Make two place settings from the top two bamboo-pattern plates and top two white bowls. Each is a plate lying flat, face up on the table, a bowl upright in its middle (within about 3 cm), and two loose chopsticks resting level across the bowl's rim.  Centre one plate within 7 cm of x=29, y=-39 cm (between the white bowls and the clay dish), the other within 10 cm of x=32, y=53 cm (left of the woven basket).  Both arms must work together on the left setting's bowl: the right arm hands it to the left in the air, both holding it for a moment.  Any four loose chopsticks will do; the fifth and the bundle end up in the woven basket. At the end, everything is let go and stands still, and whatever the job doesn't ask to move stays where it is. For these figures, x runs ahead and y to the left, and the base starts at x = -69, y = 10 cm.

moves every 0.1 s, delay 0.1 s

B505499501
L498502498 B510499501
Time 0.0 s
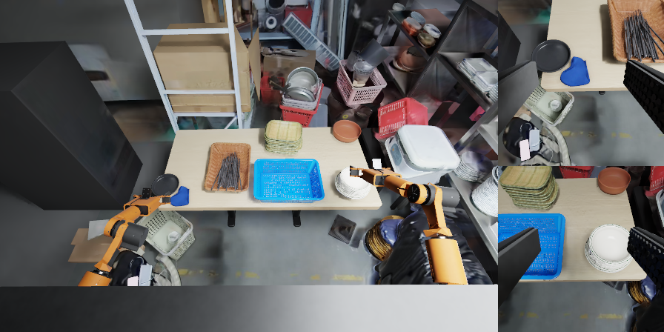C552 R598686398499566575600502500074e604646260 L398702379498568573600503500071e395648241 E500550

L498503498 B515498500
L498502499 B518498500
L498501499 B519497500
L499501499 B520497500
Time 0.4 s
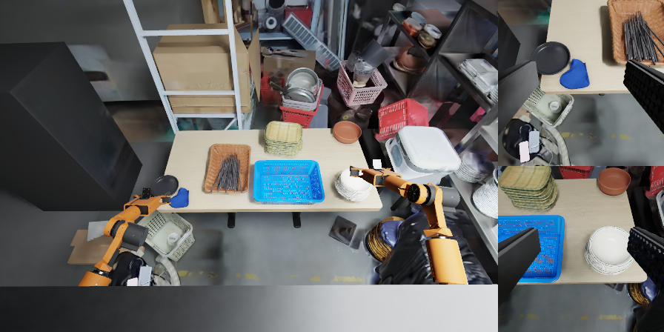C552 R600689397501566575600502498074e602649258 L399705382499568573600503498071e393652244 E500550

L499501500 B520497500
B520497500
B520497500
B519497500
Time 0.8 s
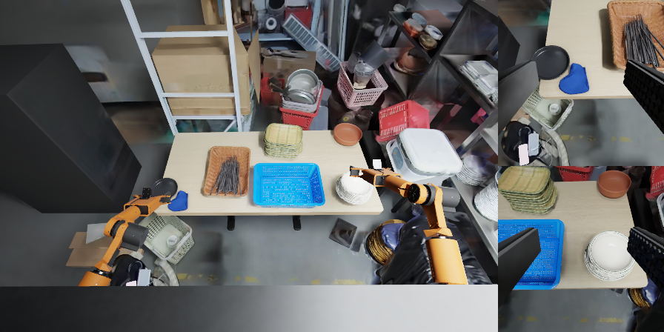C552 R599692395500566575600502498074e603651256 L399708379499568573600503498071e393654241 E500550

B519497500
B519497500
B519497500
B520497500
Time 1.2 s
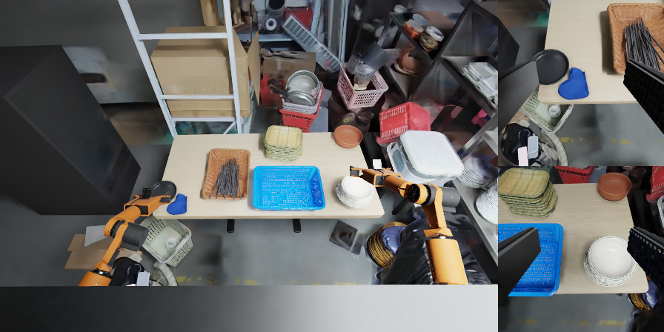C552 R604684390502566575600502495074e604644251 L404700380501568573600503496071e395647242 E500550

B520497500
B520497500
B520497500
B520497500
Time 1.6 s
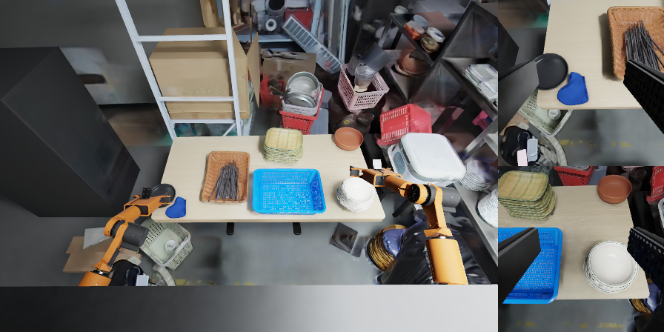C553 R606689394500566575600502498074e610649256 L406705378499568573600503499071e401651240 E500550

B519497500
B519497500
B519497500
B519497500
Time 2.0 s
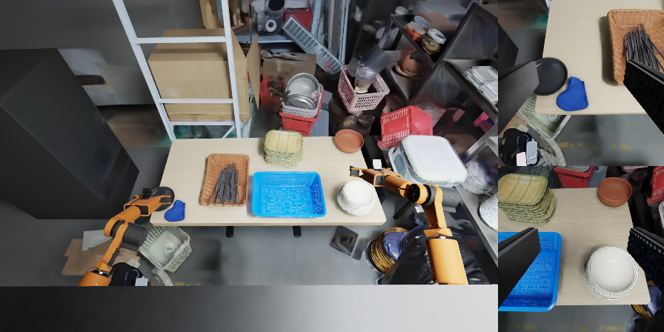C552 R605692393501566575600502497074e607651254 L405708380500568573600503497071e397654241 E500550

B520497500
B520497500
B520497500
B520497500
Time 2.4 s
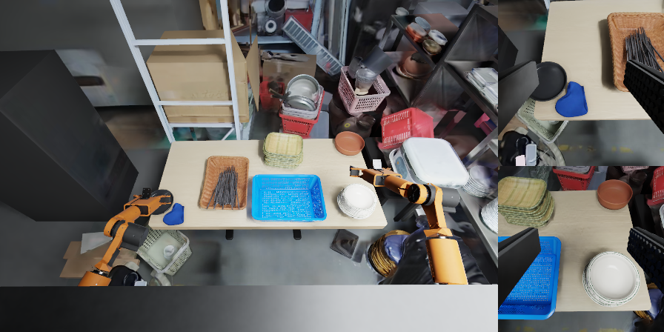C552 R606689391501566575600502498074e608648252 L405705377500568573600503498071e399651238 E500550

B520497500
B519497500
B519497500
B519497500
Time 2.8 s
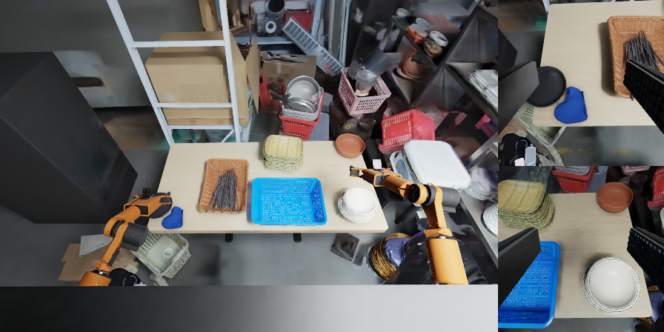C552 R601694392500566575600502499074e605654254 L401710376499568573600503499071e396656238 E500550

B520497500
B520497500
B520497500
B520497500
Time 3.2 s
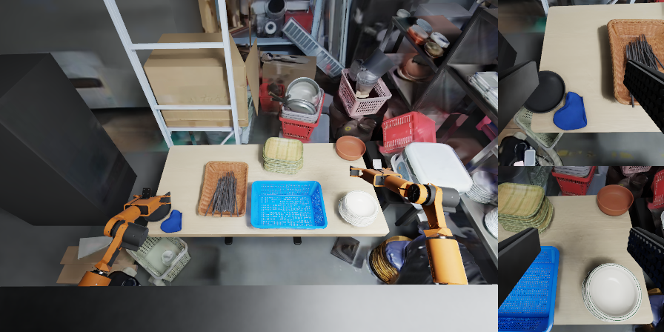C552 R600691391500566575600502498074e603650252 L400707376499568573600503498071e394653237 E500550

B519497500
B519497501
B519497501
B520497500
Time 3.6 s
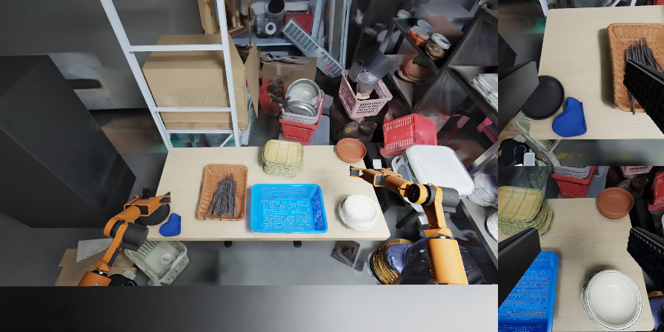C552 R598691393500566575600502499074e603651254 L398707376499568573600503499071e393654237 E500550

B520497500
B520497500
B520497500
B520497500
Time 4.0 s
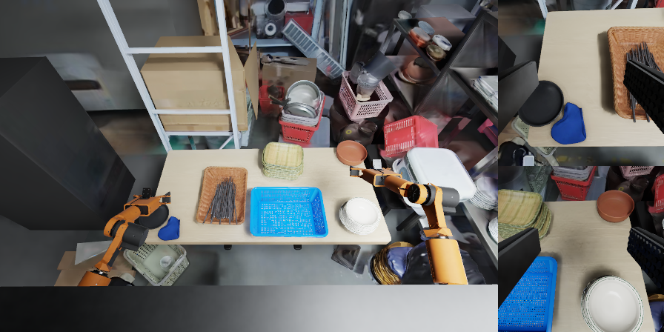C552 R605692389501566575600502497074e606652250 L404708376500568573600503497071e397654238 E500550

B519497500
B519497500
B519497500
B519497500
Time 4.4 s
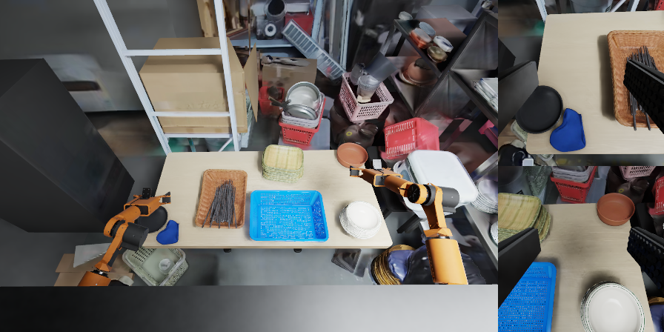C552 R603686393500566575600502498074e606646254 L403702378499568573600503498071e397649239 E500550

B520497500
B520496500
B520496500
B520497500
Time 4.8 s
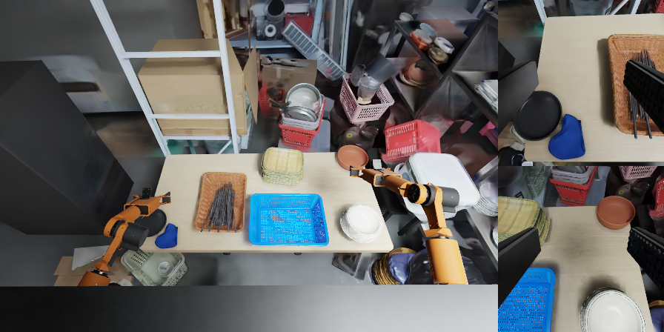C552 R605690393501566575600502498074e607650254 L404706378500568573600503498071e398652239 E500550

B520497500
B519497500
B519497500
B519497500
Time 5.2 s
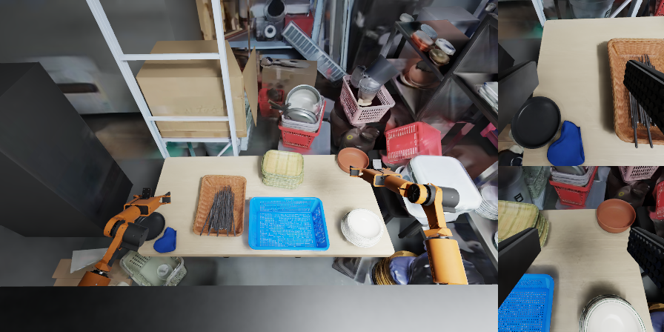C552 R602690395501566575600502498074e604649256 L401706380500568573600503498071e395652242 E500550

B520497500
B520497500
B520497500
B520497500
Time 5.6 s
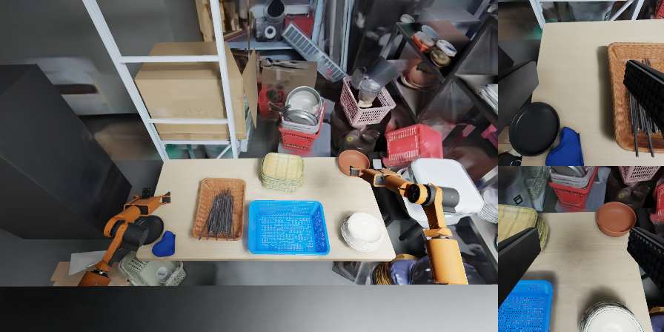C552 R604690392501566575600502498074e606650254 L403706378499568573600503498071e397652239 E500550

B519497500
B519497500
B519497500
B520497500
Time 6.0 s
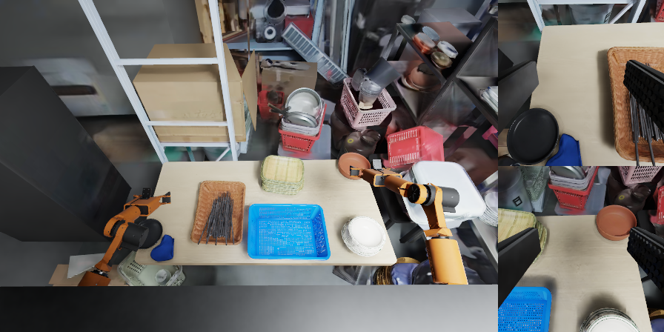C552 R602686387500566575600502498074e605646248 L402702372499568573600503498071e396648234 E500550

B520497500
B520497500
B520497500
B520497500
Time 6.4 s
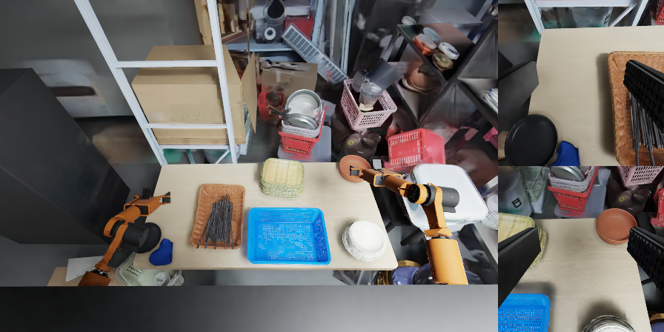C552 R603690393500566575600502498074e606649255 L402706378499568573600503498071e397652240 E500550

B519497500
B519497500
B519497500
B519497500
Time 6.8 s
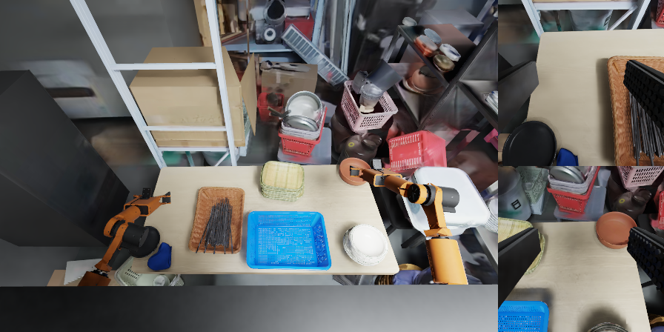C552 R601689392501566575600502497074e603649253 L400705378500568573600503497071e394651240 E500550

B520497500
B520497500
B520497500
B520497500
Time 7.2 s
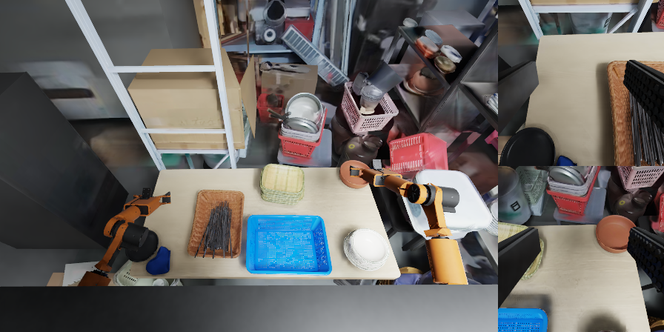C552 R601689391501566575600502497074e603649252 L400705378500568573600503497071e393651239 E500550

B520496500
B519496500
B519497500
B519497500
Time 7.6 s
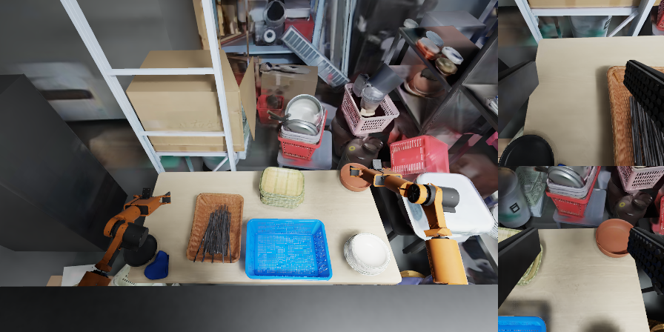C552 R601688392502566575600502496074e602647253 L401704379500568573600503497071e393650241 E500550

B520497500
B520497500
B520497500
B520497500
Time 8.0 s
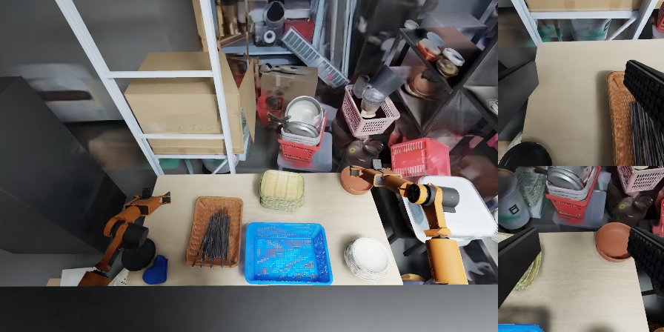C552 R603689392501566575600502497074e605649254 L402705379500568573600503498071e396652240 E500550

B519497500
B519497500
B519497500
B520497500
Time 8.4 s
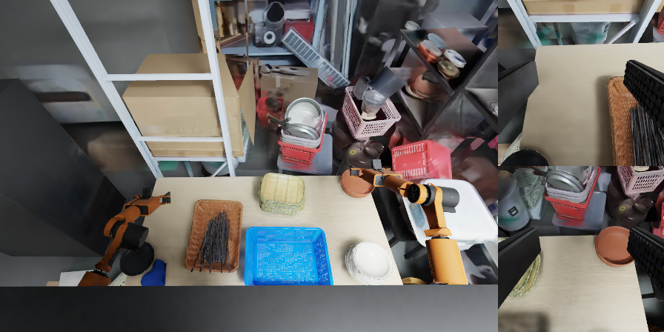C552 R603689389501566575600502498074e606648251 L403705375499568573600503498071e397651236 E500550

B520497500
B520497500
B520497500
B519497500
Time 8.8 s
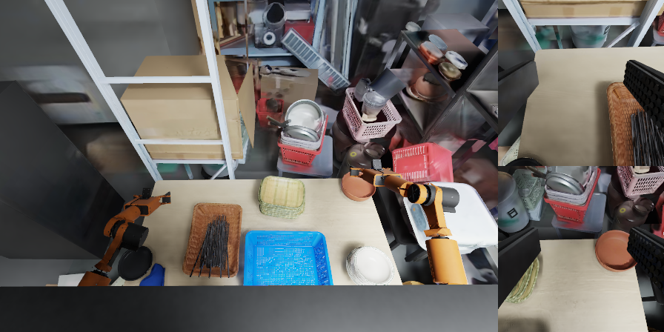C552 R601688392500566575600502498074e604647253 L401704377499568573600503498071e395650238 E500550

B519497500
B519497500
B520497500
B520497500
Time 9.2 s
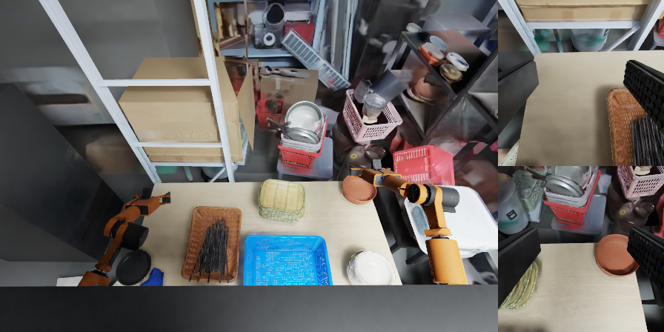C552 R602686392501566575600502498074e604646253 L402702378500568573600503498071e395648239 E500550

B520497500
B520497500
B519497500
B519497500
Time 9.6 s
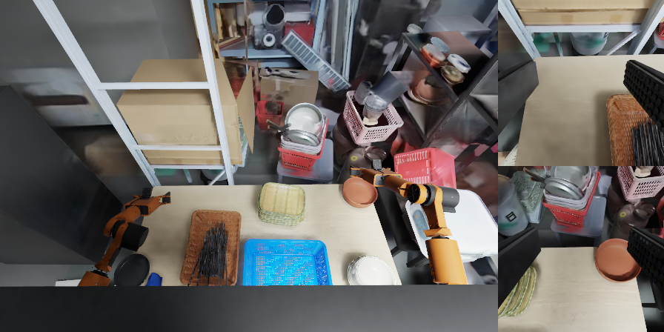C552 R602688392501566575600502497074e604648253 L402704378500568573600503497071e395651240 E500550

B519497500
B520497500
B520496500
B520496500
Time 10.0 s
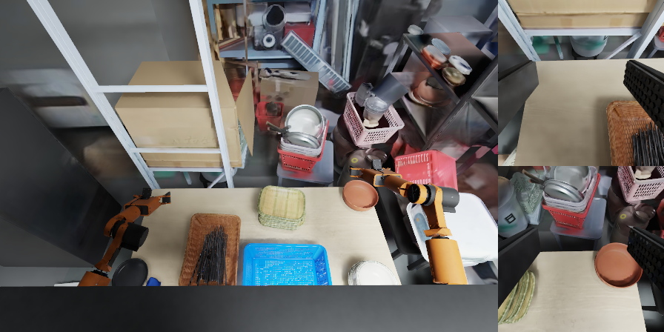C552 R602690392502566575600502496074e603649253 L401706380500568573600503497071e393652242 E500550

B520496500
B520497500
B519497500
B519497500
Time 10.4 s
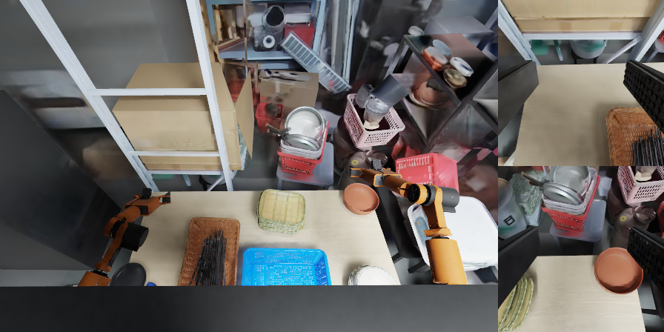C552 R599692392501566575600502498074e601651254 L398708378500568573600503498071e392654239 E500550

B519497500
B519497500
B520497500
B515498500
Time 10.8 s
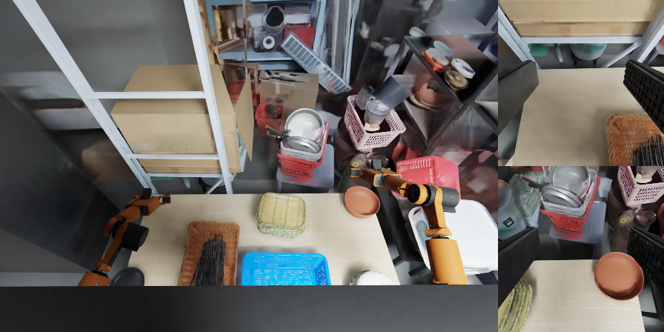C552 R606693390501566575600502497074e607652251 L406709377500568573600503497071e398655239 E500550

B510498501
B505498500
hold
hold
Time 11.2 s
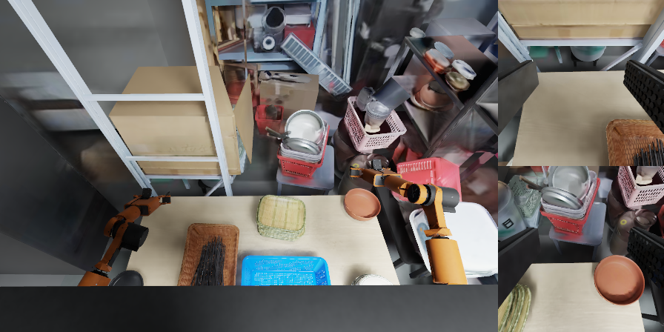C552 R601689392502566575600502496074e601648253 L400705380500568573600503497071e392651242 E500550

hold
R496505501499502500500
R492509501498505499500
R490509501498505499500
R490508502498504499500
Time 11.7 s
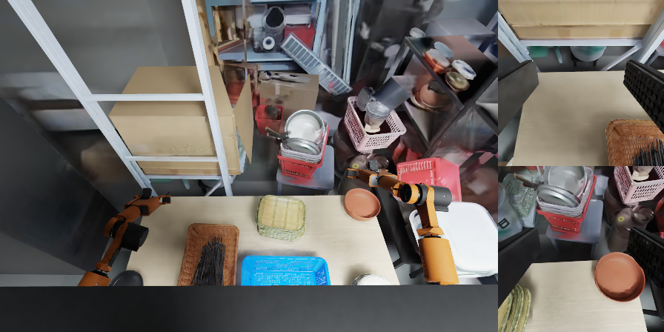C552 R599691392505567574600501492074e597649254 L400705380500568573600503497071e392651242 E500550

R490509502497505499500
R489510502497505499500
R489510502498505499500
R490510502498505499500
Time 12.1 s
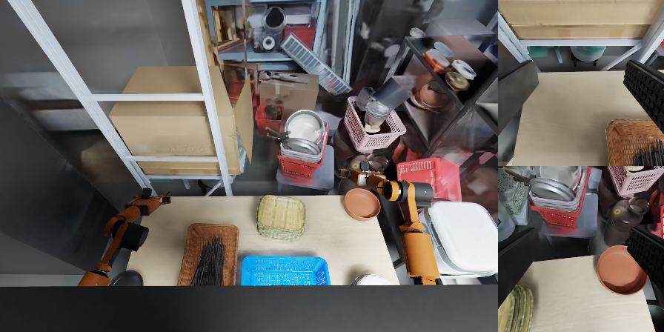C552 R595696393512570571599499485074e589648257 L400705380500568573600503497071e392651242 E500550

R491508501498504499500
R491508502498504499500
R490509502497505499500
R489509502497506499500
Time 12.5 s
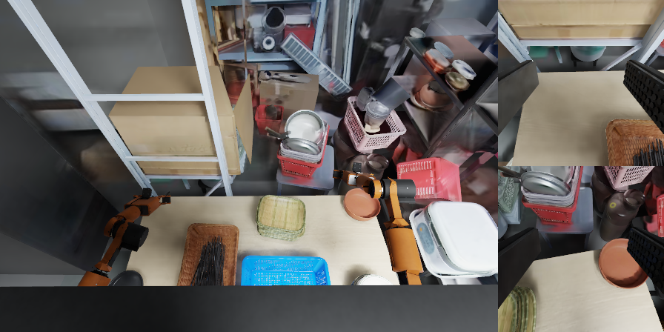C552 R592699393518572567597497478074e582647260 L400705380500568573600503497071e392651242 E500550

R489509502498505499500
R489510502498505499500
R490510502497505499500
R489509502497505499500
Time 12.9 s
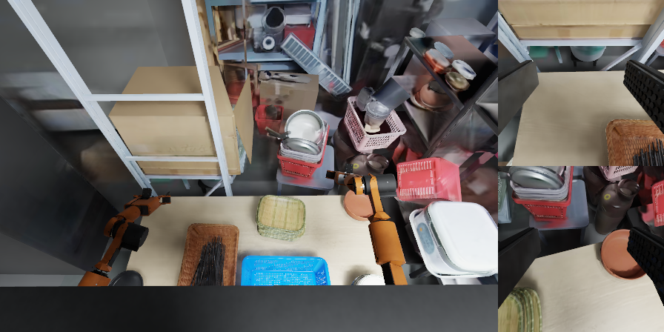C552 R588704394524574562595494469074e574645265 L400705380500568573600503497071e392651242 E500550

R490509502498505499500
R489509502498505499500
R489509502497505499500
R489509503497505499500
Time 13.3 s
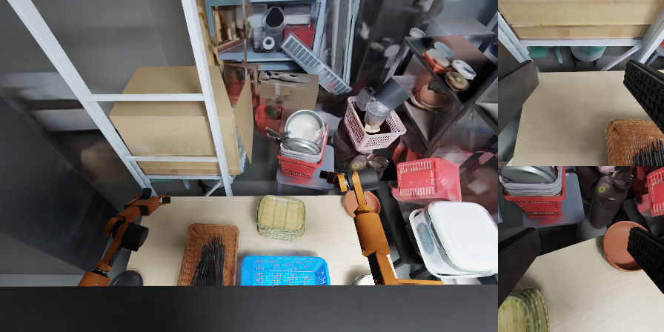C552 R584708394530576557592492462074e569642270 L400705380500568573600503497071e392651242 E500550

R490509503497506499500
R490509502498505499500e497491518
R489509502498505499500e499491518
R491510502497505499500
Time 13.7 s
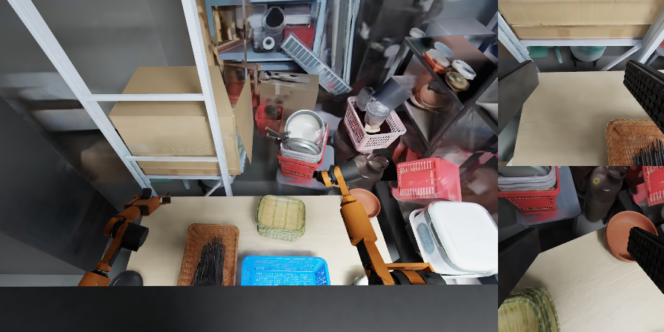C552 R579712395536578551588490454074e565638277 L400705380501568573600503497071e392651242 E500550

R491508503497505498500
R490508503497505498500
R489508503498505499500
R490508503498505499500
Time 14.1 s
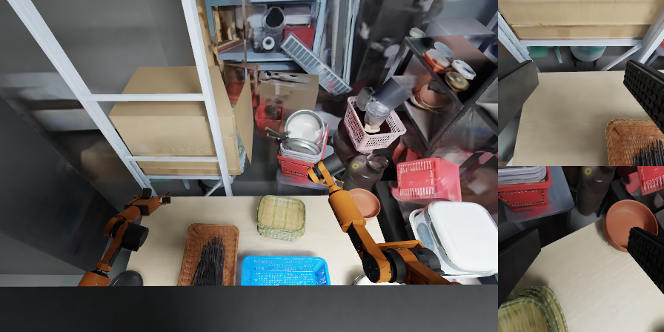C552 R576717395541579545584486448074e563632287 L400705380500568573600503497071e392651242 E500550

R490508503497505499500
R490507504497505499500
R490507504498504499500
R490506505498504498500
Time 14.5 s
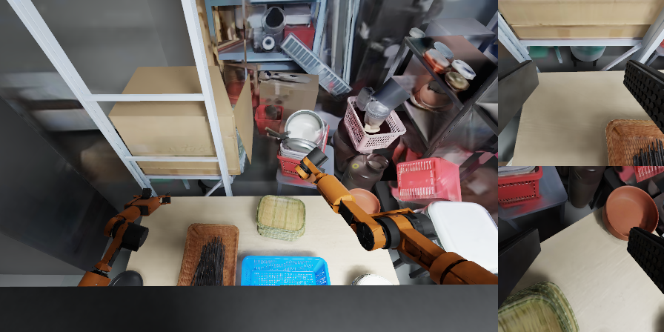C552 R572722395545581537579483441074e560620300 L400705380500568573600503497071e392652242 E500550

R492504505499503499500e484494517
R494505504498504498500 L500503499
R493508501497504499500
R491510501497504501500e492519503 L500498500
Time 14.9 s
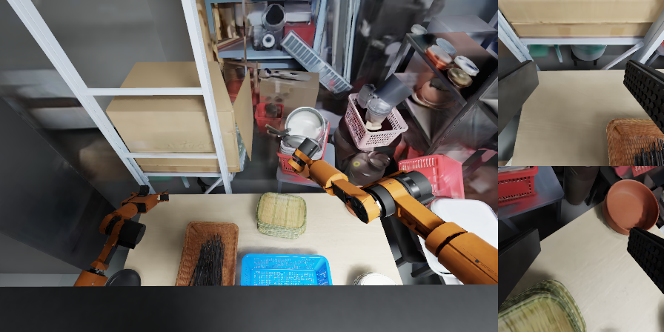C552 R572717391548581534577481439074e559607304 L403700373499569573600503498071e396651236 E500550

R490512500497504501500 L500494500
R490512500496505501500 L500493499
R489512500496505501500 L500492499
R491511499498503502500e492520501 L500491499
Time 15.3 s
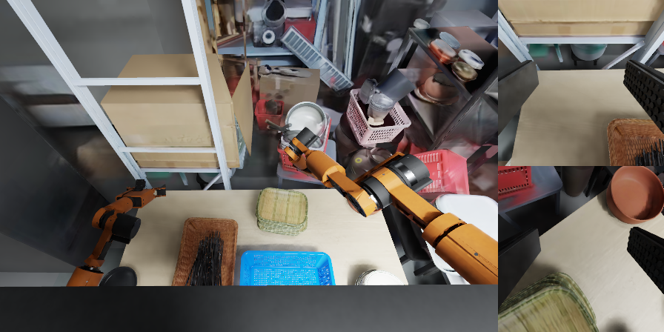C551 R565706401546584529575481436074e555599316 L401686381498568573600503500071e395647245 E500550

R494508501497503499500 L500491499
R496505502498502499500 L501491499
R494507498497500503500 L501491499
R493510491496498508500 L500491499
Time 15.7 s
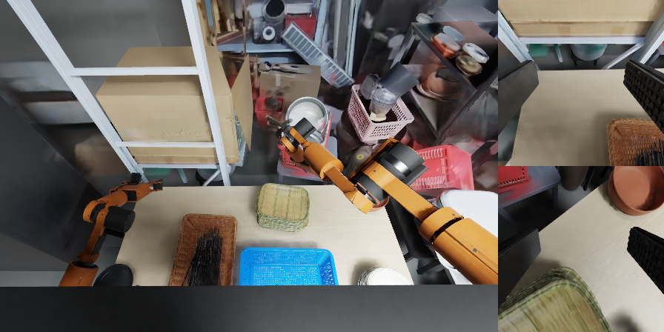C552 R564706389546585523572480433074e555604305 L402684373500568573600503497071e392652240 E500550

R495509489497498510500e556548492 L500490499
R503510489497499507500e536530493 L500491500
R500507490498496509500 L500495500
R498505487499494512500 L500496499
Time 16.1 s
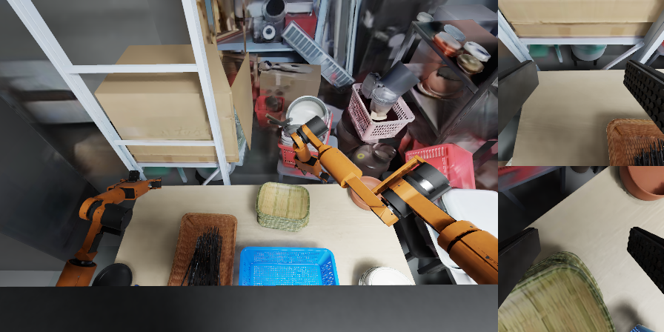C552 R562705393533592523579487440074e575614310 L404679376498568573600503500071e397651243 E500550

R504507487498496509500 L501497500
R502504488498495510500
R501502487499492513500
R503503489499495510500
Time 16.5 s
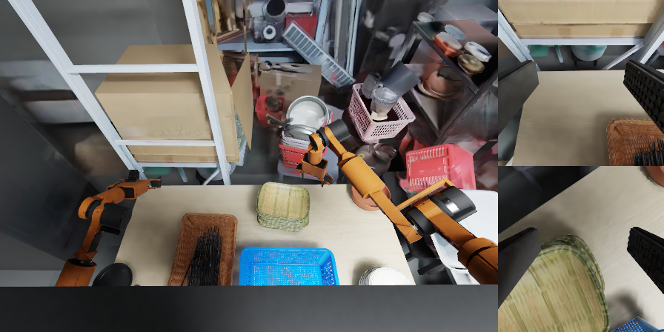C552 R561706388515596523585499448074e589624304 L404678376498568573600503500071e397651244 E500550

R503502489499495509500
R501500487500492512500e525516479
R504502489500495510500e519513482
R503502489499495510500
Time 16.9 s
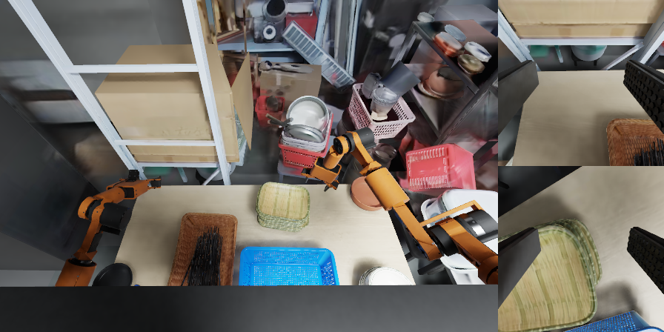C552 R563707383498597523589512456074e601631297 L404678376498568573600503500071e397651244 E500550

R501501488499492511500
R503501490500495509500
R502501490500495509500
R502501490499494509500
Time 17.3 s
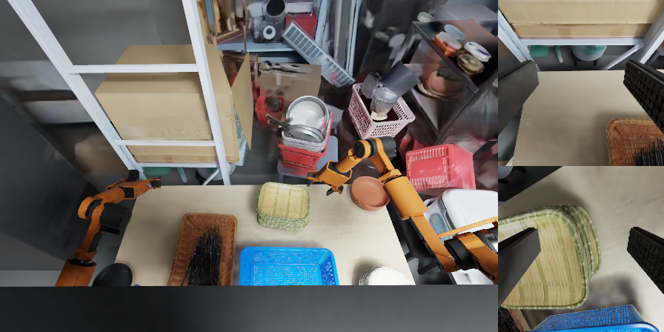C552 R563707379482596521590525465074e608634291 L404678376498569573600503500071e397651244 E500550

R503500490499495509500
R501500494500497506500
R502501494500497506500
R501500493500496507500
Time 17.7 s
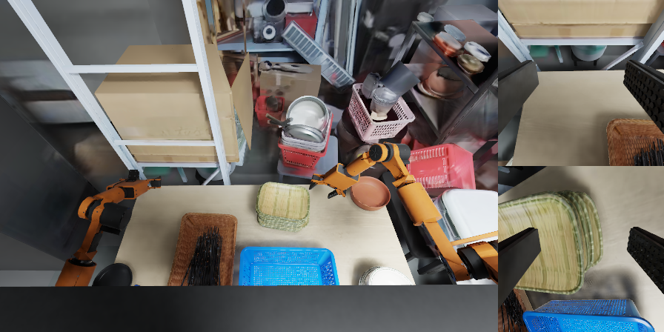C552 R563707376470593519589535471074e613635288 L404678376498568573600503500071e397651244 E500550

R502500493499497506500
R501500494499497506500
R501500495500497505500
R501501496500498503500
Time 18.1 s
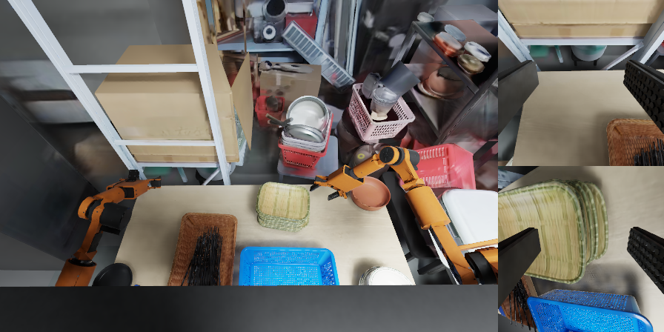C552 R563706373460590516587542476074e616636286 L404678376498568573600503500071e397651244 E500550

R501501497500498503500
R500500496500498504500
R501500495499498504500
R501500495499497504500
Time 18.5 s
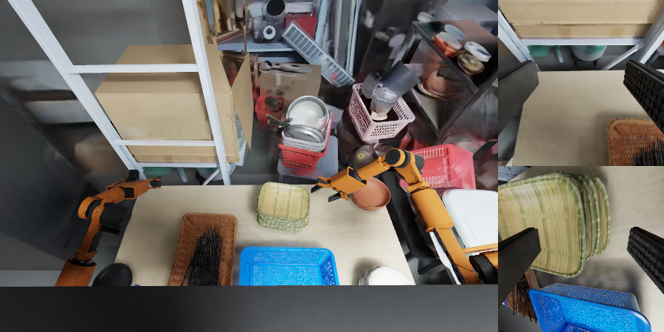C552 R564706371455588515586547479074e618636284 L404678376498568573600503500071e397651244 E500550

R500500496500497504500
R501500496500498504500
R501500496500498504500
R501500496500498504500
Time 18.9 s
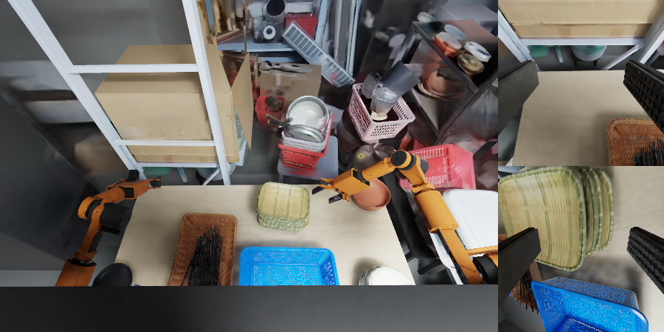C552 R564706370450585513584552483074e619636284 L404678376498568573600503500071e397651244 E500550

R500501495499497505500
R500501495499497505500
R501500496500499503500
R501500499
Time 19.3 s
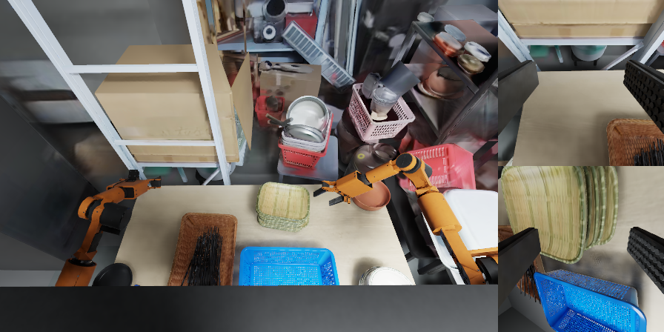C552 R564706368444582510581557485074e620636283 L404678376498568573600503500071e397651244 E500550

hold
hold
hold
R496505501500500500460
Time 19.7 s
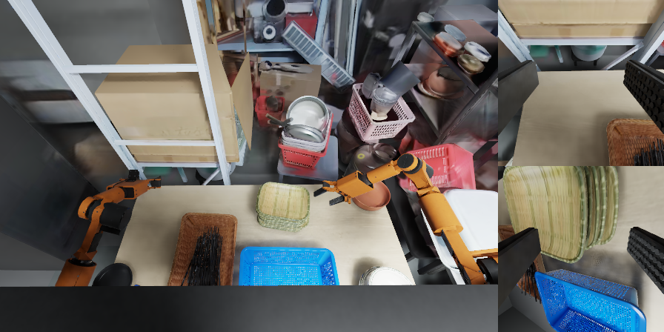C552 R564706368444582510581557485074e620636283 L404678376498568573600503500071e397651244 E500550

R494510502500499500460
R494510502499499500463
R493509502500500500483
R493511502
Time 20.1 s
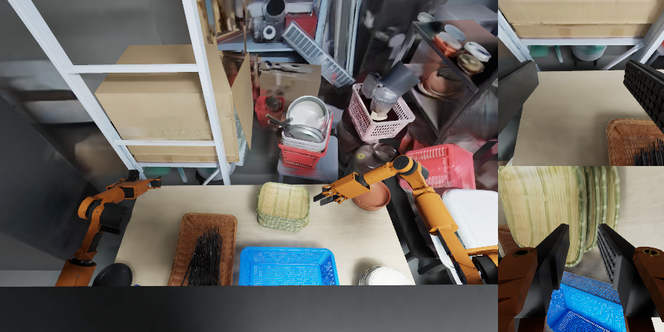C552 R562710368443582509581558486025e618636284 L404678376498568573600503500071e397651244 E500550

R492512502
R492512501
R493511501
R493512502
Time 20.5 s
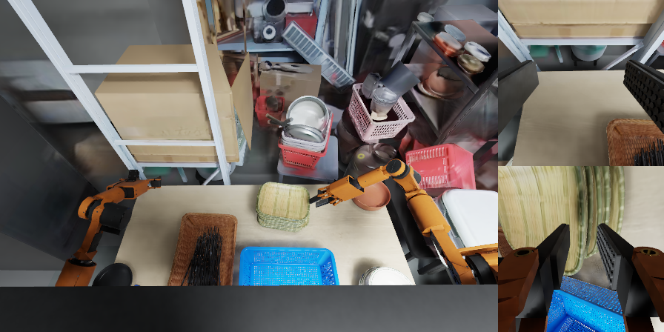C552 R559715368443582510581558486025e615637285 L404678376498568573600503500071e397651244 E500550

R492512502
R491512502499499500500
R495507501
R495505502
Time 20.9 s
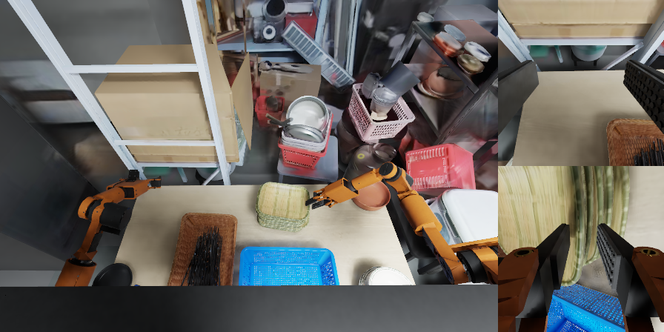C552 R556719369443582508581557486025e612636287 L404678376498568573600503500071e397651244 E500550

R493509501
R495507500500500500475
R499502500500500500475
R501501500500500500484
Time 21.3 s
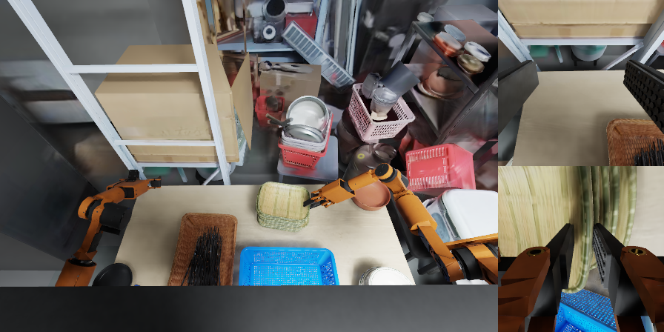C552 R554721370443582509580558486017e610636288 L404678376498568573600503500071e397651244 E500550

R500501500500500500484
R500501500500500499484
R501495500
R501489500501500501490
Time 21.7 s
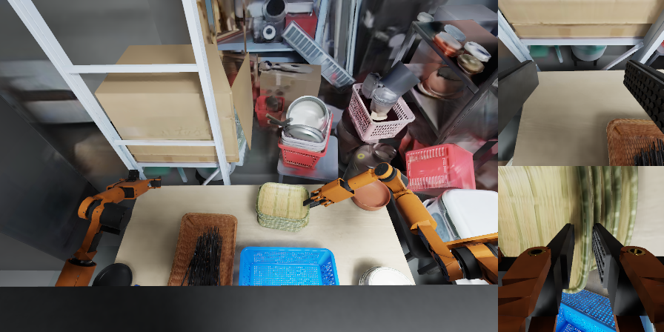C552 R554721370443582509581558486016e610636288 L404678376498568573600503500071e397651244 E500550

R500487500
R500487499500500502490
R500486500
R500486500500500502490
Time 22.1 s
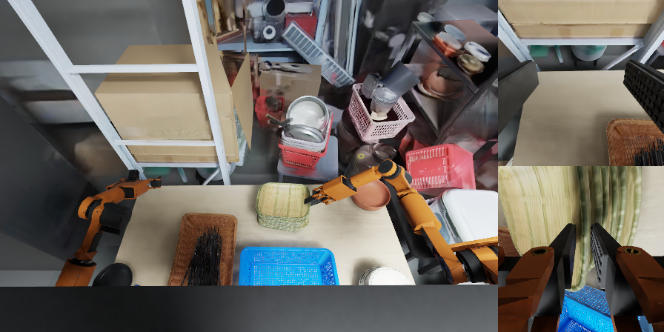C552 R554715370442581509580559487014e612636287 L404678376498568573600503500071e397651244 E500550

R499486500501500503490
R500486500501500503490
R500486500500500503490
R500488500
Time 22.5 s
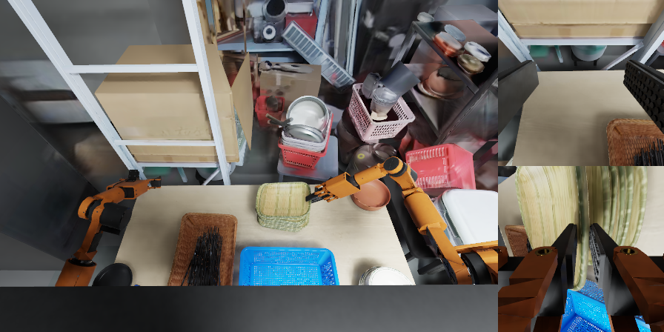C552 R554710370439578510577562487011e614636286 L404678376498568573600503500071e397651244 E500550

R499488500501500502490
R499487500501500503490
R500486500500500503491
R500486500500500503491
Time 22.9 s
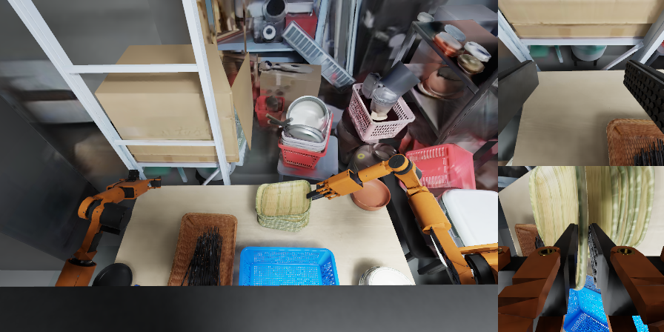C552 R554704370436576510575565487009e616636285 L404678376498568573600503500071e397651244 E500550

R499486500501500503492
R499485500501500503492
R499485500500500503493
R500489500
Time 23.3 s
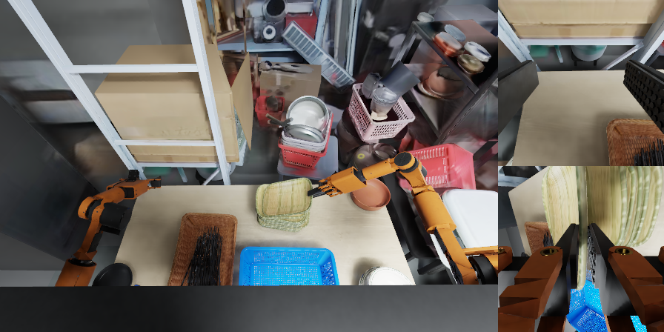C552 R554699369433573510572568488008e617636284 L404678376498568573600503500071e397651244 E500550

R499489500501500502493
R499486500501500503493
R500485500500500503493
R500486500500500503493
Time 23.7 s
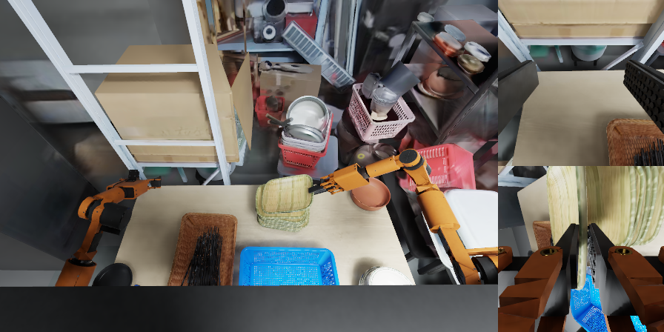C552 R554693370431571511570570488008e618636284 L404678376498568573600503500071e397651244 E500550

R499486500500500503493
R499485500501500503493
R499485500501500503493
R499489500
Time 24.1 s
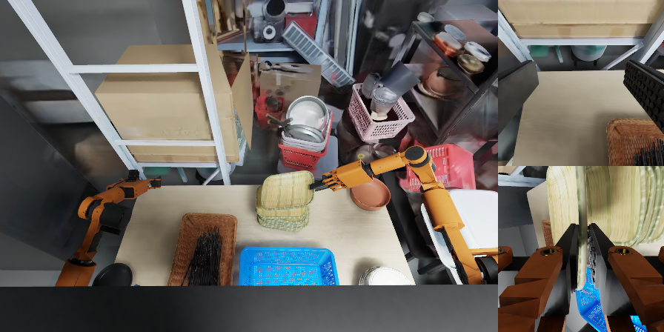C552 R554687370428568512567573489008e619636284 L404678376498568573600503500071e397651244 E500550

R499489500500500502493
R500486500500500503493
R500485500500500503493
R499485500501500503493
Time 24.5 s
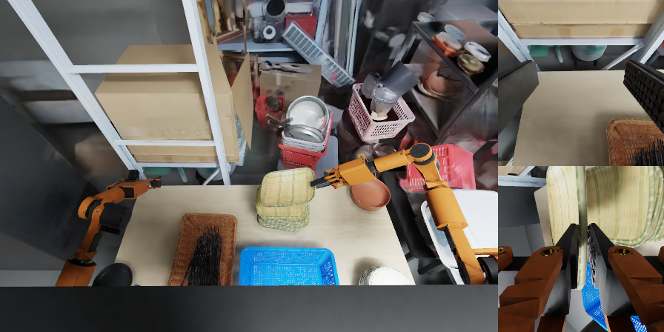C552 R554682370425566511565575489008e620636284 L404678376498568573600503500071e397651244 E500550

R499485500501500503493
R499486500500500503493
R499488500500500503493
R500487500500500503493
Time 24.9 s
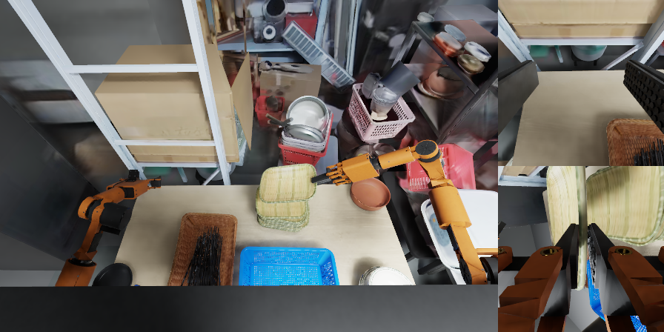C552 R554677370423562512562578490008e621635284 L404678376498568573600503500071e397651244 E500550

R500485500500500503493
R499485500501500503493e497501500
R499490500e496502499
R499496500
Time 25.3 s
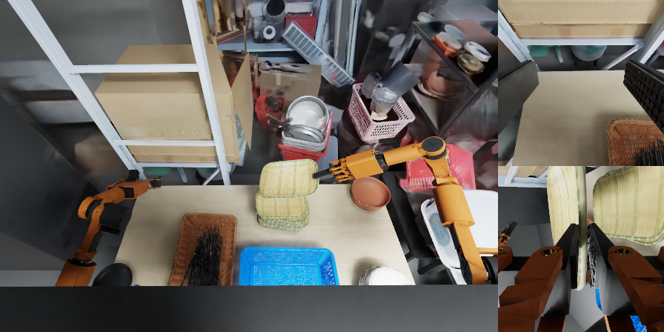C552 R554671370421559513559580490008e621635284 L404678376498568573600503500071e397651244 E500550

hold
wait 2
R505503500500501501493e501502497
R520513498500504501493e504505489
R540527495499508501493e508509478
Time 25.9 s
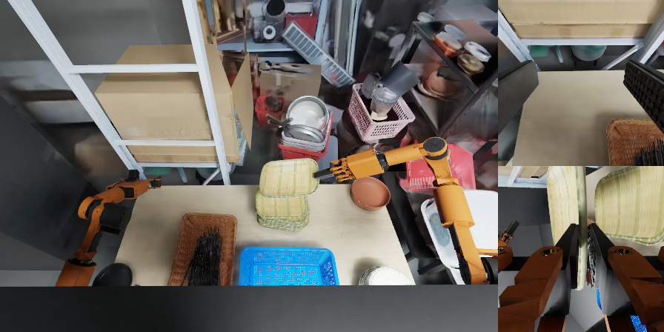C552 R556671370420558514558581490008e621636282 L404678376498568573600503500071e397651244 E500550

R560539490499511501493e512511469
R576548482499513501493e516511462
R586554471498514500493e518510457
R591556461498515498493e519507454
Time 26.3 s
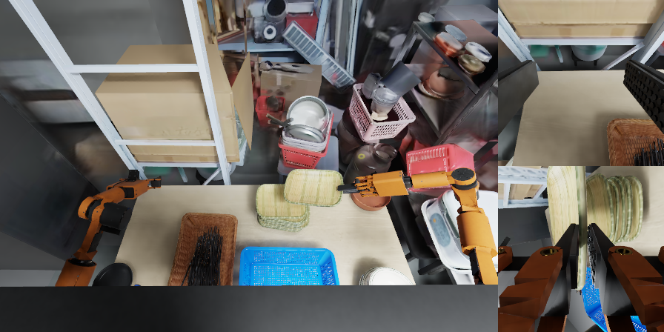C552 R582688364422558526554582481008e626640269 L404678376498568573600503500071e397651244 E500550

R591553452498514497493e519505454
R585547448497513496493e518501458
R572538451497511496493e516499464
R555527459498507496493e512498473
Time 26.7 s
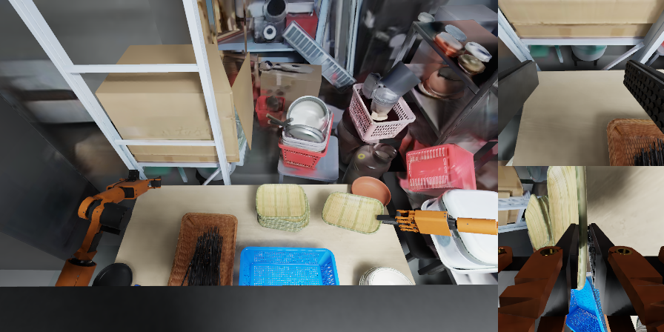C552 R619709345432562539553578468008e634642252 L404678376498568573600503500071e397651244 E500550

R533515474499504498493e507499484
R512505491e503500493
R502501498
hold
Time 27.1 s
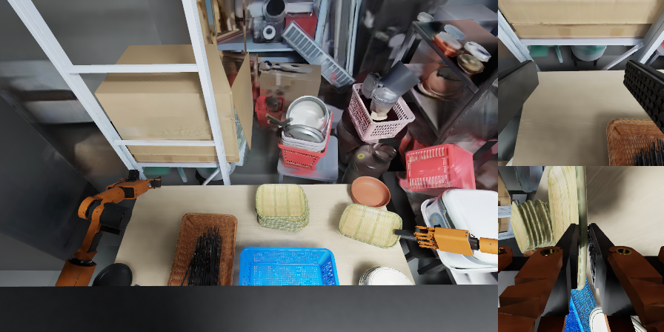C552 R631714337435564541554577464008e637641246 L404678376498568573600503500071e397651244 E500550

hold
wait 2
R500506501
R500512501
R500514501
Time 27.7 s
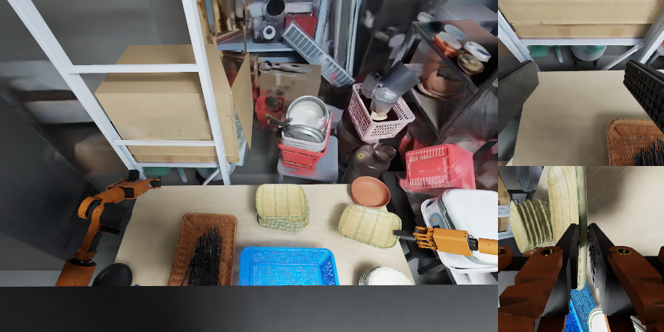C552 R630716337435564541554577464008e637641246 L404678376498568573600503500071e397651244 E500550

R500511501
R500511500
R500513500
R500514501
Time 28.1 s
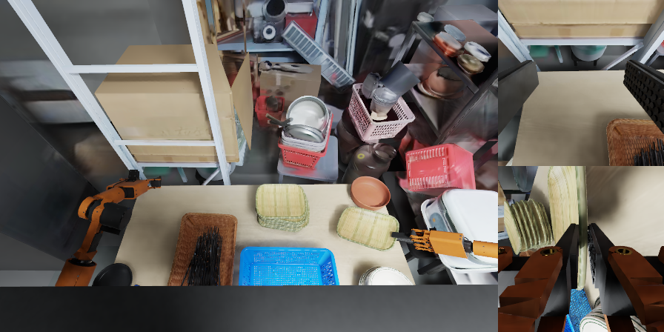C552 R631721337435564541554577465008e637640248 L404678376498568573600503500071e397651244 E500550

R500513501
R501513501
R500514501
R500513501
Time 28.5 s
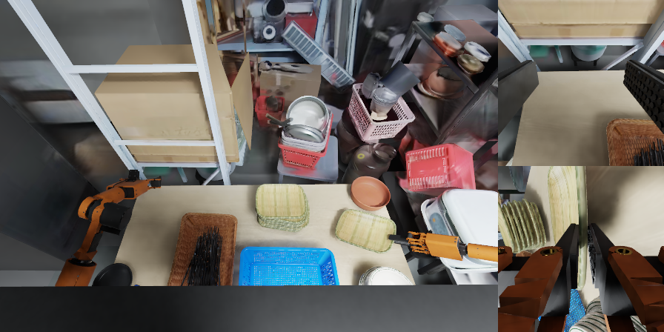C552 R631727337435564541554577465008e638639251 L404678376498568573600503500071e397651244 E500550

R501513500499500498493
R502513500499500497493
R502514499498500497493
R502514499498500498493
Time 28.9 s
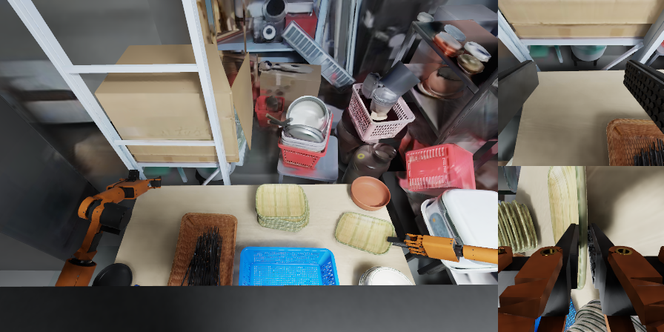C552 R631733337438567540556574463008e638639254 L404678376498568573600503500071e397651244 E500550

R501508500
R502508500498501497493
R504513498497500495493
R503512497498500496493
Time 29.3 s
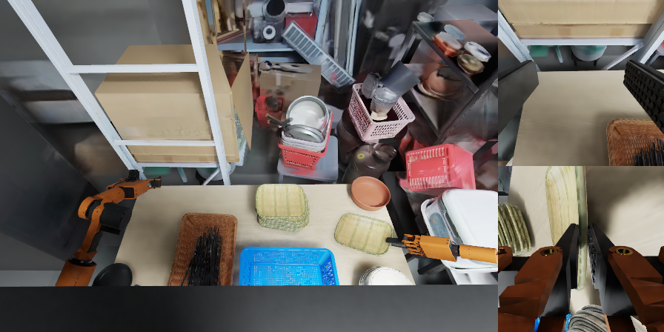C552 R632736337440569540558572462008e638639255 L404678376498568573600503500071e397651244 E500550

R503513497497500496492
R504515497496500495492
R503513497497500496491
R502513497498499496490
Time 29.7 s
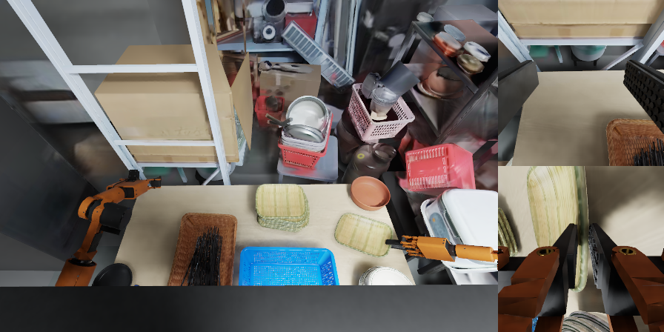C552 R634741337444574537562567459011e638639256 L404678376498568573600503500071e397651244 E500550

R503514497497499495490
R503514497496500494490
R502514497496500495490
R501513498497499495490
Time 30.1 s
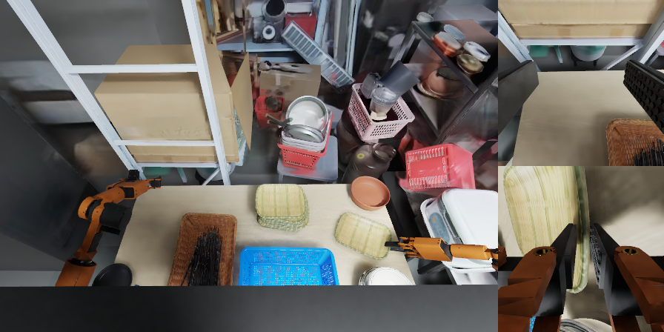C552 R635746336449579534566561456013e636639256 L404678376498568573600503500071e397651244 E500550

R502512498497499495490
R501508498498500497514
R500502499499500499507
R503496497500499500506
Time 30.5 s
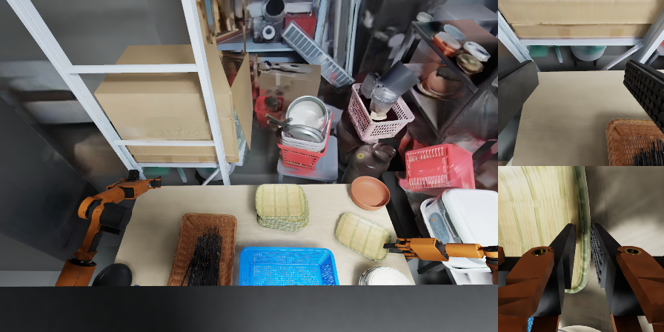C552 R635749335453583531569556454017e635640257 L404678376498568573600503500071e397651244 E500550

R506491496
R505493496
R503492497500500500540
R503489498500500500540
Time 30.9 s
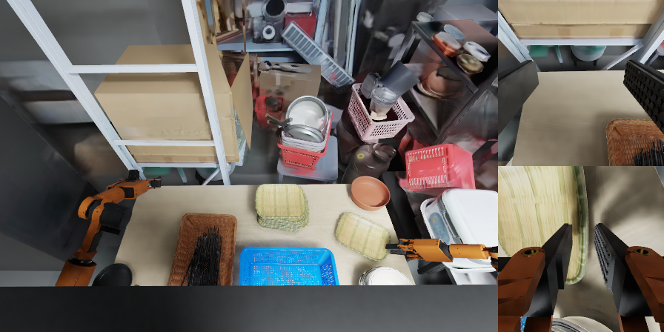C552 R637747334453583531569556455026e636640254 L404678376498568573600503500071e397651244 E500550

R503488497500500500540
R503487497500500500522
R502491497499500499510
R502491498
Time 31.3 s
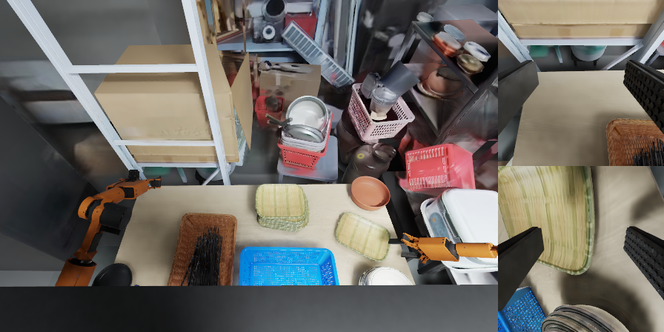C552 R638741333453583531569556455070e636641250 L404678376498568573600503500071e397651244 E500550

R502488498
R501487498
R501487498
R501487498
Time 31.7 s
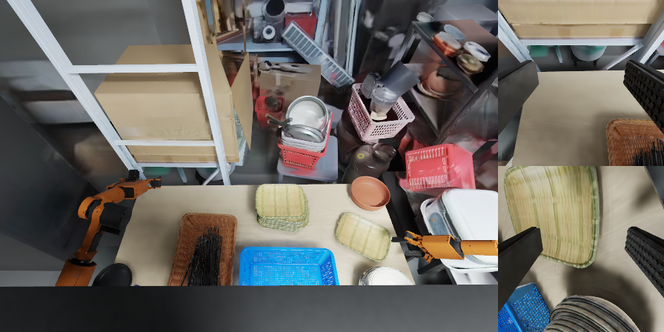C552 R638736333454583530570555454071e636641247 L404678376498568573600503500071e397651244 E500550

R502487498
R502488498
R502488499
R501487499
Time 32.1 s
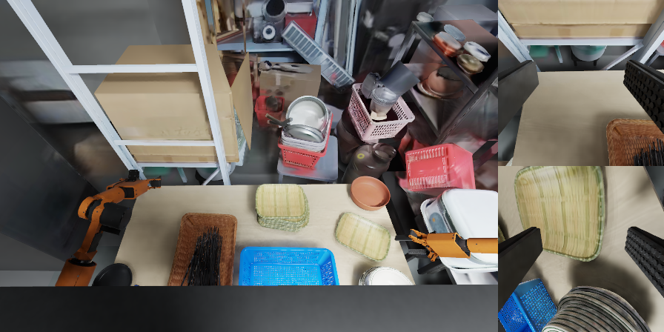C552 R639730332453583530570555454071e637641245 L404678376498568573600503500071e397651244 E500550

R501487499
R502487498
R502486498
R501487498
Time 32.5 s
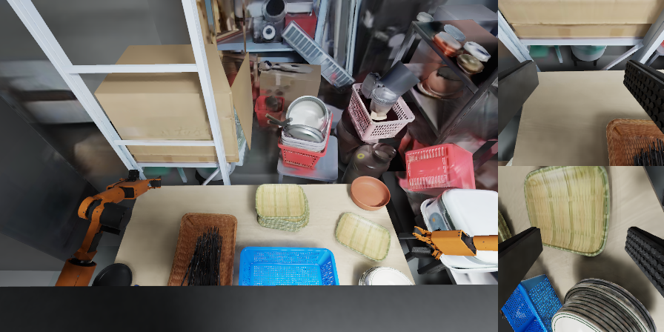C552 R639724332453583530570555454071e638641243 L404678376498568573600503500071e397651244 E500550

R501492499
R502492499
R502488499
R501488499
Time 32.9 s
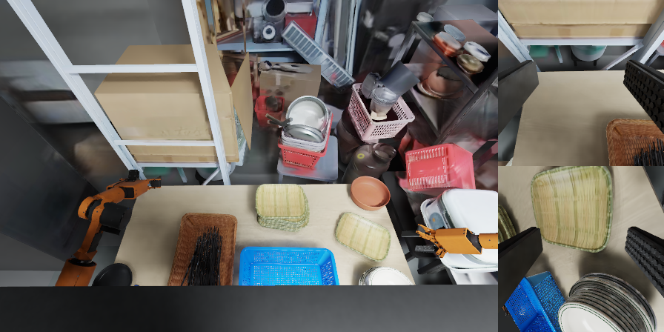C552 R640720332453583530570556454071e639641242 L404678376498568573600503500071e397651244 E500550

R501494499
hold
hold
hold
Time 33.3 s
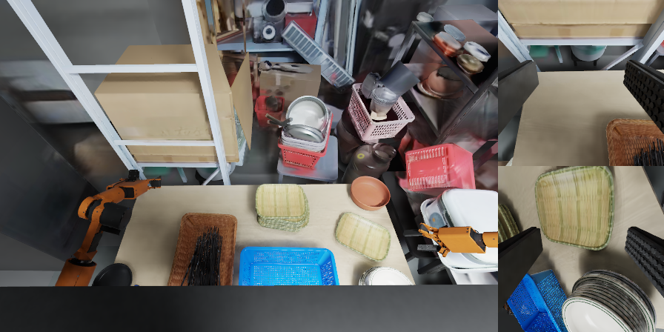C552 R640717331453583530570555454071e639640240 L404678376498568573600503500071e397651244 E500550

R500501496e500501497
R498503486497499497500e498502491
R496506472492497493500e497502484
R494508460490496490500e496503477
R492507452489496487500e494502469
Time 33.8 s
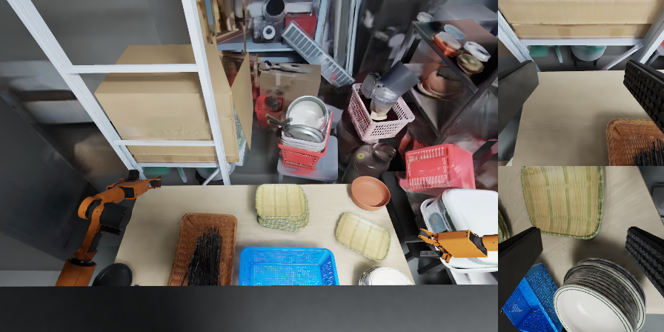C552 R639718323459588523574547452071e638641236 L404678376498568573600503500071e397651244 E500550

R491505447488497485500e493501465
R491500445489497484500e493500463
R490495447491497484500e493498463
R489492451493498485500e494496464
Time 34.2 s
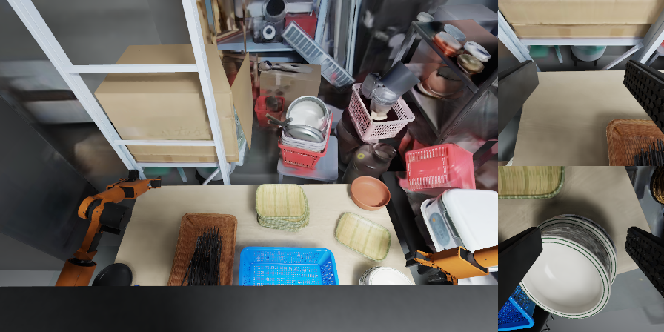C552 R636718302479598507584522450071e636641222 L404678376498568573600503500071e397651244 E500550

R489489456495499487500e494495467
R490488464496499489500e495495473
R492490474498500492500e496496480
R495494485499500495500e498497487
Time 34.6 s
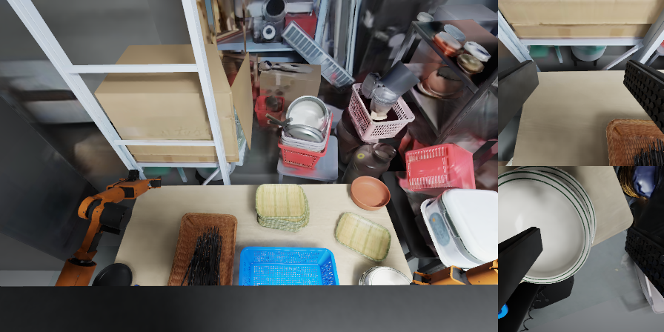C552 R632714286497600501586503450071e634639209 L404678376498568573600503500071e397651244 E500550

R498498493e499499495
hold
hold
hold
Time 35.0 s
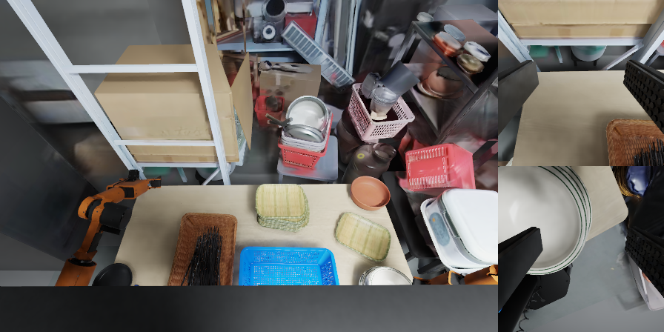C552 R631713283500600500586500450071e633638207 L404678376498568573600503500071e397651244 E500550

hold
R500506500500500500471
R500512499500500500471
R499515499500500500478
R499513499
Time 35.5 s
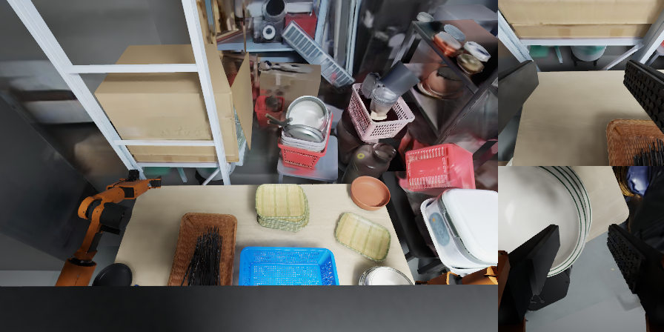C552 R631716283500600500586500450041e633639206 L404678376498568573600503500071e397651244 E500550

R500512499
R500513499
R499514499
R499515499
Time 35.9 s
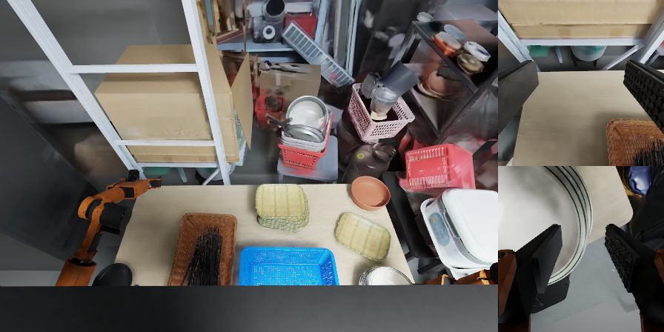C552 R631721282500600500586500450040e631639206 L404678376498568573600503500071e397651244 E500550

R500514499
R500514500
R500514500
R499511500
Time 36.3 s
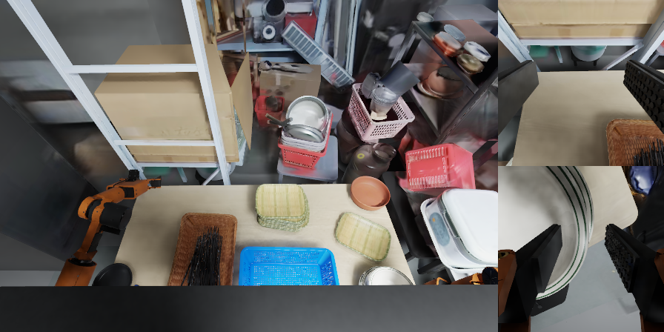C552 R631727281500600499586500450040e630639205 L404678376498568573600503500071e397651244 E500550

R499505500501500500460
R500501500501499500460
R500501500500499500472
R501501499499500500477
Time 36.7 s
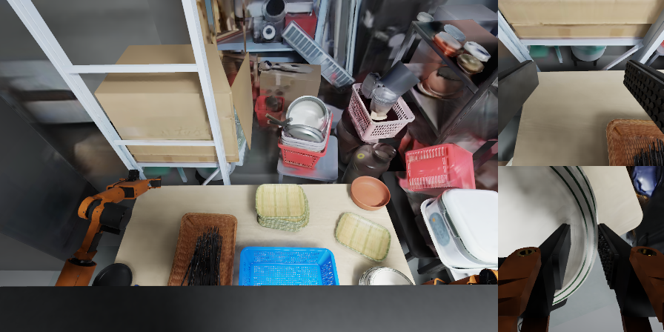C552 R630729282500600501587501450024e629640205 L404678376498568573600503500071e397651244 E500550

R501500499500500500477
R500501500500500500477
R500495499
R500489500500500501490
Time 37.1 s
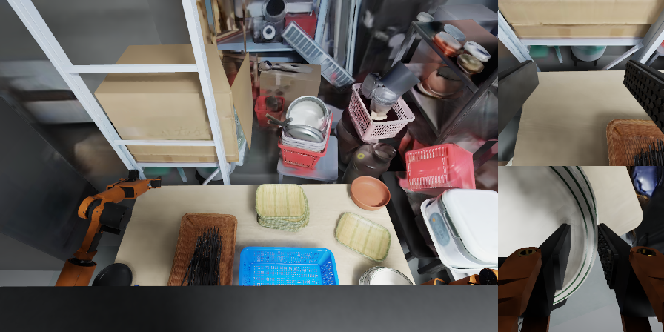C552 R630728282500600501587501450023e629639205 L404678376498568573600503500071e397651244 E500550

R500492499
R501492499502500504480
R500489500505500507481
R500488500507500511482
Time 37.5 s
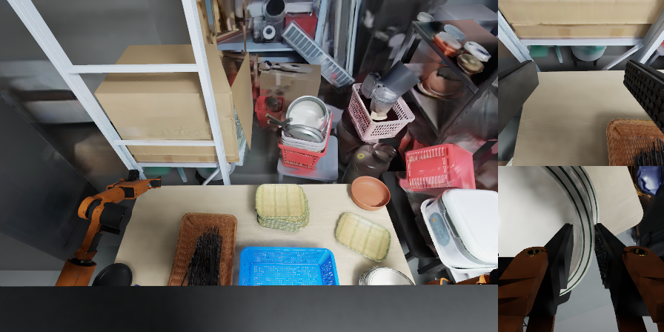C552 R630724282495600503586506450017e631638203 L404678376498568573600503500071e397651244 E500550

R499489499508500514484
R500489499508501515487
R500489499508501515489
R500489499509500515490
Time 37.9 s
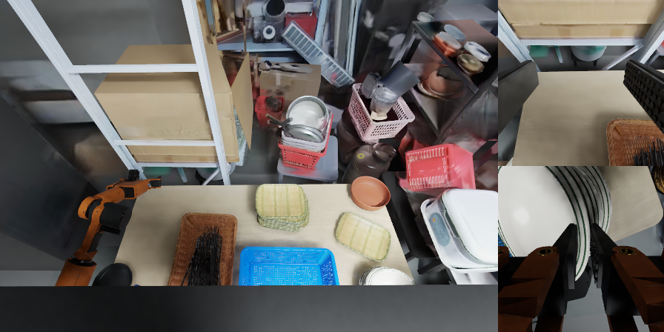C552 R629719282474596514583529453010e634633196 L404678376498568573600503500071e397651244 E500550

R500489499509501515492
R500487500508501515492
R500486501508501514493
R500491501505501509494
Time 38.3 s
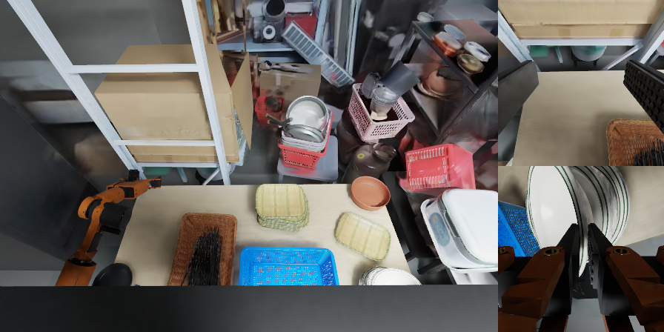C552 R629714282454585526574553458006e636630192 L404678376498568573600503500071e397651244 E500550

R499491500504501507495
R499487500505500509495
R500487500505500509495
R500488501504500508495
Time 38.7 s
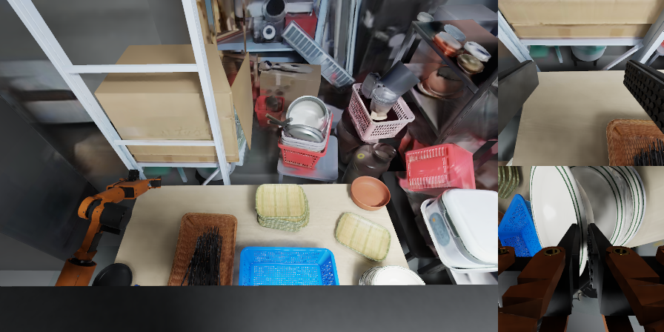C552 R629709282444577532566564462006e636629192 L404678376498568573600503500071e397651244 E500550

R500490501504500507495
R500494501502500504495
hold
hold
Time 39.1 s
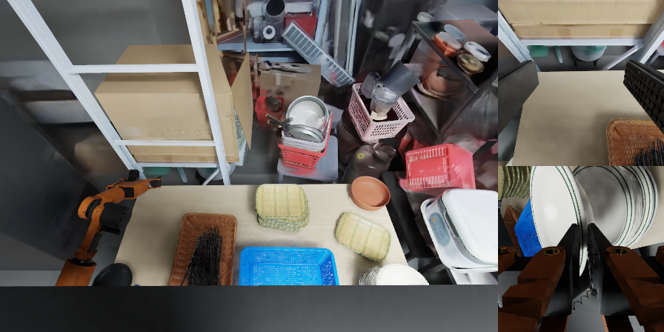C552 R629706282438571535561571464006e637629193 L404678376498568573600503500071e397651244 E500550

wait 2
R499500506
R499500512
R500501515501501500495
R500501512
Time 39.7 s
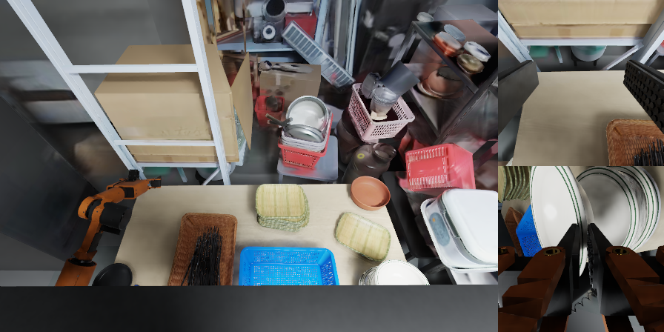C552 R629706285438571535561571464006e638630195 L404678376498568573600503500071e397651244 E500550

R499500511
R499500513
R499500515
R500500515500501500495
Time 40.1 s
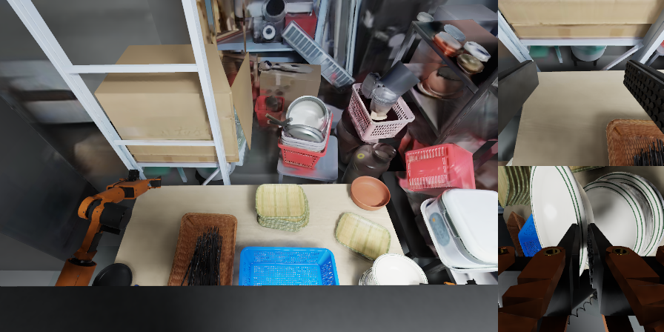C552 R629706291439570536560571464006e638632199 L404678376498568573600503500071e397651244 E500550

R500500515
R499500515
R499500515
R500500511
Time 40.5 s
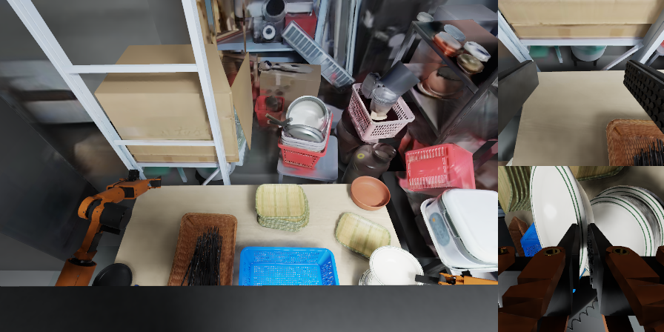C552 R628706297439570536560571464006e638634203 L404678376498568573600503500071e397651244 E500550

R500500511500501500495
R500501513
R499500515
R499500515501501500495
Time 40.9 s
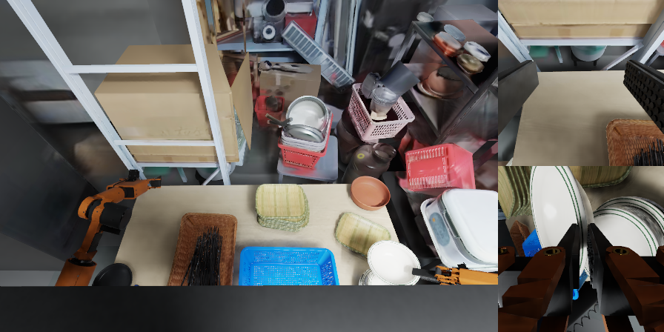C552 R628706302439570537560571463006e638635207 L404678376498568573600503500071e397651244 E500550

R500500515
R500500515
R499500515
R499500514500501500495
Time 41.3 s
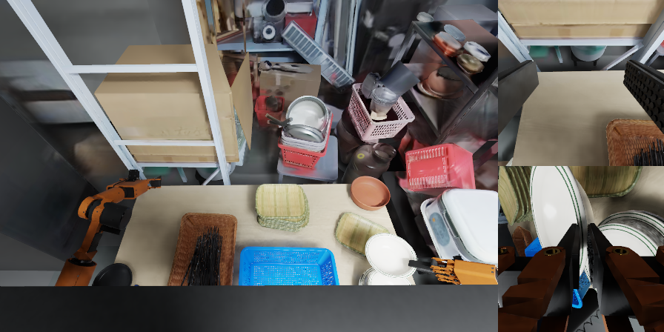C552 R628706308439570538559571463006e638637212 L404678376498568573600503500071e397651244 E500550

R499500514
R499501515
R500501515
R500501515500501500495
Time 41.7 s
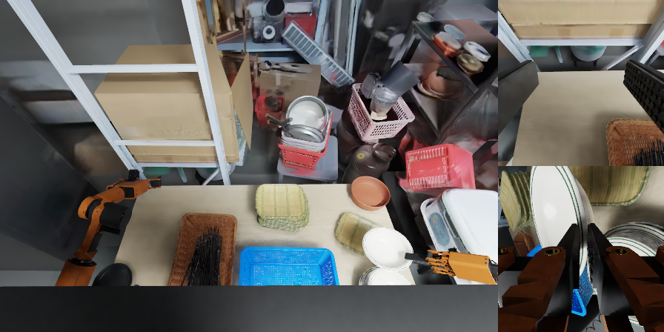C552 R627706314440570538559571462006e638638216 L404678376498568573600503500071e397651244 E500550

R500501515
R499500515
R499500515
R499501514500501500495
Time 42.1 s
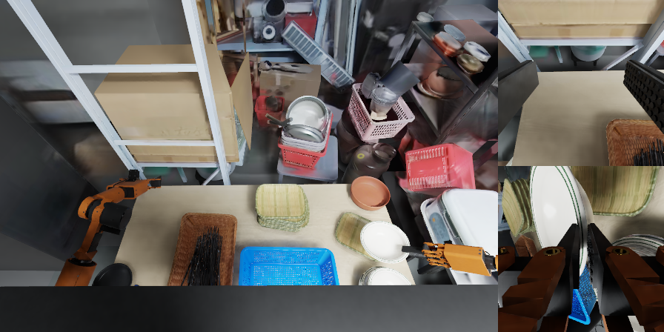C552 R627706320440570539559571462006e638639222 L404678376498568573600503500071e397651244 E500550

R500502514
R500504514
R499504515501501500495
R499504515
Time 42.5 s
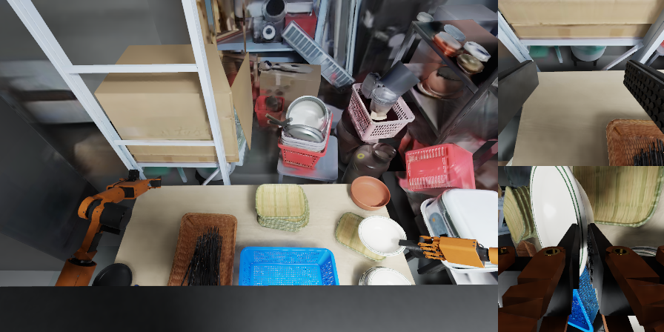C552 R627708325441570539558571461006e638640227 L404678376498568573600503500071e397651244 E500550

R499504514
R500504514
R499504514500501500495
R499504514
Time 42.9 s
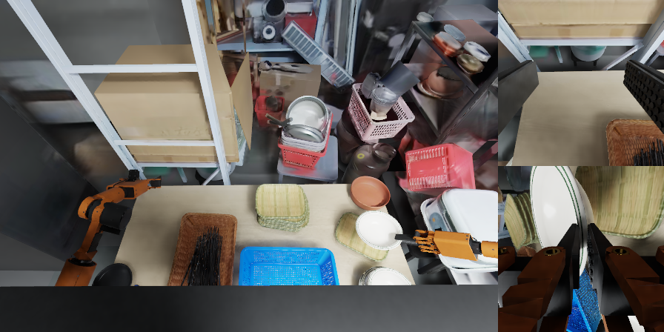C552 R626709331441570540558572461006e638641232 L404678376498568573600503500071e397651244 E500550

R499507511
R500510509
R500512508
R500512508
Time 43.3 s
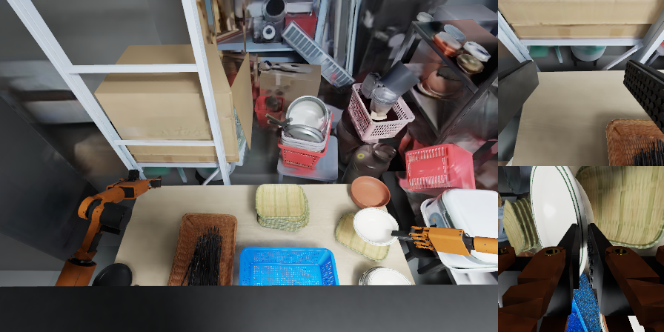C552 R626713335441570540558571460006e637642236 L404678376498568573600503500071e397651244 E500550

R500512508
R499512508500501501495
R499512508
R499510507
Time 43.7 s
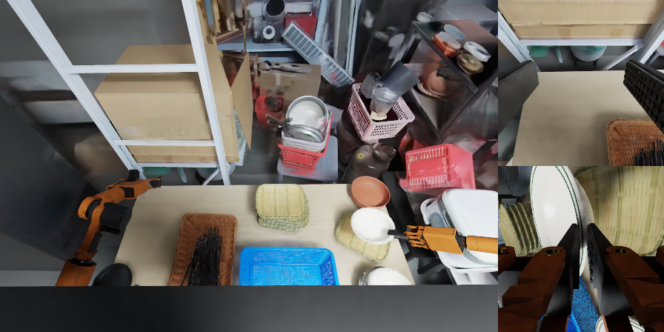C552 R626718338441570541557572460006e636642241 L404678376498568573600503500071e397651244 E500550

R500510504
R500513501
R500514500
R500514500
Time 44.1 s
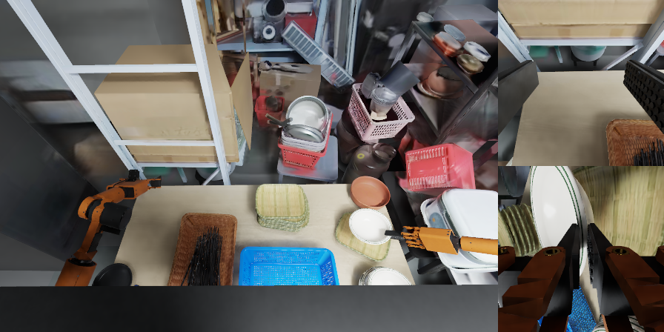C552 R626723339441569541557572460006e635642244 L404678376498568573600503500071e397651244 E500550

R500514501
R500514501
R500514501
R500511501
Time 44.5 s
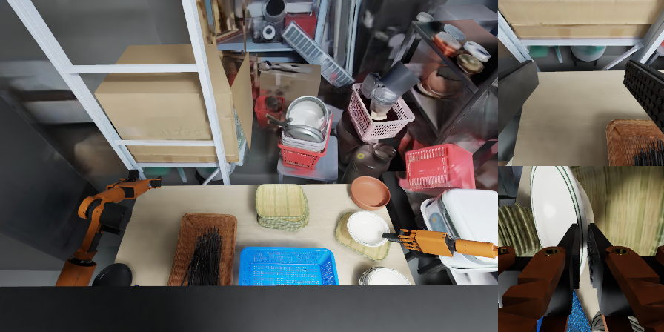C552 R626729339441569541557572460006e635642247 L404678376498568573600503500071e397651244 E500550

R501511500
R502513499
R502514499
R502513499500500499495
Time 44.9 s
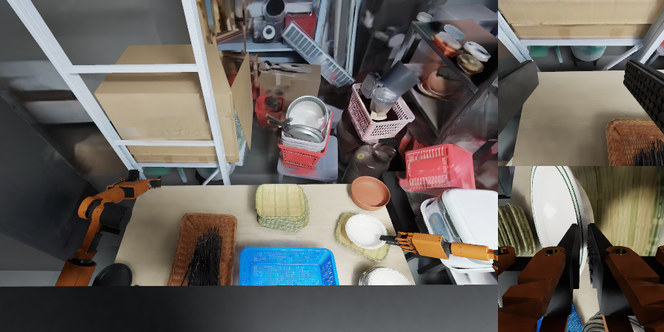C552 R626735339441569541557572460006e635641250 L404678376498568573600503500071e397651244 E500550

R503512499
R504513498
R504509499499501500495
R504509498
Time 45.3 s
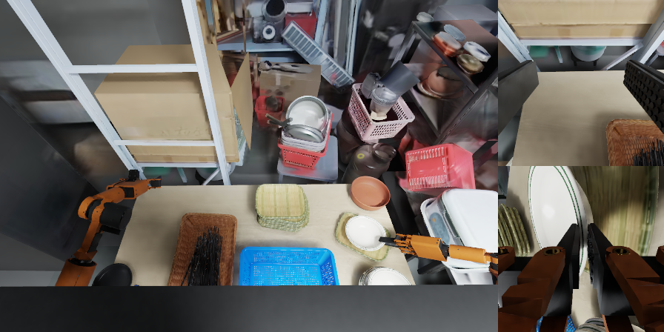C552 R627738339441569542557572461006e636640253 L404678376498568573600503500071e397651244 E500550

R504512497499500499495
R503507498499500499518
R502502499500500499518
R504497497500500499516
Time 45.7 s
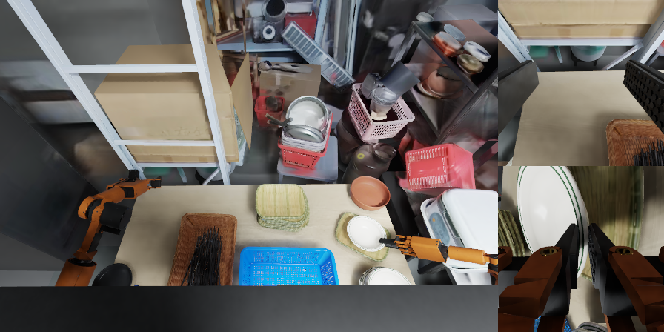C552 R628741338442570541557571459014e637640255 L404678376498568573600503500071e397651244 E500550

R507492495
R506493495
R505492496500500500540
R503489497500500500540
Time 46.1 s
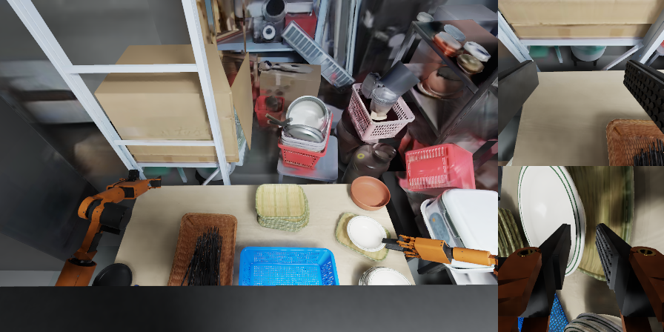C552 R631739337442571541558571459029e637640252 L404678376498568573600503500071e397651244 E500550

R503488496500500500538
R503487496500499500519
R503488497500499500508
R503488498
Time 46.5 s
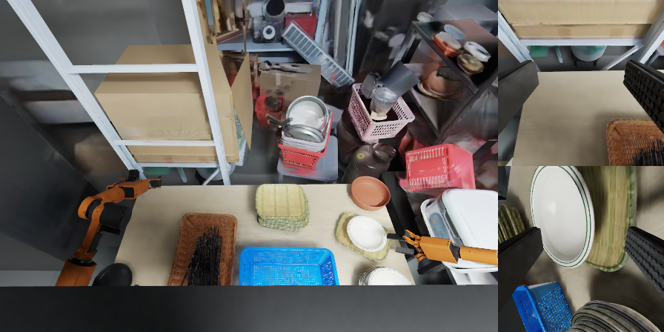C552 R632733336442570541558571460071e638640248 L404678376498568573600503500071e397651244 E500550

R502487498
R501486499
R501487499
R501487498
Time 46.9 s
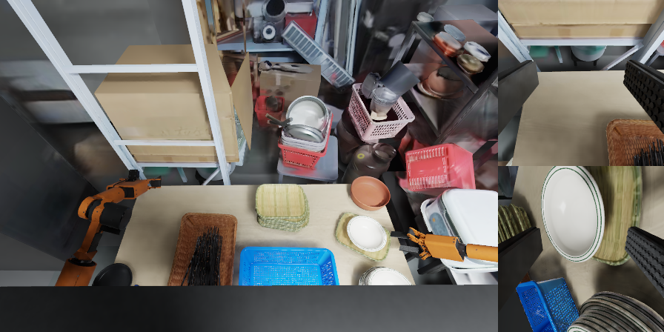C552 R632728335442570541558571460071e638641244 L404678376498568573600503500071e397651244 E500550

R501487498
R502487498
R502490499
R501490499
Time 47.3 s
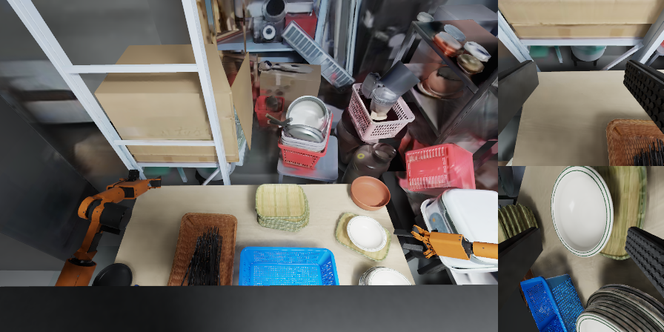C552 R633722335442570541558571460071e639640241 L404678376498568573600503500071e397651244 E500550

R501488499
R501487499
R501486499
R502486498
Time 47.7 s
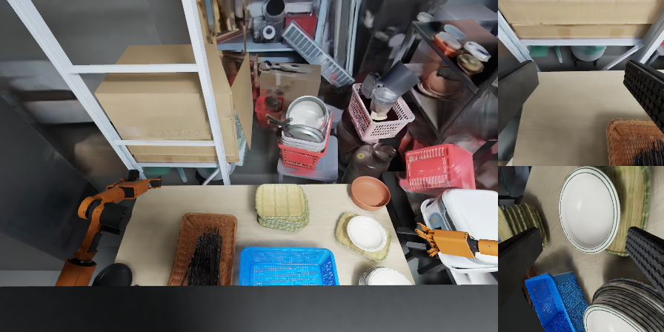C552 R633717335442570541558571460071e639640239 L404678376498568573600503500071e397651244 E500550

R502487498
R501489499
R501488499
R502487499
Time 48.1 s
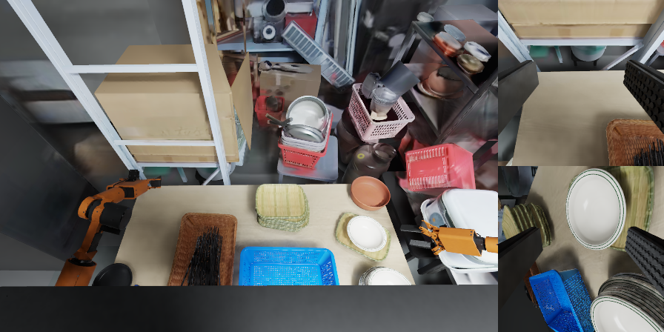C552 R634711334442570541558571460071e640640237 L404678376498568573600503500071e397651244 E500550

R502487499
R501491499
R500497499
hold
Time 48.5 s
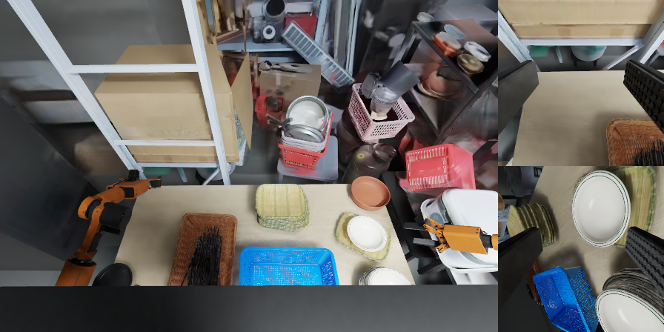C552 R634706334442570541558571460071e641639236 L404678376498568573600503500071e397651244 E500550

hold
hold
L507502502500501499500e500500502
L526507508499504496500e500499509
L553513514497509492500e501498519
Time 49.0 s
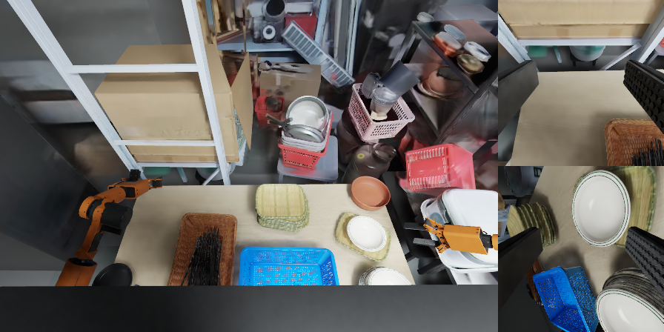C552 R634706334442570541558571460071e641639236 L407678376500569573600502498071e397650245 E500550

L576518517496513488500e501497527
L593520515494515486500e501494534
L604522509492516484500e502492540
L607522501490516484500e503489544
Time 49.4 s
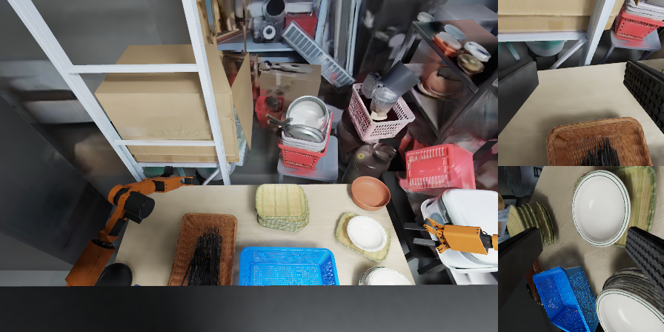C552 R634706334442570541558571460071e641639236 L441687382527572565596483480071e398648257 E500550

L603522493488515485500e503485547
L593522486486513487500e504482548
L578523482485511489500e504479548
L561523483484508491500e504476547
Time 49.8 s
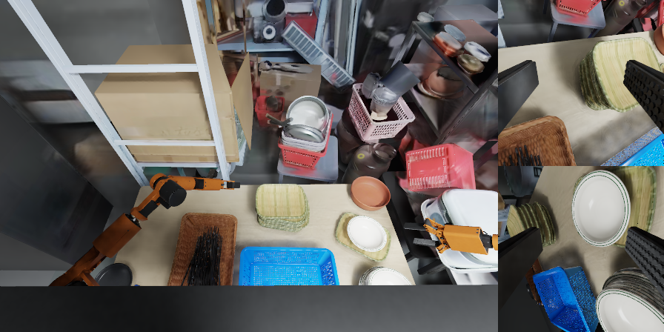C552 R634706334442570541558571460071e641639236 L483697378554573542584457467071e399642276 E500550

L543523486484504494500e504475544
L527521490486500497500e504474539
L514519496488498499500e504475534
L504516502490497500500e504477529
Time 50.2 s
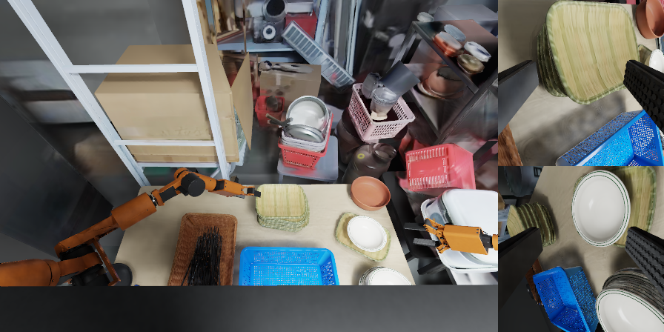C552 R634706334442570541558571460071e641639236 L500707372561576523579444474071e400632293 E500550

L497512507492495500500e503480523
L495509507495496501500e502485516
L496505505497498501500e502491509
L499502502e501497504
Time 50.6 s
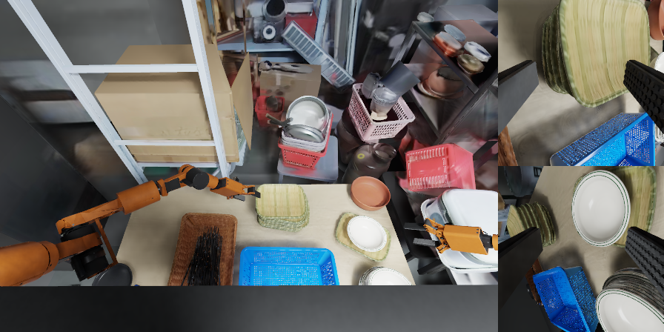C552 R634706334442570541558571460071e641639236 L499712374560578518580442485071e401624302 E500550

hold
hold
hold
hold
L500504500500497500460
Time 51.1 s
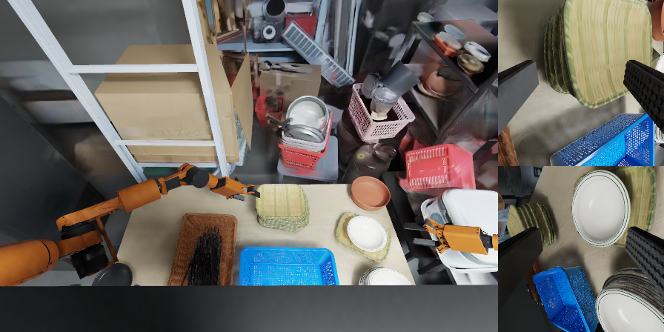C552 R634706334442570541558571460071e641639236 L499713374559578517580442486071e402624303 E500550

L501508500500494500460
L502511499500494500465e509518482
L503511499500494500484e512521479
L504512498500494500500
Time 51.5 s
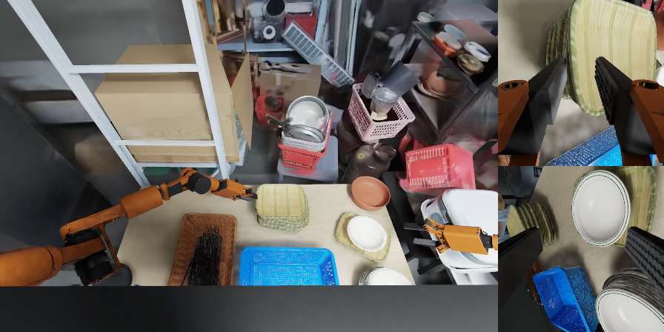C552 R634706334442570541558571460071e641639236 L499716375558578522581442492025e404627299 E500550

L504511500501495500500
L504511501500496500500
L504511502500497500500
L506509502e516506493
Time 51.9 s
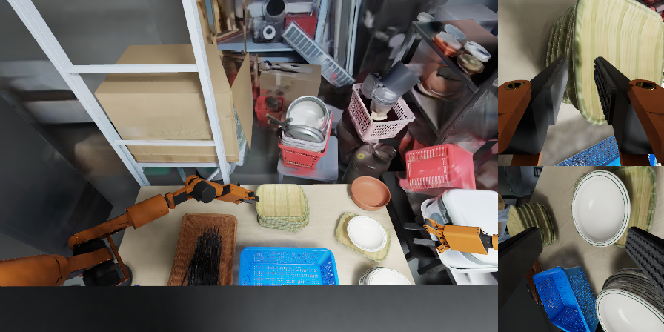C552 R634706334442570541558571460071e641639236 L501720375556578526582442497024e408631295 E500550

L506509502500498500500e516505494
L507510502
L506509503
L504505501500500500475
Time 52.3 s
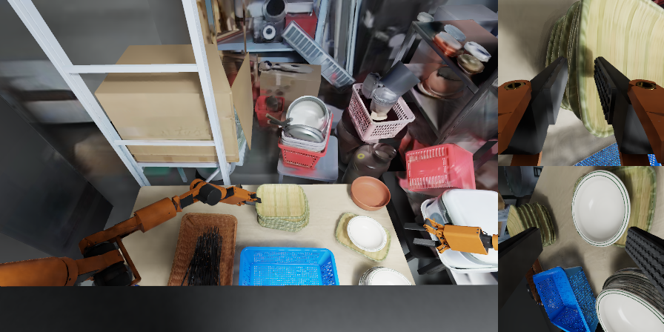C552 R634706334442570541558571460071e641639236 L503724376556578528582442499024e413632294 E500550

L502501500500500500475
L500500500500501500483
L500501500500501500485
L500501500500501500485
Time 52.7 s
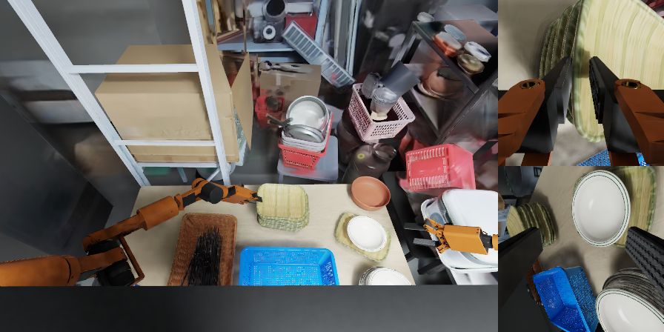C552 R634706334442570541558571460071e641639236 L505724377556578528581441500015e415631295 E500550

L499501500500500500485
L500496499
L500491499
L499489500500500499490
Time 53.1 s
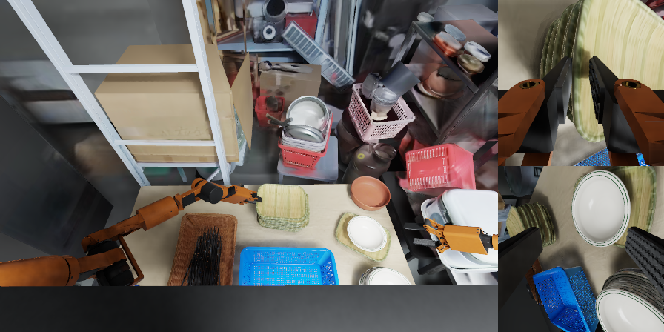C552 R634706334442570541558571460071e641639236 L504723377556578528581441500015e414632294 E500550

L500488501500500498490
L500489500500500496490
L500489500500500495490
L499489500500500495490
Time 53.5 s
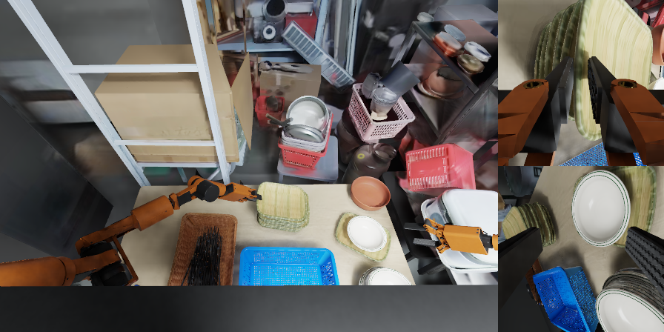C552 R634706334442570541558571460071e641639236 L504718377559576528579439499012e411632294 E500550

L500488500500500495490
L500488500499500494490
L501488500499500494490
L501488501500499494490
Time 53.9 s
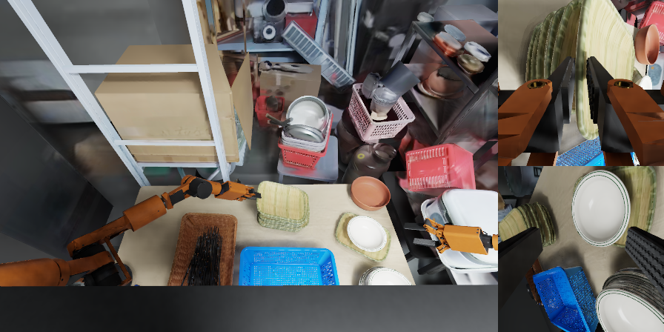C552 R634706334442570541558571460071e641639236 L504713376565571527574433499010e407633293 E500550

L501488501500500495490
L500488500499500495491
L500488501499499494491
L501488501500499494492
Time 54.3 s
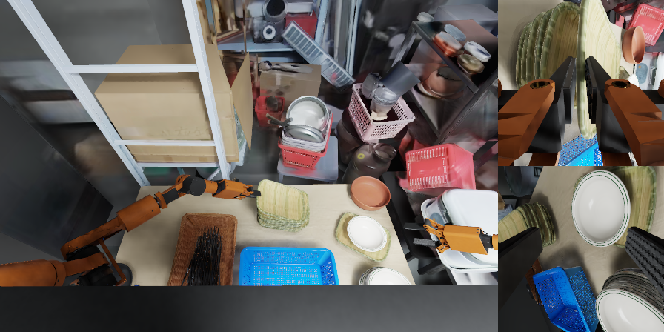C552 R634706334442570541558571460071e641639236 L504708376570566527569428499008e403633292 E500550

L501487501500500494492
L500487501499500494492
L500488500499499494492
L500488501500499495492
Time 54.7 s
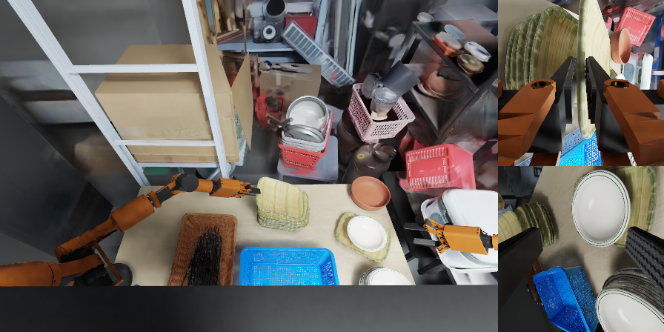C552 R634706334442570541558571460071e641639236 L504704376575561527563422498008e400634290 E500550

L501488501499499495492
L501492501499500496492
L501498501
L500499501
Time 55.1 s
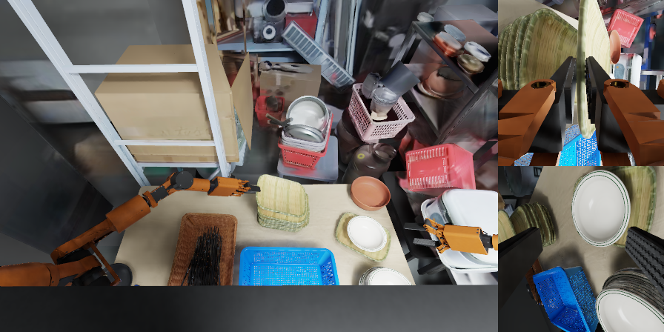C552 R634706334442570541558571460071e641639236 L504700376578557527559419499008e399634290 E500550

hold
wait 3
B502504500
B502509500
B503514500
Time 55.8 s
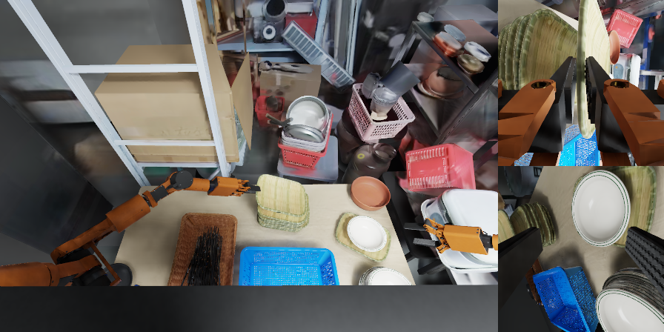C552 R634706334442570541558571460071e641639236 L504700376578556527559419499008e399634290 E500550

B504517500
B504519500
B505519500
B505519500
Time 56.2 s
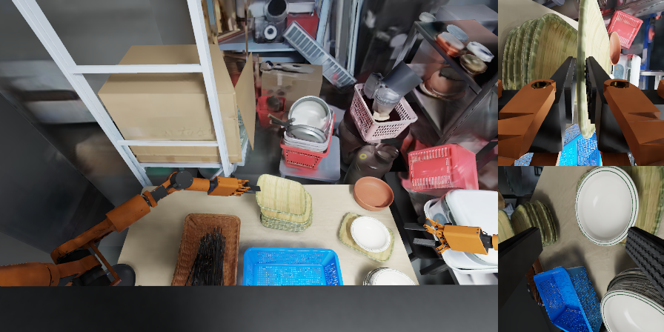C552 R629706335443570542557571459071e634639237 L499700379579556525558419498008e393634295 E500550

B505519500
B504519500
B504519501
B504519501
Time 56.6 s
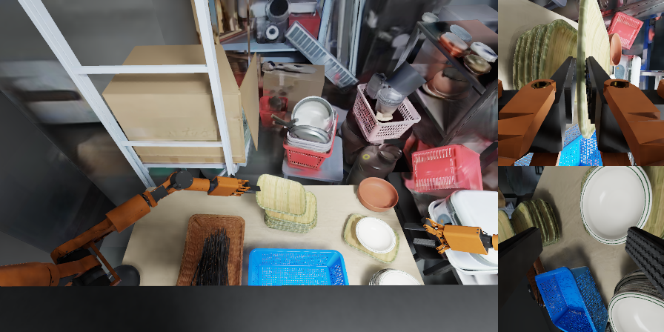C552 R631705327442570541557571459071e636638229 L501698371579556526558419498008e395632286 E500550

B504519500
B505519500
B504514500
B503509500
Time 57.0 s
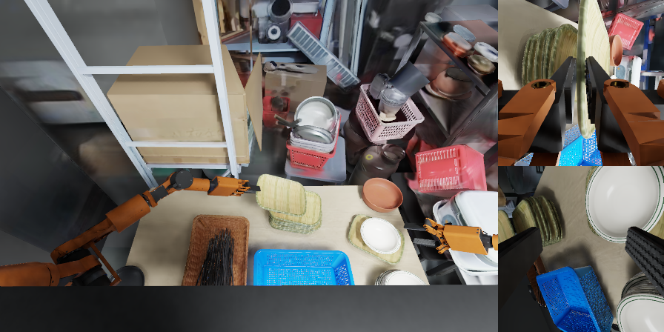C552 R631706333443570542557571459071e637639235 L502700377579556525558419498008e395634293 E500550

B502505500
hold
hold
hold
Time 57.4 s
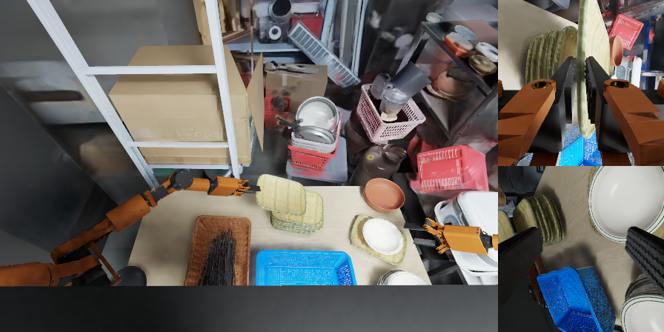C552 R632706332443570542557571459071e637639234 L502700377579556525558419498008e396634292 E500550

hold
L500501499500498499492e500504495
L498501499499494496492e501512483
L493501498498489492492e503521467
L483503498497483489492e503528450
L465509497497477488492e504531435
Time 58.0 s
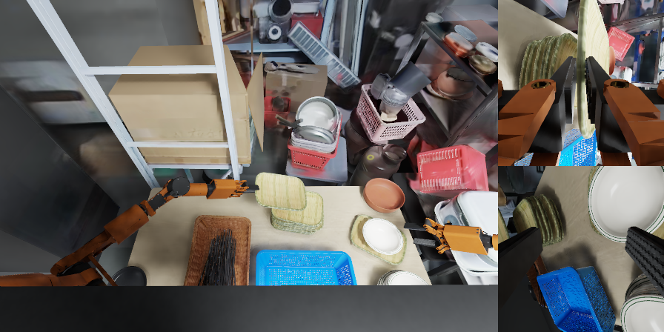C552 R632706332443570542557571459071e637639234 L500699377580550534551414506008e397639282 E500550

L442516495496472489492e505530421
L416525488496469492492e507524411
L393532477496466496492e508516405
L373536462495465500492e509506402
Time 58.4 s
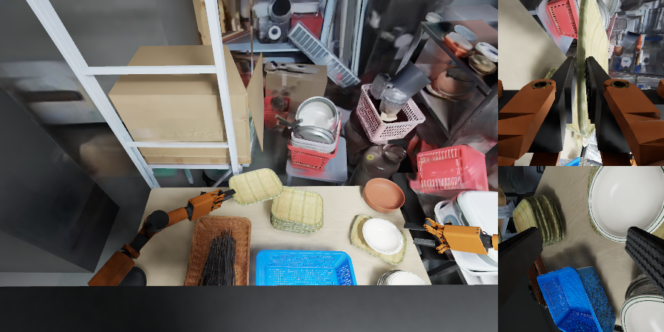C552 R632706332443570542557571459071e637639234 L471706375565542563531409528008e399650250 E500550

L362534446496467505492e509496405
L361527433496469509492e509487412
L372517427496473511492e509482422
L392507430497479511492e508480437
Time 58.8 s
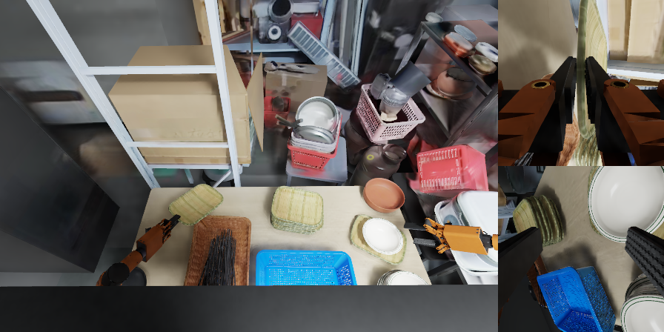C552 R632706332443570542557571459071e637639234 L414718353526549583521413545008e402648214 E500550

L419500443497485509492e506482454
L452498464498492506492e504489473
L482498486500497503492e501495490
L496499497
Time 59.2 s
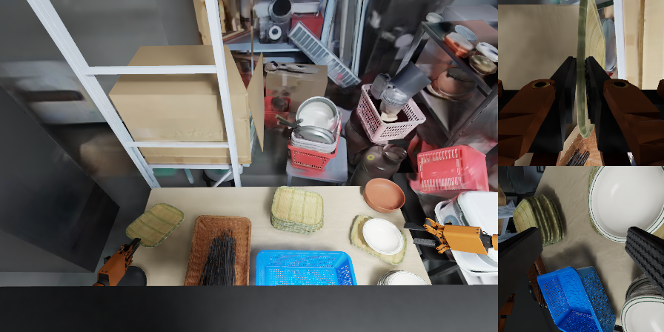C552 R632706332443570542557571459071e637639234 L386718334505554584522417552007e404642196 E500550

hold
hold
hold
L499505500498500501492
L500510502497500501493
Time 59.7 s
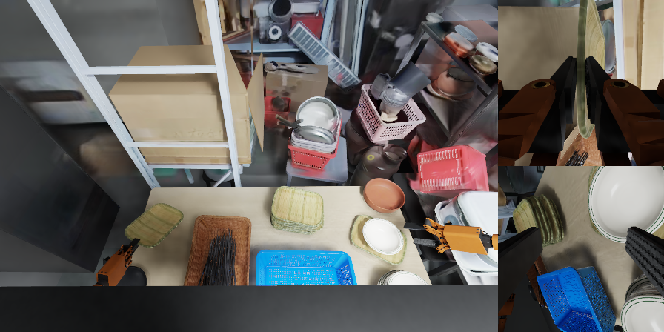C552 R632706332443570542557571459071e637639234 L386719334505554584521417552007e405642196 E500550

L501511503497500501493
L500511503496500502493
L500511503496500502493
L500511503497500501493
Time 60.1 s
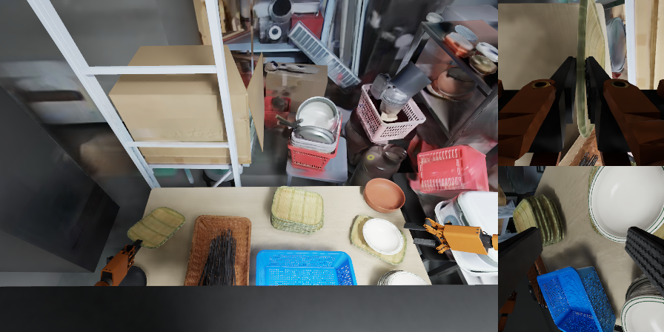C552 R632706332443570542557571459071e637639234 L386724334504559581523421556007e409644201 E500550

L500511502497500501493
L500511502497500502493
L500511502496500502493
L500512501496500501493
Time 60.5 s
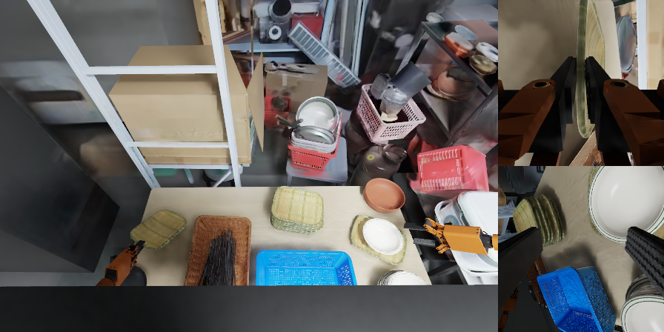C552 R632706332443570542557571459071e637639234 L386728335502563578525424560007e413645205 E500550

L499511500497500501493e499502506
L498511499497500502493e498502504
L498512497496500502493
L499512496496500502492
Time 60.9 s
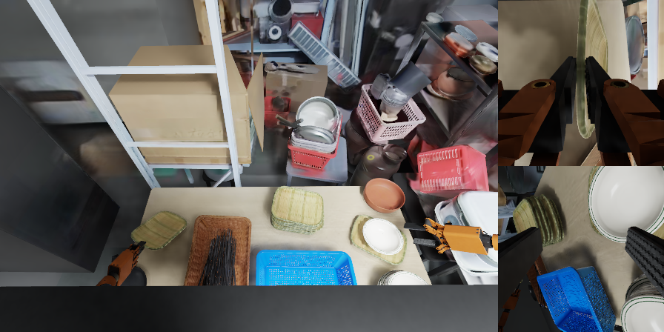C552 R632706332443570542557571459071e637639234 L385732336501566575526427564008e415646208 E500550

L499512496496500502492
L498512496496500502492e498501503
L498512495496500502492e496501502
L498512495496501502492
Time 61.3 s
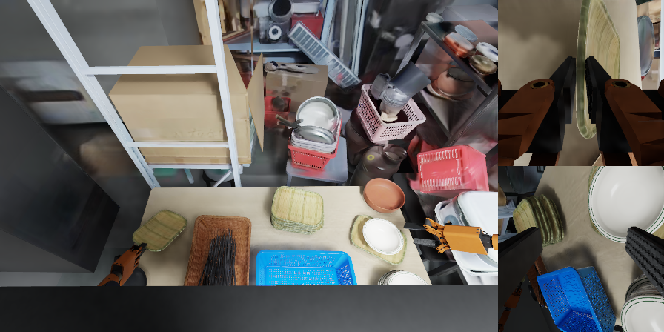C552 R632706332443570542557571459071e637639234 L385736335499569572526431567008e416647211 E500550

L498512495496501502491
L498513495496501503491
L499513496496501502491
L500512496495501502490
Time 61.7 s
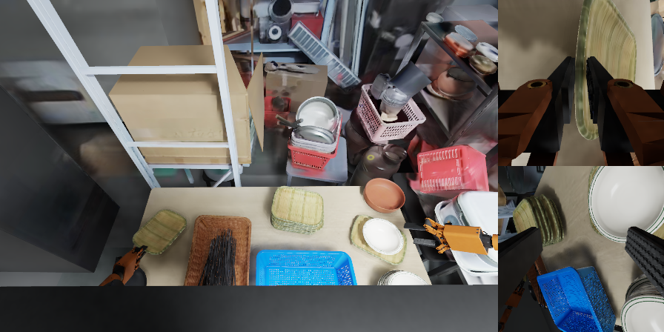C552 R632706332443570542557571459071e637639234 L384741334497573568528435571010e417647213 E500550

L499512496495501502490
L499513497496501502490e497502505
L499513497496501502490e495502504
L499512496495501503490
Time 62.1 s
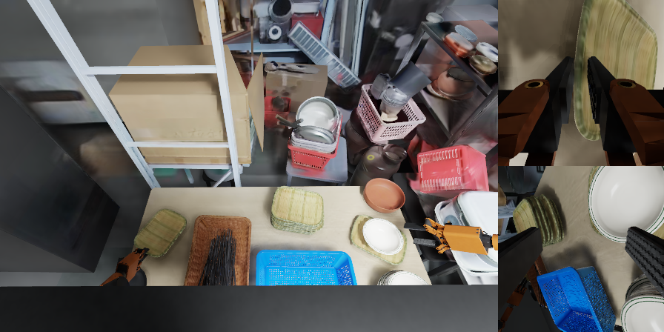C552 R632706332443570542557571459071e637639234 L384746333496577564529440574012e418648216 E500550

L500506497497501502514
L501502498499501501507e494500496
L500498495500501500506e492499491
L499493493
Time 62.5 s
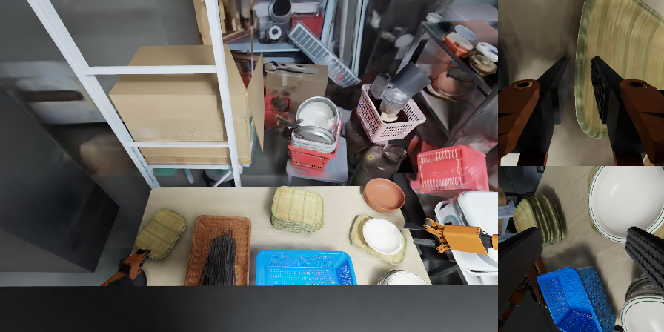C552 R632706332443570542557571459071e637639234 L384749331495579561531443576019e418648217 E500550

L500492492
L500492493
L500491494499500500528
L500490495499500500528e493498488
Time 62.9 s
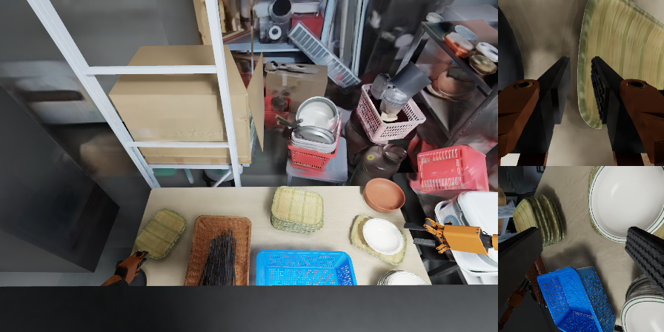C552 R632706332443570542557571459071e637639234 L384745329495579561531443576023e417647213 E500550

L500490496500500501520e490498487
L499490496500501501505
L500490497
L499490498
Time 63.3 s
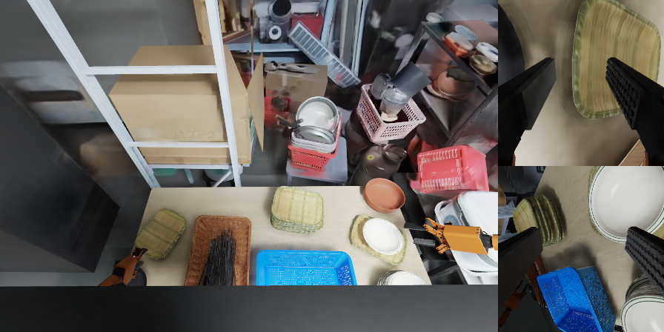C552 R632706332443570542557571459071e637639234 L384741328495579561531443576045e415647209 E500550

L500490498
L500490498
L500494499e493499494
Le492500496
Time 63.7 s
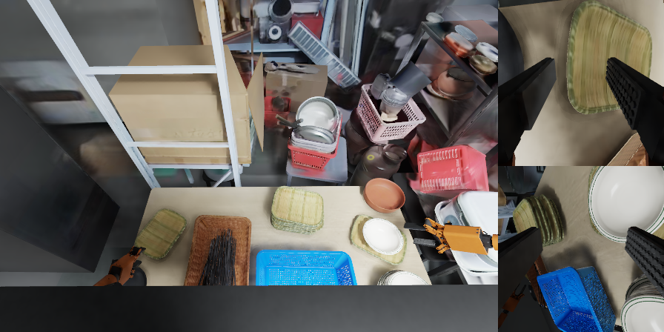C552 R632706332443570542557571459071e637639234 L385736327496579561531443576045e415646207 E500550

L498500499
hold
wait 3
R499503496499500499500e498501498
R495509485496498496500e494503493
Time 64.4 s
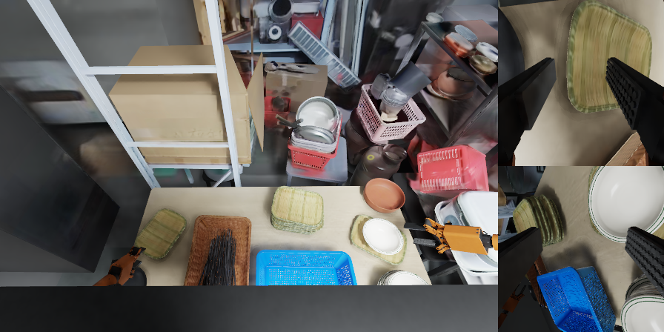C552 R632706332443571542557571458071e637639233 L384736327495579561531443576045e413646207 E500550

R492516471492497492500e489505486
R492521458489496489500e484507480
R494523448487496486500e480507475
R500520442485498483500e478507471
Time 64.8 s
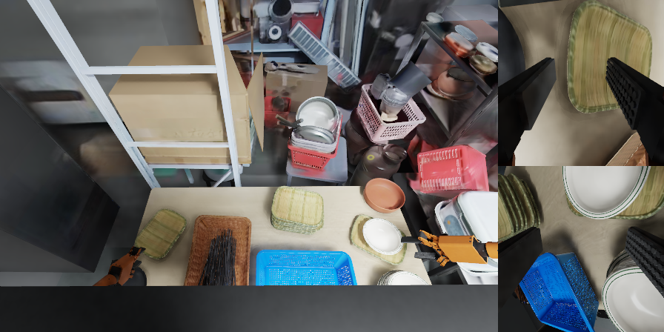C552 R629713319451582529568557453071e632641227 L384736327495579561531443576045e413646207 E500550

R507516438485500481500e476505468
R514509438486503480500e475504467
R519502441488505480500e475502467
R521496447490506482500e477500470
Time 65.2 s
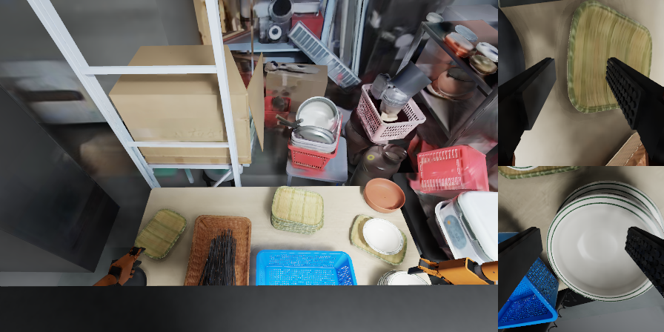C552 R633718294477597511578525443071e622643215 L384736327495579561531443576045e413646207 E500550

R519491454491506484500e481499475
R516490465494505487500e486498481
R510494479497503493500e491499488
R503498492499502498500e496500496
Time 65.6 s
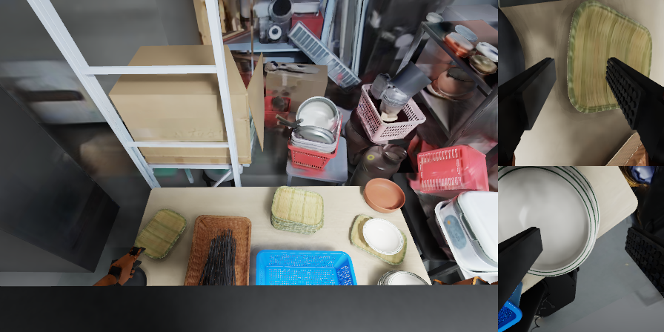C552 R640714277499600501576502435071e615642205 L384736327495579561531443576045e413646207 E500550

hold
hold
hold
hold
R500506498500500500471
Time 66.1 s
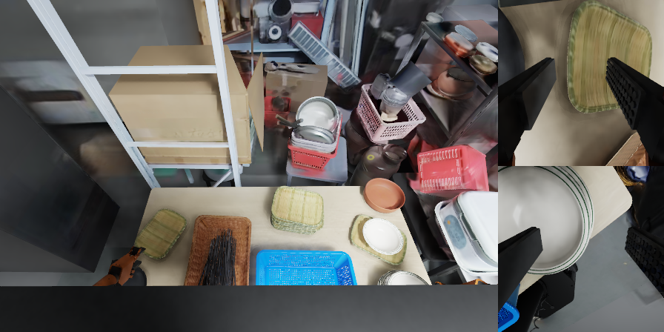C552 R641714276500600501575501434071e614642204 L384736327495579561531443576045e413646207 E500550

R500512498500500500471
R500511498499500500478
R500511498
R500513499
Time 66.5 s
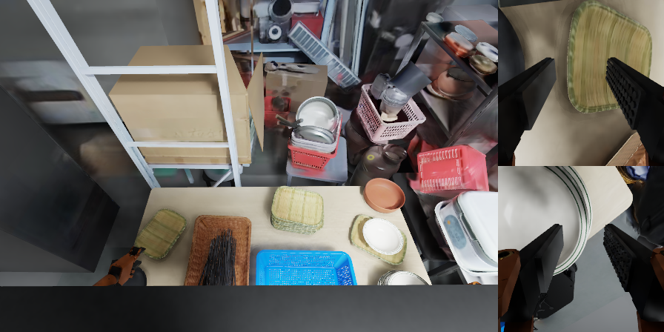C552 R641718275500600500575500434039e613642204 L384736327495579561531443576045e413646207 E500550

R500514499
R500514498
R500511498
R500511499
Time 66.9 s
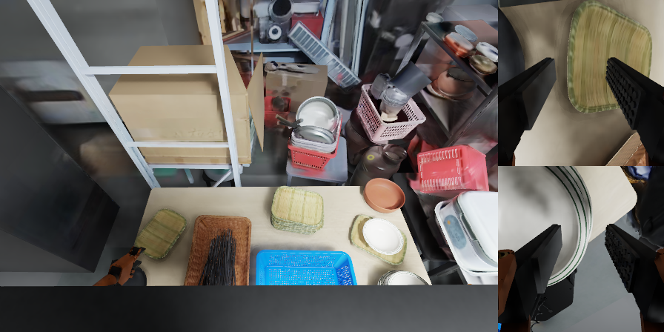C552 R641723274500600500575500434040e612643204 L384736327495579561531443576045e413646207 E500550

R500513500
R500513500
R500512500
R500512500
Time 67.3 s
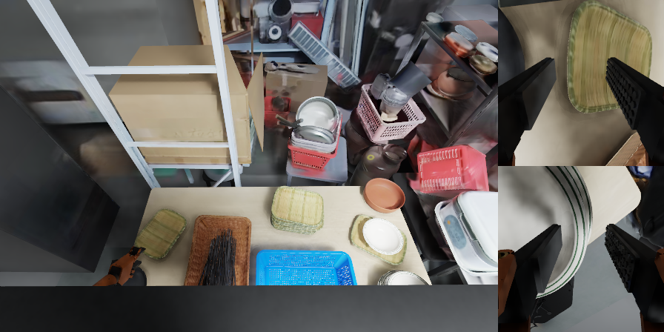C552 R641728274500600500575500434040e611643204 L384736327495579561531443576045e413646207 E500550

R500507500500499500460
R500502500500499500460
R500501500500500499472
R501501500500501499480
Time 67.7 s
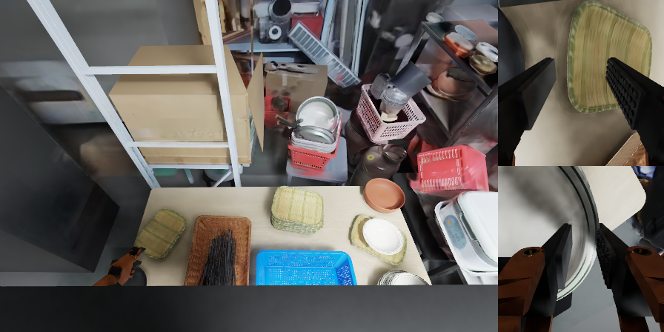C552 R641730274499600500576500435021e610643204 L384736327495579561531443576045e413646207 E500550

R501500500500501500480
R501500500500500500480
R500495500
R500489500501500501490
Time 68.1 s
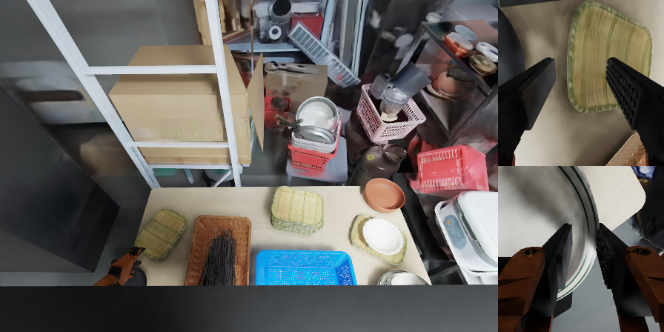C552 R641730274500600500576500435020e610643204 L384736327495579561531443576045e413646207 E500550

R500492500501501501482
R500492499503501503483
R500489500506500506484
R500488500509500510485
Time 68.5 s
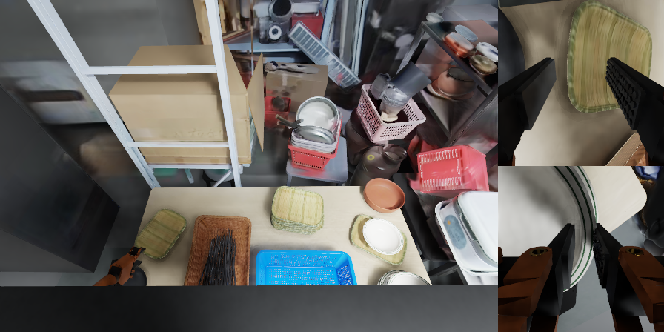C552 R640726275496600504575506434014e611642202 L384736327495579561531443576045e413646207 E500550

R500488500510500513487
R500489500511500513489
R500489499511501513491
R500489499511501514493
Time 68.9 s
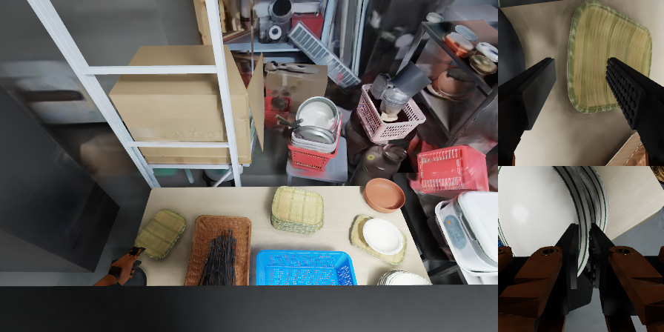C552 R640721275478596519572529438008e614639196 L384736327495579561531443576045e413646207 E500550

R500488501511501514494
R500487501508501509494
R500486500504500505495
R500486500503500503500
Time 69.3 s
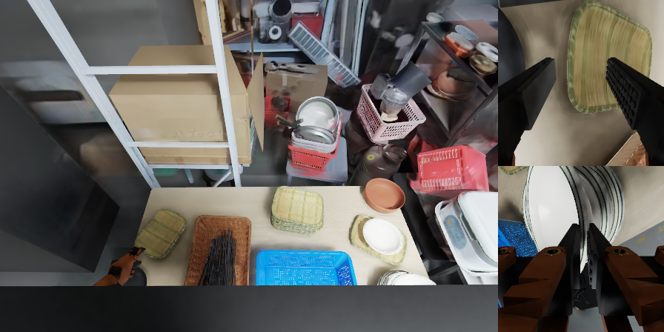C552 R640716275463588532566548442005e616637194 L384736327495579561531443576045e413646207 E500550

R501486500503500503500
R500486500503500504496
R500486500502500502496
R500486500
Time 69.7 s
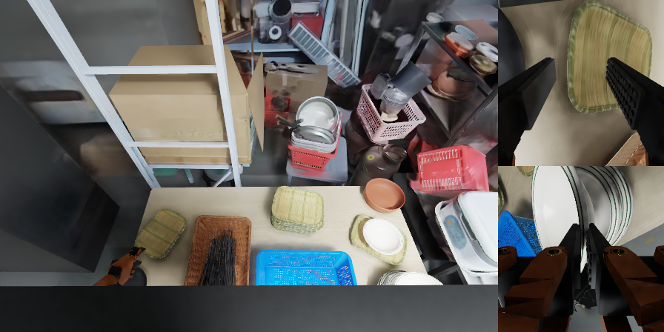C552 R640710275460584535563554444004e618636193 L384736327495579561531443576045e413646207 E500550

R500486500
R500486500501500501496
R500486500
R500486500
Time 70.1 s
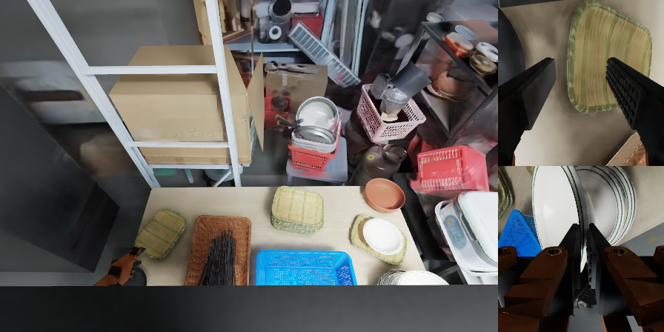C552 R640704275459584536563555445004e619635192 L384736327495579561531443576045e413646207 E500550

R500486500
R500490500
R500490500
R500487500501500501496
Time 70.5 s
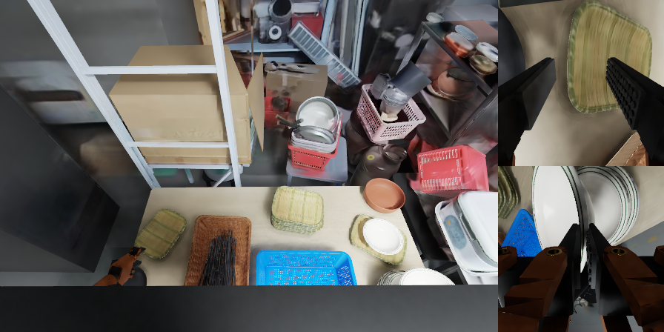C552 R640699275459584536563555445004e620634191 L384736327495579561531443576045e413646207 E500550

R500486501
R500486500
R500486500
R500486500501500501496
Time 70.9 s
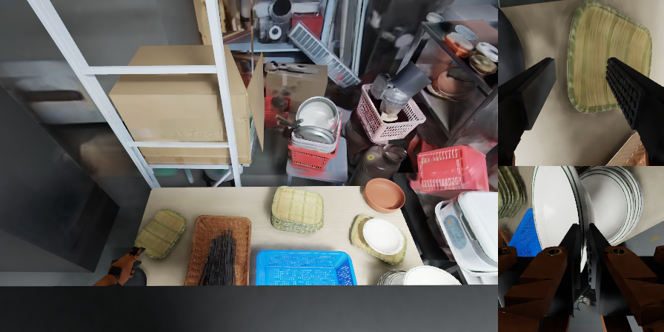C552 R640693275458583537562556445004e621633191 L384736327495579561531443576045e413646207 E500550

R500486500
R500489500
R500489500
R500487500
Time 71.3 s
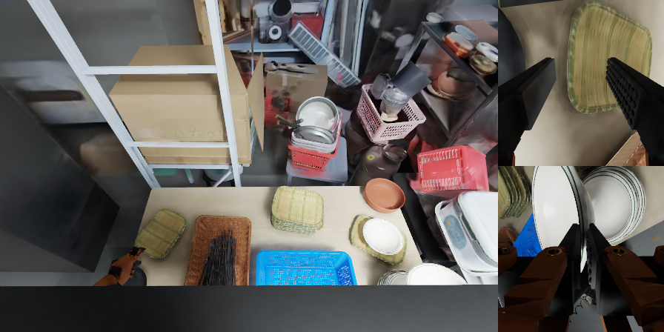C552 R640687275457582537562557446004e622632190 L384736327495579561531443576045e413646207 E500550

R500486500
R501486501501500501496
R501486500
R500486500
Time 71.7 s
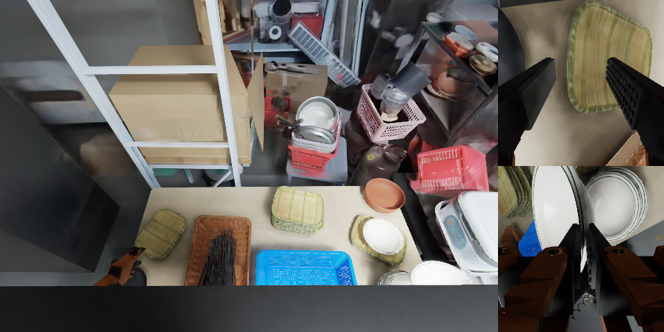C552 R640681275457582538561558446004e624632190 L384736327495579561531443576045e413646207 E500550

R500488500
R500488500
R500487500501500501496
R500486501
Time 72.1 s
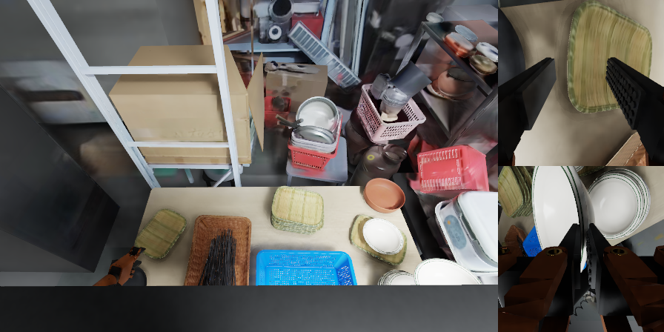C552 R640676275456581538561558446004e626631190 L384736327495579561531443576045e413646207 E500550

R500491500
R500497500
hold
hold
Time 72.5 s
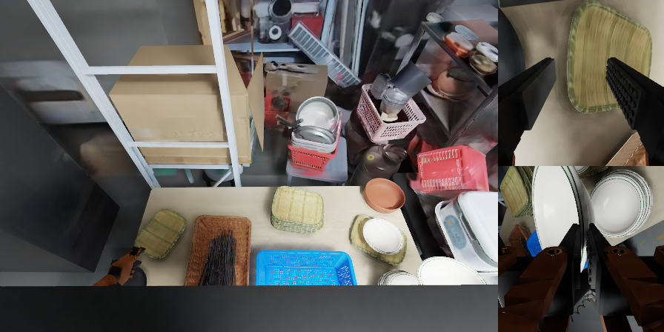C552 R640673275456581539561559447004e626631190 L384736327495579561531443576045e413646207 E500550

hold
R497504504500500501496e499502502
R487514514501501503496e492508506
R473528528502503506496e481516512
R456539542503504510496e471522519
R439546554504504511496e463526526
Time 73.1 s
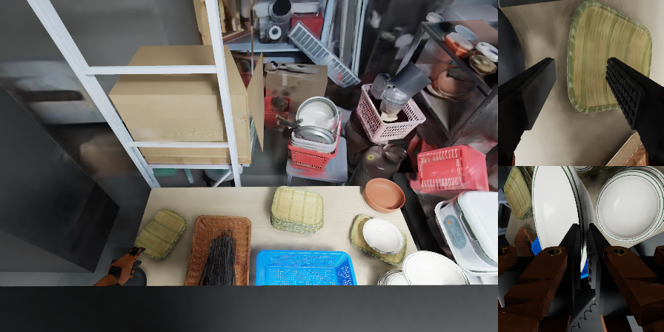C552 R632681283452577541555563446004e621635194 L384736327495579561531443576045e413646207 E500550

R421549564504502512496e456527532
R403547571504500512496e453525538
R387540574504498510496e449522541
R374530573505496508496e448517543
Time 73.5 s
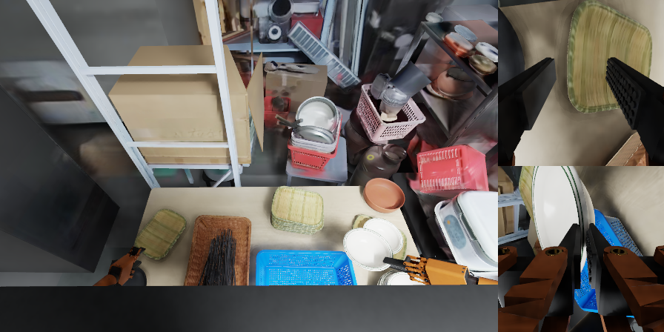C552 R596702310441566546543574448004e604645208 L384736327495579561531443576045e413646206 E500550

R368518569506494507496e449512544
R367505560506492505496e452507544
R374494551507491502496e456503540
R387487541508491500496e462499535
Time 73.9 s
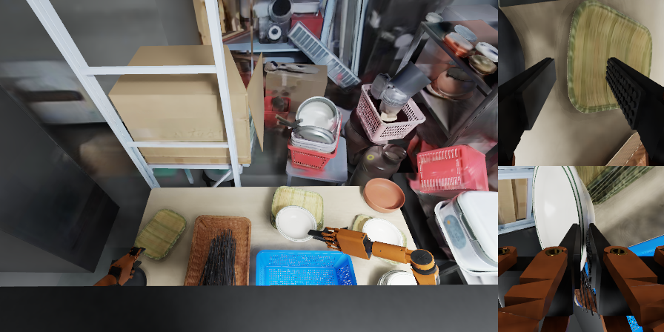C552 R542709337432557545541581458004e584650225 L384736327495579561531443576045e413646206 E500550

R406484530508492499496e469497528
R431485520507494499496e477497520
R460490511504497500496e487498511
R485496504e495499504
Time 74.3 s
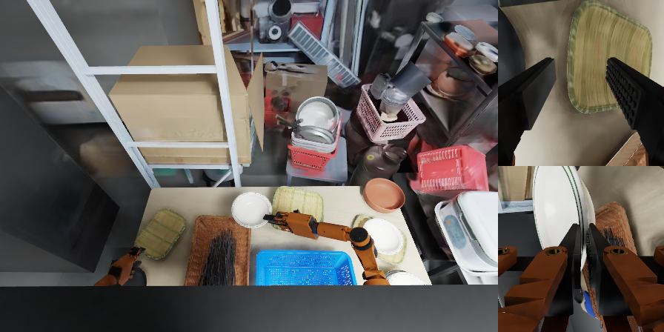C552 R507704348428554543545584471004e572649236 L384736327495579561531443576045e413646206 E500550

R498499501
hold
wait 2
L518495510501503498500e501501503
L565478532504513491500e498504510
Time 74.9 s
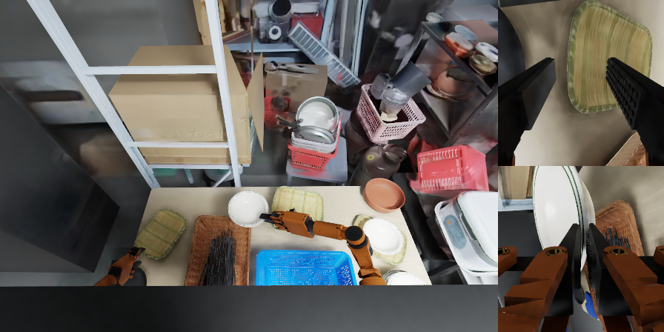C552 R506703349427553543545585472004e571649237 L386736327496579561532443576045e413646207 E500550

L620452548507525483500e493507517
L656427544510534479500e490508523
L596453521507521487500e494505514
L592448504507522488500e495504513
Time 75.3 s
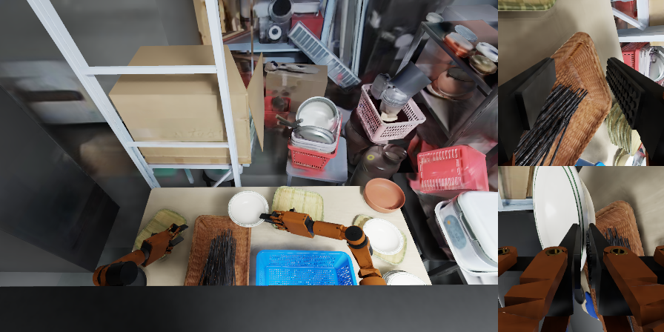C552 R506703349427553543545585472004e571649237 L433715343535569563541428556045e411649214 E500550

L616430492509530485500e494505517
L589441489507523488500e495504515
L532478493502509496500e497502506
L505496499
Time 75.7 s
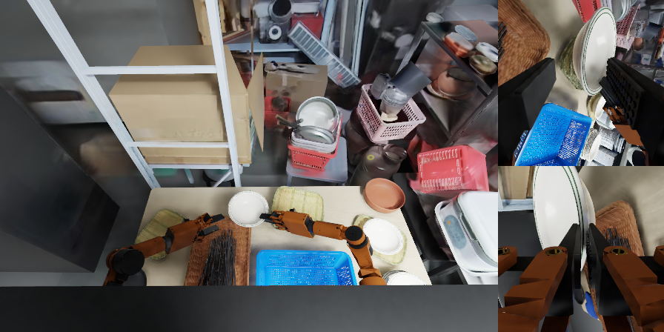C552 R506703349427553543545585472004e571649237 L469693340564555553543417535045e409650219 E500550

L500500500
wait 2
L506508505e506501505
L520522516499499503500e521502516
L532530524499499505500e532502525
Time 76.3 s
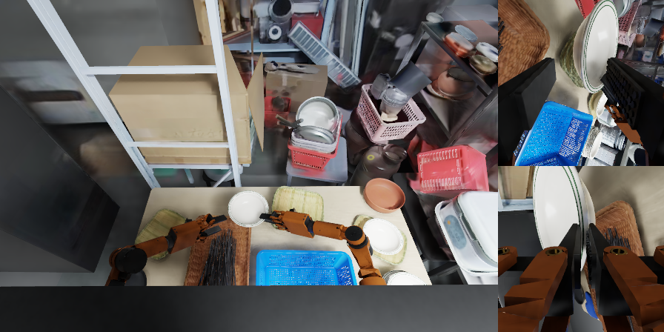C552 R506703349427553543545585472004e571649237 L472696341564557552544418535045e411650220 E500550

L530522520500501504500e527501522
L515508509e512500510
L503500503
hold
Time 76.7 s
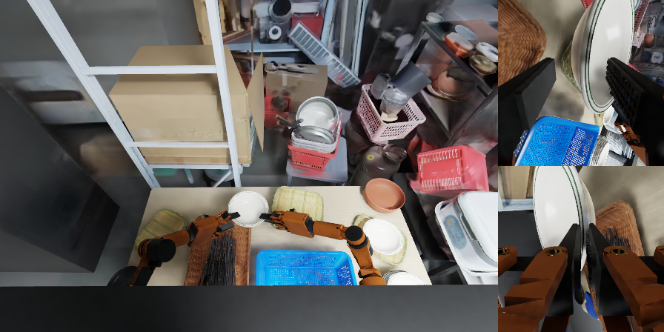C552 R506703349427553543545585472004e571649237 L481703347562559551548420536045e419651227 E500550

hold
hold
L500501500500500500460
L500500500500500500460
L500500500500500500465
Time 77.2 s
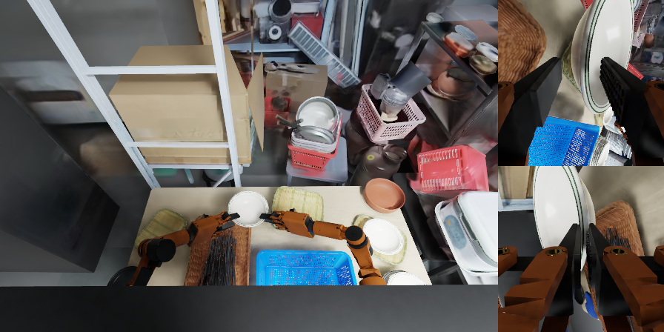C552 R506703349427553543545585472004e571649237 L481703347562559552548420536025e419651227 E500550

L500501500500500500484
L500501500500500500494
L500500500500500500494
L500500500500500500494
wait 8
R500500500500500500530
R500500499500500500530
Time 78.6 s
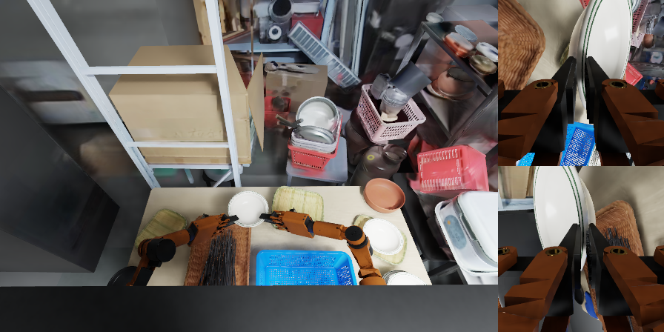C552 R506703349427553543545585472006e571649237 L481703347562559552548419535006e419651227 E500550

R505497497501499499526
R509494495501499500507
R510494494
R509494494500500500513e512503494
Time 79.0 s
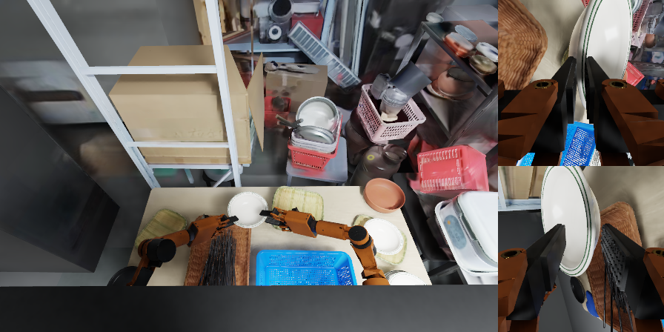C552 R508701348427553544545585473033e572649235 L481704347562560551548420536006e419651227 E500550

R509492494500500499513e513503494
R510492494500500499509
R509492494
R509492494
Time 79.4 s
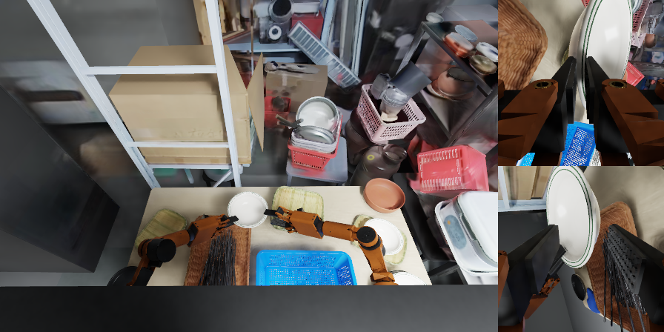C552 R511697346427553544545585472045e576650233 L481704347562560551548420536006e419651227 E500550

R506495496
R506494496
R508492495
R509492494
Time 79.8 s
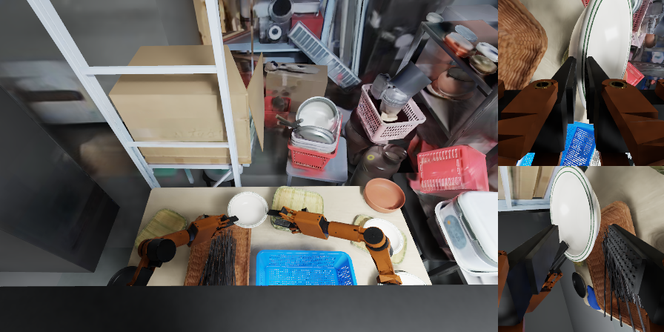C552 R514694344427553544545585472045e578650231 L481704347562560551548420536006e419651227 E500550

R505496496
R501500499
R500500500
hold
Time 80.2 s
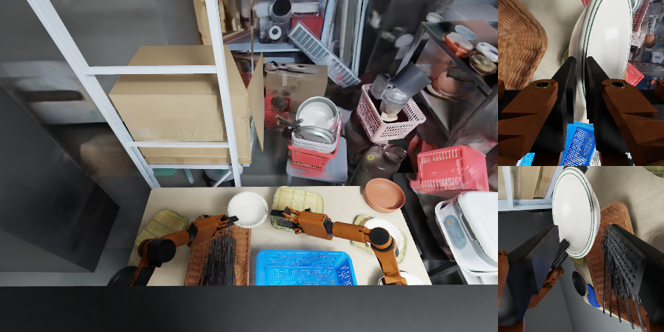C552 R516692343427553544545585472045e579650230 L481704347562560551548420536006e419651227 E500550

L490504503500496499494e500500496
L460513511497485499494e502498490
L423524515495473500494e505497483
L392531511494465500494e508495477
L373533497494461501494e509493474
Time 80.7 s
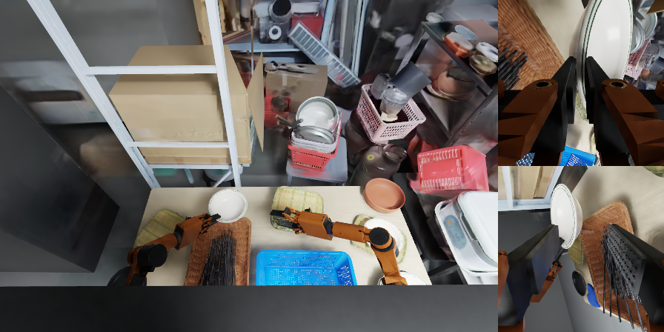C552 R516692343427553544545585472045e579650230 L457710353545562564534421552006e421649222 E500550

L368530482496461502494e510492473
L378523469498466503494e510491475
L403515466499473503494e508493481
L441508476499484502494e505495488
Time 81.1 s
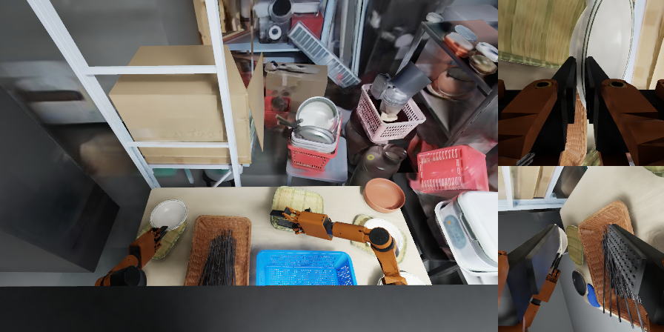C552 R516692343427553544545585472045e579650230 L404721345506566575503425566006e424646212 E500550

L478503490499494501494e502499496
L496500498
hold
hold
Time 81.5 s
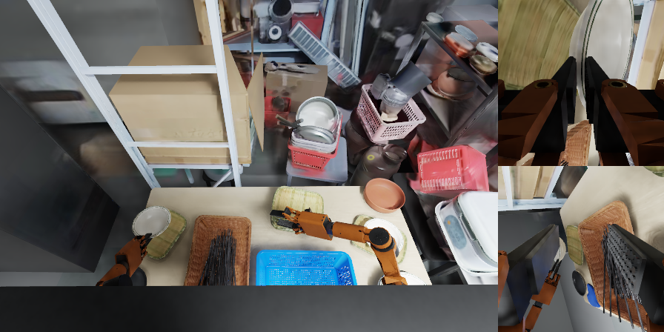C552 R516692343427553544545585472045e579650230 L394723341497567574497426567006e425645210 E500550

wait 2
L500505500
L500510500
L500512500e487502498
L500513500e485502498
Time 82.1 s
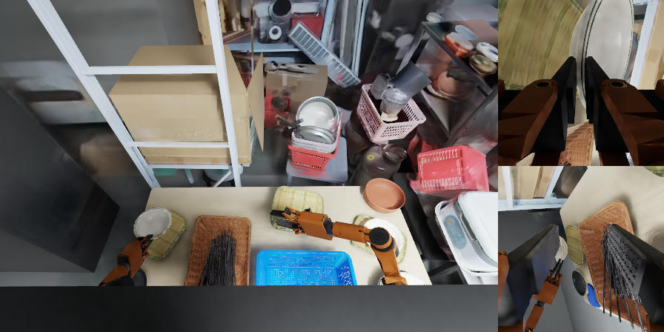C552 R516692343427553544545585472045e579650230 L394725340497567574497426567006e424645210 E500550

L499513500
L499512500
L500512500
L500512501
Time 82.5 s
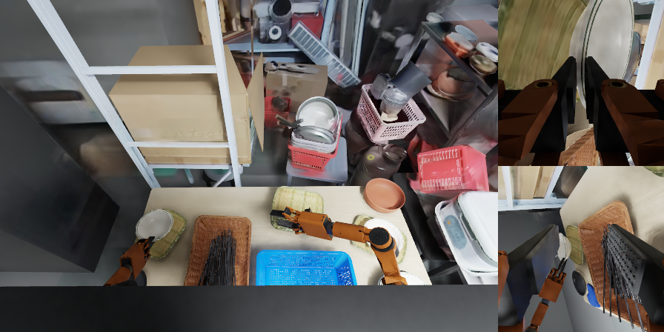C552 R516692343427553544545585472045e579650230 L394731340497567574497426567006e420646210 E500550

L500512500e490502501
L499512499e490502501
L499512497498501501494
L500512498497501500494
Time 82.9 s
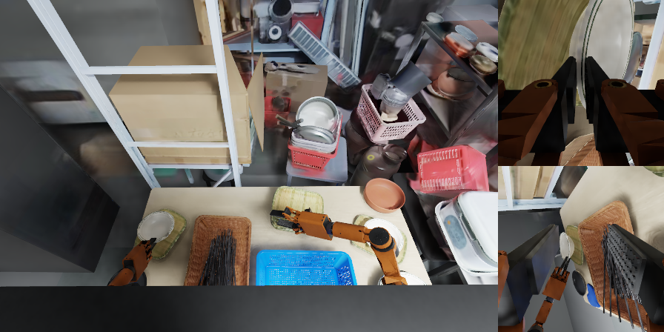C552 R516692343427553544545585472045e579650230 L394736340497567574497426567006e418647211 E500550

L500512498497501500494
L500511497497500500494
L500511497496500500494
L500512495495500500494
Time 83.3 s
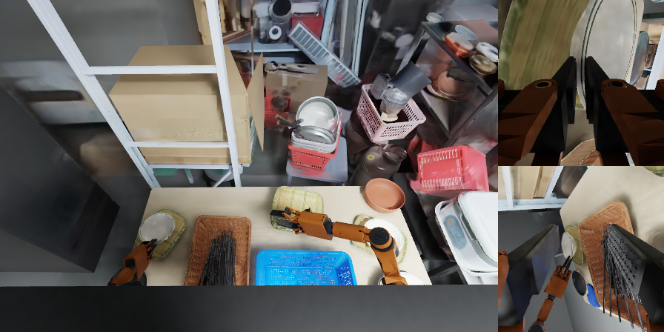C552 R516692343427553544545585472045e579650230 L394739341498569572498428569006e417648213 E500550

L501507496497500500518
L501503497499500500517e492500497
L500499494500500500515e491499492
L499494493
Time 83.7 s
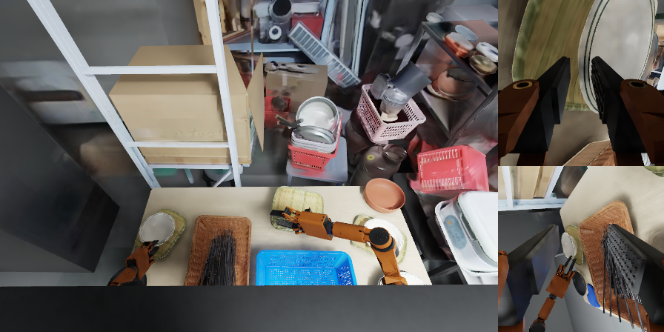C552 R516692343427553544545585472045e579650230 L394742338498572569497431572020e417648213 E500550

L500493492
L501493492
L500492493499500500524
L500491494499500500524e494498490
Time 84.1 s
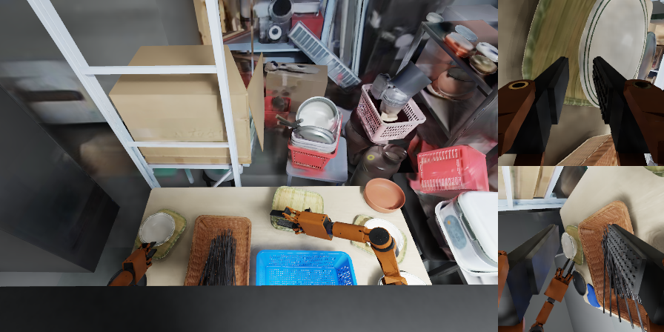C552 R516692343427553544545585472045e579650230 L394738336498572569497431572025e416647209 E500550

L500490496500500500516e492498490
L499490497
L500490497
L500490497
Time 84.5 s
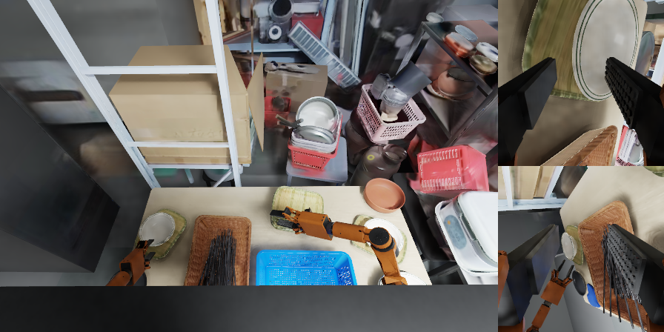C552 R516692343427553544545585472045e579650230 L394734334498572569497431572044e414646206 E500550

L500490498
L500490498
L500490498e491499493
L500490498e489499493
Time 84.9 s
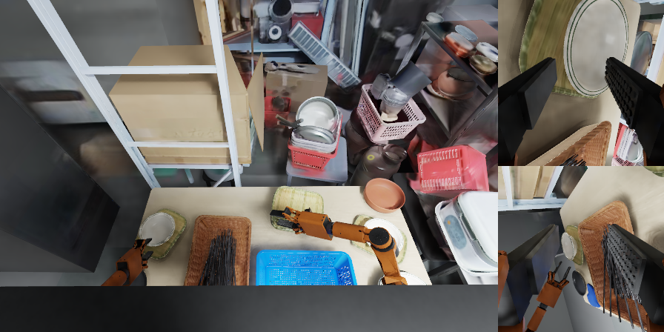C552 R516692343427553544545585472045e579650230 L394729334498572569497431572044e414645204 E500550

L500490498
L500490498
L500495498
hold
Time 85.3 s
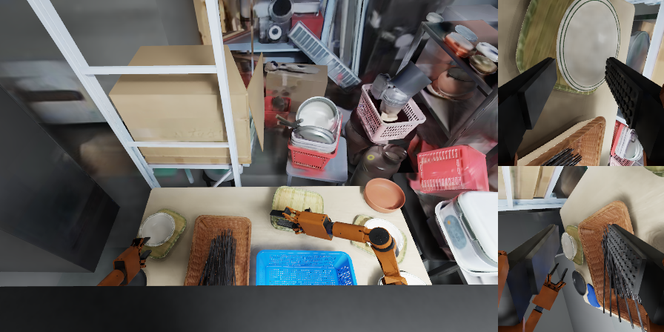C552 R516692343427553544545585472045e579650230 L394725333498572569498431572044e412645202 E500550

hold
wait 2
L507501502499503500500e496501502
L525502507497511502500e490504508
L548502511495522506500e483507516
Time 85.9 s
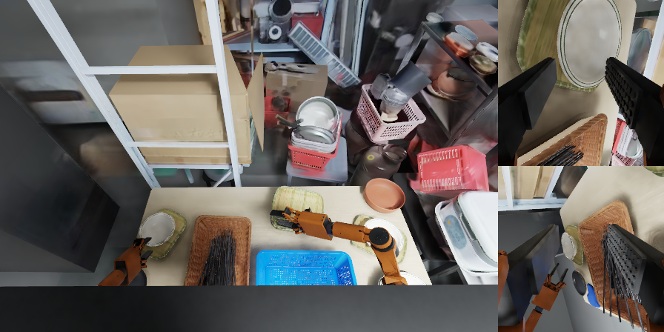C552 R516692343427553544545585472045e579650230 L397725333500573568501432573044e410645203 E500550

L567502508492532509500e476509523
L576502499491540512500e470510529
L576502486491545515500e467509533
L568504470491549518500e466507536
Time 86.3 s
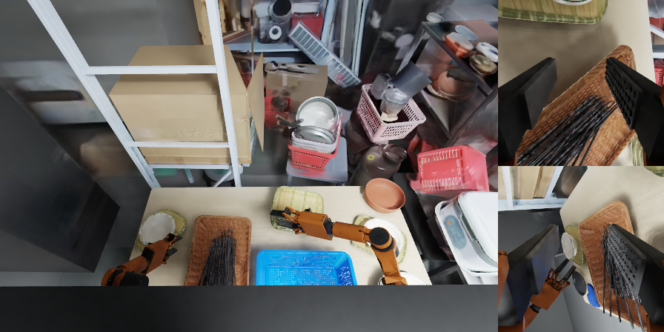C552 R516692343427553544545585472045e579650230 L427727333520582553549445568044e400648213 E500550

L552504457491550520500e467504537
L533505450491548520500e469502536
L514505450492544519500e473499532
L501503455493538517500e477498527
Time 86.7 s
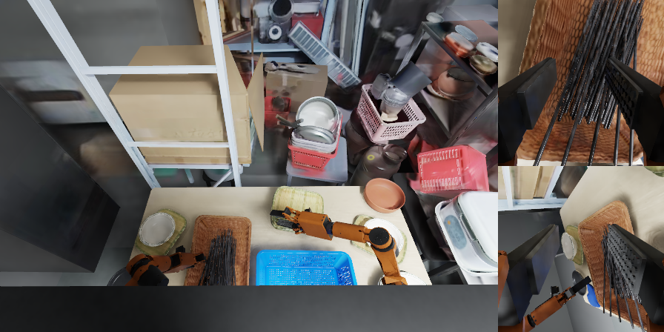C552 R516692343427553544545585472045e579650230 L446729314522594525595473518044e388650227 E500550

L494502465495529513500e483498520
L493501479497517508500e490498511
L496500492499506503500e496499505
hold
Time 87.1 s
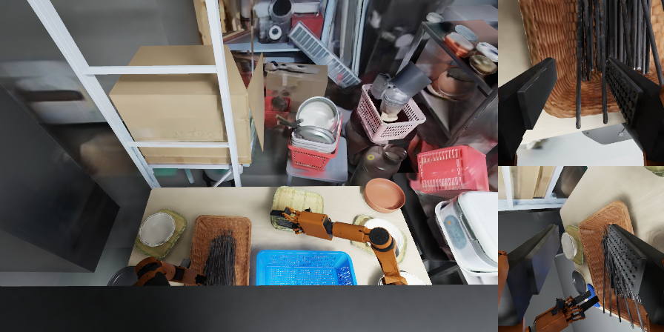C552 R516692343427553544545585472045e579650230 L444729301513598512598489484044e381649234 E500550

hold
hold
hold
L501506500500500500478
L501511499500500500478
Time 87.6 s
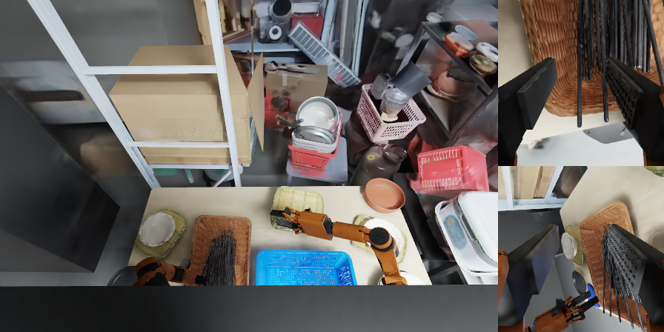C552 R516692343427553544545585472045e579650230 L444730301513598512598489483041e381649234 E500550

L501512498500500500485
L501512498
L501512499
L501513499
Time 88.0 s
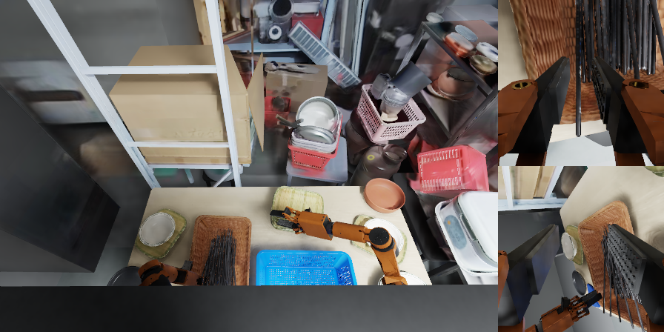C552 R516692343427553544545585472045e579650230 L445734301513598512598489483020e381649234 E500550

L501513500
L501512500
L502512500
L502512501
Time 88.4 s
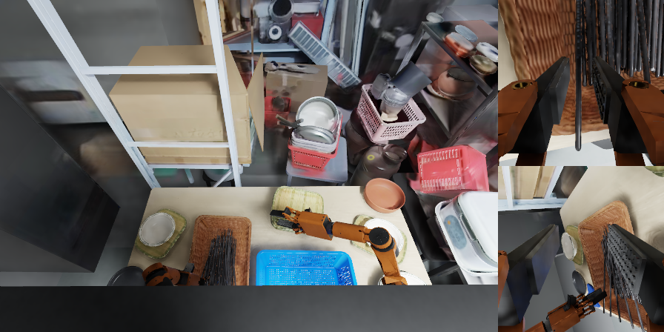C552 R516692343427553544545585472045e579650230 L446740300513598512598489483020e382649234 E500550

L501512501
L501512502
L501507501
L501501501500501500479
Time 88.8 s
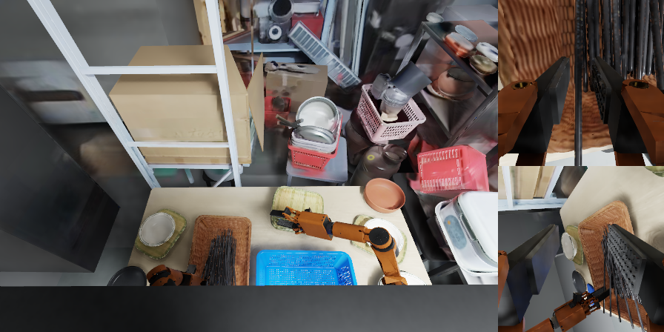C552 R516692343427553544545585472045e579650230 L446745301513598512598489483020e383649234 E500550

L500499500500501500479
L500499500500500500488
L500499500500500500495
L500495500500500500495
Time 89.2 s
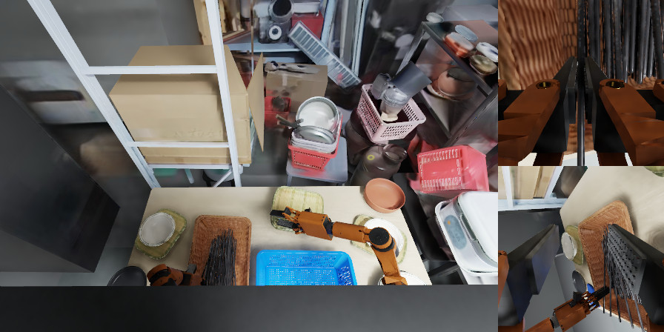C552 R516692343427553544545585472045e579650230 L446744301513598512598489483004e384649234 E500550

L500491500500500500495
L500490500502500500495
L500490500504500499495
L500490499506500499495
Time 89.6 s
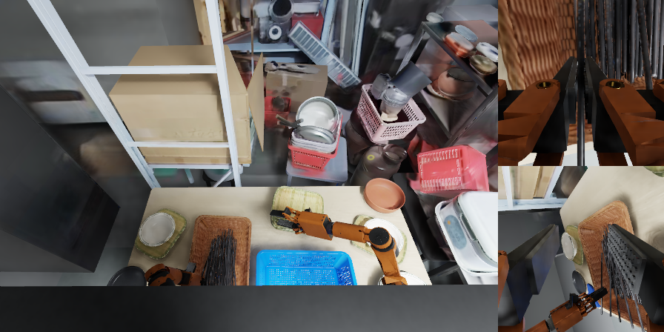C552 R516692343427553544545585472045e579650230 L446740302514598514598489483004e383649233 E500550

L500490500507500499495
L500490499508500499495
L500490500509500498495
L500492499508501498495
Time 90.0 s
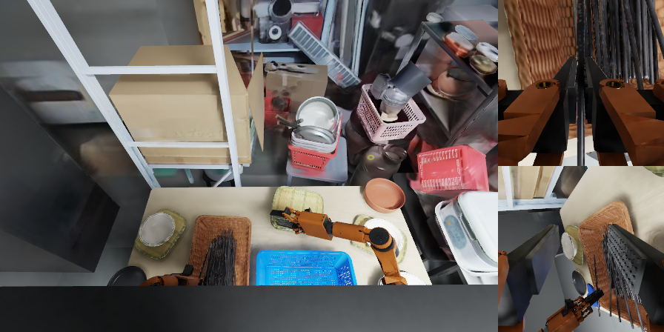C552 R516692343427553544545585472045e579650230 L446736302515596525598489482005e380648226 E500550

L499493499507501499495
L499496499503500500495
hold
hold
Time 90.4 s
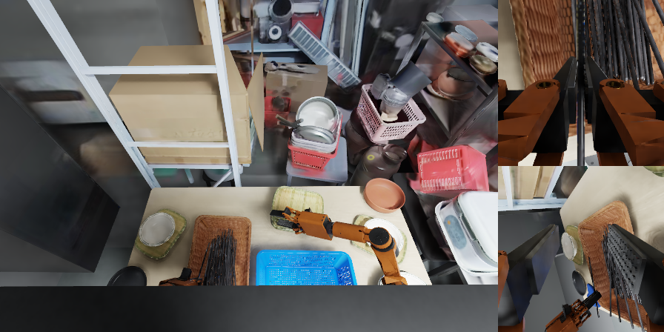C552 R516692343427553544545585472045e579650230 L446734301517593532597489480005e378646220 E500550

hold
hold
L496500508501499501495e502501500
L483499529504498503495e509504505
L467496555507496507495e518507511
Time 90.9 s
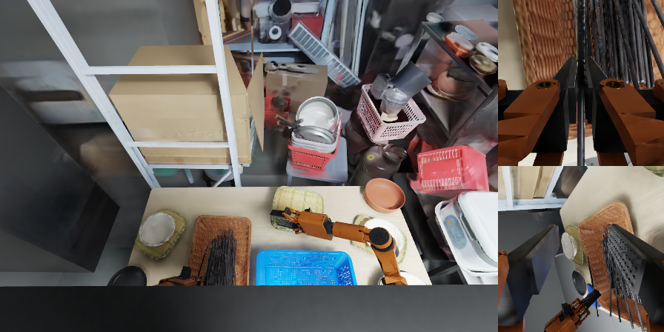C552 R516692343427553544545585472045e579650230 L444733305516593533598490481005e380647221 E500550

L451492572507493510495e527509519
L439488578507490511495e533510524
L431487573505488510495e538509526
L430488560502488509495e542507529
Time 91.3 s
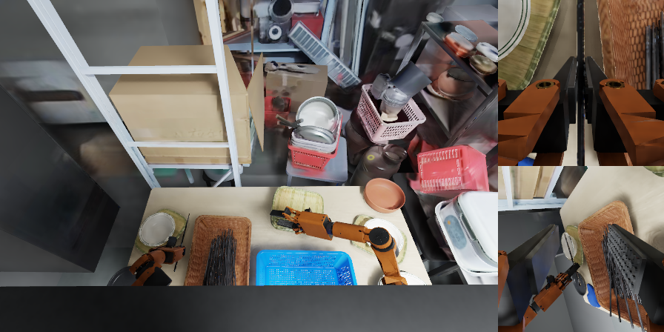C552 R516692343427553544545585472045e579650230 L422730334498590543599507491005e391650228 E500550

L436492543499488507495e543504530
L446496527497489505495e543501529
L460501513495491502495e540498526
L474505503495493500495e534497523
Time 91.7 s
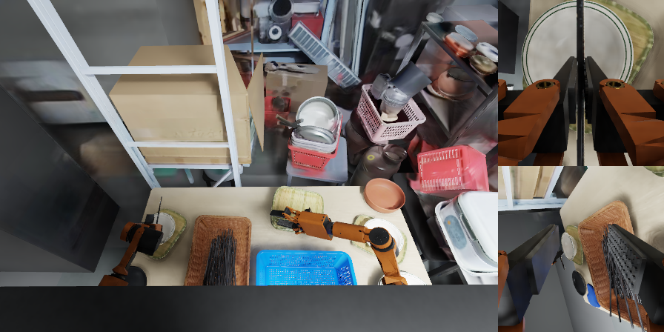C552 R516692343427553544545585472045e579650230 L396727350482590539598517506005e408651239 E500550

L485506499496494499495e526496517
L494505498497497499495e516497511
Le506499505
hold
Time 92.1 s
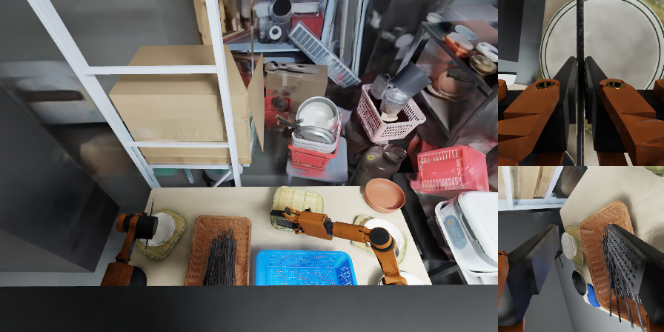C552 R516692343427553544545585472045e579650230 L390729350480592534598517511005e418650246 E500550

hold
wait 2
L499505500
L498510501
L499512501e483502500
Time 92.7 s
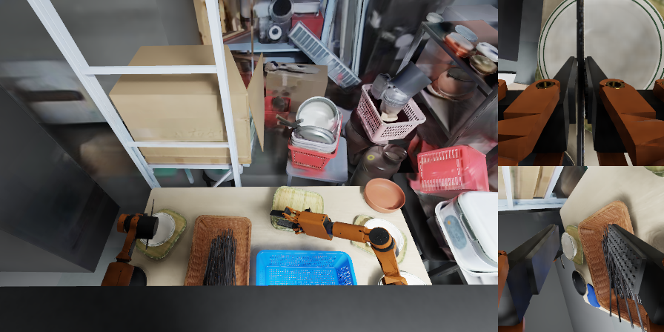C552 R516692343427553544545585472045e579650230 L390731350480592533598517511005e417650246 E500550

L498512501e480502499
L497512500
L498512500
L500512501
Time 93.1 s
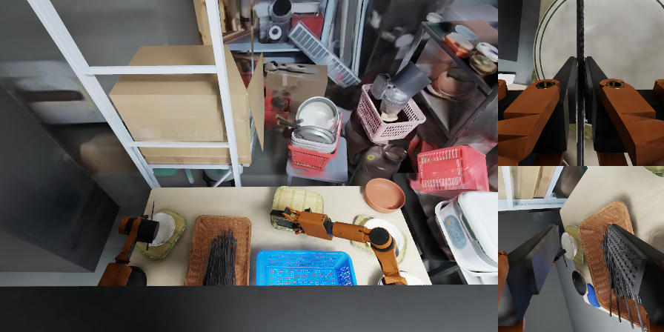C552 R516692343427553544545585472045e579650230 L389736351480592533598517511005e412651246 E500550

L500512501e487501501
L500507500e486501500
L499502499500500500514
L500500499500499499512
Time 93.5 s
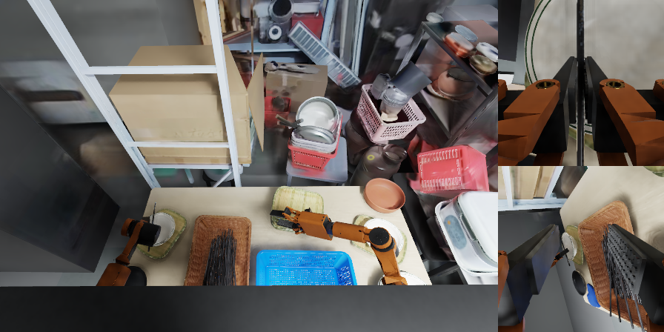C552 R516692343427553544545585472045e579650230 L388739351480592533598518511005e409651247 E500550

L500495500500500499511
L500490500
L500489500
L500489500e491501499
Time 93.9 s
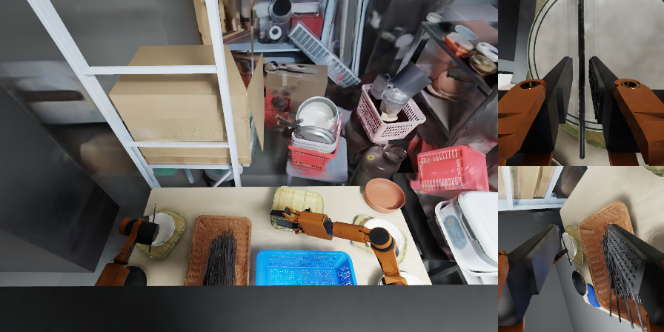C552 R516692343427553544545585472045e579650230 L389736351481592533598516512015e408651246 E500550

L500489500500500500531e490501499
L499489500500500501531
L500489500500500500521
L500489500500500500505
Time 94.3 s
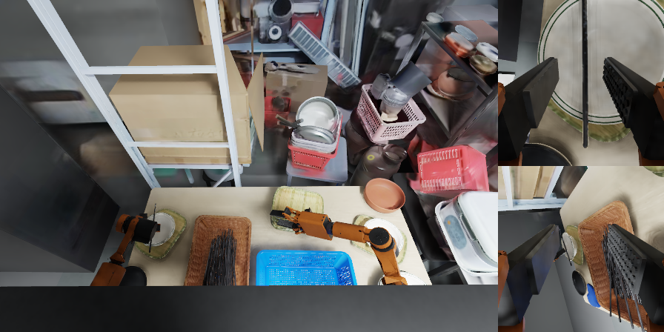C552 R516692343427553544545585472045e579650230 L389732351480592533598517512042e406651246 E500550

L500494500
hold
hold
hold
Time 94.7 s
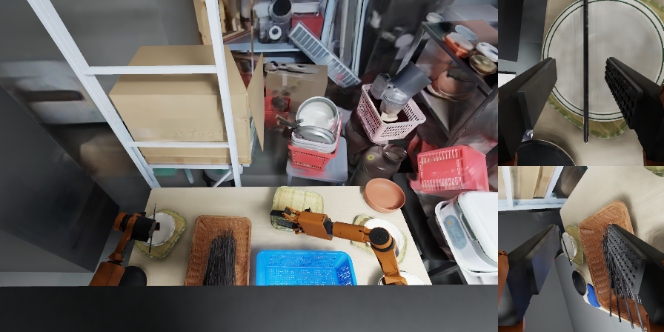C552 R516692343427553544545585472045e579650230 L389729351480592533598516512044e406651246 E500550

L505500499e499500499
L519500497500501498500e497501498
L537500494499502496500e494501495
L554501487499502494500e492501493
L567501478498503493500e490502490
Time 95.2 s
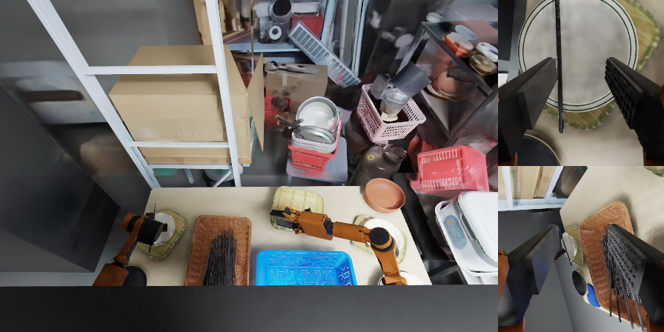C552 R516692343427553544545585472045e579650230 L400729349485593533599512510044e405651244 E500550

L575503465496504492500e490502489
L579503453495505491500e490501487
L578503442493505491500e490501486
L573502435492504492500e491501488
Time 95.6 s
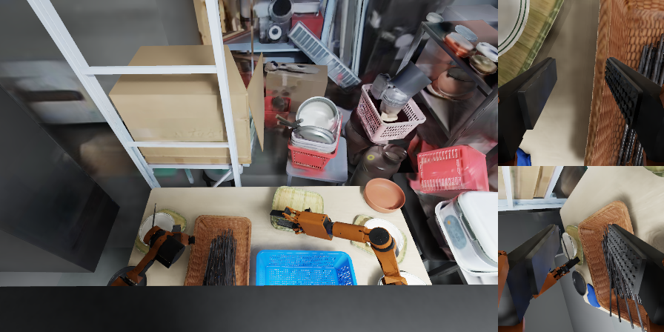C552 R516692343427553544545585472045e579650230 L433730333498596528600500505044e401652240 E500550

L563500434492504493500e492501488
L550499438492504494500e493500489
L535499450494502495500e495500491
L520499469496501497500e497500494
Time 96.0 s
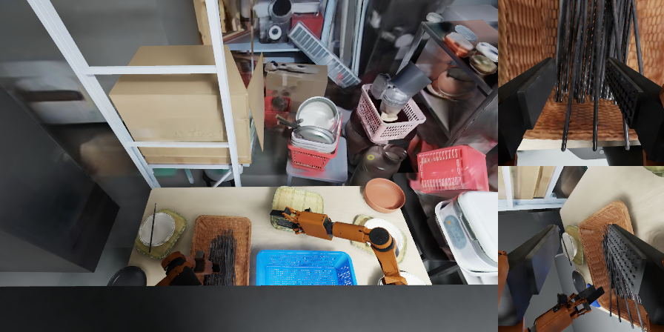C552 R516692343427553544545585472045e579650230 L457729307509598517600490501044e398652236 E500550

L507500487e499500498
L501500498
hold
hold
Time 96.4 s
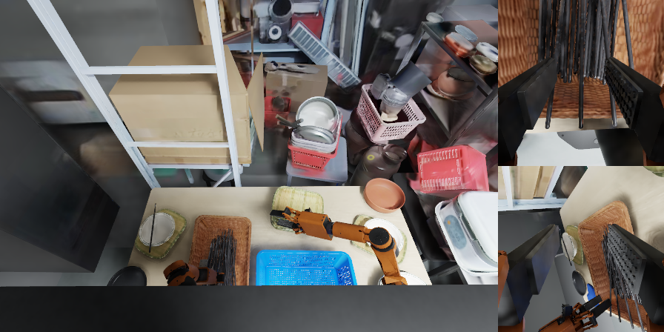C552 R516692343427553544545585472045e579650230 L460729301511598514599489500044e397652234 E500550

hold
L501505499500500501478
L502510498500501500478
L502512498500501500485
L502512499e506501495
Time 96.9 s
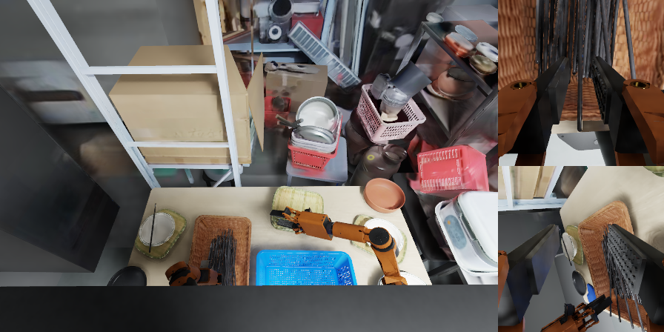C552 R516692343427553544545585472045e579650230 L461732300511598514599489500020e397652234 E500550

L502512500e507501494
L503513499
L502513500
L502512500
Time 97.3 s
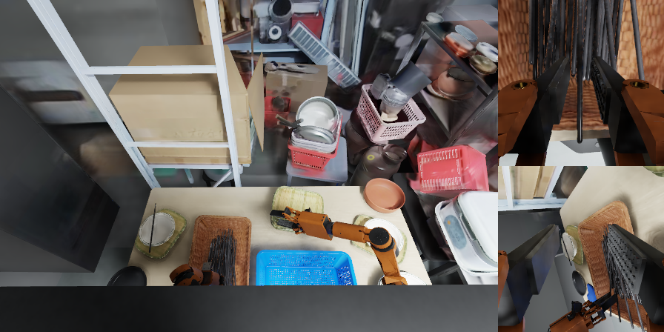C552 R516692343427553544545585472045e579650230 L462737300511598514599489500020e399652233 E500550

L501512501
L501512501
L501512501
L502512502
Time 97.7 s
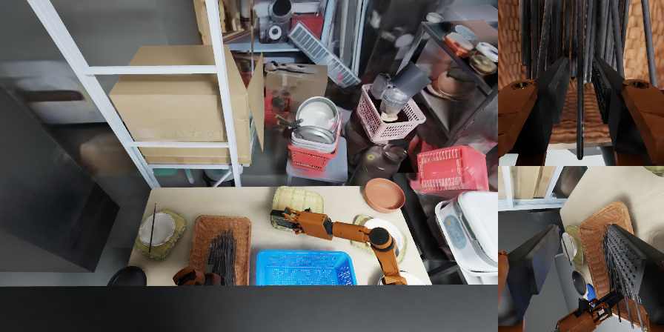C552 R516692343427553544545585472045e579650230 L462742300511599513599489499020e400652233 E500550

L501507501
L500501501500501500479
L500499500500501500479
L500499500500500500488
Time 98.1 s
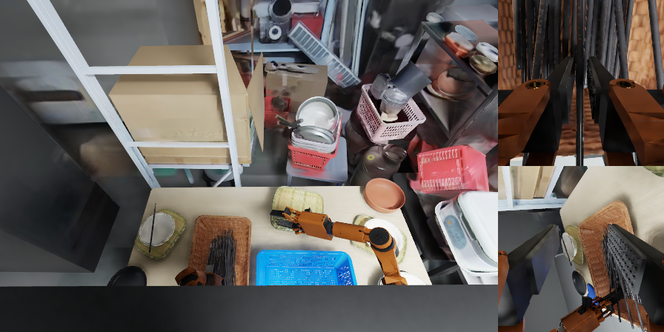C552 R516692343427553544545585472045e579650230 L462745301511599514599489499008e400652234 E500550

L500499500500500500495
L500495500501500500495
L500491500501500500495
L500490500502500500495
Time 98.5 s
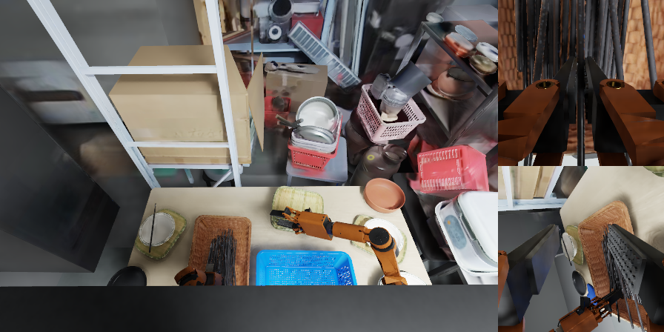C552 R516692343427553544545585472045e579650230 L463743301511598514599489499005e400652234 E500550

L501490501504500500495
L500490500506500500495
L500490499507500500495
L500490499508500500495e500498474
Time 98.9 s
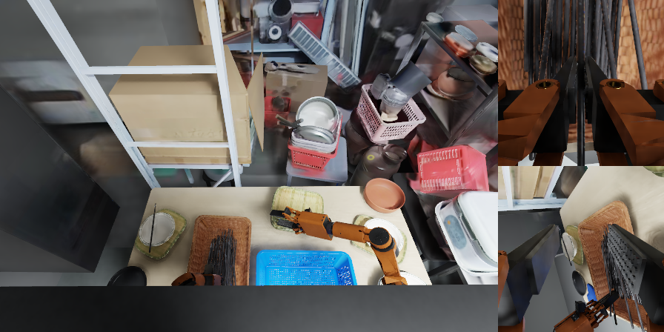C552 R516692343427553544545585472045e579650230 L462738301511597521599489498005e399652229 E500550

L500490500509500499495e501497472
L500491499508500499495
L499492499507500500495
L500496499504500500495
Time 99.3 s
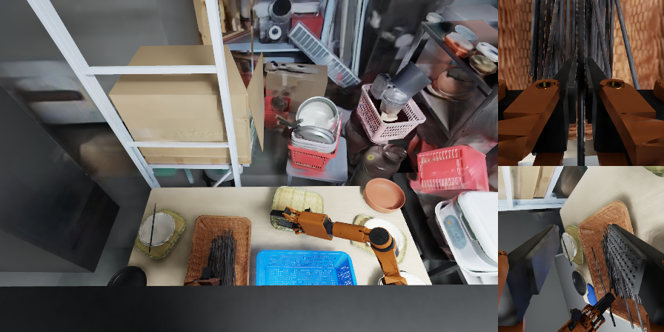C552 R516692343427553544545585472045e579650230 L462734302511594533599489497005e398651220 E500550

hold
hold
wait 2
L495500507500500501495e502501503
L481498525501499504495e505502509
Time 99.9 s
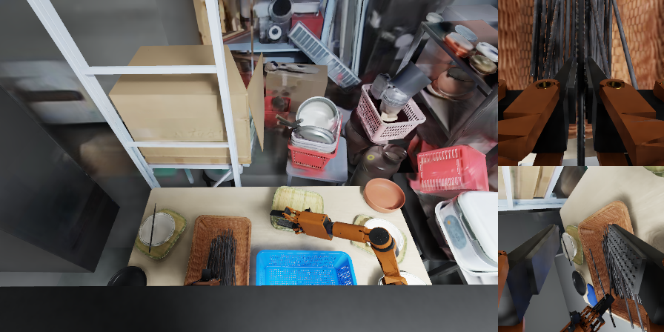C552 R516692343427553544545585472045e579650230 L462733302511593535599489497005e398650219 E500550

L463496547503497507495e510503515
L448492562504496509495e514504521
L436487569504495510495e517504526
L429483567502494510495e520503529
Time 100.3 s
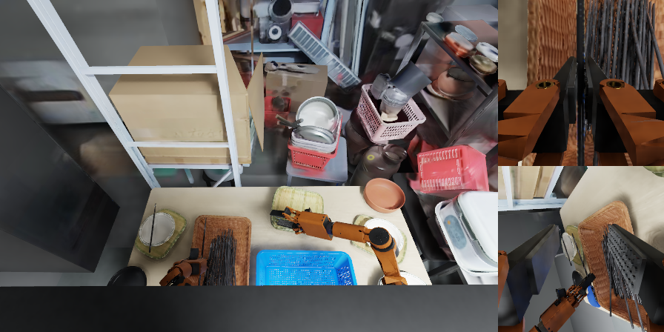C552 R516692343427553544545585472045e579650230 L444731323499592539600501500005e402651225 E500550

L427481559500494510495e523501531
L430481548499494508495e523500531
L437482535498494505495e523498529
L447486523497495503495e522497526
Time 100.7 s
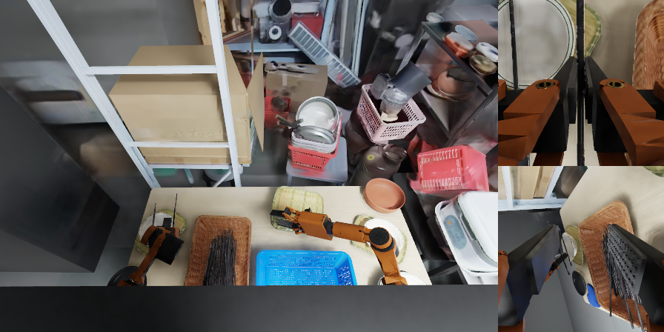C552 R516692343427553544545585472045e579650230 L414723346484591538599515507005e411652238 E500550

L460490514497496501495e519496522
L473493508497497500495e514497517
L485496504e508498511
L496499502e504499504
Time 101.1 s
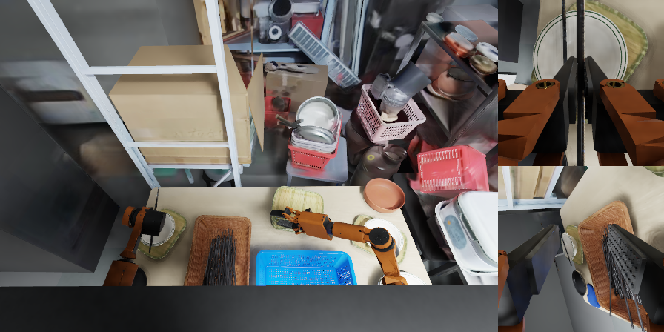C552 R516692343427553544545585472045e579650230 L398719351480592534598517511005e418650246 E500550

hold
hold
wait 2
L499505500
L499510500
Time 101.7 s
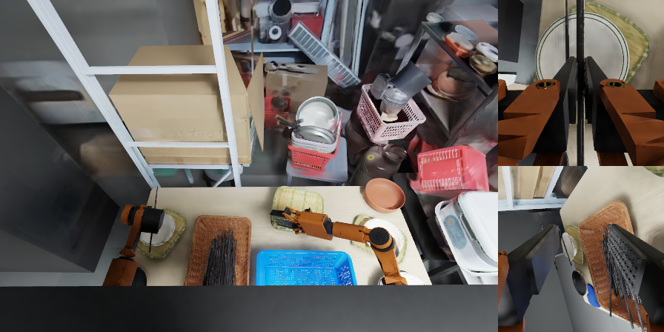C552 R516692343427553544545585472045e579650230 L397719351480592533598517511005e418650247 E500550

L500512500e482502499
L500512500e477503499
L498513499
L499513500
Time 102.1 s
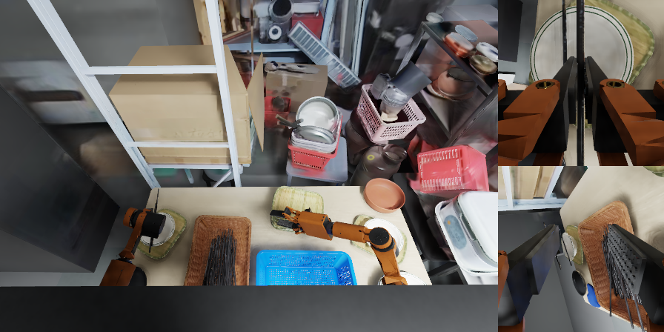C552 R516692343427553544545585472045e579650230 L397724351480592533598517511005e413651246 E500550

L500512500
L500512501e486501501
L499512501e484501501
L498512500
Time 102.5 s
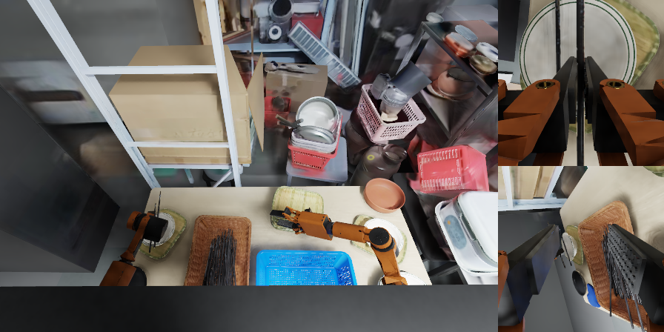C552 R516692343427553544545585472045e579650230 L397729352480592533598517512005e410651246 E500550

L499512500
L500512500
L500512500
L499512500e491500502
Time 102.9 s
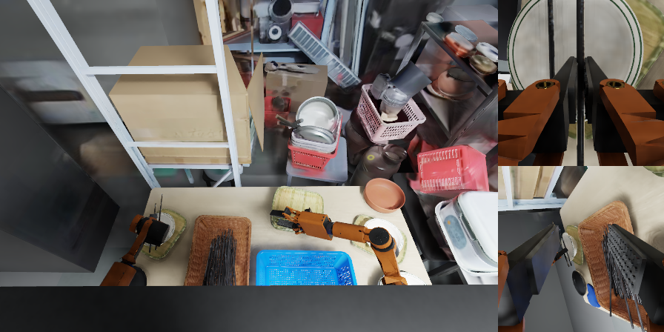C552 R516692343427553544545585472045e579650230 L397735351480592533598517511005e408651247 E500550

L499512500e490500503
L499512500
L500506501500500500514
L501501500500499500512
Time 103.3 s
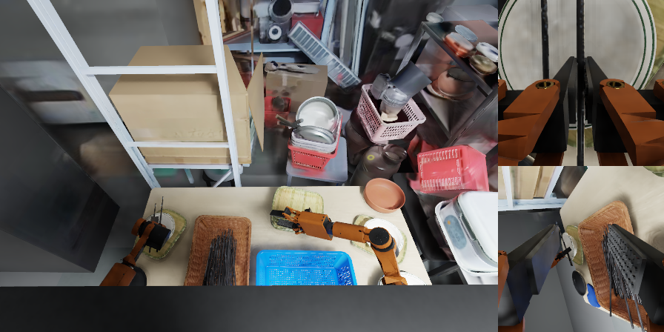C552 R516692343427553544545585472045e579650230 L397740351480592533598517511005e406651247 E500550

L500495500500499500511
L500490500
L500489500
L500489500e493500499
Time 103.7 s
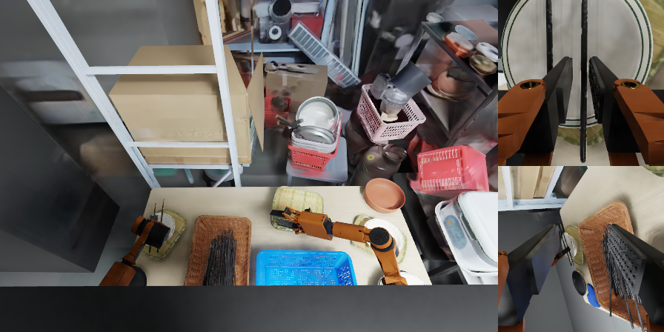C552 R516692343427553544545585472045e579650230 L397737352480592533598517512015e406651247 E500550

L500489500500500500531e493500499
L499489500500501500531
L500488500500500500521
L500488500500500500505
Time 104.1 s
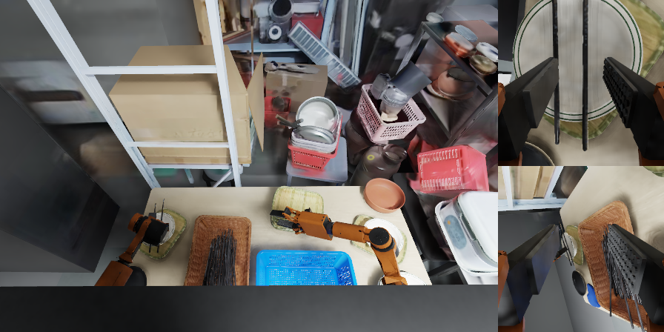C552 R516692343427553544545585472045e579650230 L397732352480592533598517512042e405651247 E500550

L500489500
L500489500
L500494500
hold
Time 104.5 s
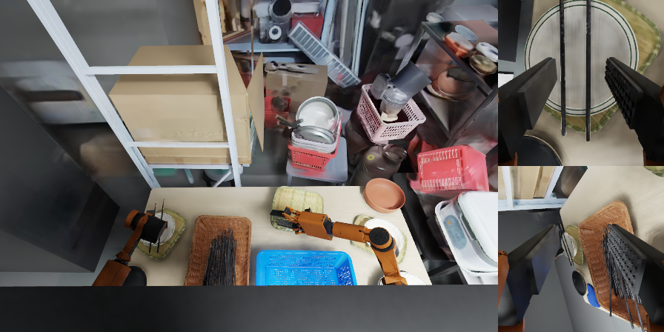C552 R516692343427553544545585472045e579650230 L397727352480592533598517512044e404651247 E500550

hold
hold
R494504496499498499500e499500501
R476513484497494496500e496500503
R456525468495489492500e492500505
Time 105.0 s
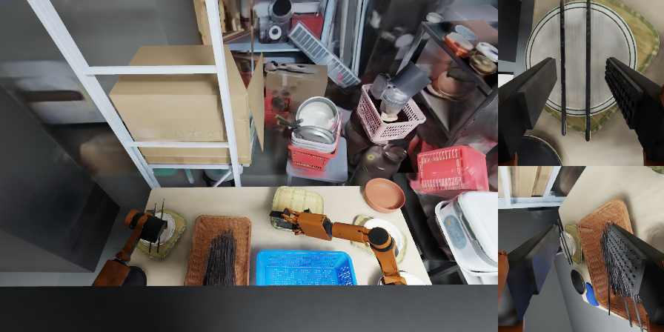C552 R514694341427555541547584472045e578650230 L397727352480592533598517512044e404651247 E500550

R444535455493484487500e488500507
R442540445494482483500e486499510
R449542441496481480500e485499509
R460543442499480478500e485499511
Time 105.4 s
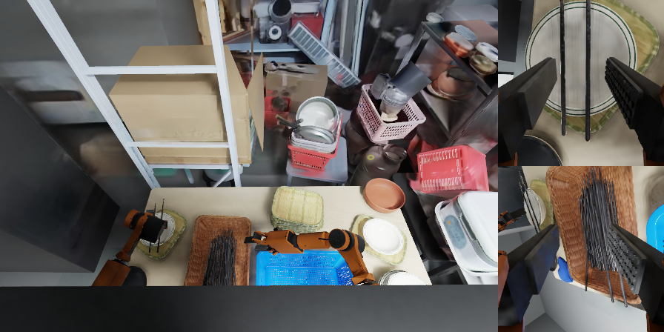C552 R492709321434572519569569478045e574650233 L397727352480592533598517512044e404651247 E500550

R474540451502481477500e486499512
R487535462505484478500e488498511
R496527474507487480500e490499509
R500519484506491485500e492499507
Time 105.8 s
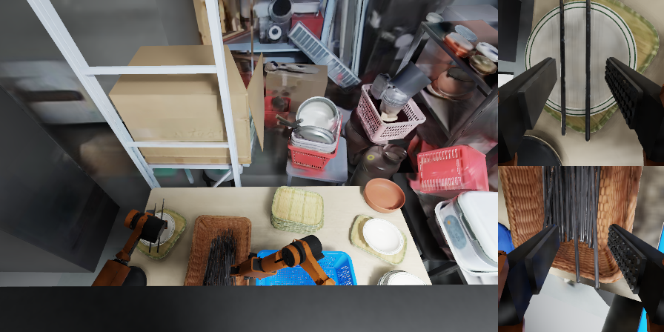C552 R482725302458590508590543500045e569649237 L397727352480592533598517512044e404651247 E500550

R501510493504495491500e495499504
R501503498502498497500e498500502
hold
hold
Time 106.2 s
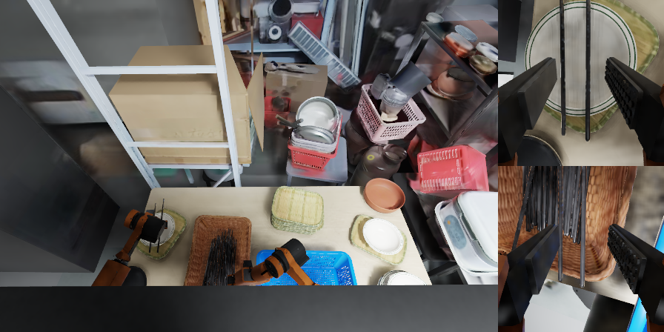C552 R483729299467594510594532508045e567649239 L397727352480592533598517512044e404651247 E500550

hold
hold
R498506501500500500478
R497512501500501500478
R497514501500501500486
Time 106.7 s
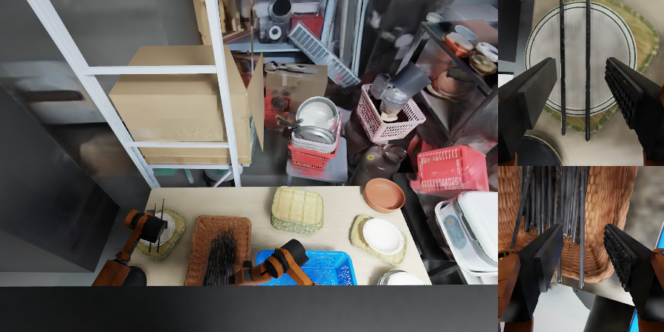C552 R483731299467594510594532507029e567649239 L397727352480592533598517512044e404651247 E500550

R498512501
R497511502500501500500e503501510
R496513502e502500512
R497514503
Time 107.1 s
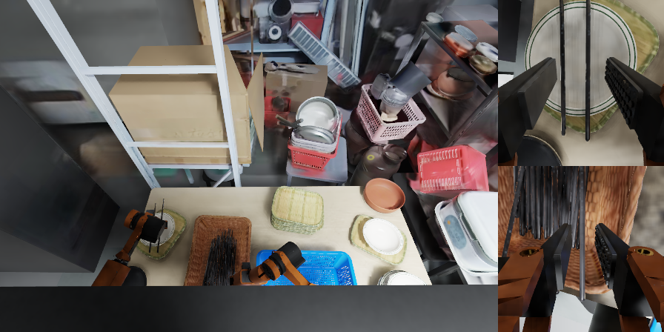C552 R481736299467594510595532506022e566649241 L397727352480592533598517512044e404651247 E500550

R497513502
R497510501500501500500
R496511501
R496513501e499499511
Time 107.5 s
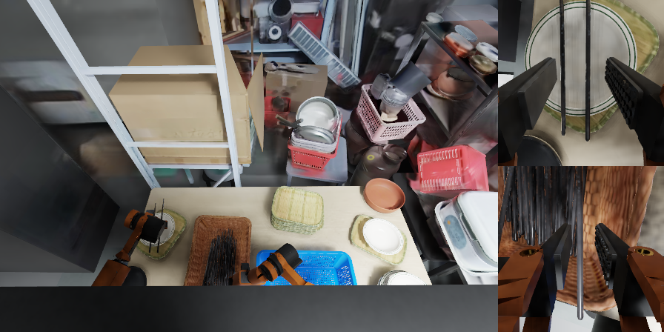C552 R479741300467594510595532505022e566648243 L397727352480592533598517512044e404651247 E500550

R497509501e501500511
R499503502500500500478
R501500501500500499478
R501499500500500500488
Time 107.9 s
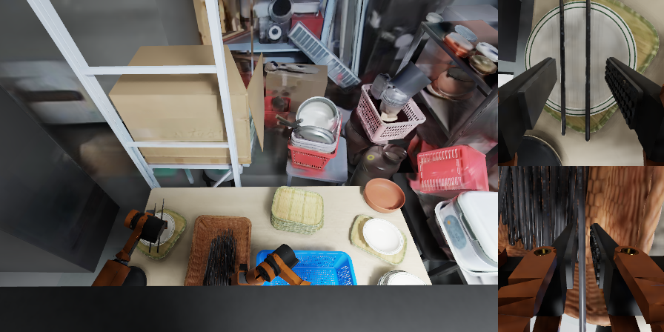C552 R479744300468594510595532505008e565648246 L397727352480592533598517512044e404651247 E500550

hold
R500494500
R500488500e506502505
R499486500e507502505
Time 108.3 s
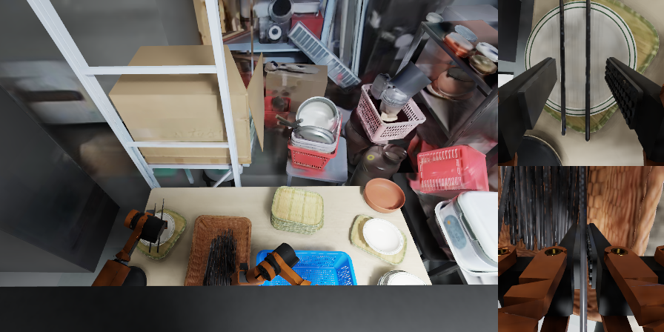C552 R479742300468594510595532505005e566648246 L397727352480592533598517512044e404651247 E500550

R500492501
R500492500502500500496
R500488500
R500486499502499500496
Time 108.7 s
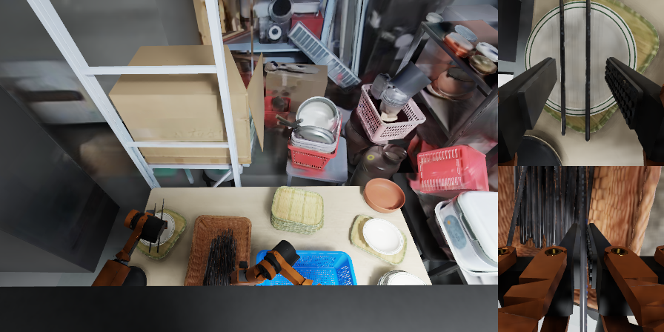C552 R478737301467594512595532505005e568649247 L397727352480592533598517512044e404651247 E500550

R501486500e507502503
R501487500502500500496e508502504
R500486501
R500488500
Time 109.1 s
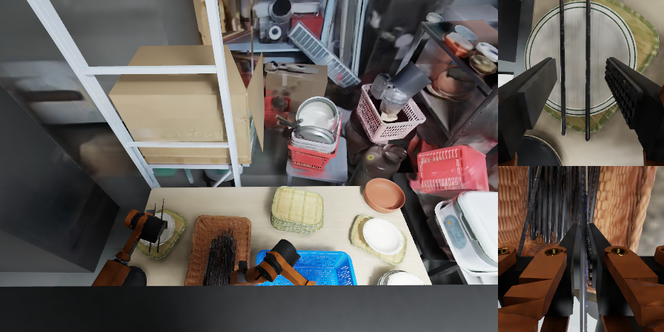C552 R478731300467593514594532507005e570649247 L397727352480592533598517512044e404651247 E500550

R500488500502500500496
R500487501
R500487500502500501496
R500486500
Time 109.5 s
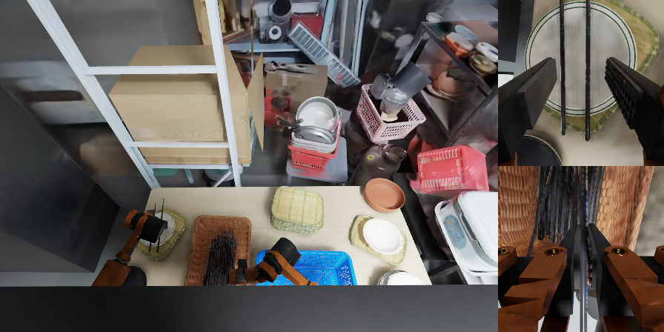C552 R478725301467593516594532508005e571650246 L397727352480592533598517512044e404651247 E500550

R501487499502500500496e505501504
R500486500e505501505
R501486501502500500496
R500489500
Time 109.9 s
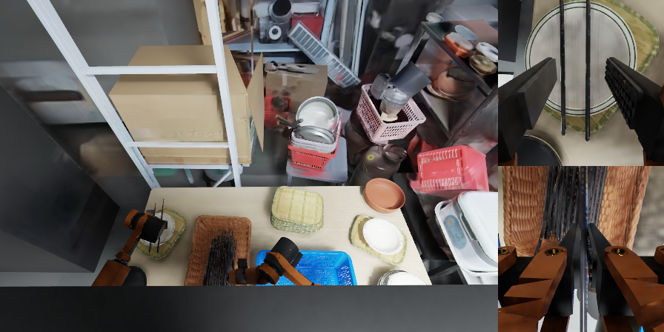C552 R478719301467592519594532508005e573650246 L397727352480592533598517512044e404651247 E500550

R500490500501500500496
R500488500502500500496
R500486500
R500486500502500500496e504500505
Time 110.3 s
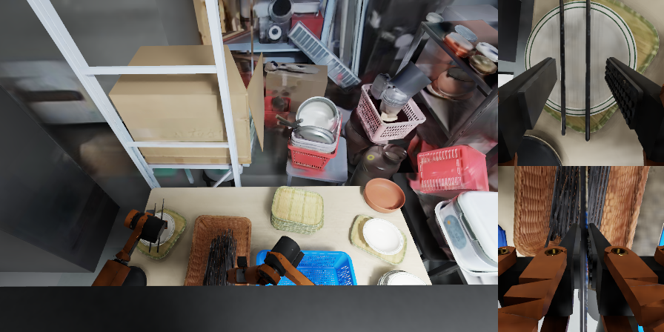C552 R479714301467592521594532509005e573650246 L397727352480592533598517512044e404651247 E500550

R500486501e505501506
R501487501502499500496
R500486500
R500490500501500501496
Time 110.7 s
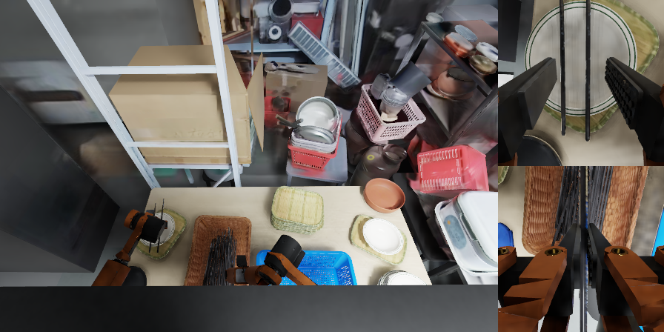C552 R478708301466591523594532510005e573650248 L397727352480592533598517512044e404651247 E500550

R500490500502500501496
R500487500
R500486500502500500496
R500486500
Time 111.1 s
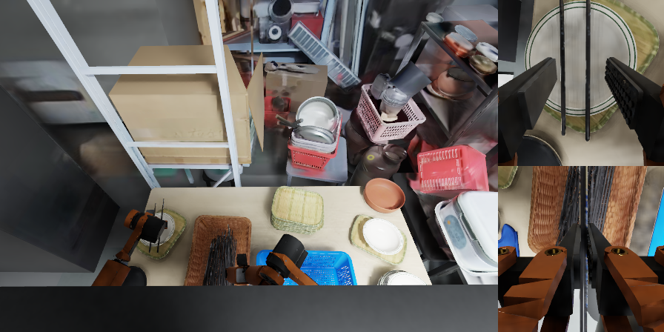C552 R479703301466591525594532511005e573650248 L397727352480592533598517512044e404651247 E500550

R500486500502500500496e501500507
R499486500e502500508
R500488501502500500496
R500488501
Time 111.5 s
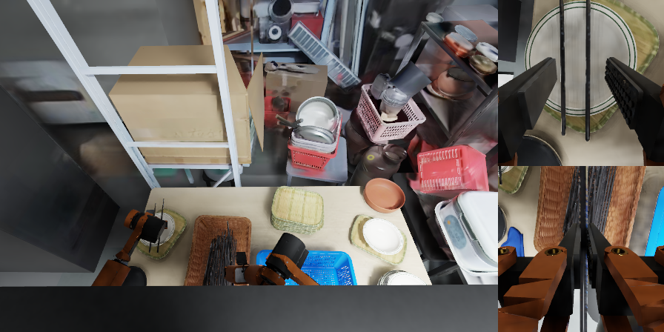C552 R479698301466590528594532511005e573650249 L397727352480592533598517512044e404651247 E500550

R500486501502500501496
R500486500
R500491500
R500497500
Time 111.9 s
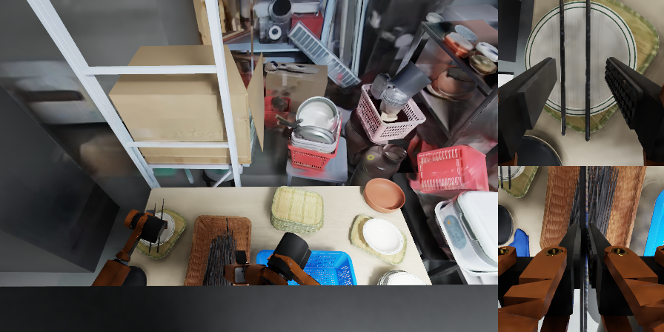C552 R479692301465589529594533512005e573649250 L397727352480592533598517512044e404651247 E500550

Re502500505
Re502500505
hold
hold
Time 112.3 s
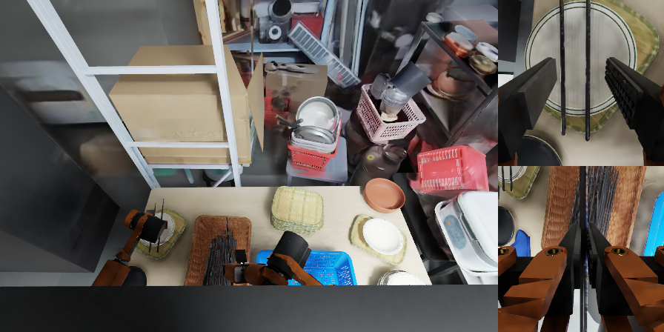C552 R478692301465589530594533512005e573649251 L397727352480592533598517512044e404651247 E500550

hold
R509506508500502498496e503501501
R535520528499509495496e511502502
R572538551497518491496e523503504
R609551566495526487496e533503506
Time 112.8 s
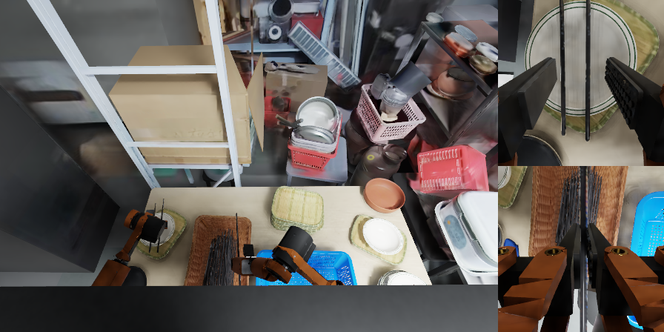C552 R489697309473591531596528503005e576650252 L397727352480592533598517512044e404651247 E500550

R641555569494531484496e539502507
R590532539497519491496e525501504
R602528531496520491496e528500503
R655535536494530486496e540498506
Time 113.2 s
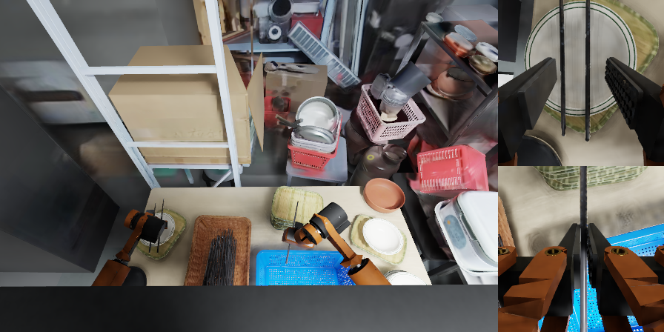C552 R535715331500595530594510467005e589650254 L397727352480592533598517512044e404651247 E500550

R609522522496521490496e529498504
R604515510497519491496e527497503
R640515505496526489496e536495503
R648509497496528488496e539493503
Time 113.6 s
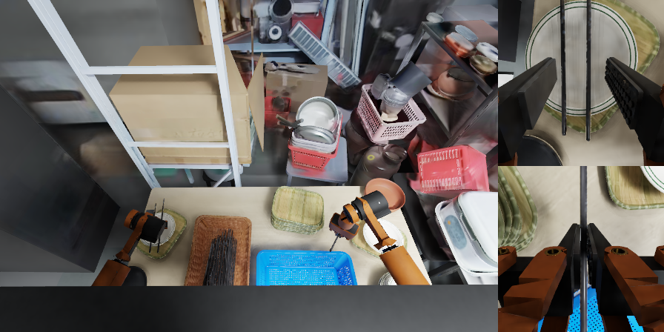C552 R589725339524595519577493436005e602649255 L397727352480592533598517512044e404651247 E500550

R610502491497521491496e530493503
R564500492498512495496e518496502
R524500497499505499496e507498501
R504500500
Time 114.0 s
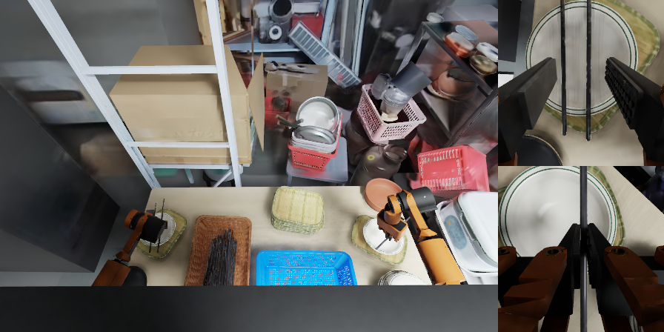C552 R628726336538592507557483419005e613647255 L397727352480592533598517512044e404651247 E500550

hold
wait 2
R500506500
R500512500
R500512500
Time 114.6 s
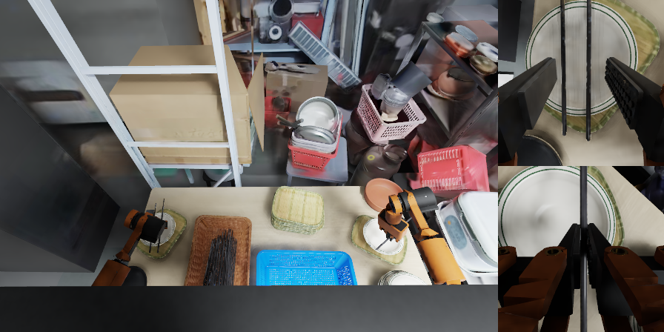C552 R628728336538592506556483419005e613647256 L397727352480592533598517512044e404651247 E500550

R499512500
R500513500
R500514500
R500514501
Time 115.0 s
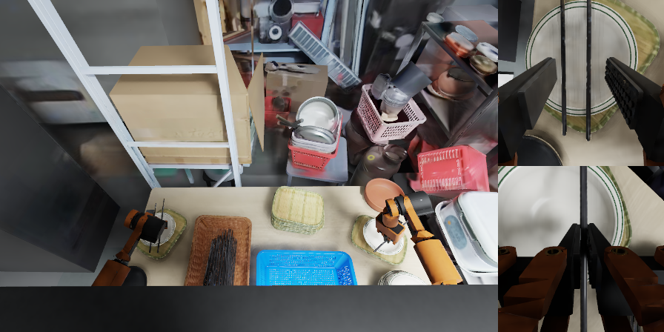C552 R628733336538592506556483419005e612647256 L397727352480592533598517512044e404651247 E500550

R499511501
R500510501
R500512500
R499507500500499499514
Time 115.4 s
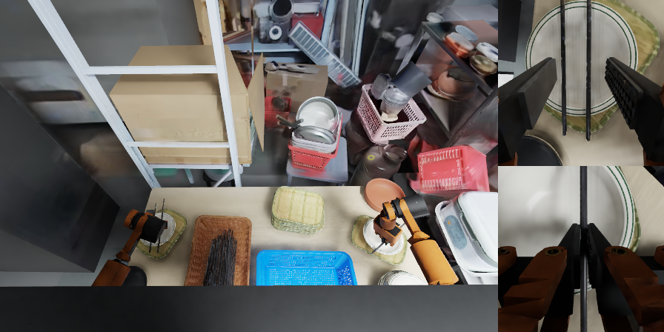C552 R628738336538592506556483419005e611647256 L397727352480592533598517512044e404651247 E500550

R499501500500499499513
R500494500500500500511
R501488500
R500489500
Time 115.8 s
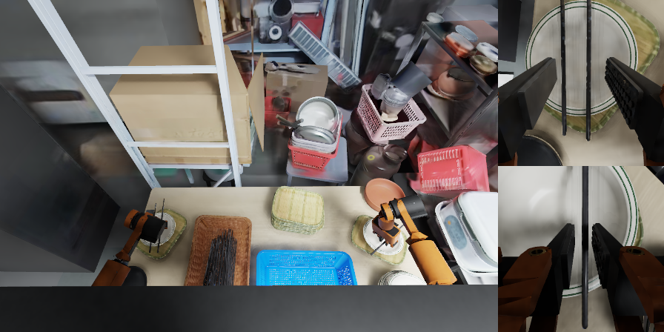C552 R628737336538592507557482419016e611647256 L397727352480592533598517512044e404651247 E500550

R500489500500500500530
R500487500500500500530
R500487500500500500521
R500487500
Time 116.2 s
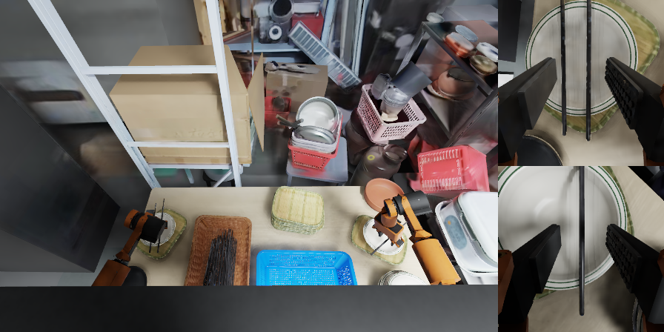C552 R628732337538592507556482419043e612647256 L397727352480592533598517512044e404651247 E500550

R500486500
R500491500
R500491500
R500488500
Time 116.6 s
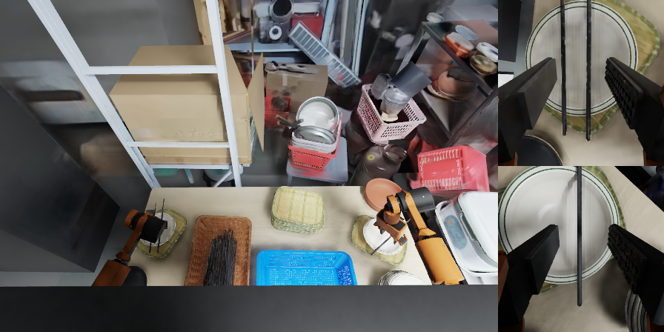C552 R628727337538592507557482419045e613647256 L397727352480592533598517512044e404651247 E500550

R500486500
R500486500
R500487500
R500486500
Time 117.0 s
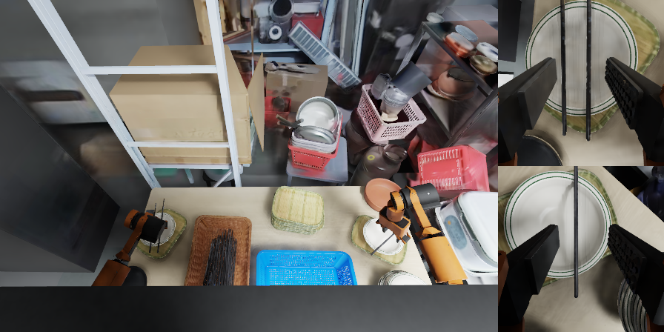C552 R628722336538592507557482419045e614647256 L397727352480592533598517512044e404651247 E500550

R500492500
R501492500
R500488500
R500487500
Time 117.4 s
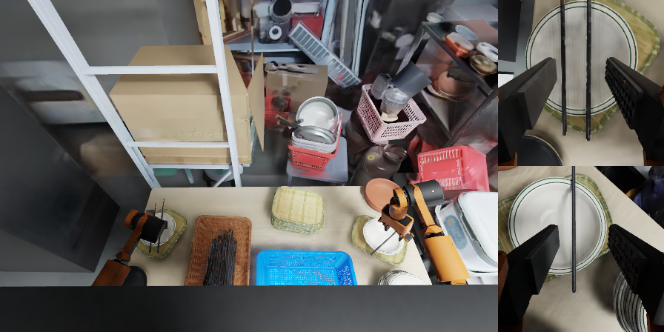C552 R628717336538592506557482419045e614646256 L397727352480592533598517512044e404651247 E500550

R500494500
hold
hold
hold
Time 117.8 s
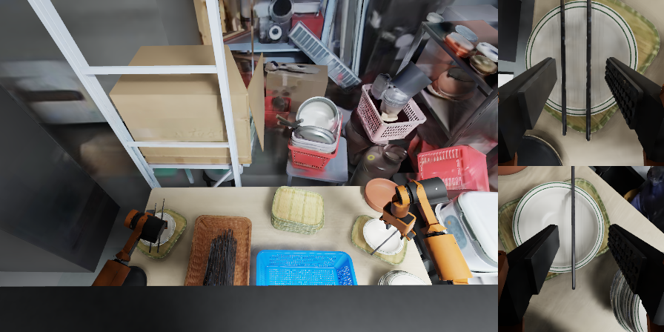C552 R628715336538592507557482419045e614646257 L397727352480592533598517512044e404651247 E500550

R483504501500497502500e494502500
R435515503499488507500e480505499
R374525500499477513500e461509498
R323524489499469518500e445510495
R386512489499481511500e464505497
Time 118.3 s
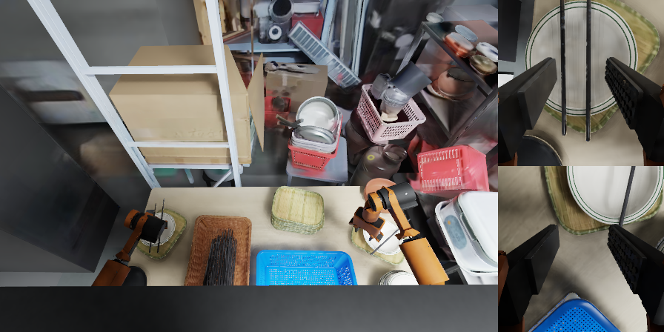C552 R591721337523596513576490435045e604648256 L397727352480592533598517512044e404651247 E500550

R373502476500479513500e461503495
R315492454501467520500e444502491
R372491463500477514500e460501493
R386482456501480513500e463498494
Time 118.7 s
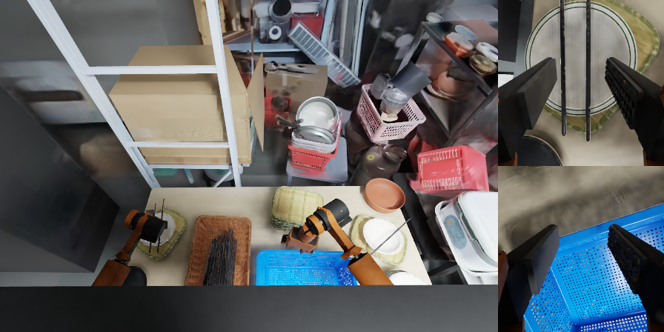C552 R530722324495599517594510468045e584650254 L397727352480592533598517512044e404651247 E500550

R357470436501474517500e454495491
R406476455500483511500e468496494
R437479464501488508500e478496495
R446482467501489507500e482497495
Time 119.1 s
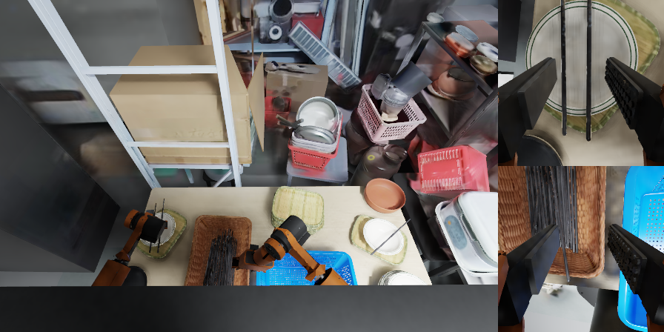C552 R487713306474596513596527494045e570649251 L397727352480592533598517512044e404651247 E500550

R470489481500494504500e489498497
R495499497
hold
hold
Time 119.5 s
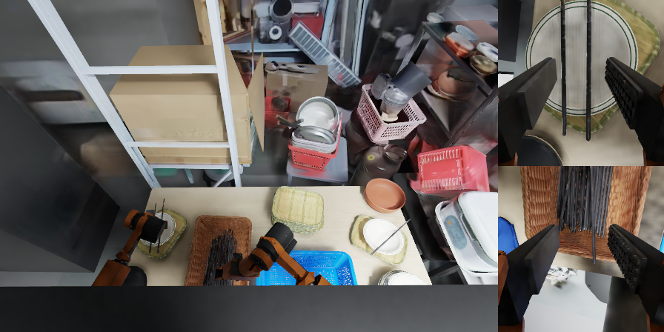C552 R476709299469594511595532501045e566648251 L397727352480592533598517512044e404651247 E500550

hold
hold
R499506500500500500478
R499512501500499500478
R499514500500499500485
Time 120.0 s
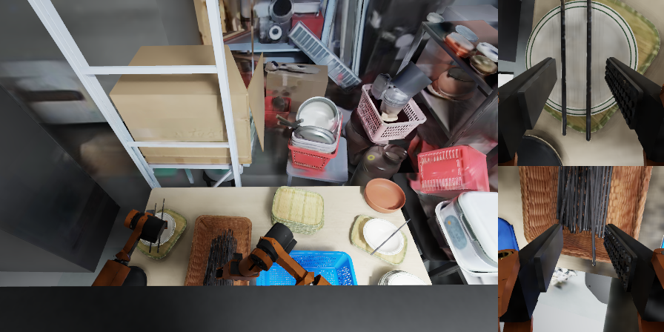C552 R476711299469594511595532501029e567648251 L397727352480592533598517512044e404651247 E500550

R499510500
R499510500e506501507
R498513500e506501508
R499514502
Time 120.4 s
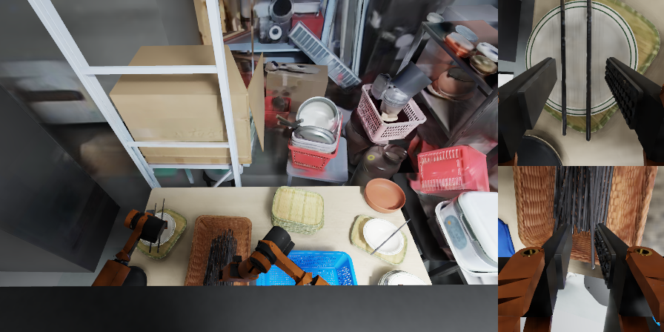C552 R475716299468594511595532502021e567648252 L397727352480592533598517512044e404651247 E500550

R499514501500499500500
R499514500
R498515500
R498514501
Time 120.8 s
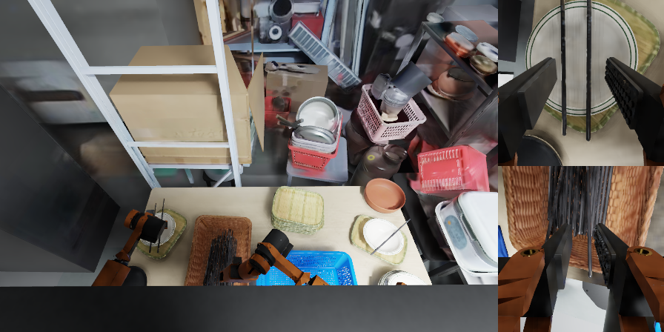C552 R475722300469594511595531503021e568648253 L397727352480592533598517512044e404651247 E500550

R499508500e504500507
R499508500500499500500e505500508
R499512501
R499515501
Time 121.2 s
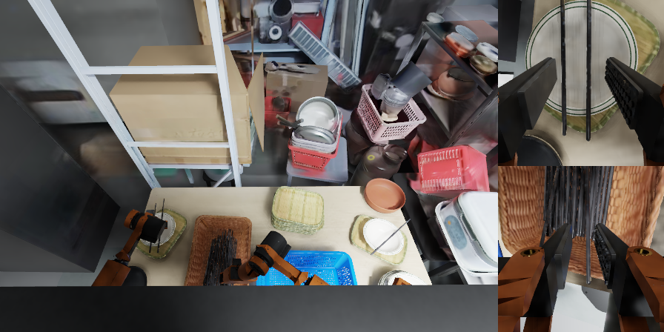C552 R474726300468594511595531504021e569648254 L397727352480592533598517512044e404651247 E500550

R498515501500499500500
R498514500
R498513500
R498514500
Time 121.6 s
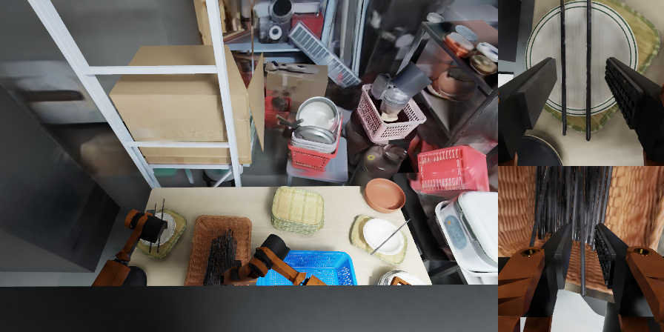C552 R474732300468594511595531504021e568648255 L397727352480592533598517512044e404651247 E500550

R498509501
R498509501500499500500
R497512501
R496514501
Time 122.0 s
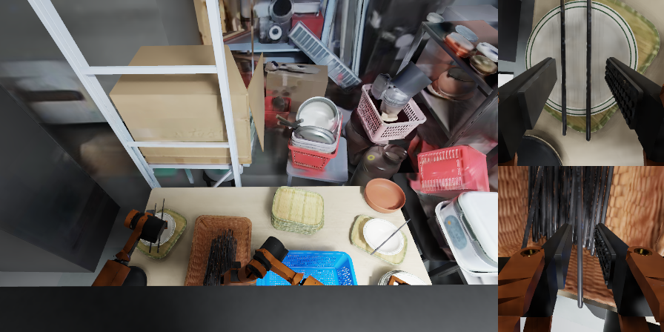C552 R473737300468594510595531505021e566647255 L397727352480592533598517512044e404651247 E500550

R496513501
R496513501
R495513501
R496508501
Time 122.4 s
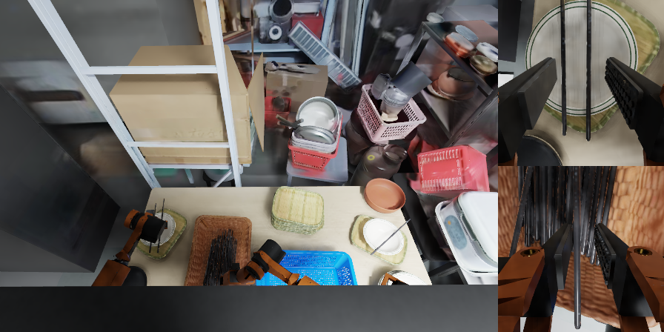C552 R472743301468594510595531505021e564646256 L397727352480592533598517512044e404651247 E500550

R498502501500500501479
R500500500500500500479
R501499499500500500489
R501499500
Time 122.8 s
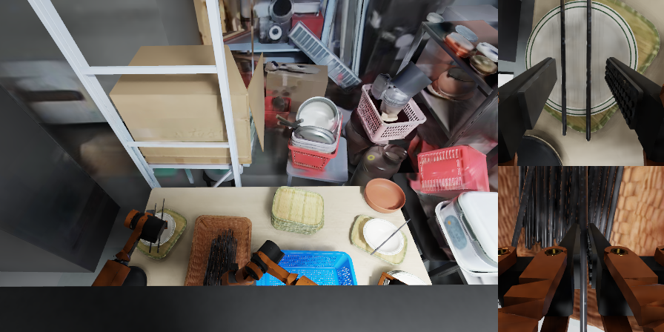C552 R470744301468594511595532506005e563646256 L397727352480592533598517512044e404651247 E500550

R500494500
R500488500
R500486500
R500492500
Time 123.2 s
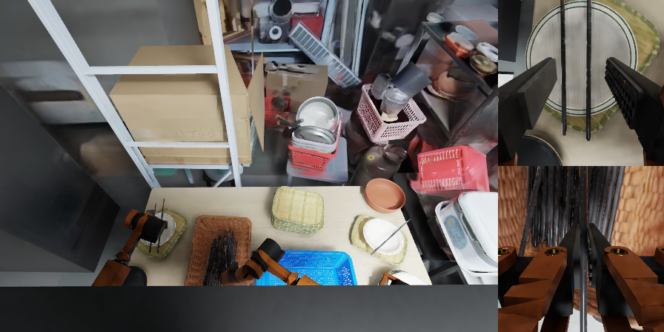C552 R470740301467594511595532506005e564646256 L397727352480592533598517512044e404651247 E500550

R500492500502500500496
R500488500
R500486500502500500496
R500486500
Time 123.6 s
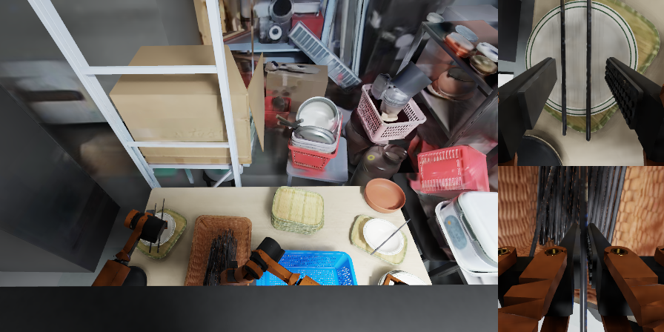C552 R470735301467594513595532506005e565647255 L397727352480592533598517512044e404651247 E500550

R501487500502500500496
R500487500
R501489499501500500496
R500488500502500501496
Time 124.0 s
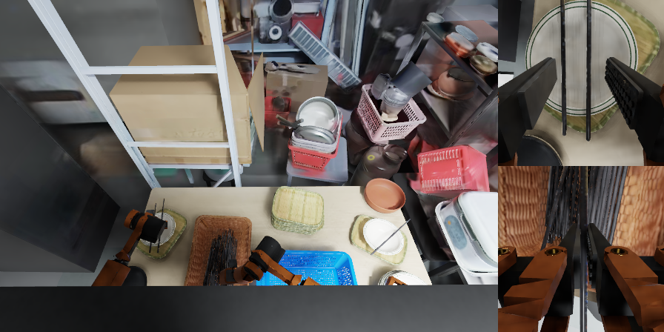C552 R470730301467593515594532507005e566647254 L397727352480592533598517512044e404651247 E500550

R501487500
R501486500502500500496
R500486500
R500486500502500500496
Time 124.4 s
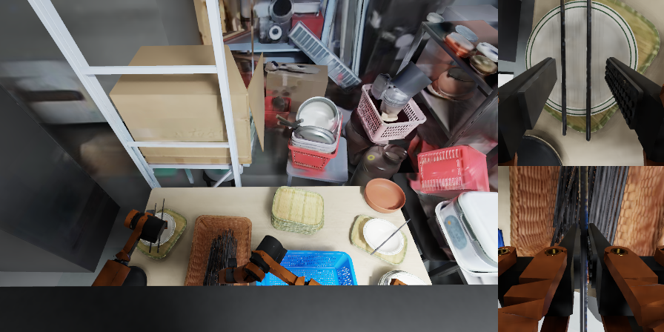C552 R470724301467593517594532508005e568648254 L397727352480592533598517512044e404651247 E500550

R500487500
R500487500502500500496
R500490500
R501490499
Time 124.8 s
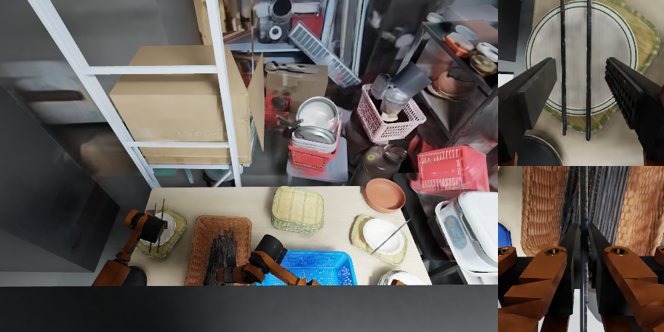C552 R470718301466592520594532509005e568648253 L397727352480592533598517512044e404651247 E500550

R501487500501500500496
R500486500502500501496
R500486500
R500487500502500500496
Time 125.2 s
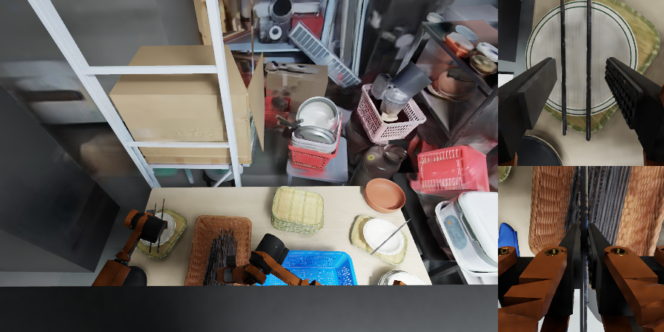C552 R470712301466592521594533510005e568648253 L397727352480592533598517512044e404651247 E500550

R500487500
R500486500502500500496
R500489500
R500489500502500500496
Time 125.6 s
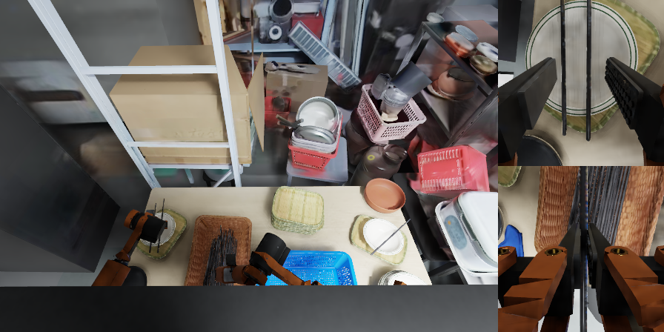C552 R471707301466591524594532511005e568648253 L397727352480592533598517512044e404651247 E500550

R500487500
R500487500502500501496
R500487500
R500486500501500500496
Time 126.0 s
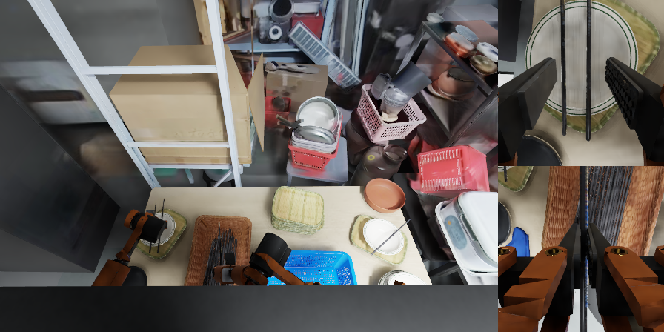C552 R470701301465590526594533512005e568648253 L397727352480592533598517512044e404651247 E500550

R500486500502500500496
R500488500
R500488501502500500496
R499486500
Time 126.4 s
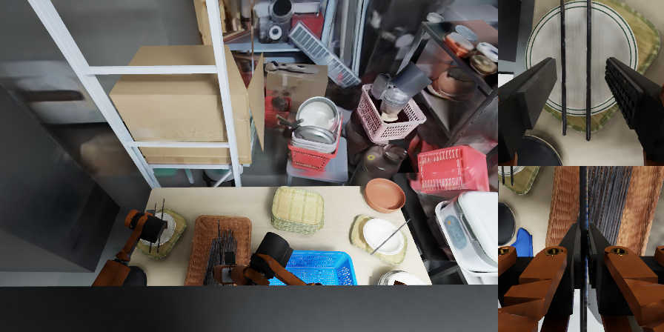C552 R471696301465589528594532512005e567648253 L397727352480592533598517512044e404651247 E500550

R500486500502500500496
R500491500e501499506
R500497500e502500506
hold
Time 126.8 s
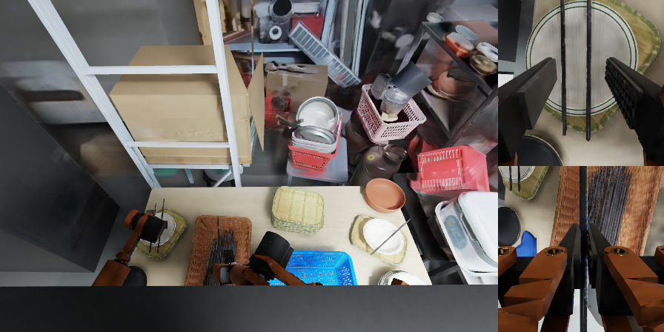C552 R470691301465589530594532513005e567647254 L397727352480592533598517512044e404651247 E500550

hold
hold
R514509511499503499496e506501502
R553530539497513493496e520504506
R607552570495524486496e536505511
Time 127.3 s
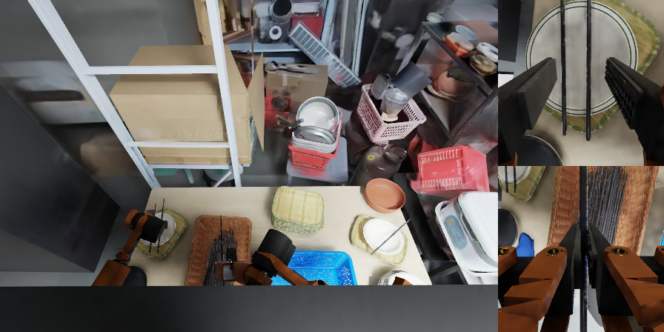C552 R476695305469590531595530508005e570648255 L397727352480592533598517512044e404651247 E500550

R658562585493533482496e551504515
R605537551496522488496e534502509
R624531544496524488496e538500509
R688536550493536483496e556497512
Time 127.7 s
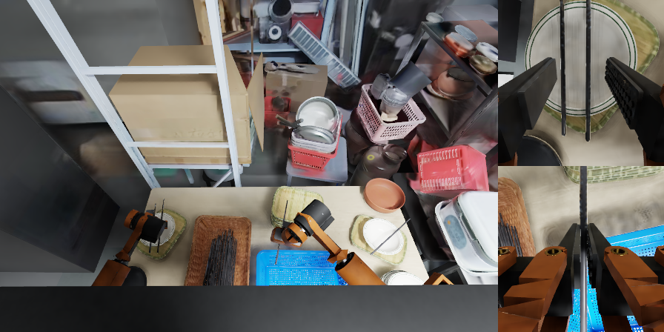C552 R527714332499596529595510470005e586649260 L397727352480592533598517512044e404651247 E500550

R635522531496525488496e540497509
R623508516497523490496e537495506
R659505510495531488496e547491508
R607500504497520492496e533493505
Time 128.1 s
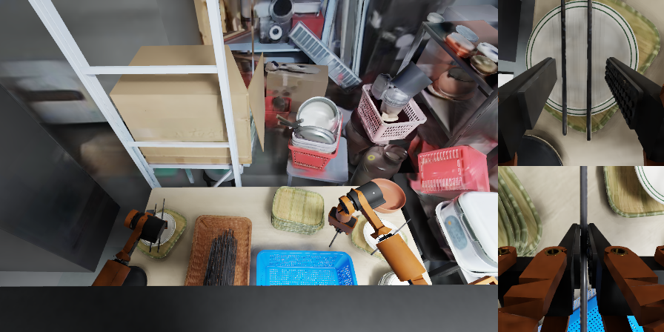C552 R591723343528595516574490433005e603647262 L397727352480592533598517512044e404651247 E500550

R574496498499514495496e524494502
R564496496499513496496e520495502
R537497498499507497496e511497501
R505499500
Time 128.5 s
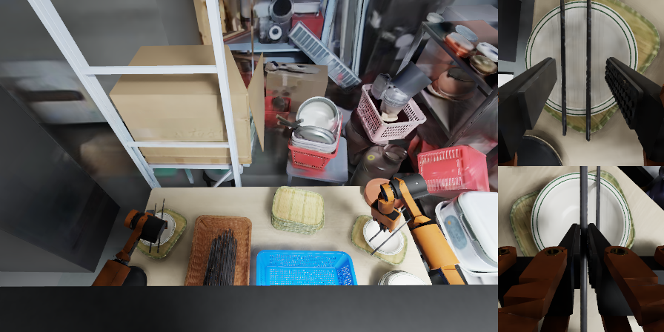C552 R623721343538592507557483419005e614645264 L397727352480592533598517512044e405651247 E500550

hold
hold
hold
R500506500
R500512500
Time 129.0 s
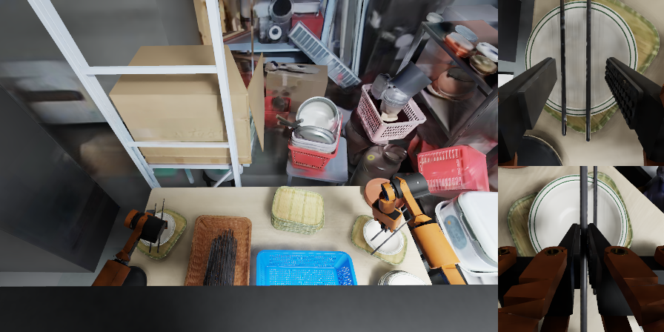C552 R624722343538592506556482419005e614645264 L397727352480592533598517512044e405651247 E500550

R500514501
R500511501
R500511501
R500513501
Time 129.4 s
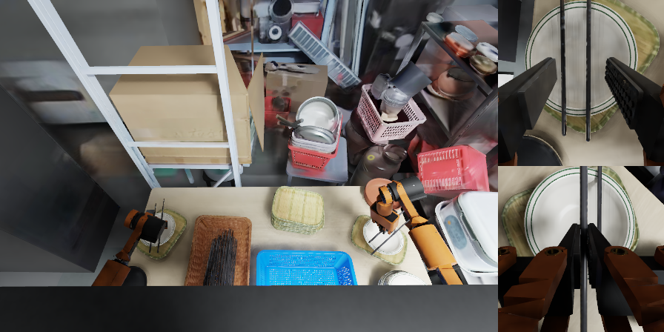C552 R624727343538592506556482419005e613645264 L397727352480592533598517512044e405651247 E500550

R500514500
R500514500
R499514501
R499514501
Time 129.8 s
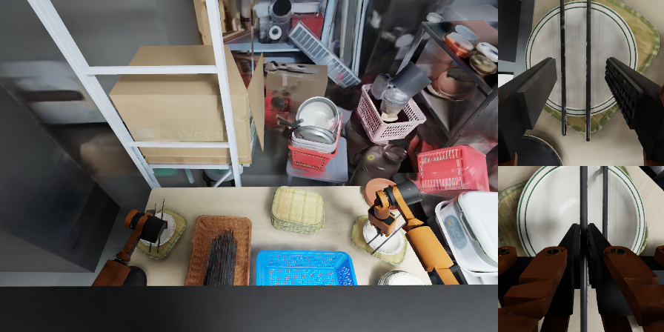C552 R624733343538592506556482419005e612645264 L397727352480592533598517512044e404651247 E500550

R500508501
R500509500
R500512501
R500512500
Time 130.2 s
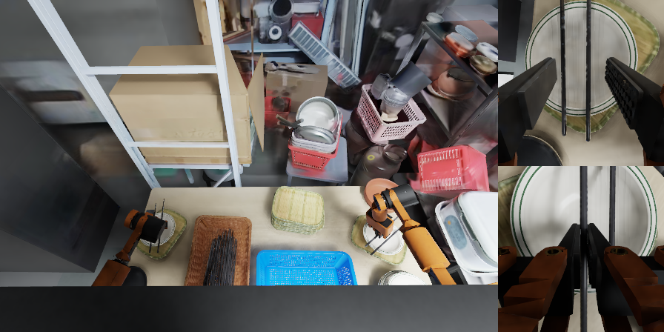C552 R624737343538592506556482419005e611645265 L397727352480592533598517512044e405651247 E500550

R499505501501500500514
R499500501501500500513
R500494500500500500511
R500488500
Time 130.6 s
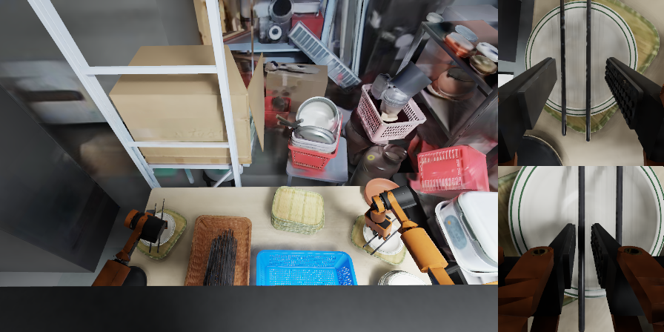C552 R624739343538592507556483419015e611645265 L397727352480592533598517512044e404651247 E500550

R500489500
R500489500500500500530
R500487500500500500530
R500486500500500500521
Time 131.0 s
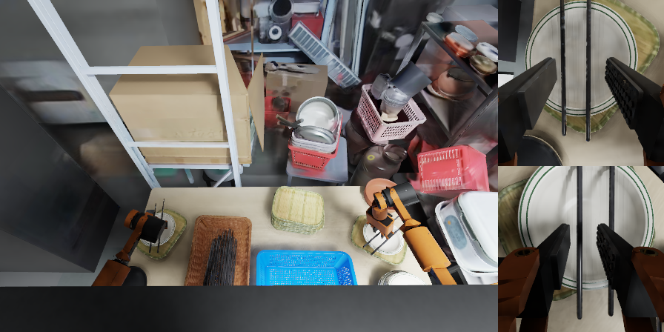C552 R623733343538592507556483419033e612645264 L397727352480592533598517512044e404651247 E500550

R501486500
R501486500
R500491500
R500491500
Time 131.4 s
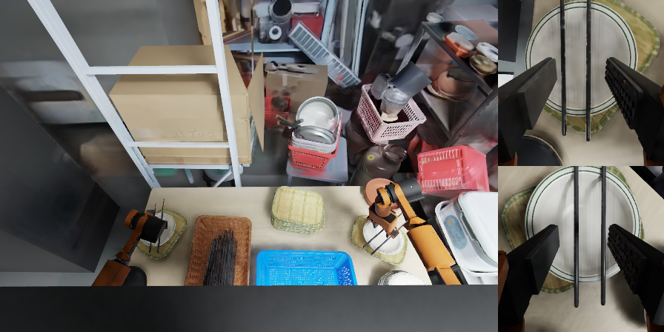C552 R624728343538592507556483419045e613645264 L397727352480592533598517512044e404651247 E500550

R500488500
R500486500
R500486500
R500486500
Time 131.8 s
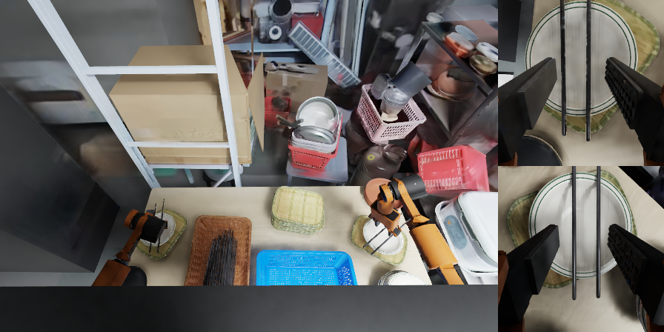C552 R623723343538592507556482419045e614645264 L397727352480592533598517512044e404651247 E500550

R500486501
R501492501
R500492500
R500488500
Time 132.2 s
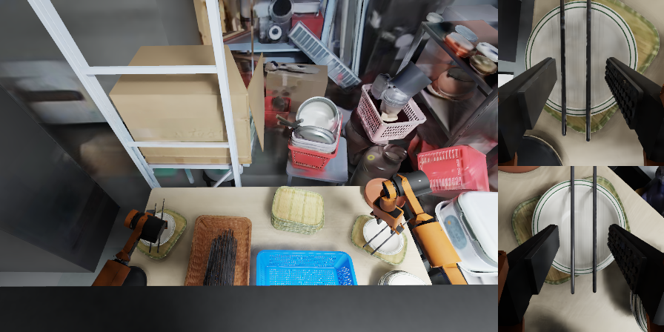C552 R624718343538592506556482419045e615644264 L397727352480592533598517512044e404651247 E500550

R500487501
R500493500
hold
hold
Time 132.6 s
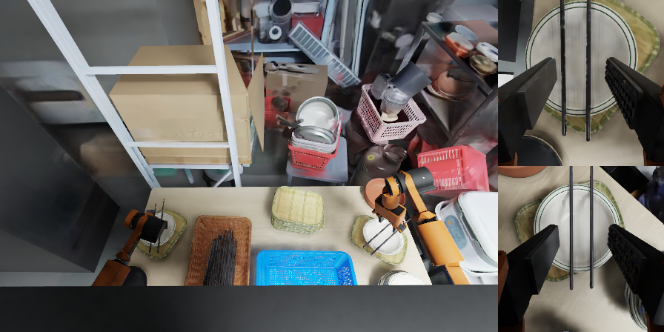C552 R624714343538592507556482419045e615644265 L397727352480592533598517512044e404651247 E500550

hold
hold
hold
hold
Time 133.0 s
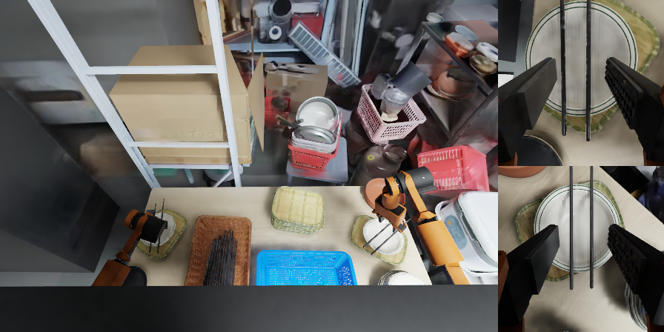C552 R624714343538592507556482419045e615644265 L397727352480592533598517512044e404651247 E500550

hold
hold
hold
hold
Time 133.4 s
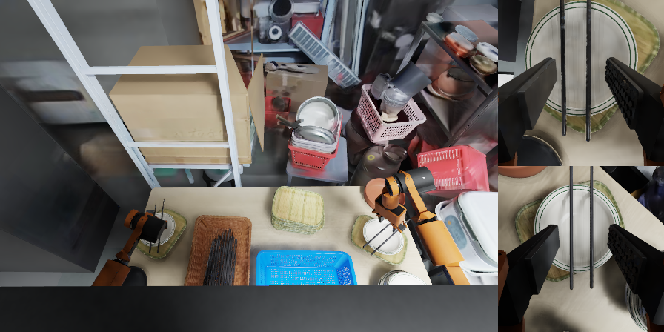C552 R624714343538592507556482419045e615644265 L397727352480592533598517512044e404651247 E500550

hold
hold
hold
hold
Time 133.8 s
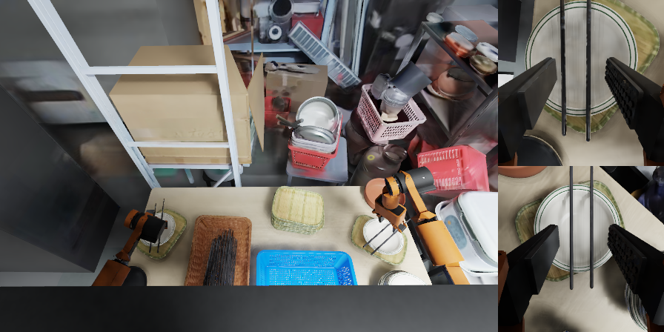C552 R624714343538592507556482419045e615644265 L397727352480592533598517512044e404651247 E500550

done
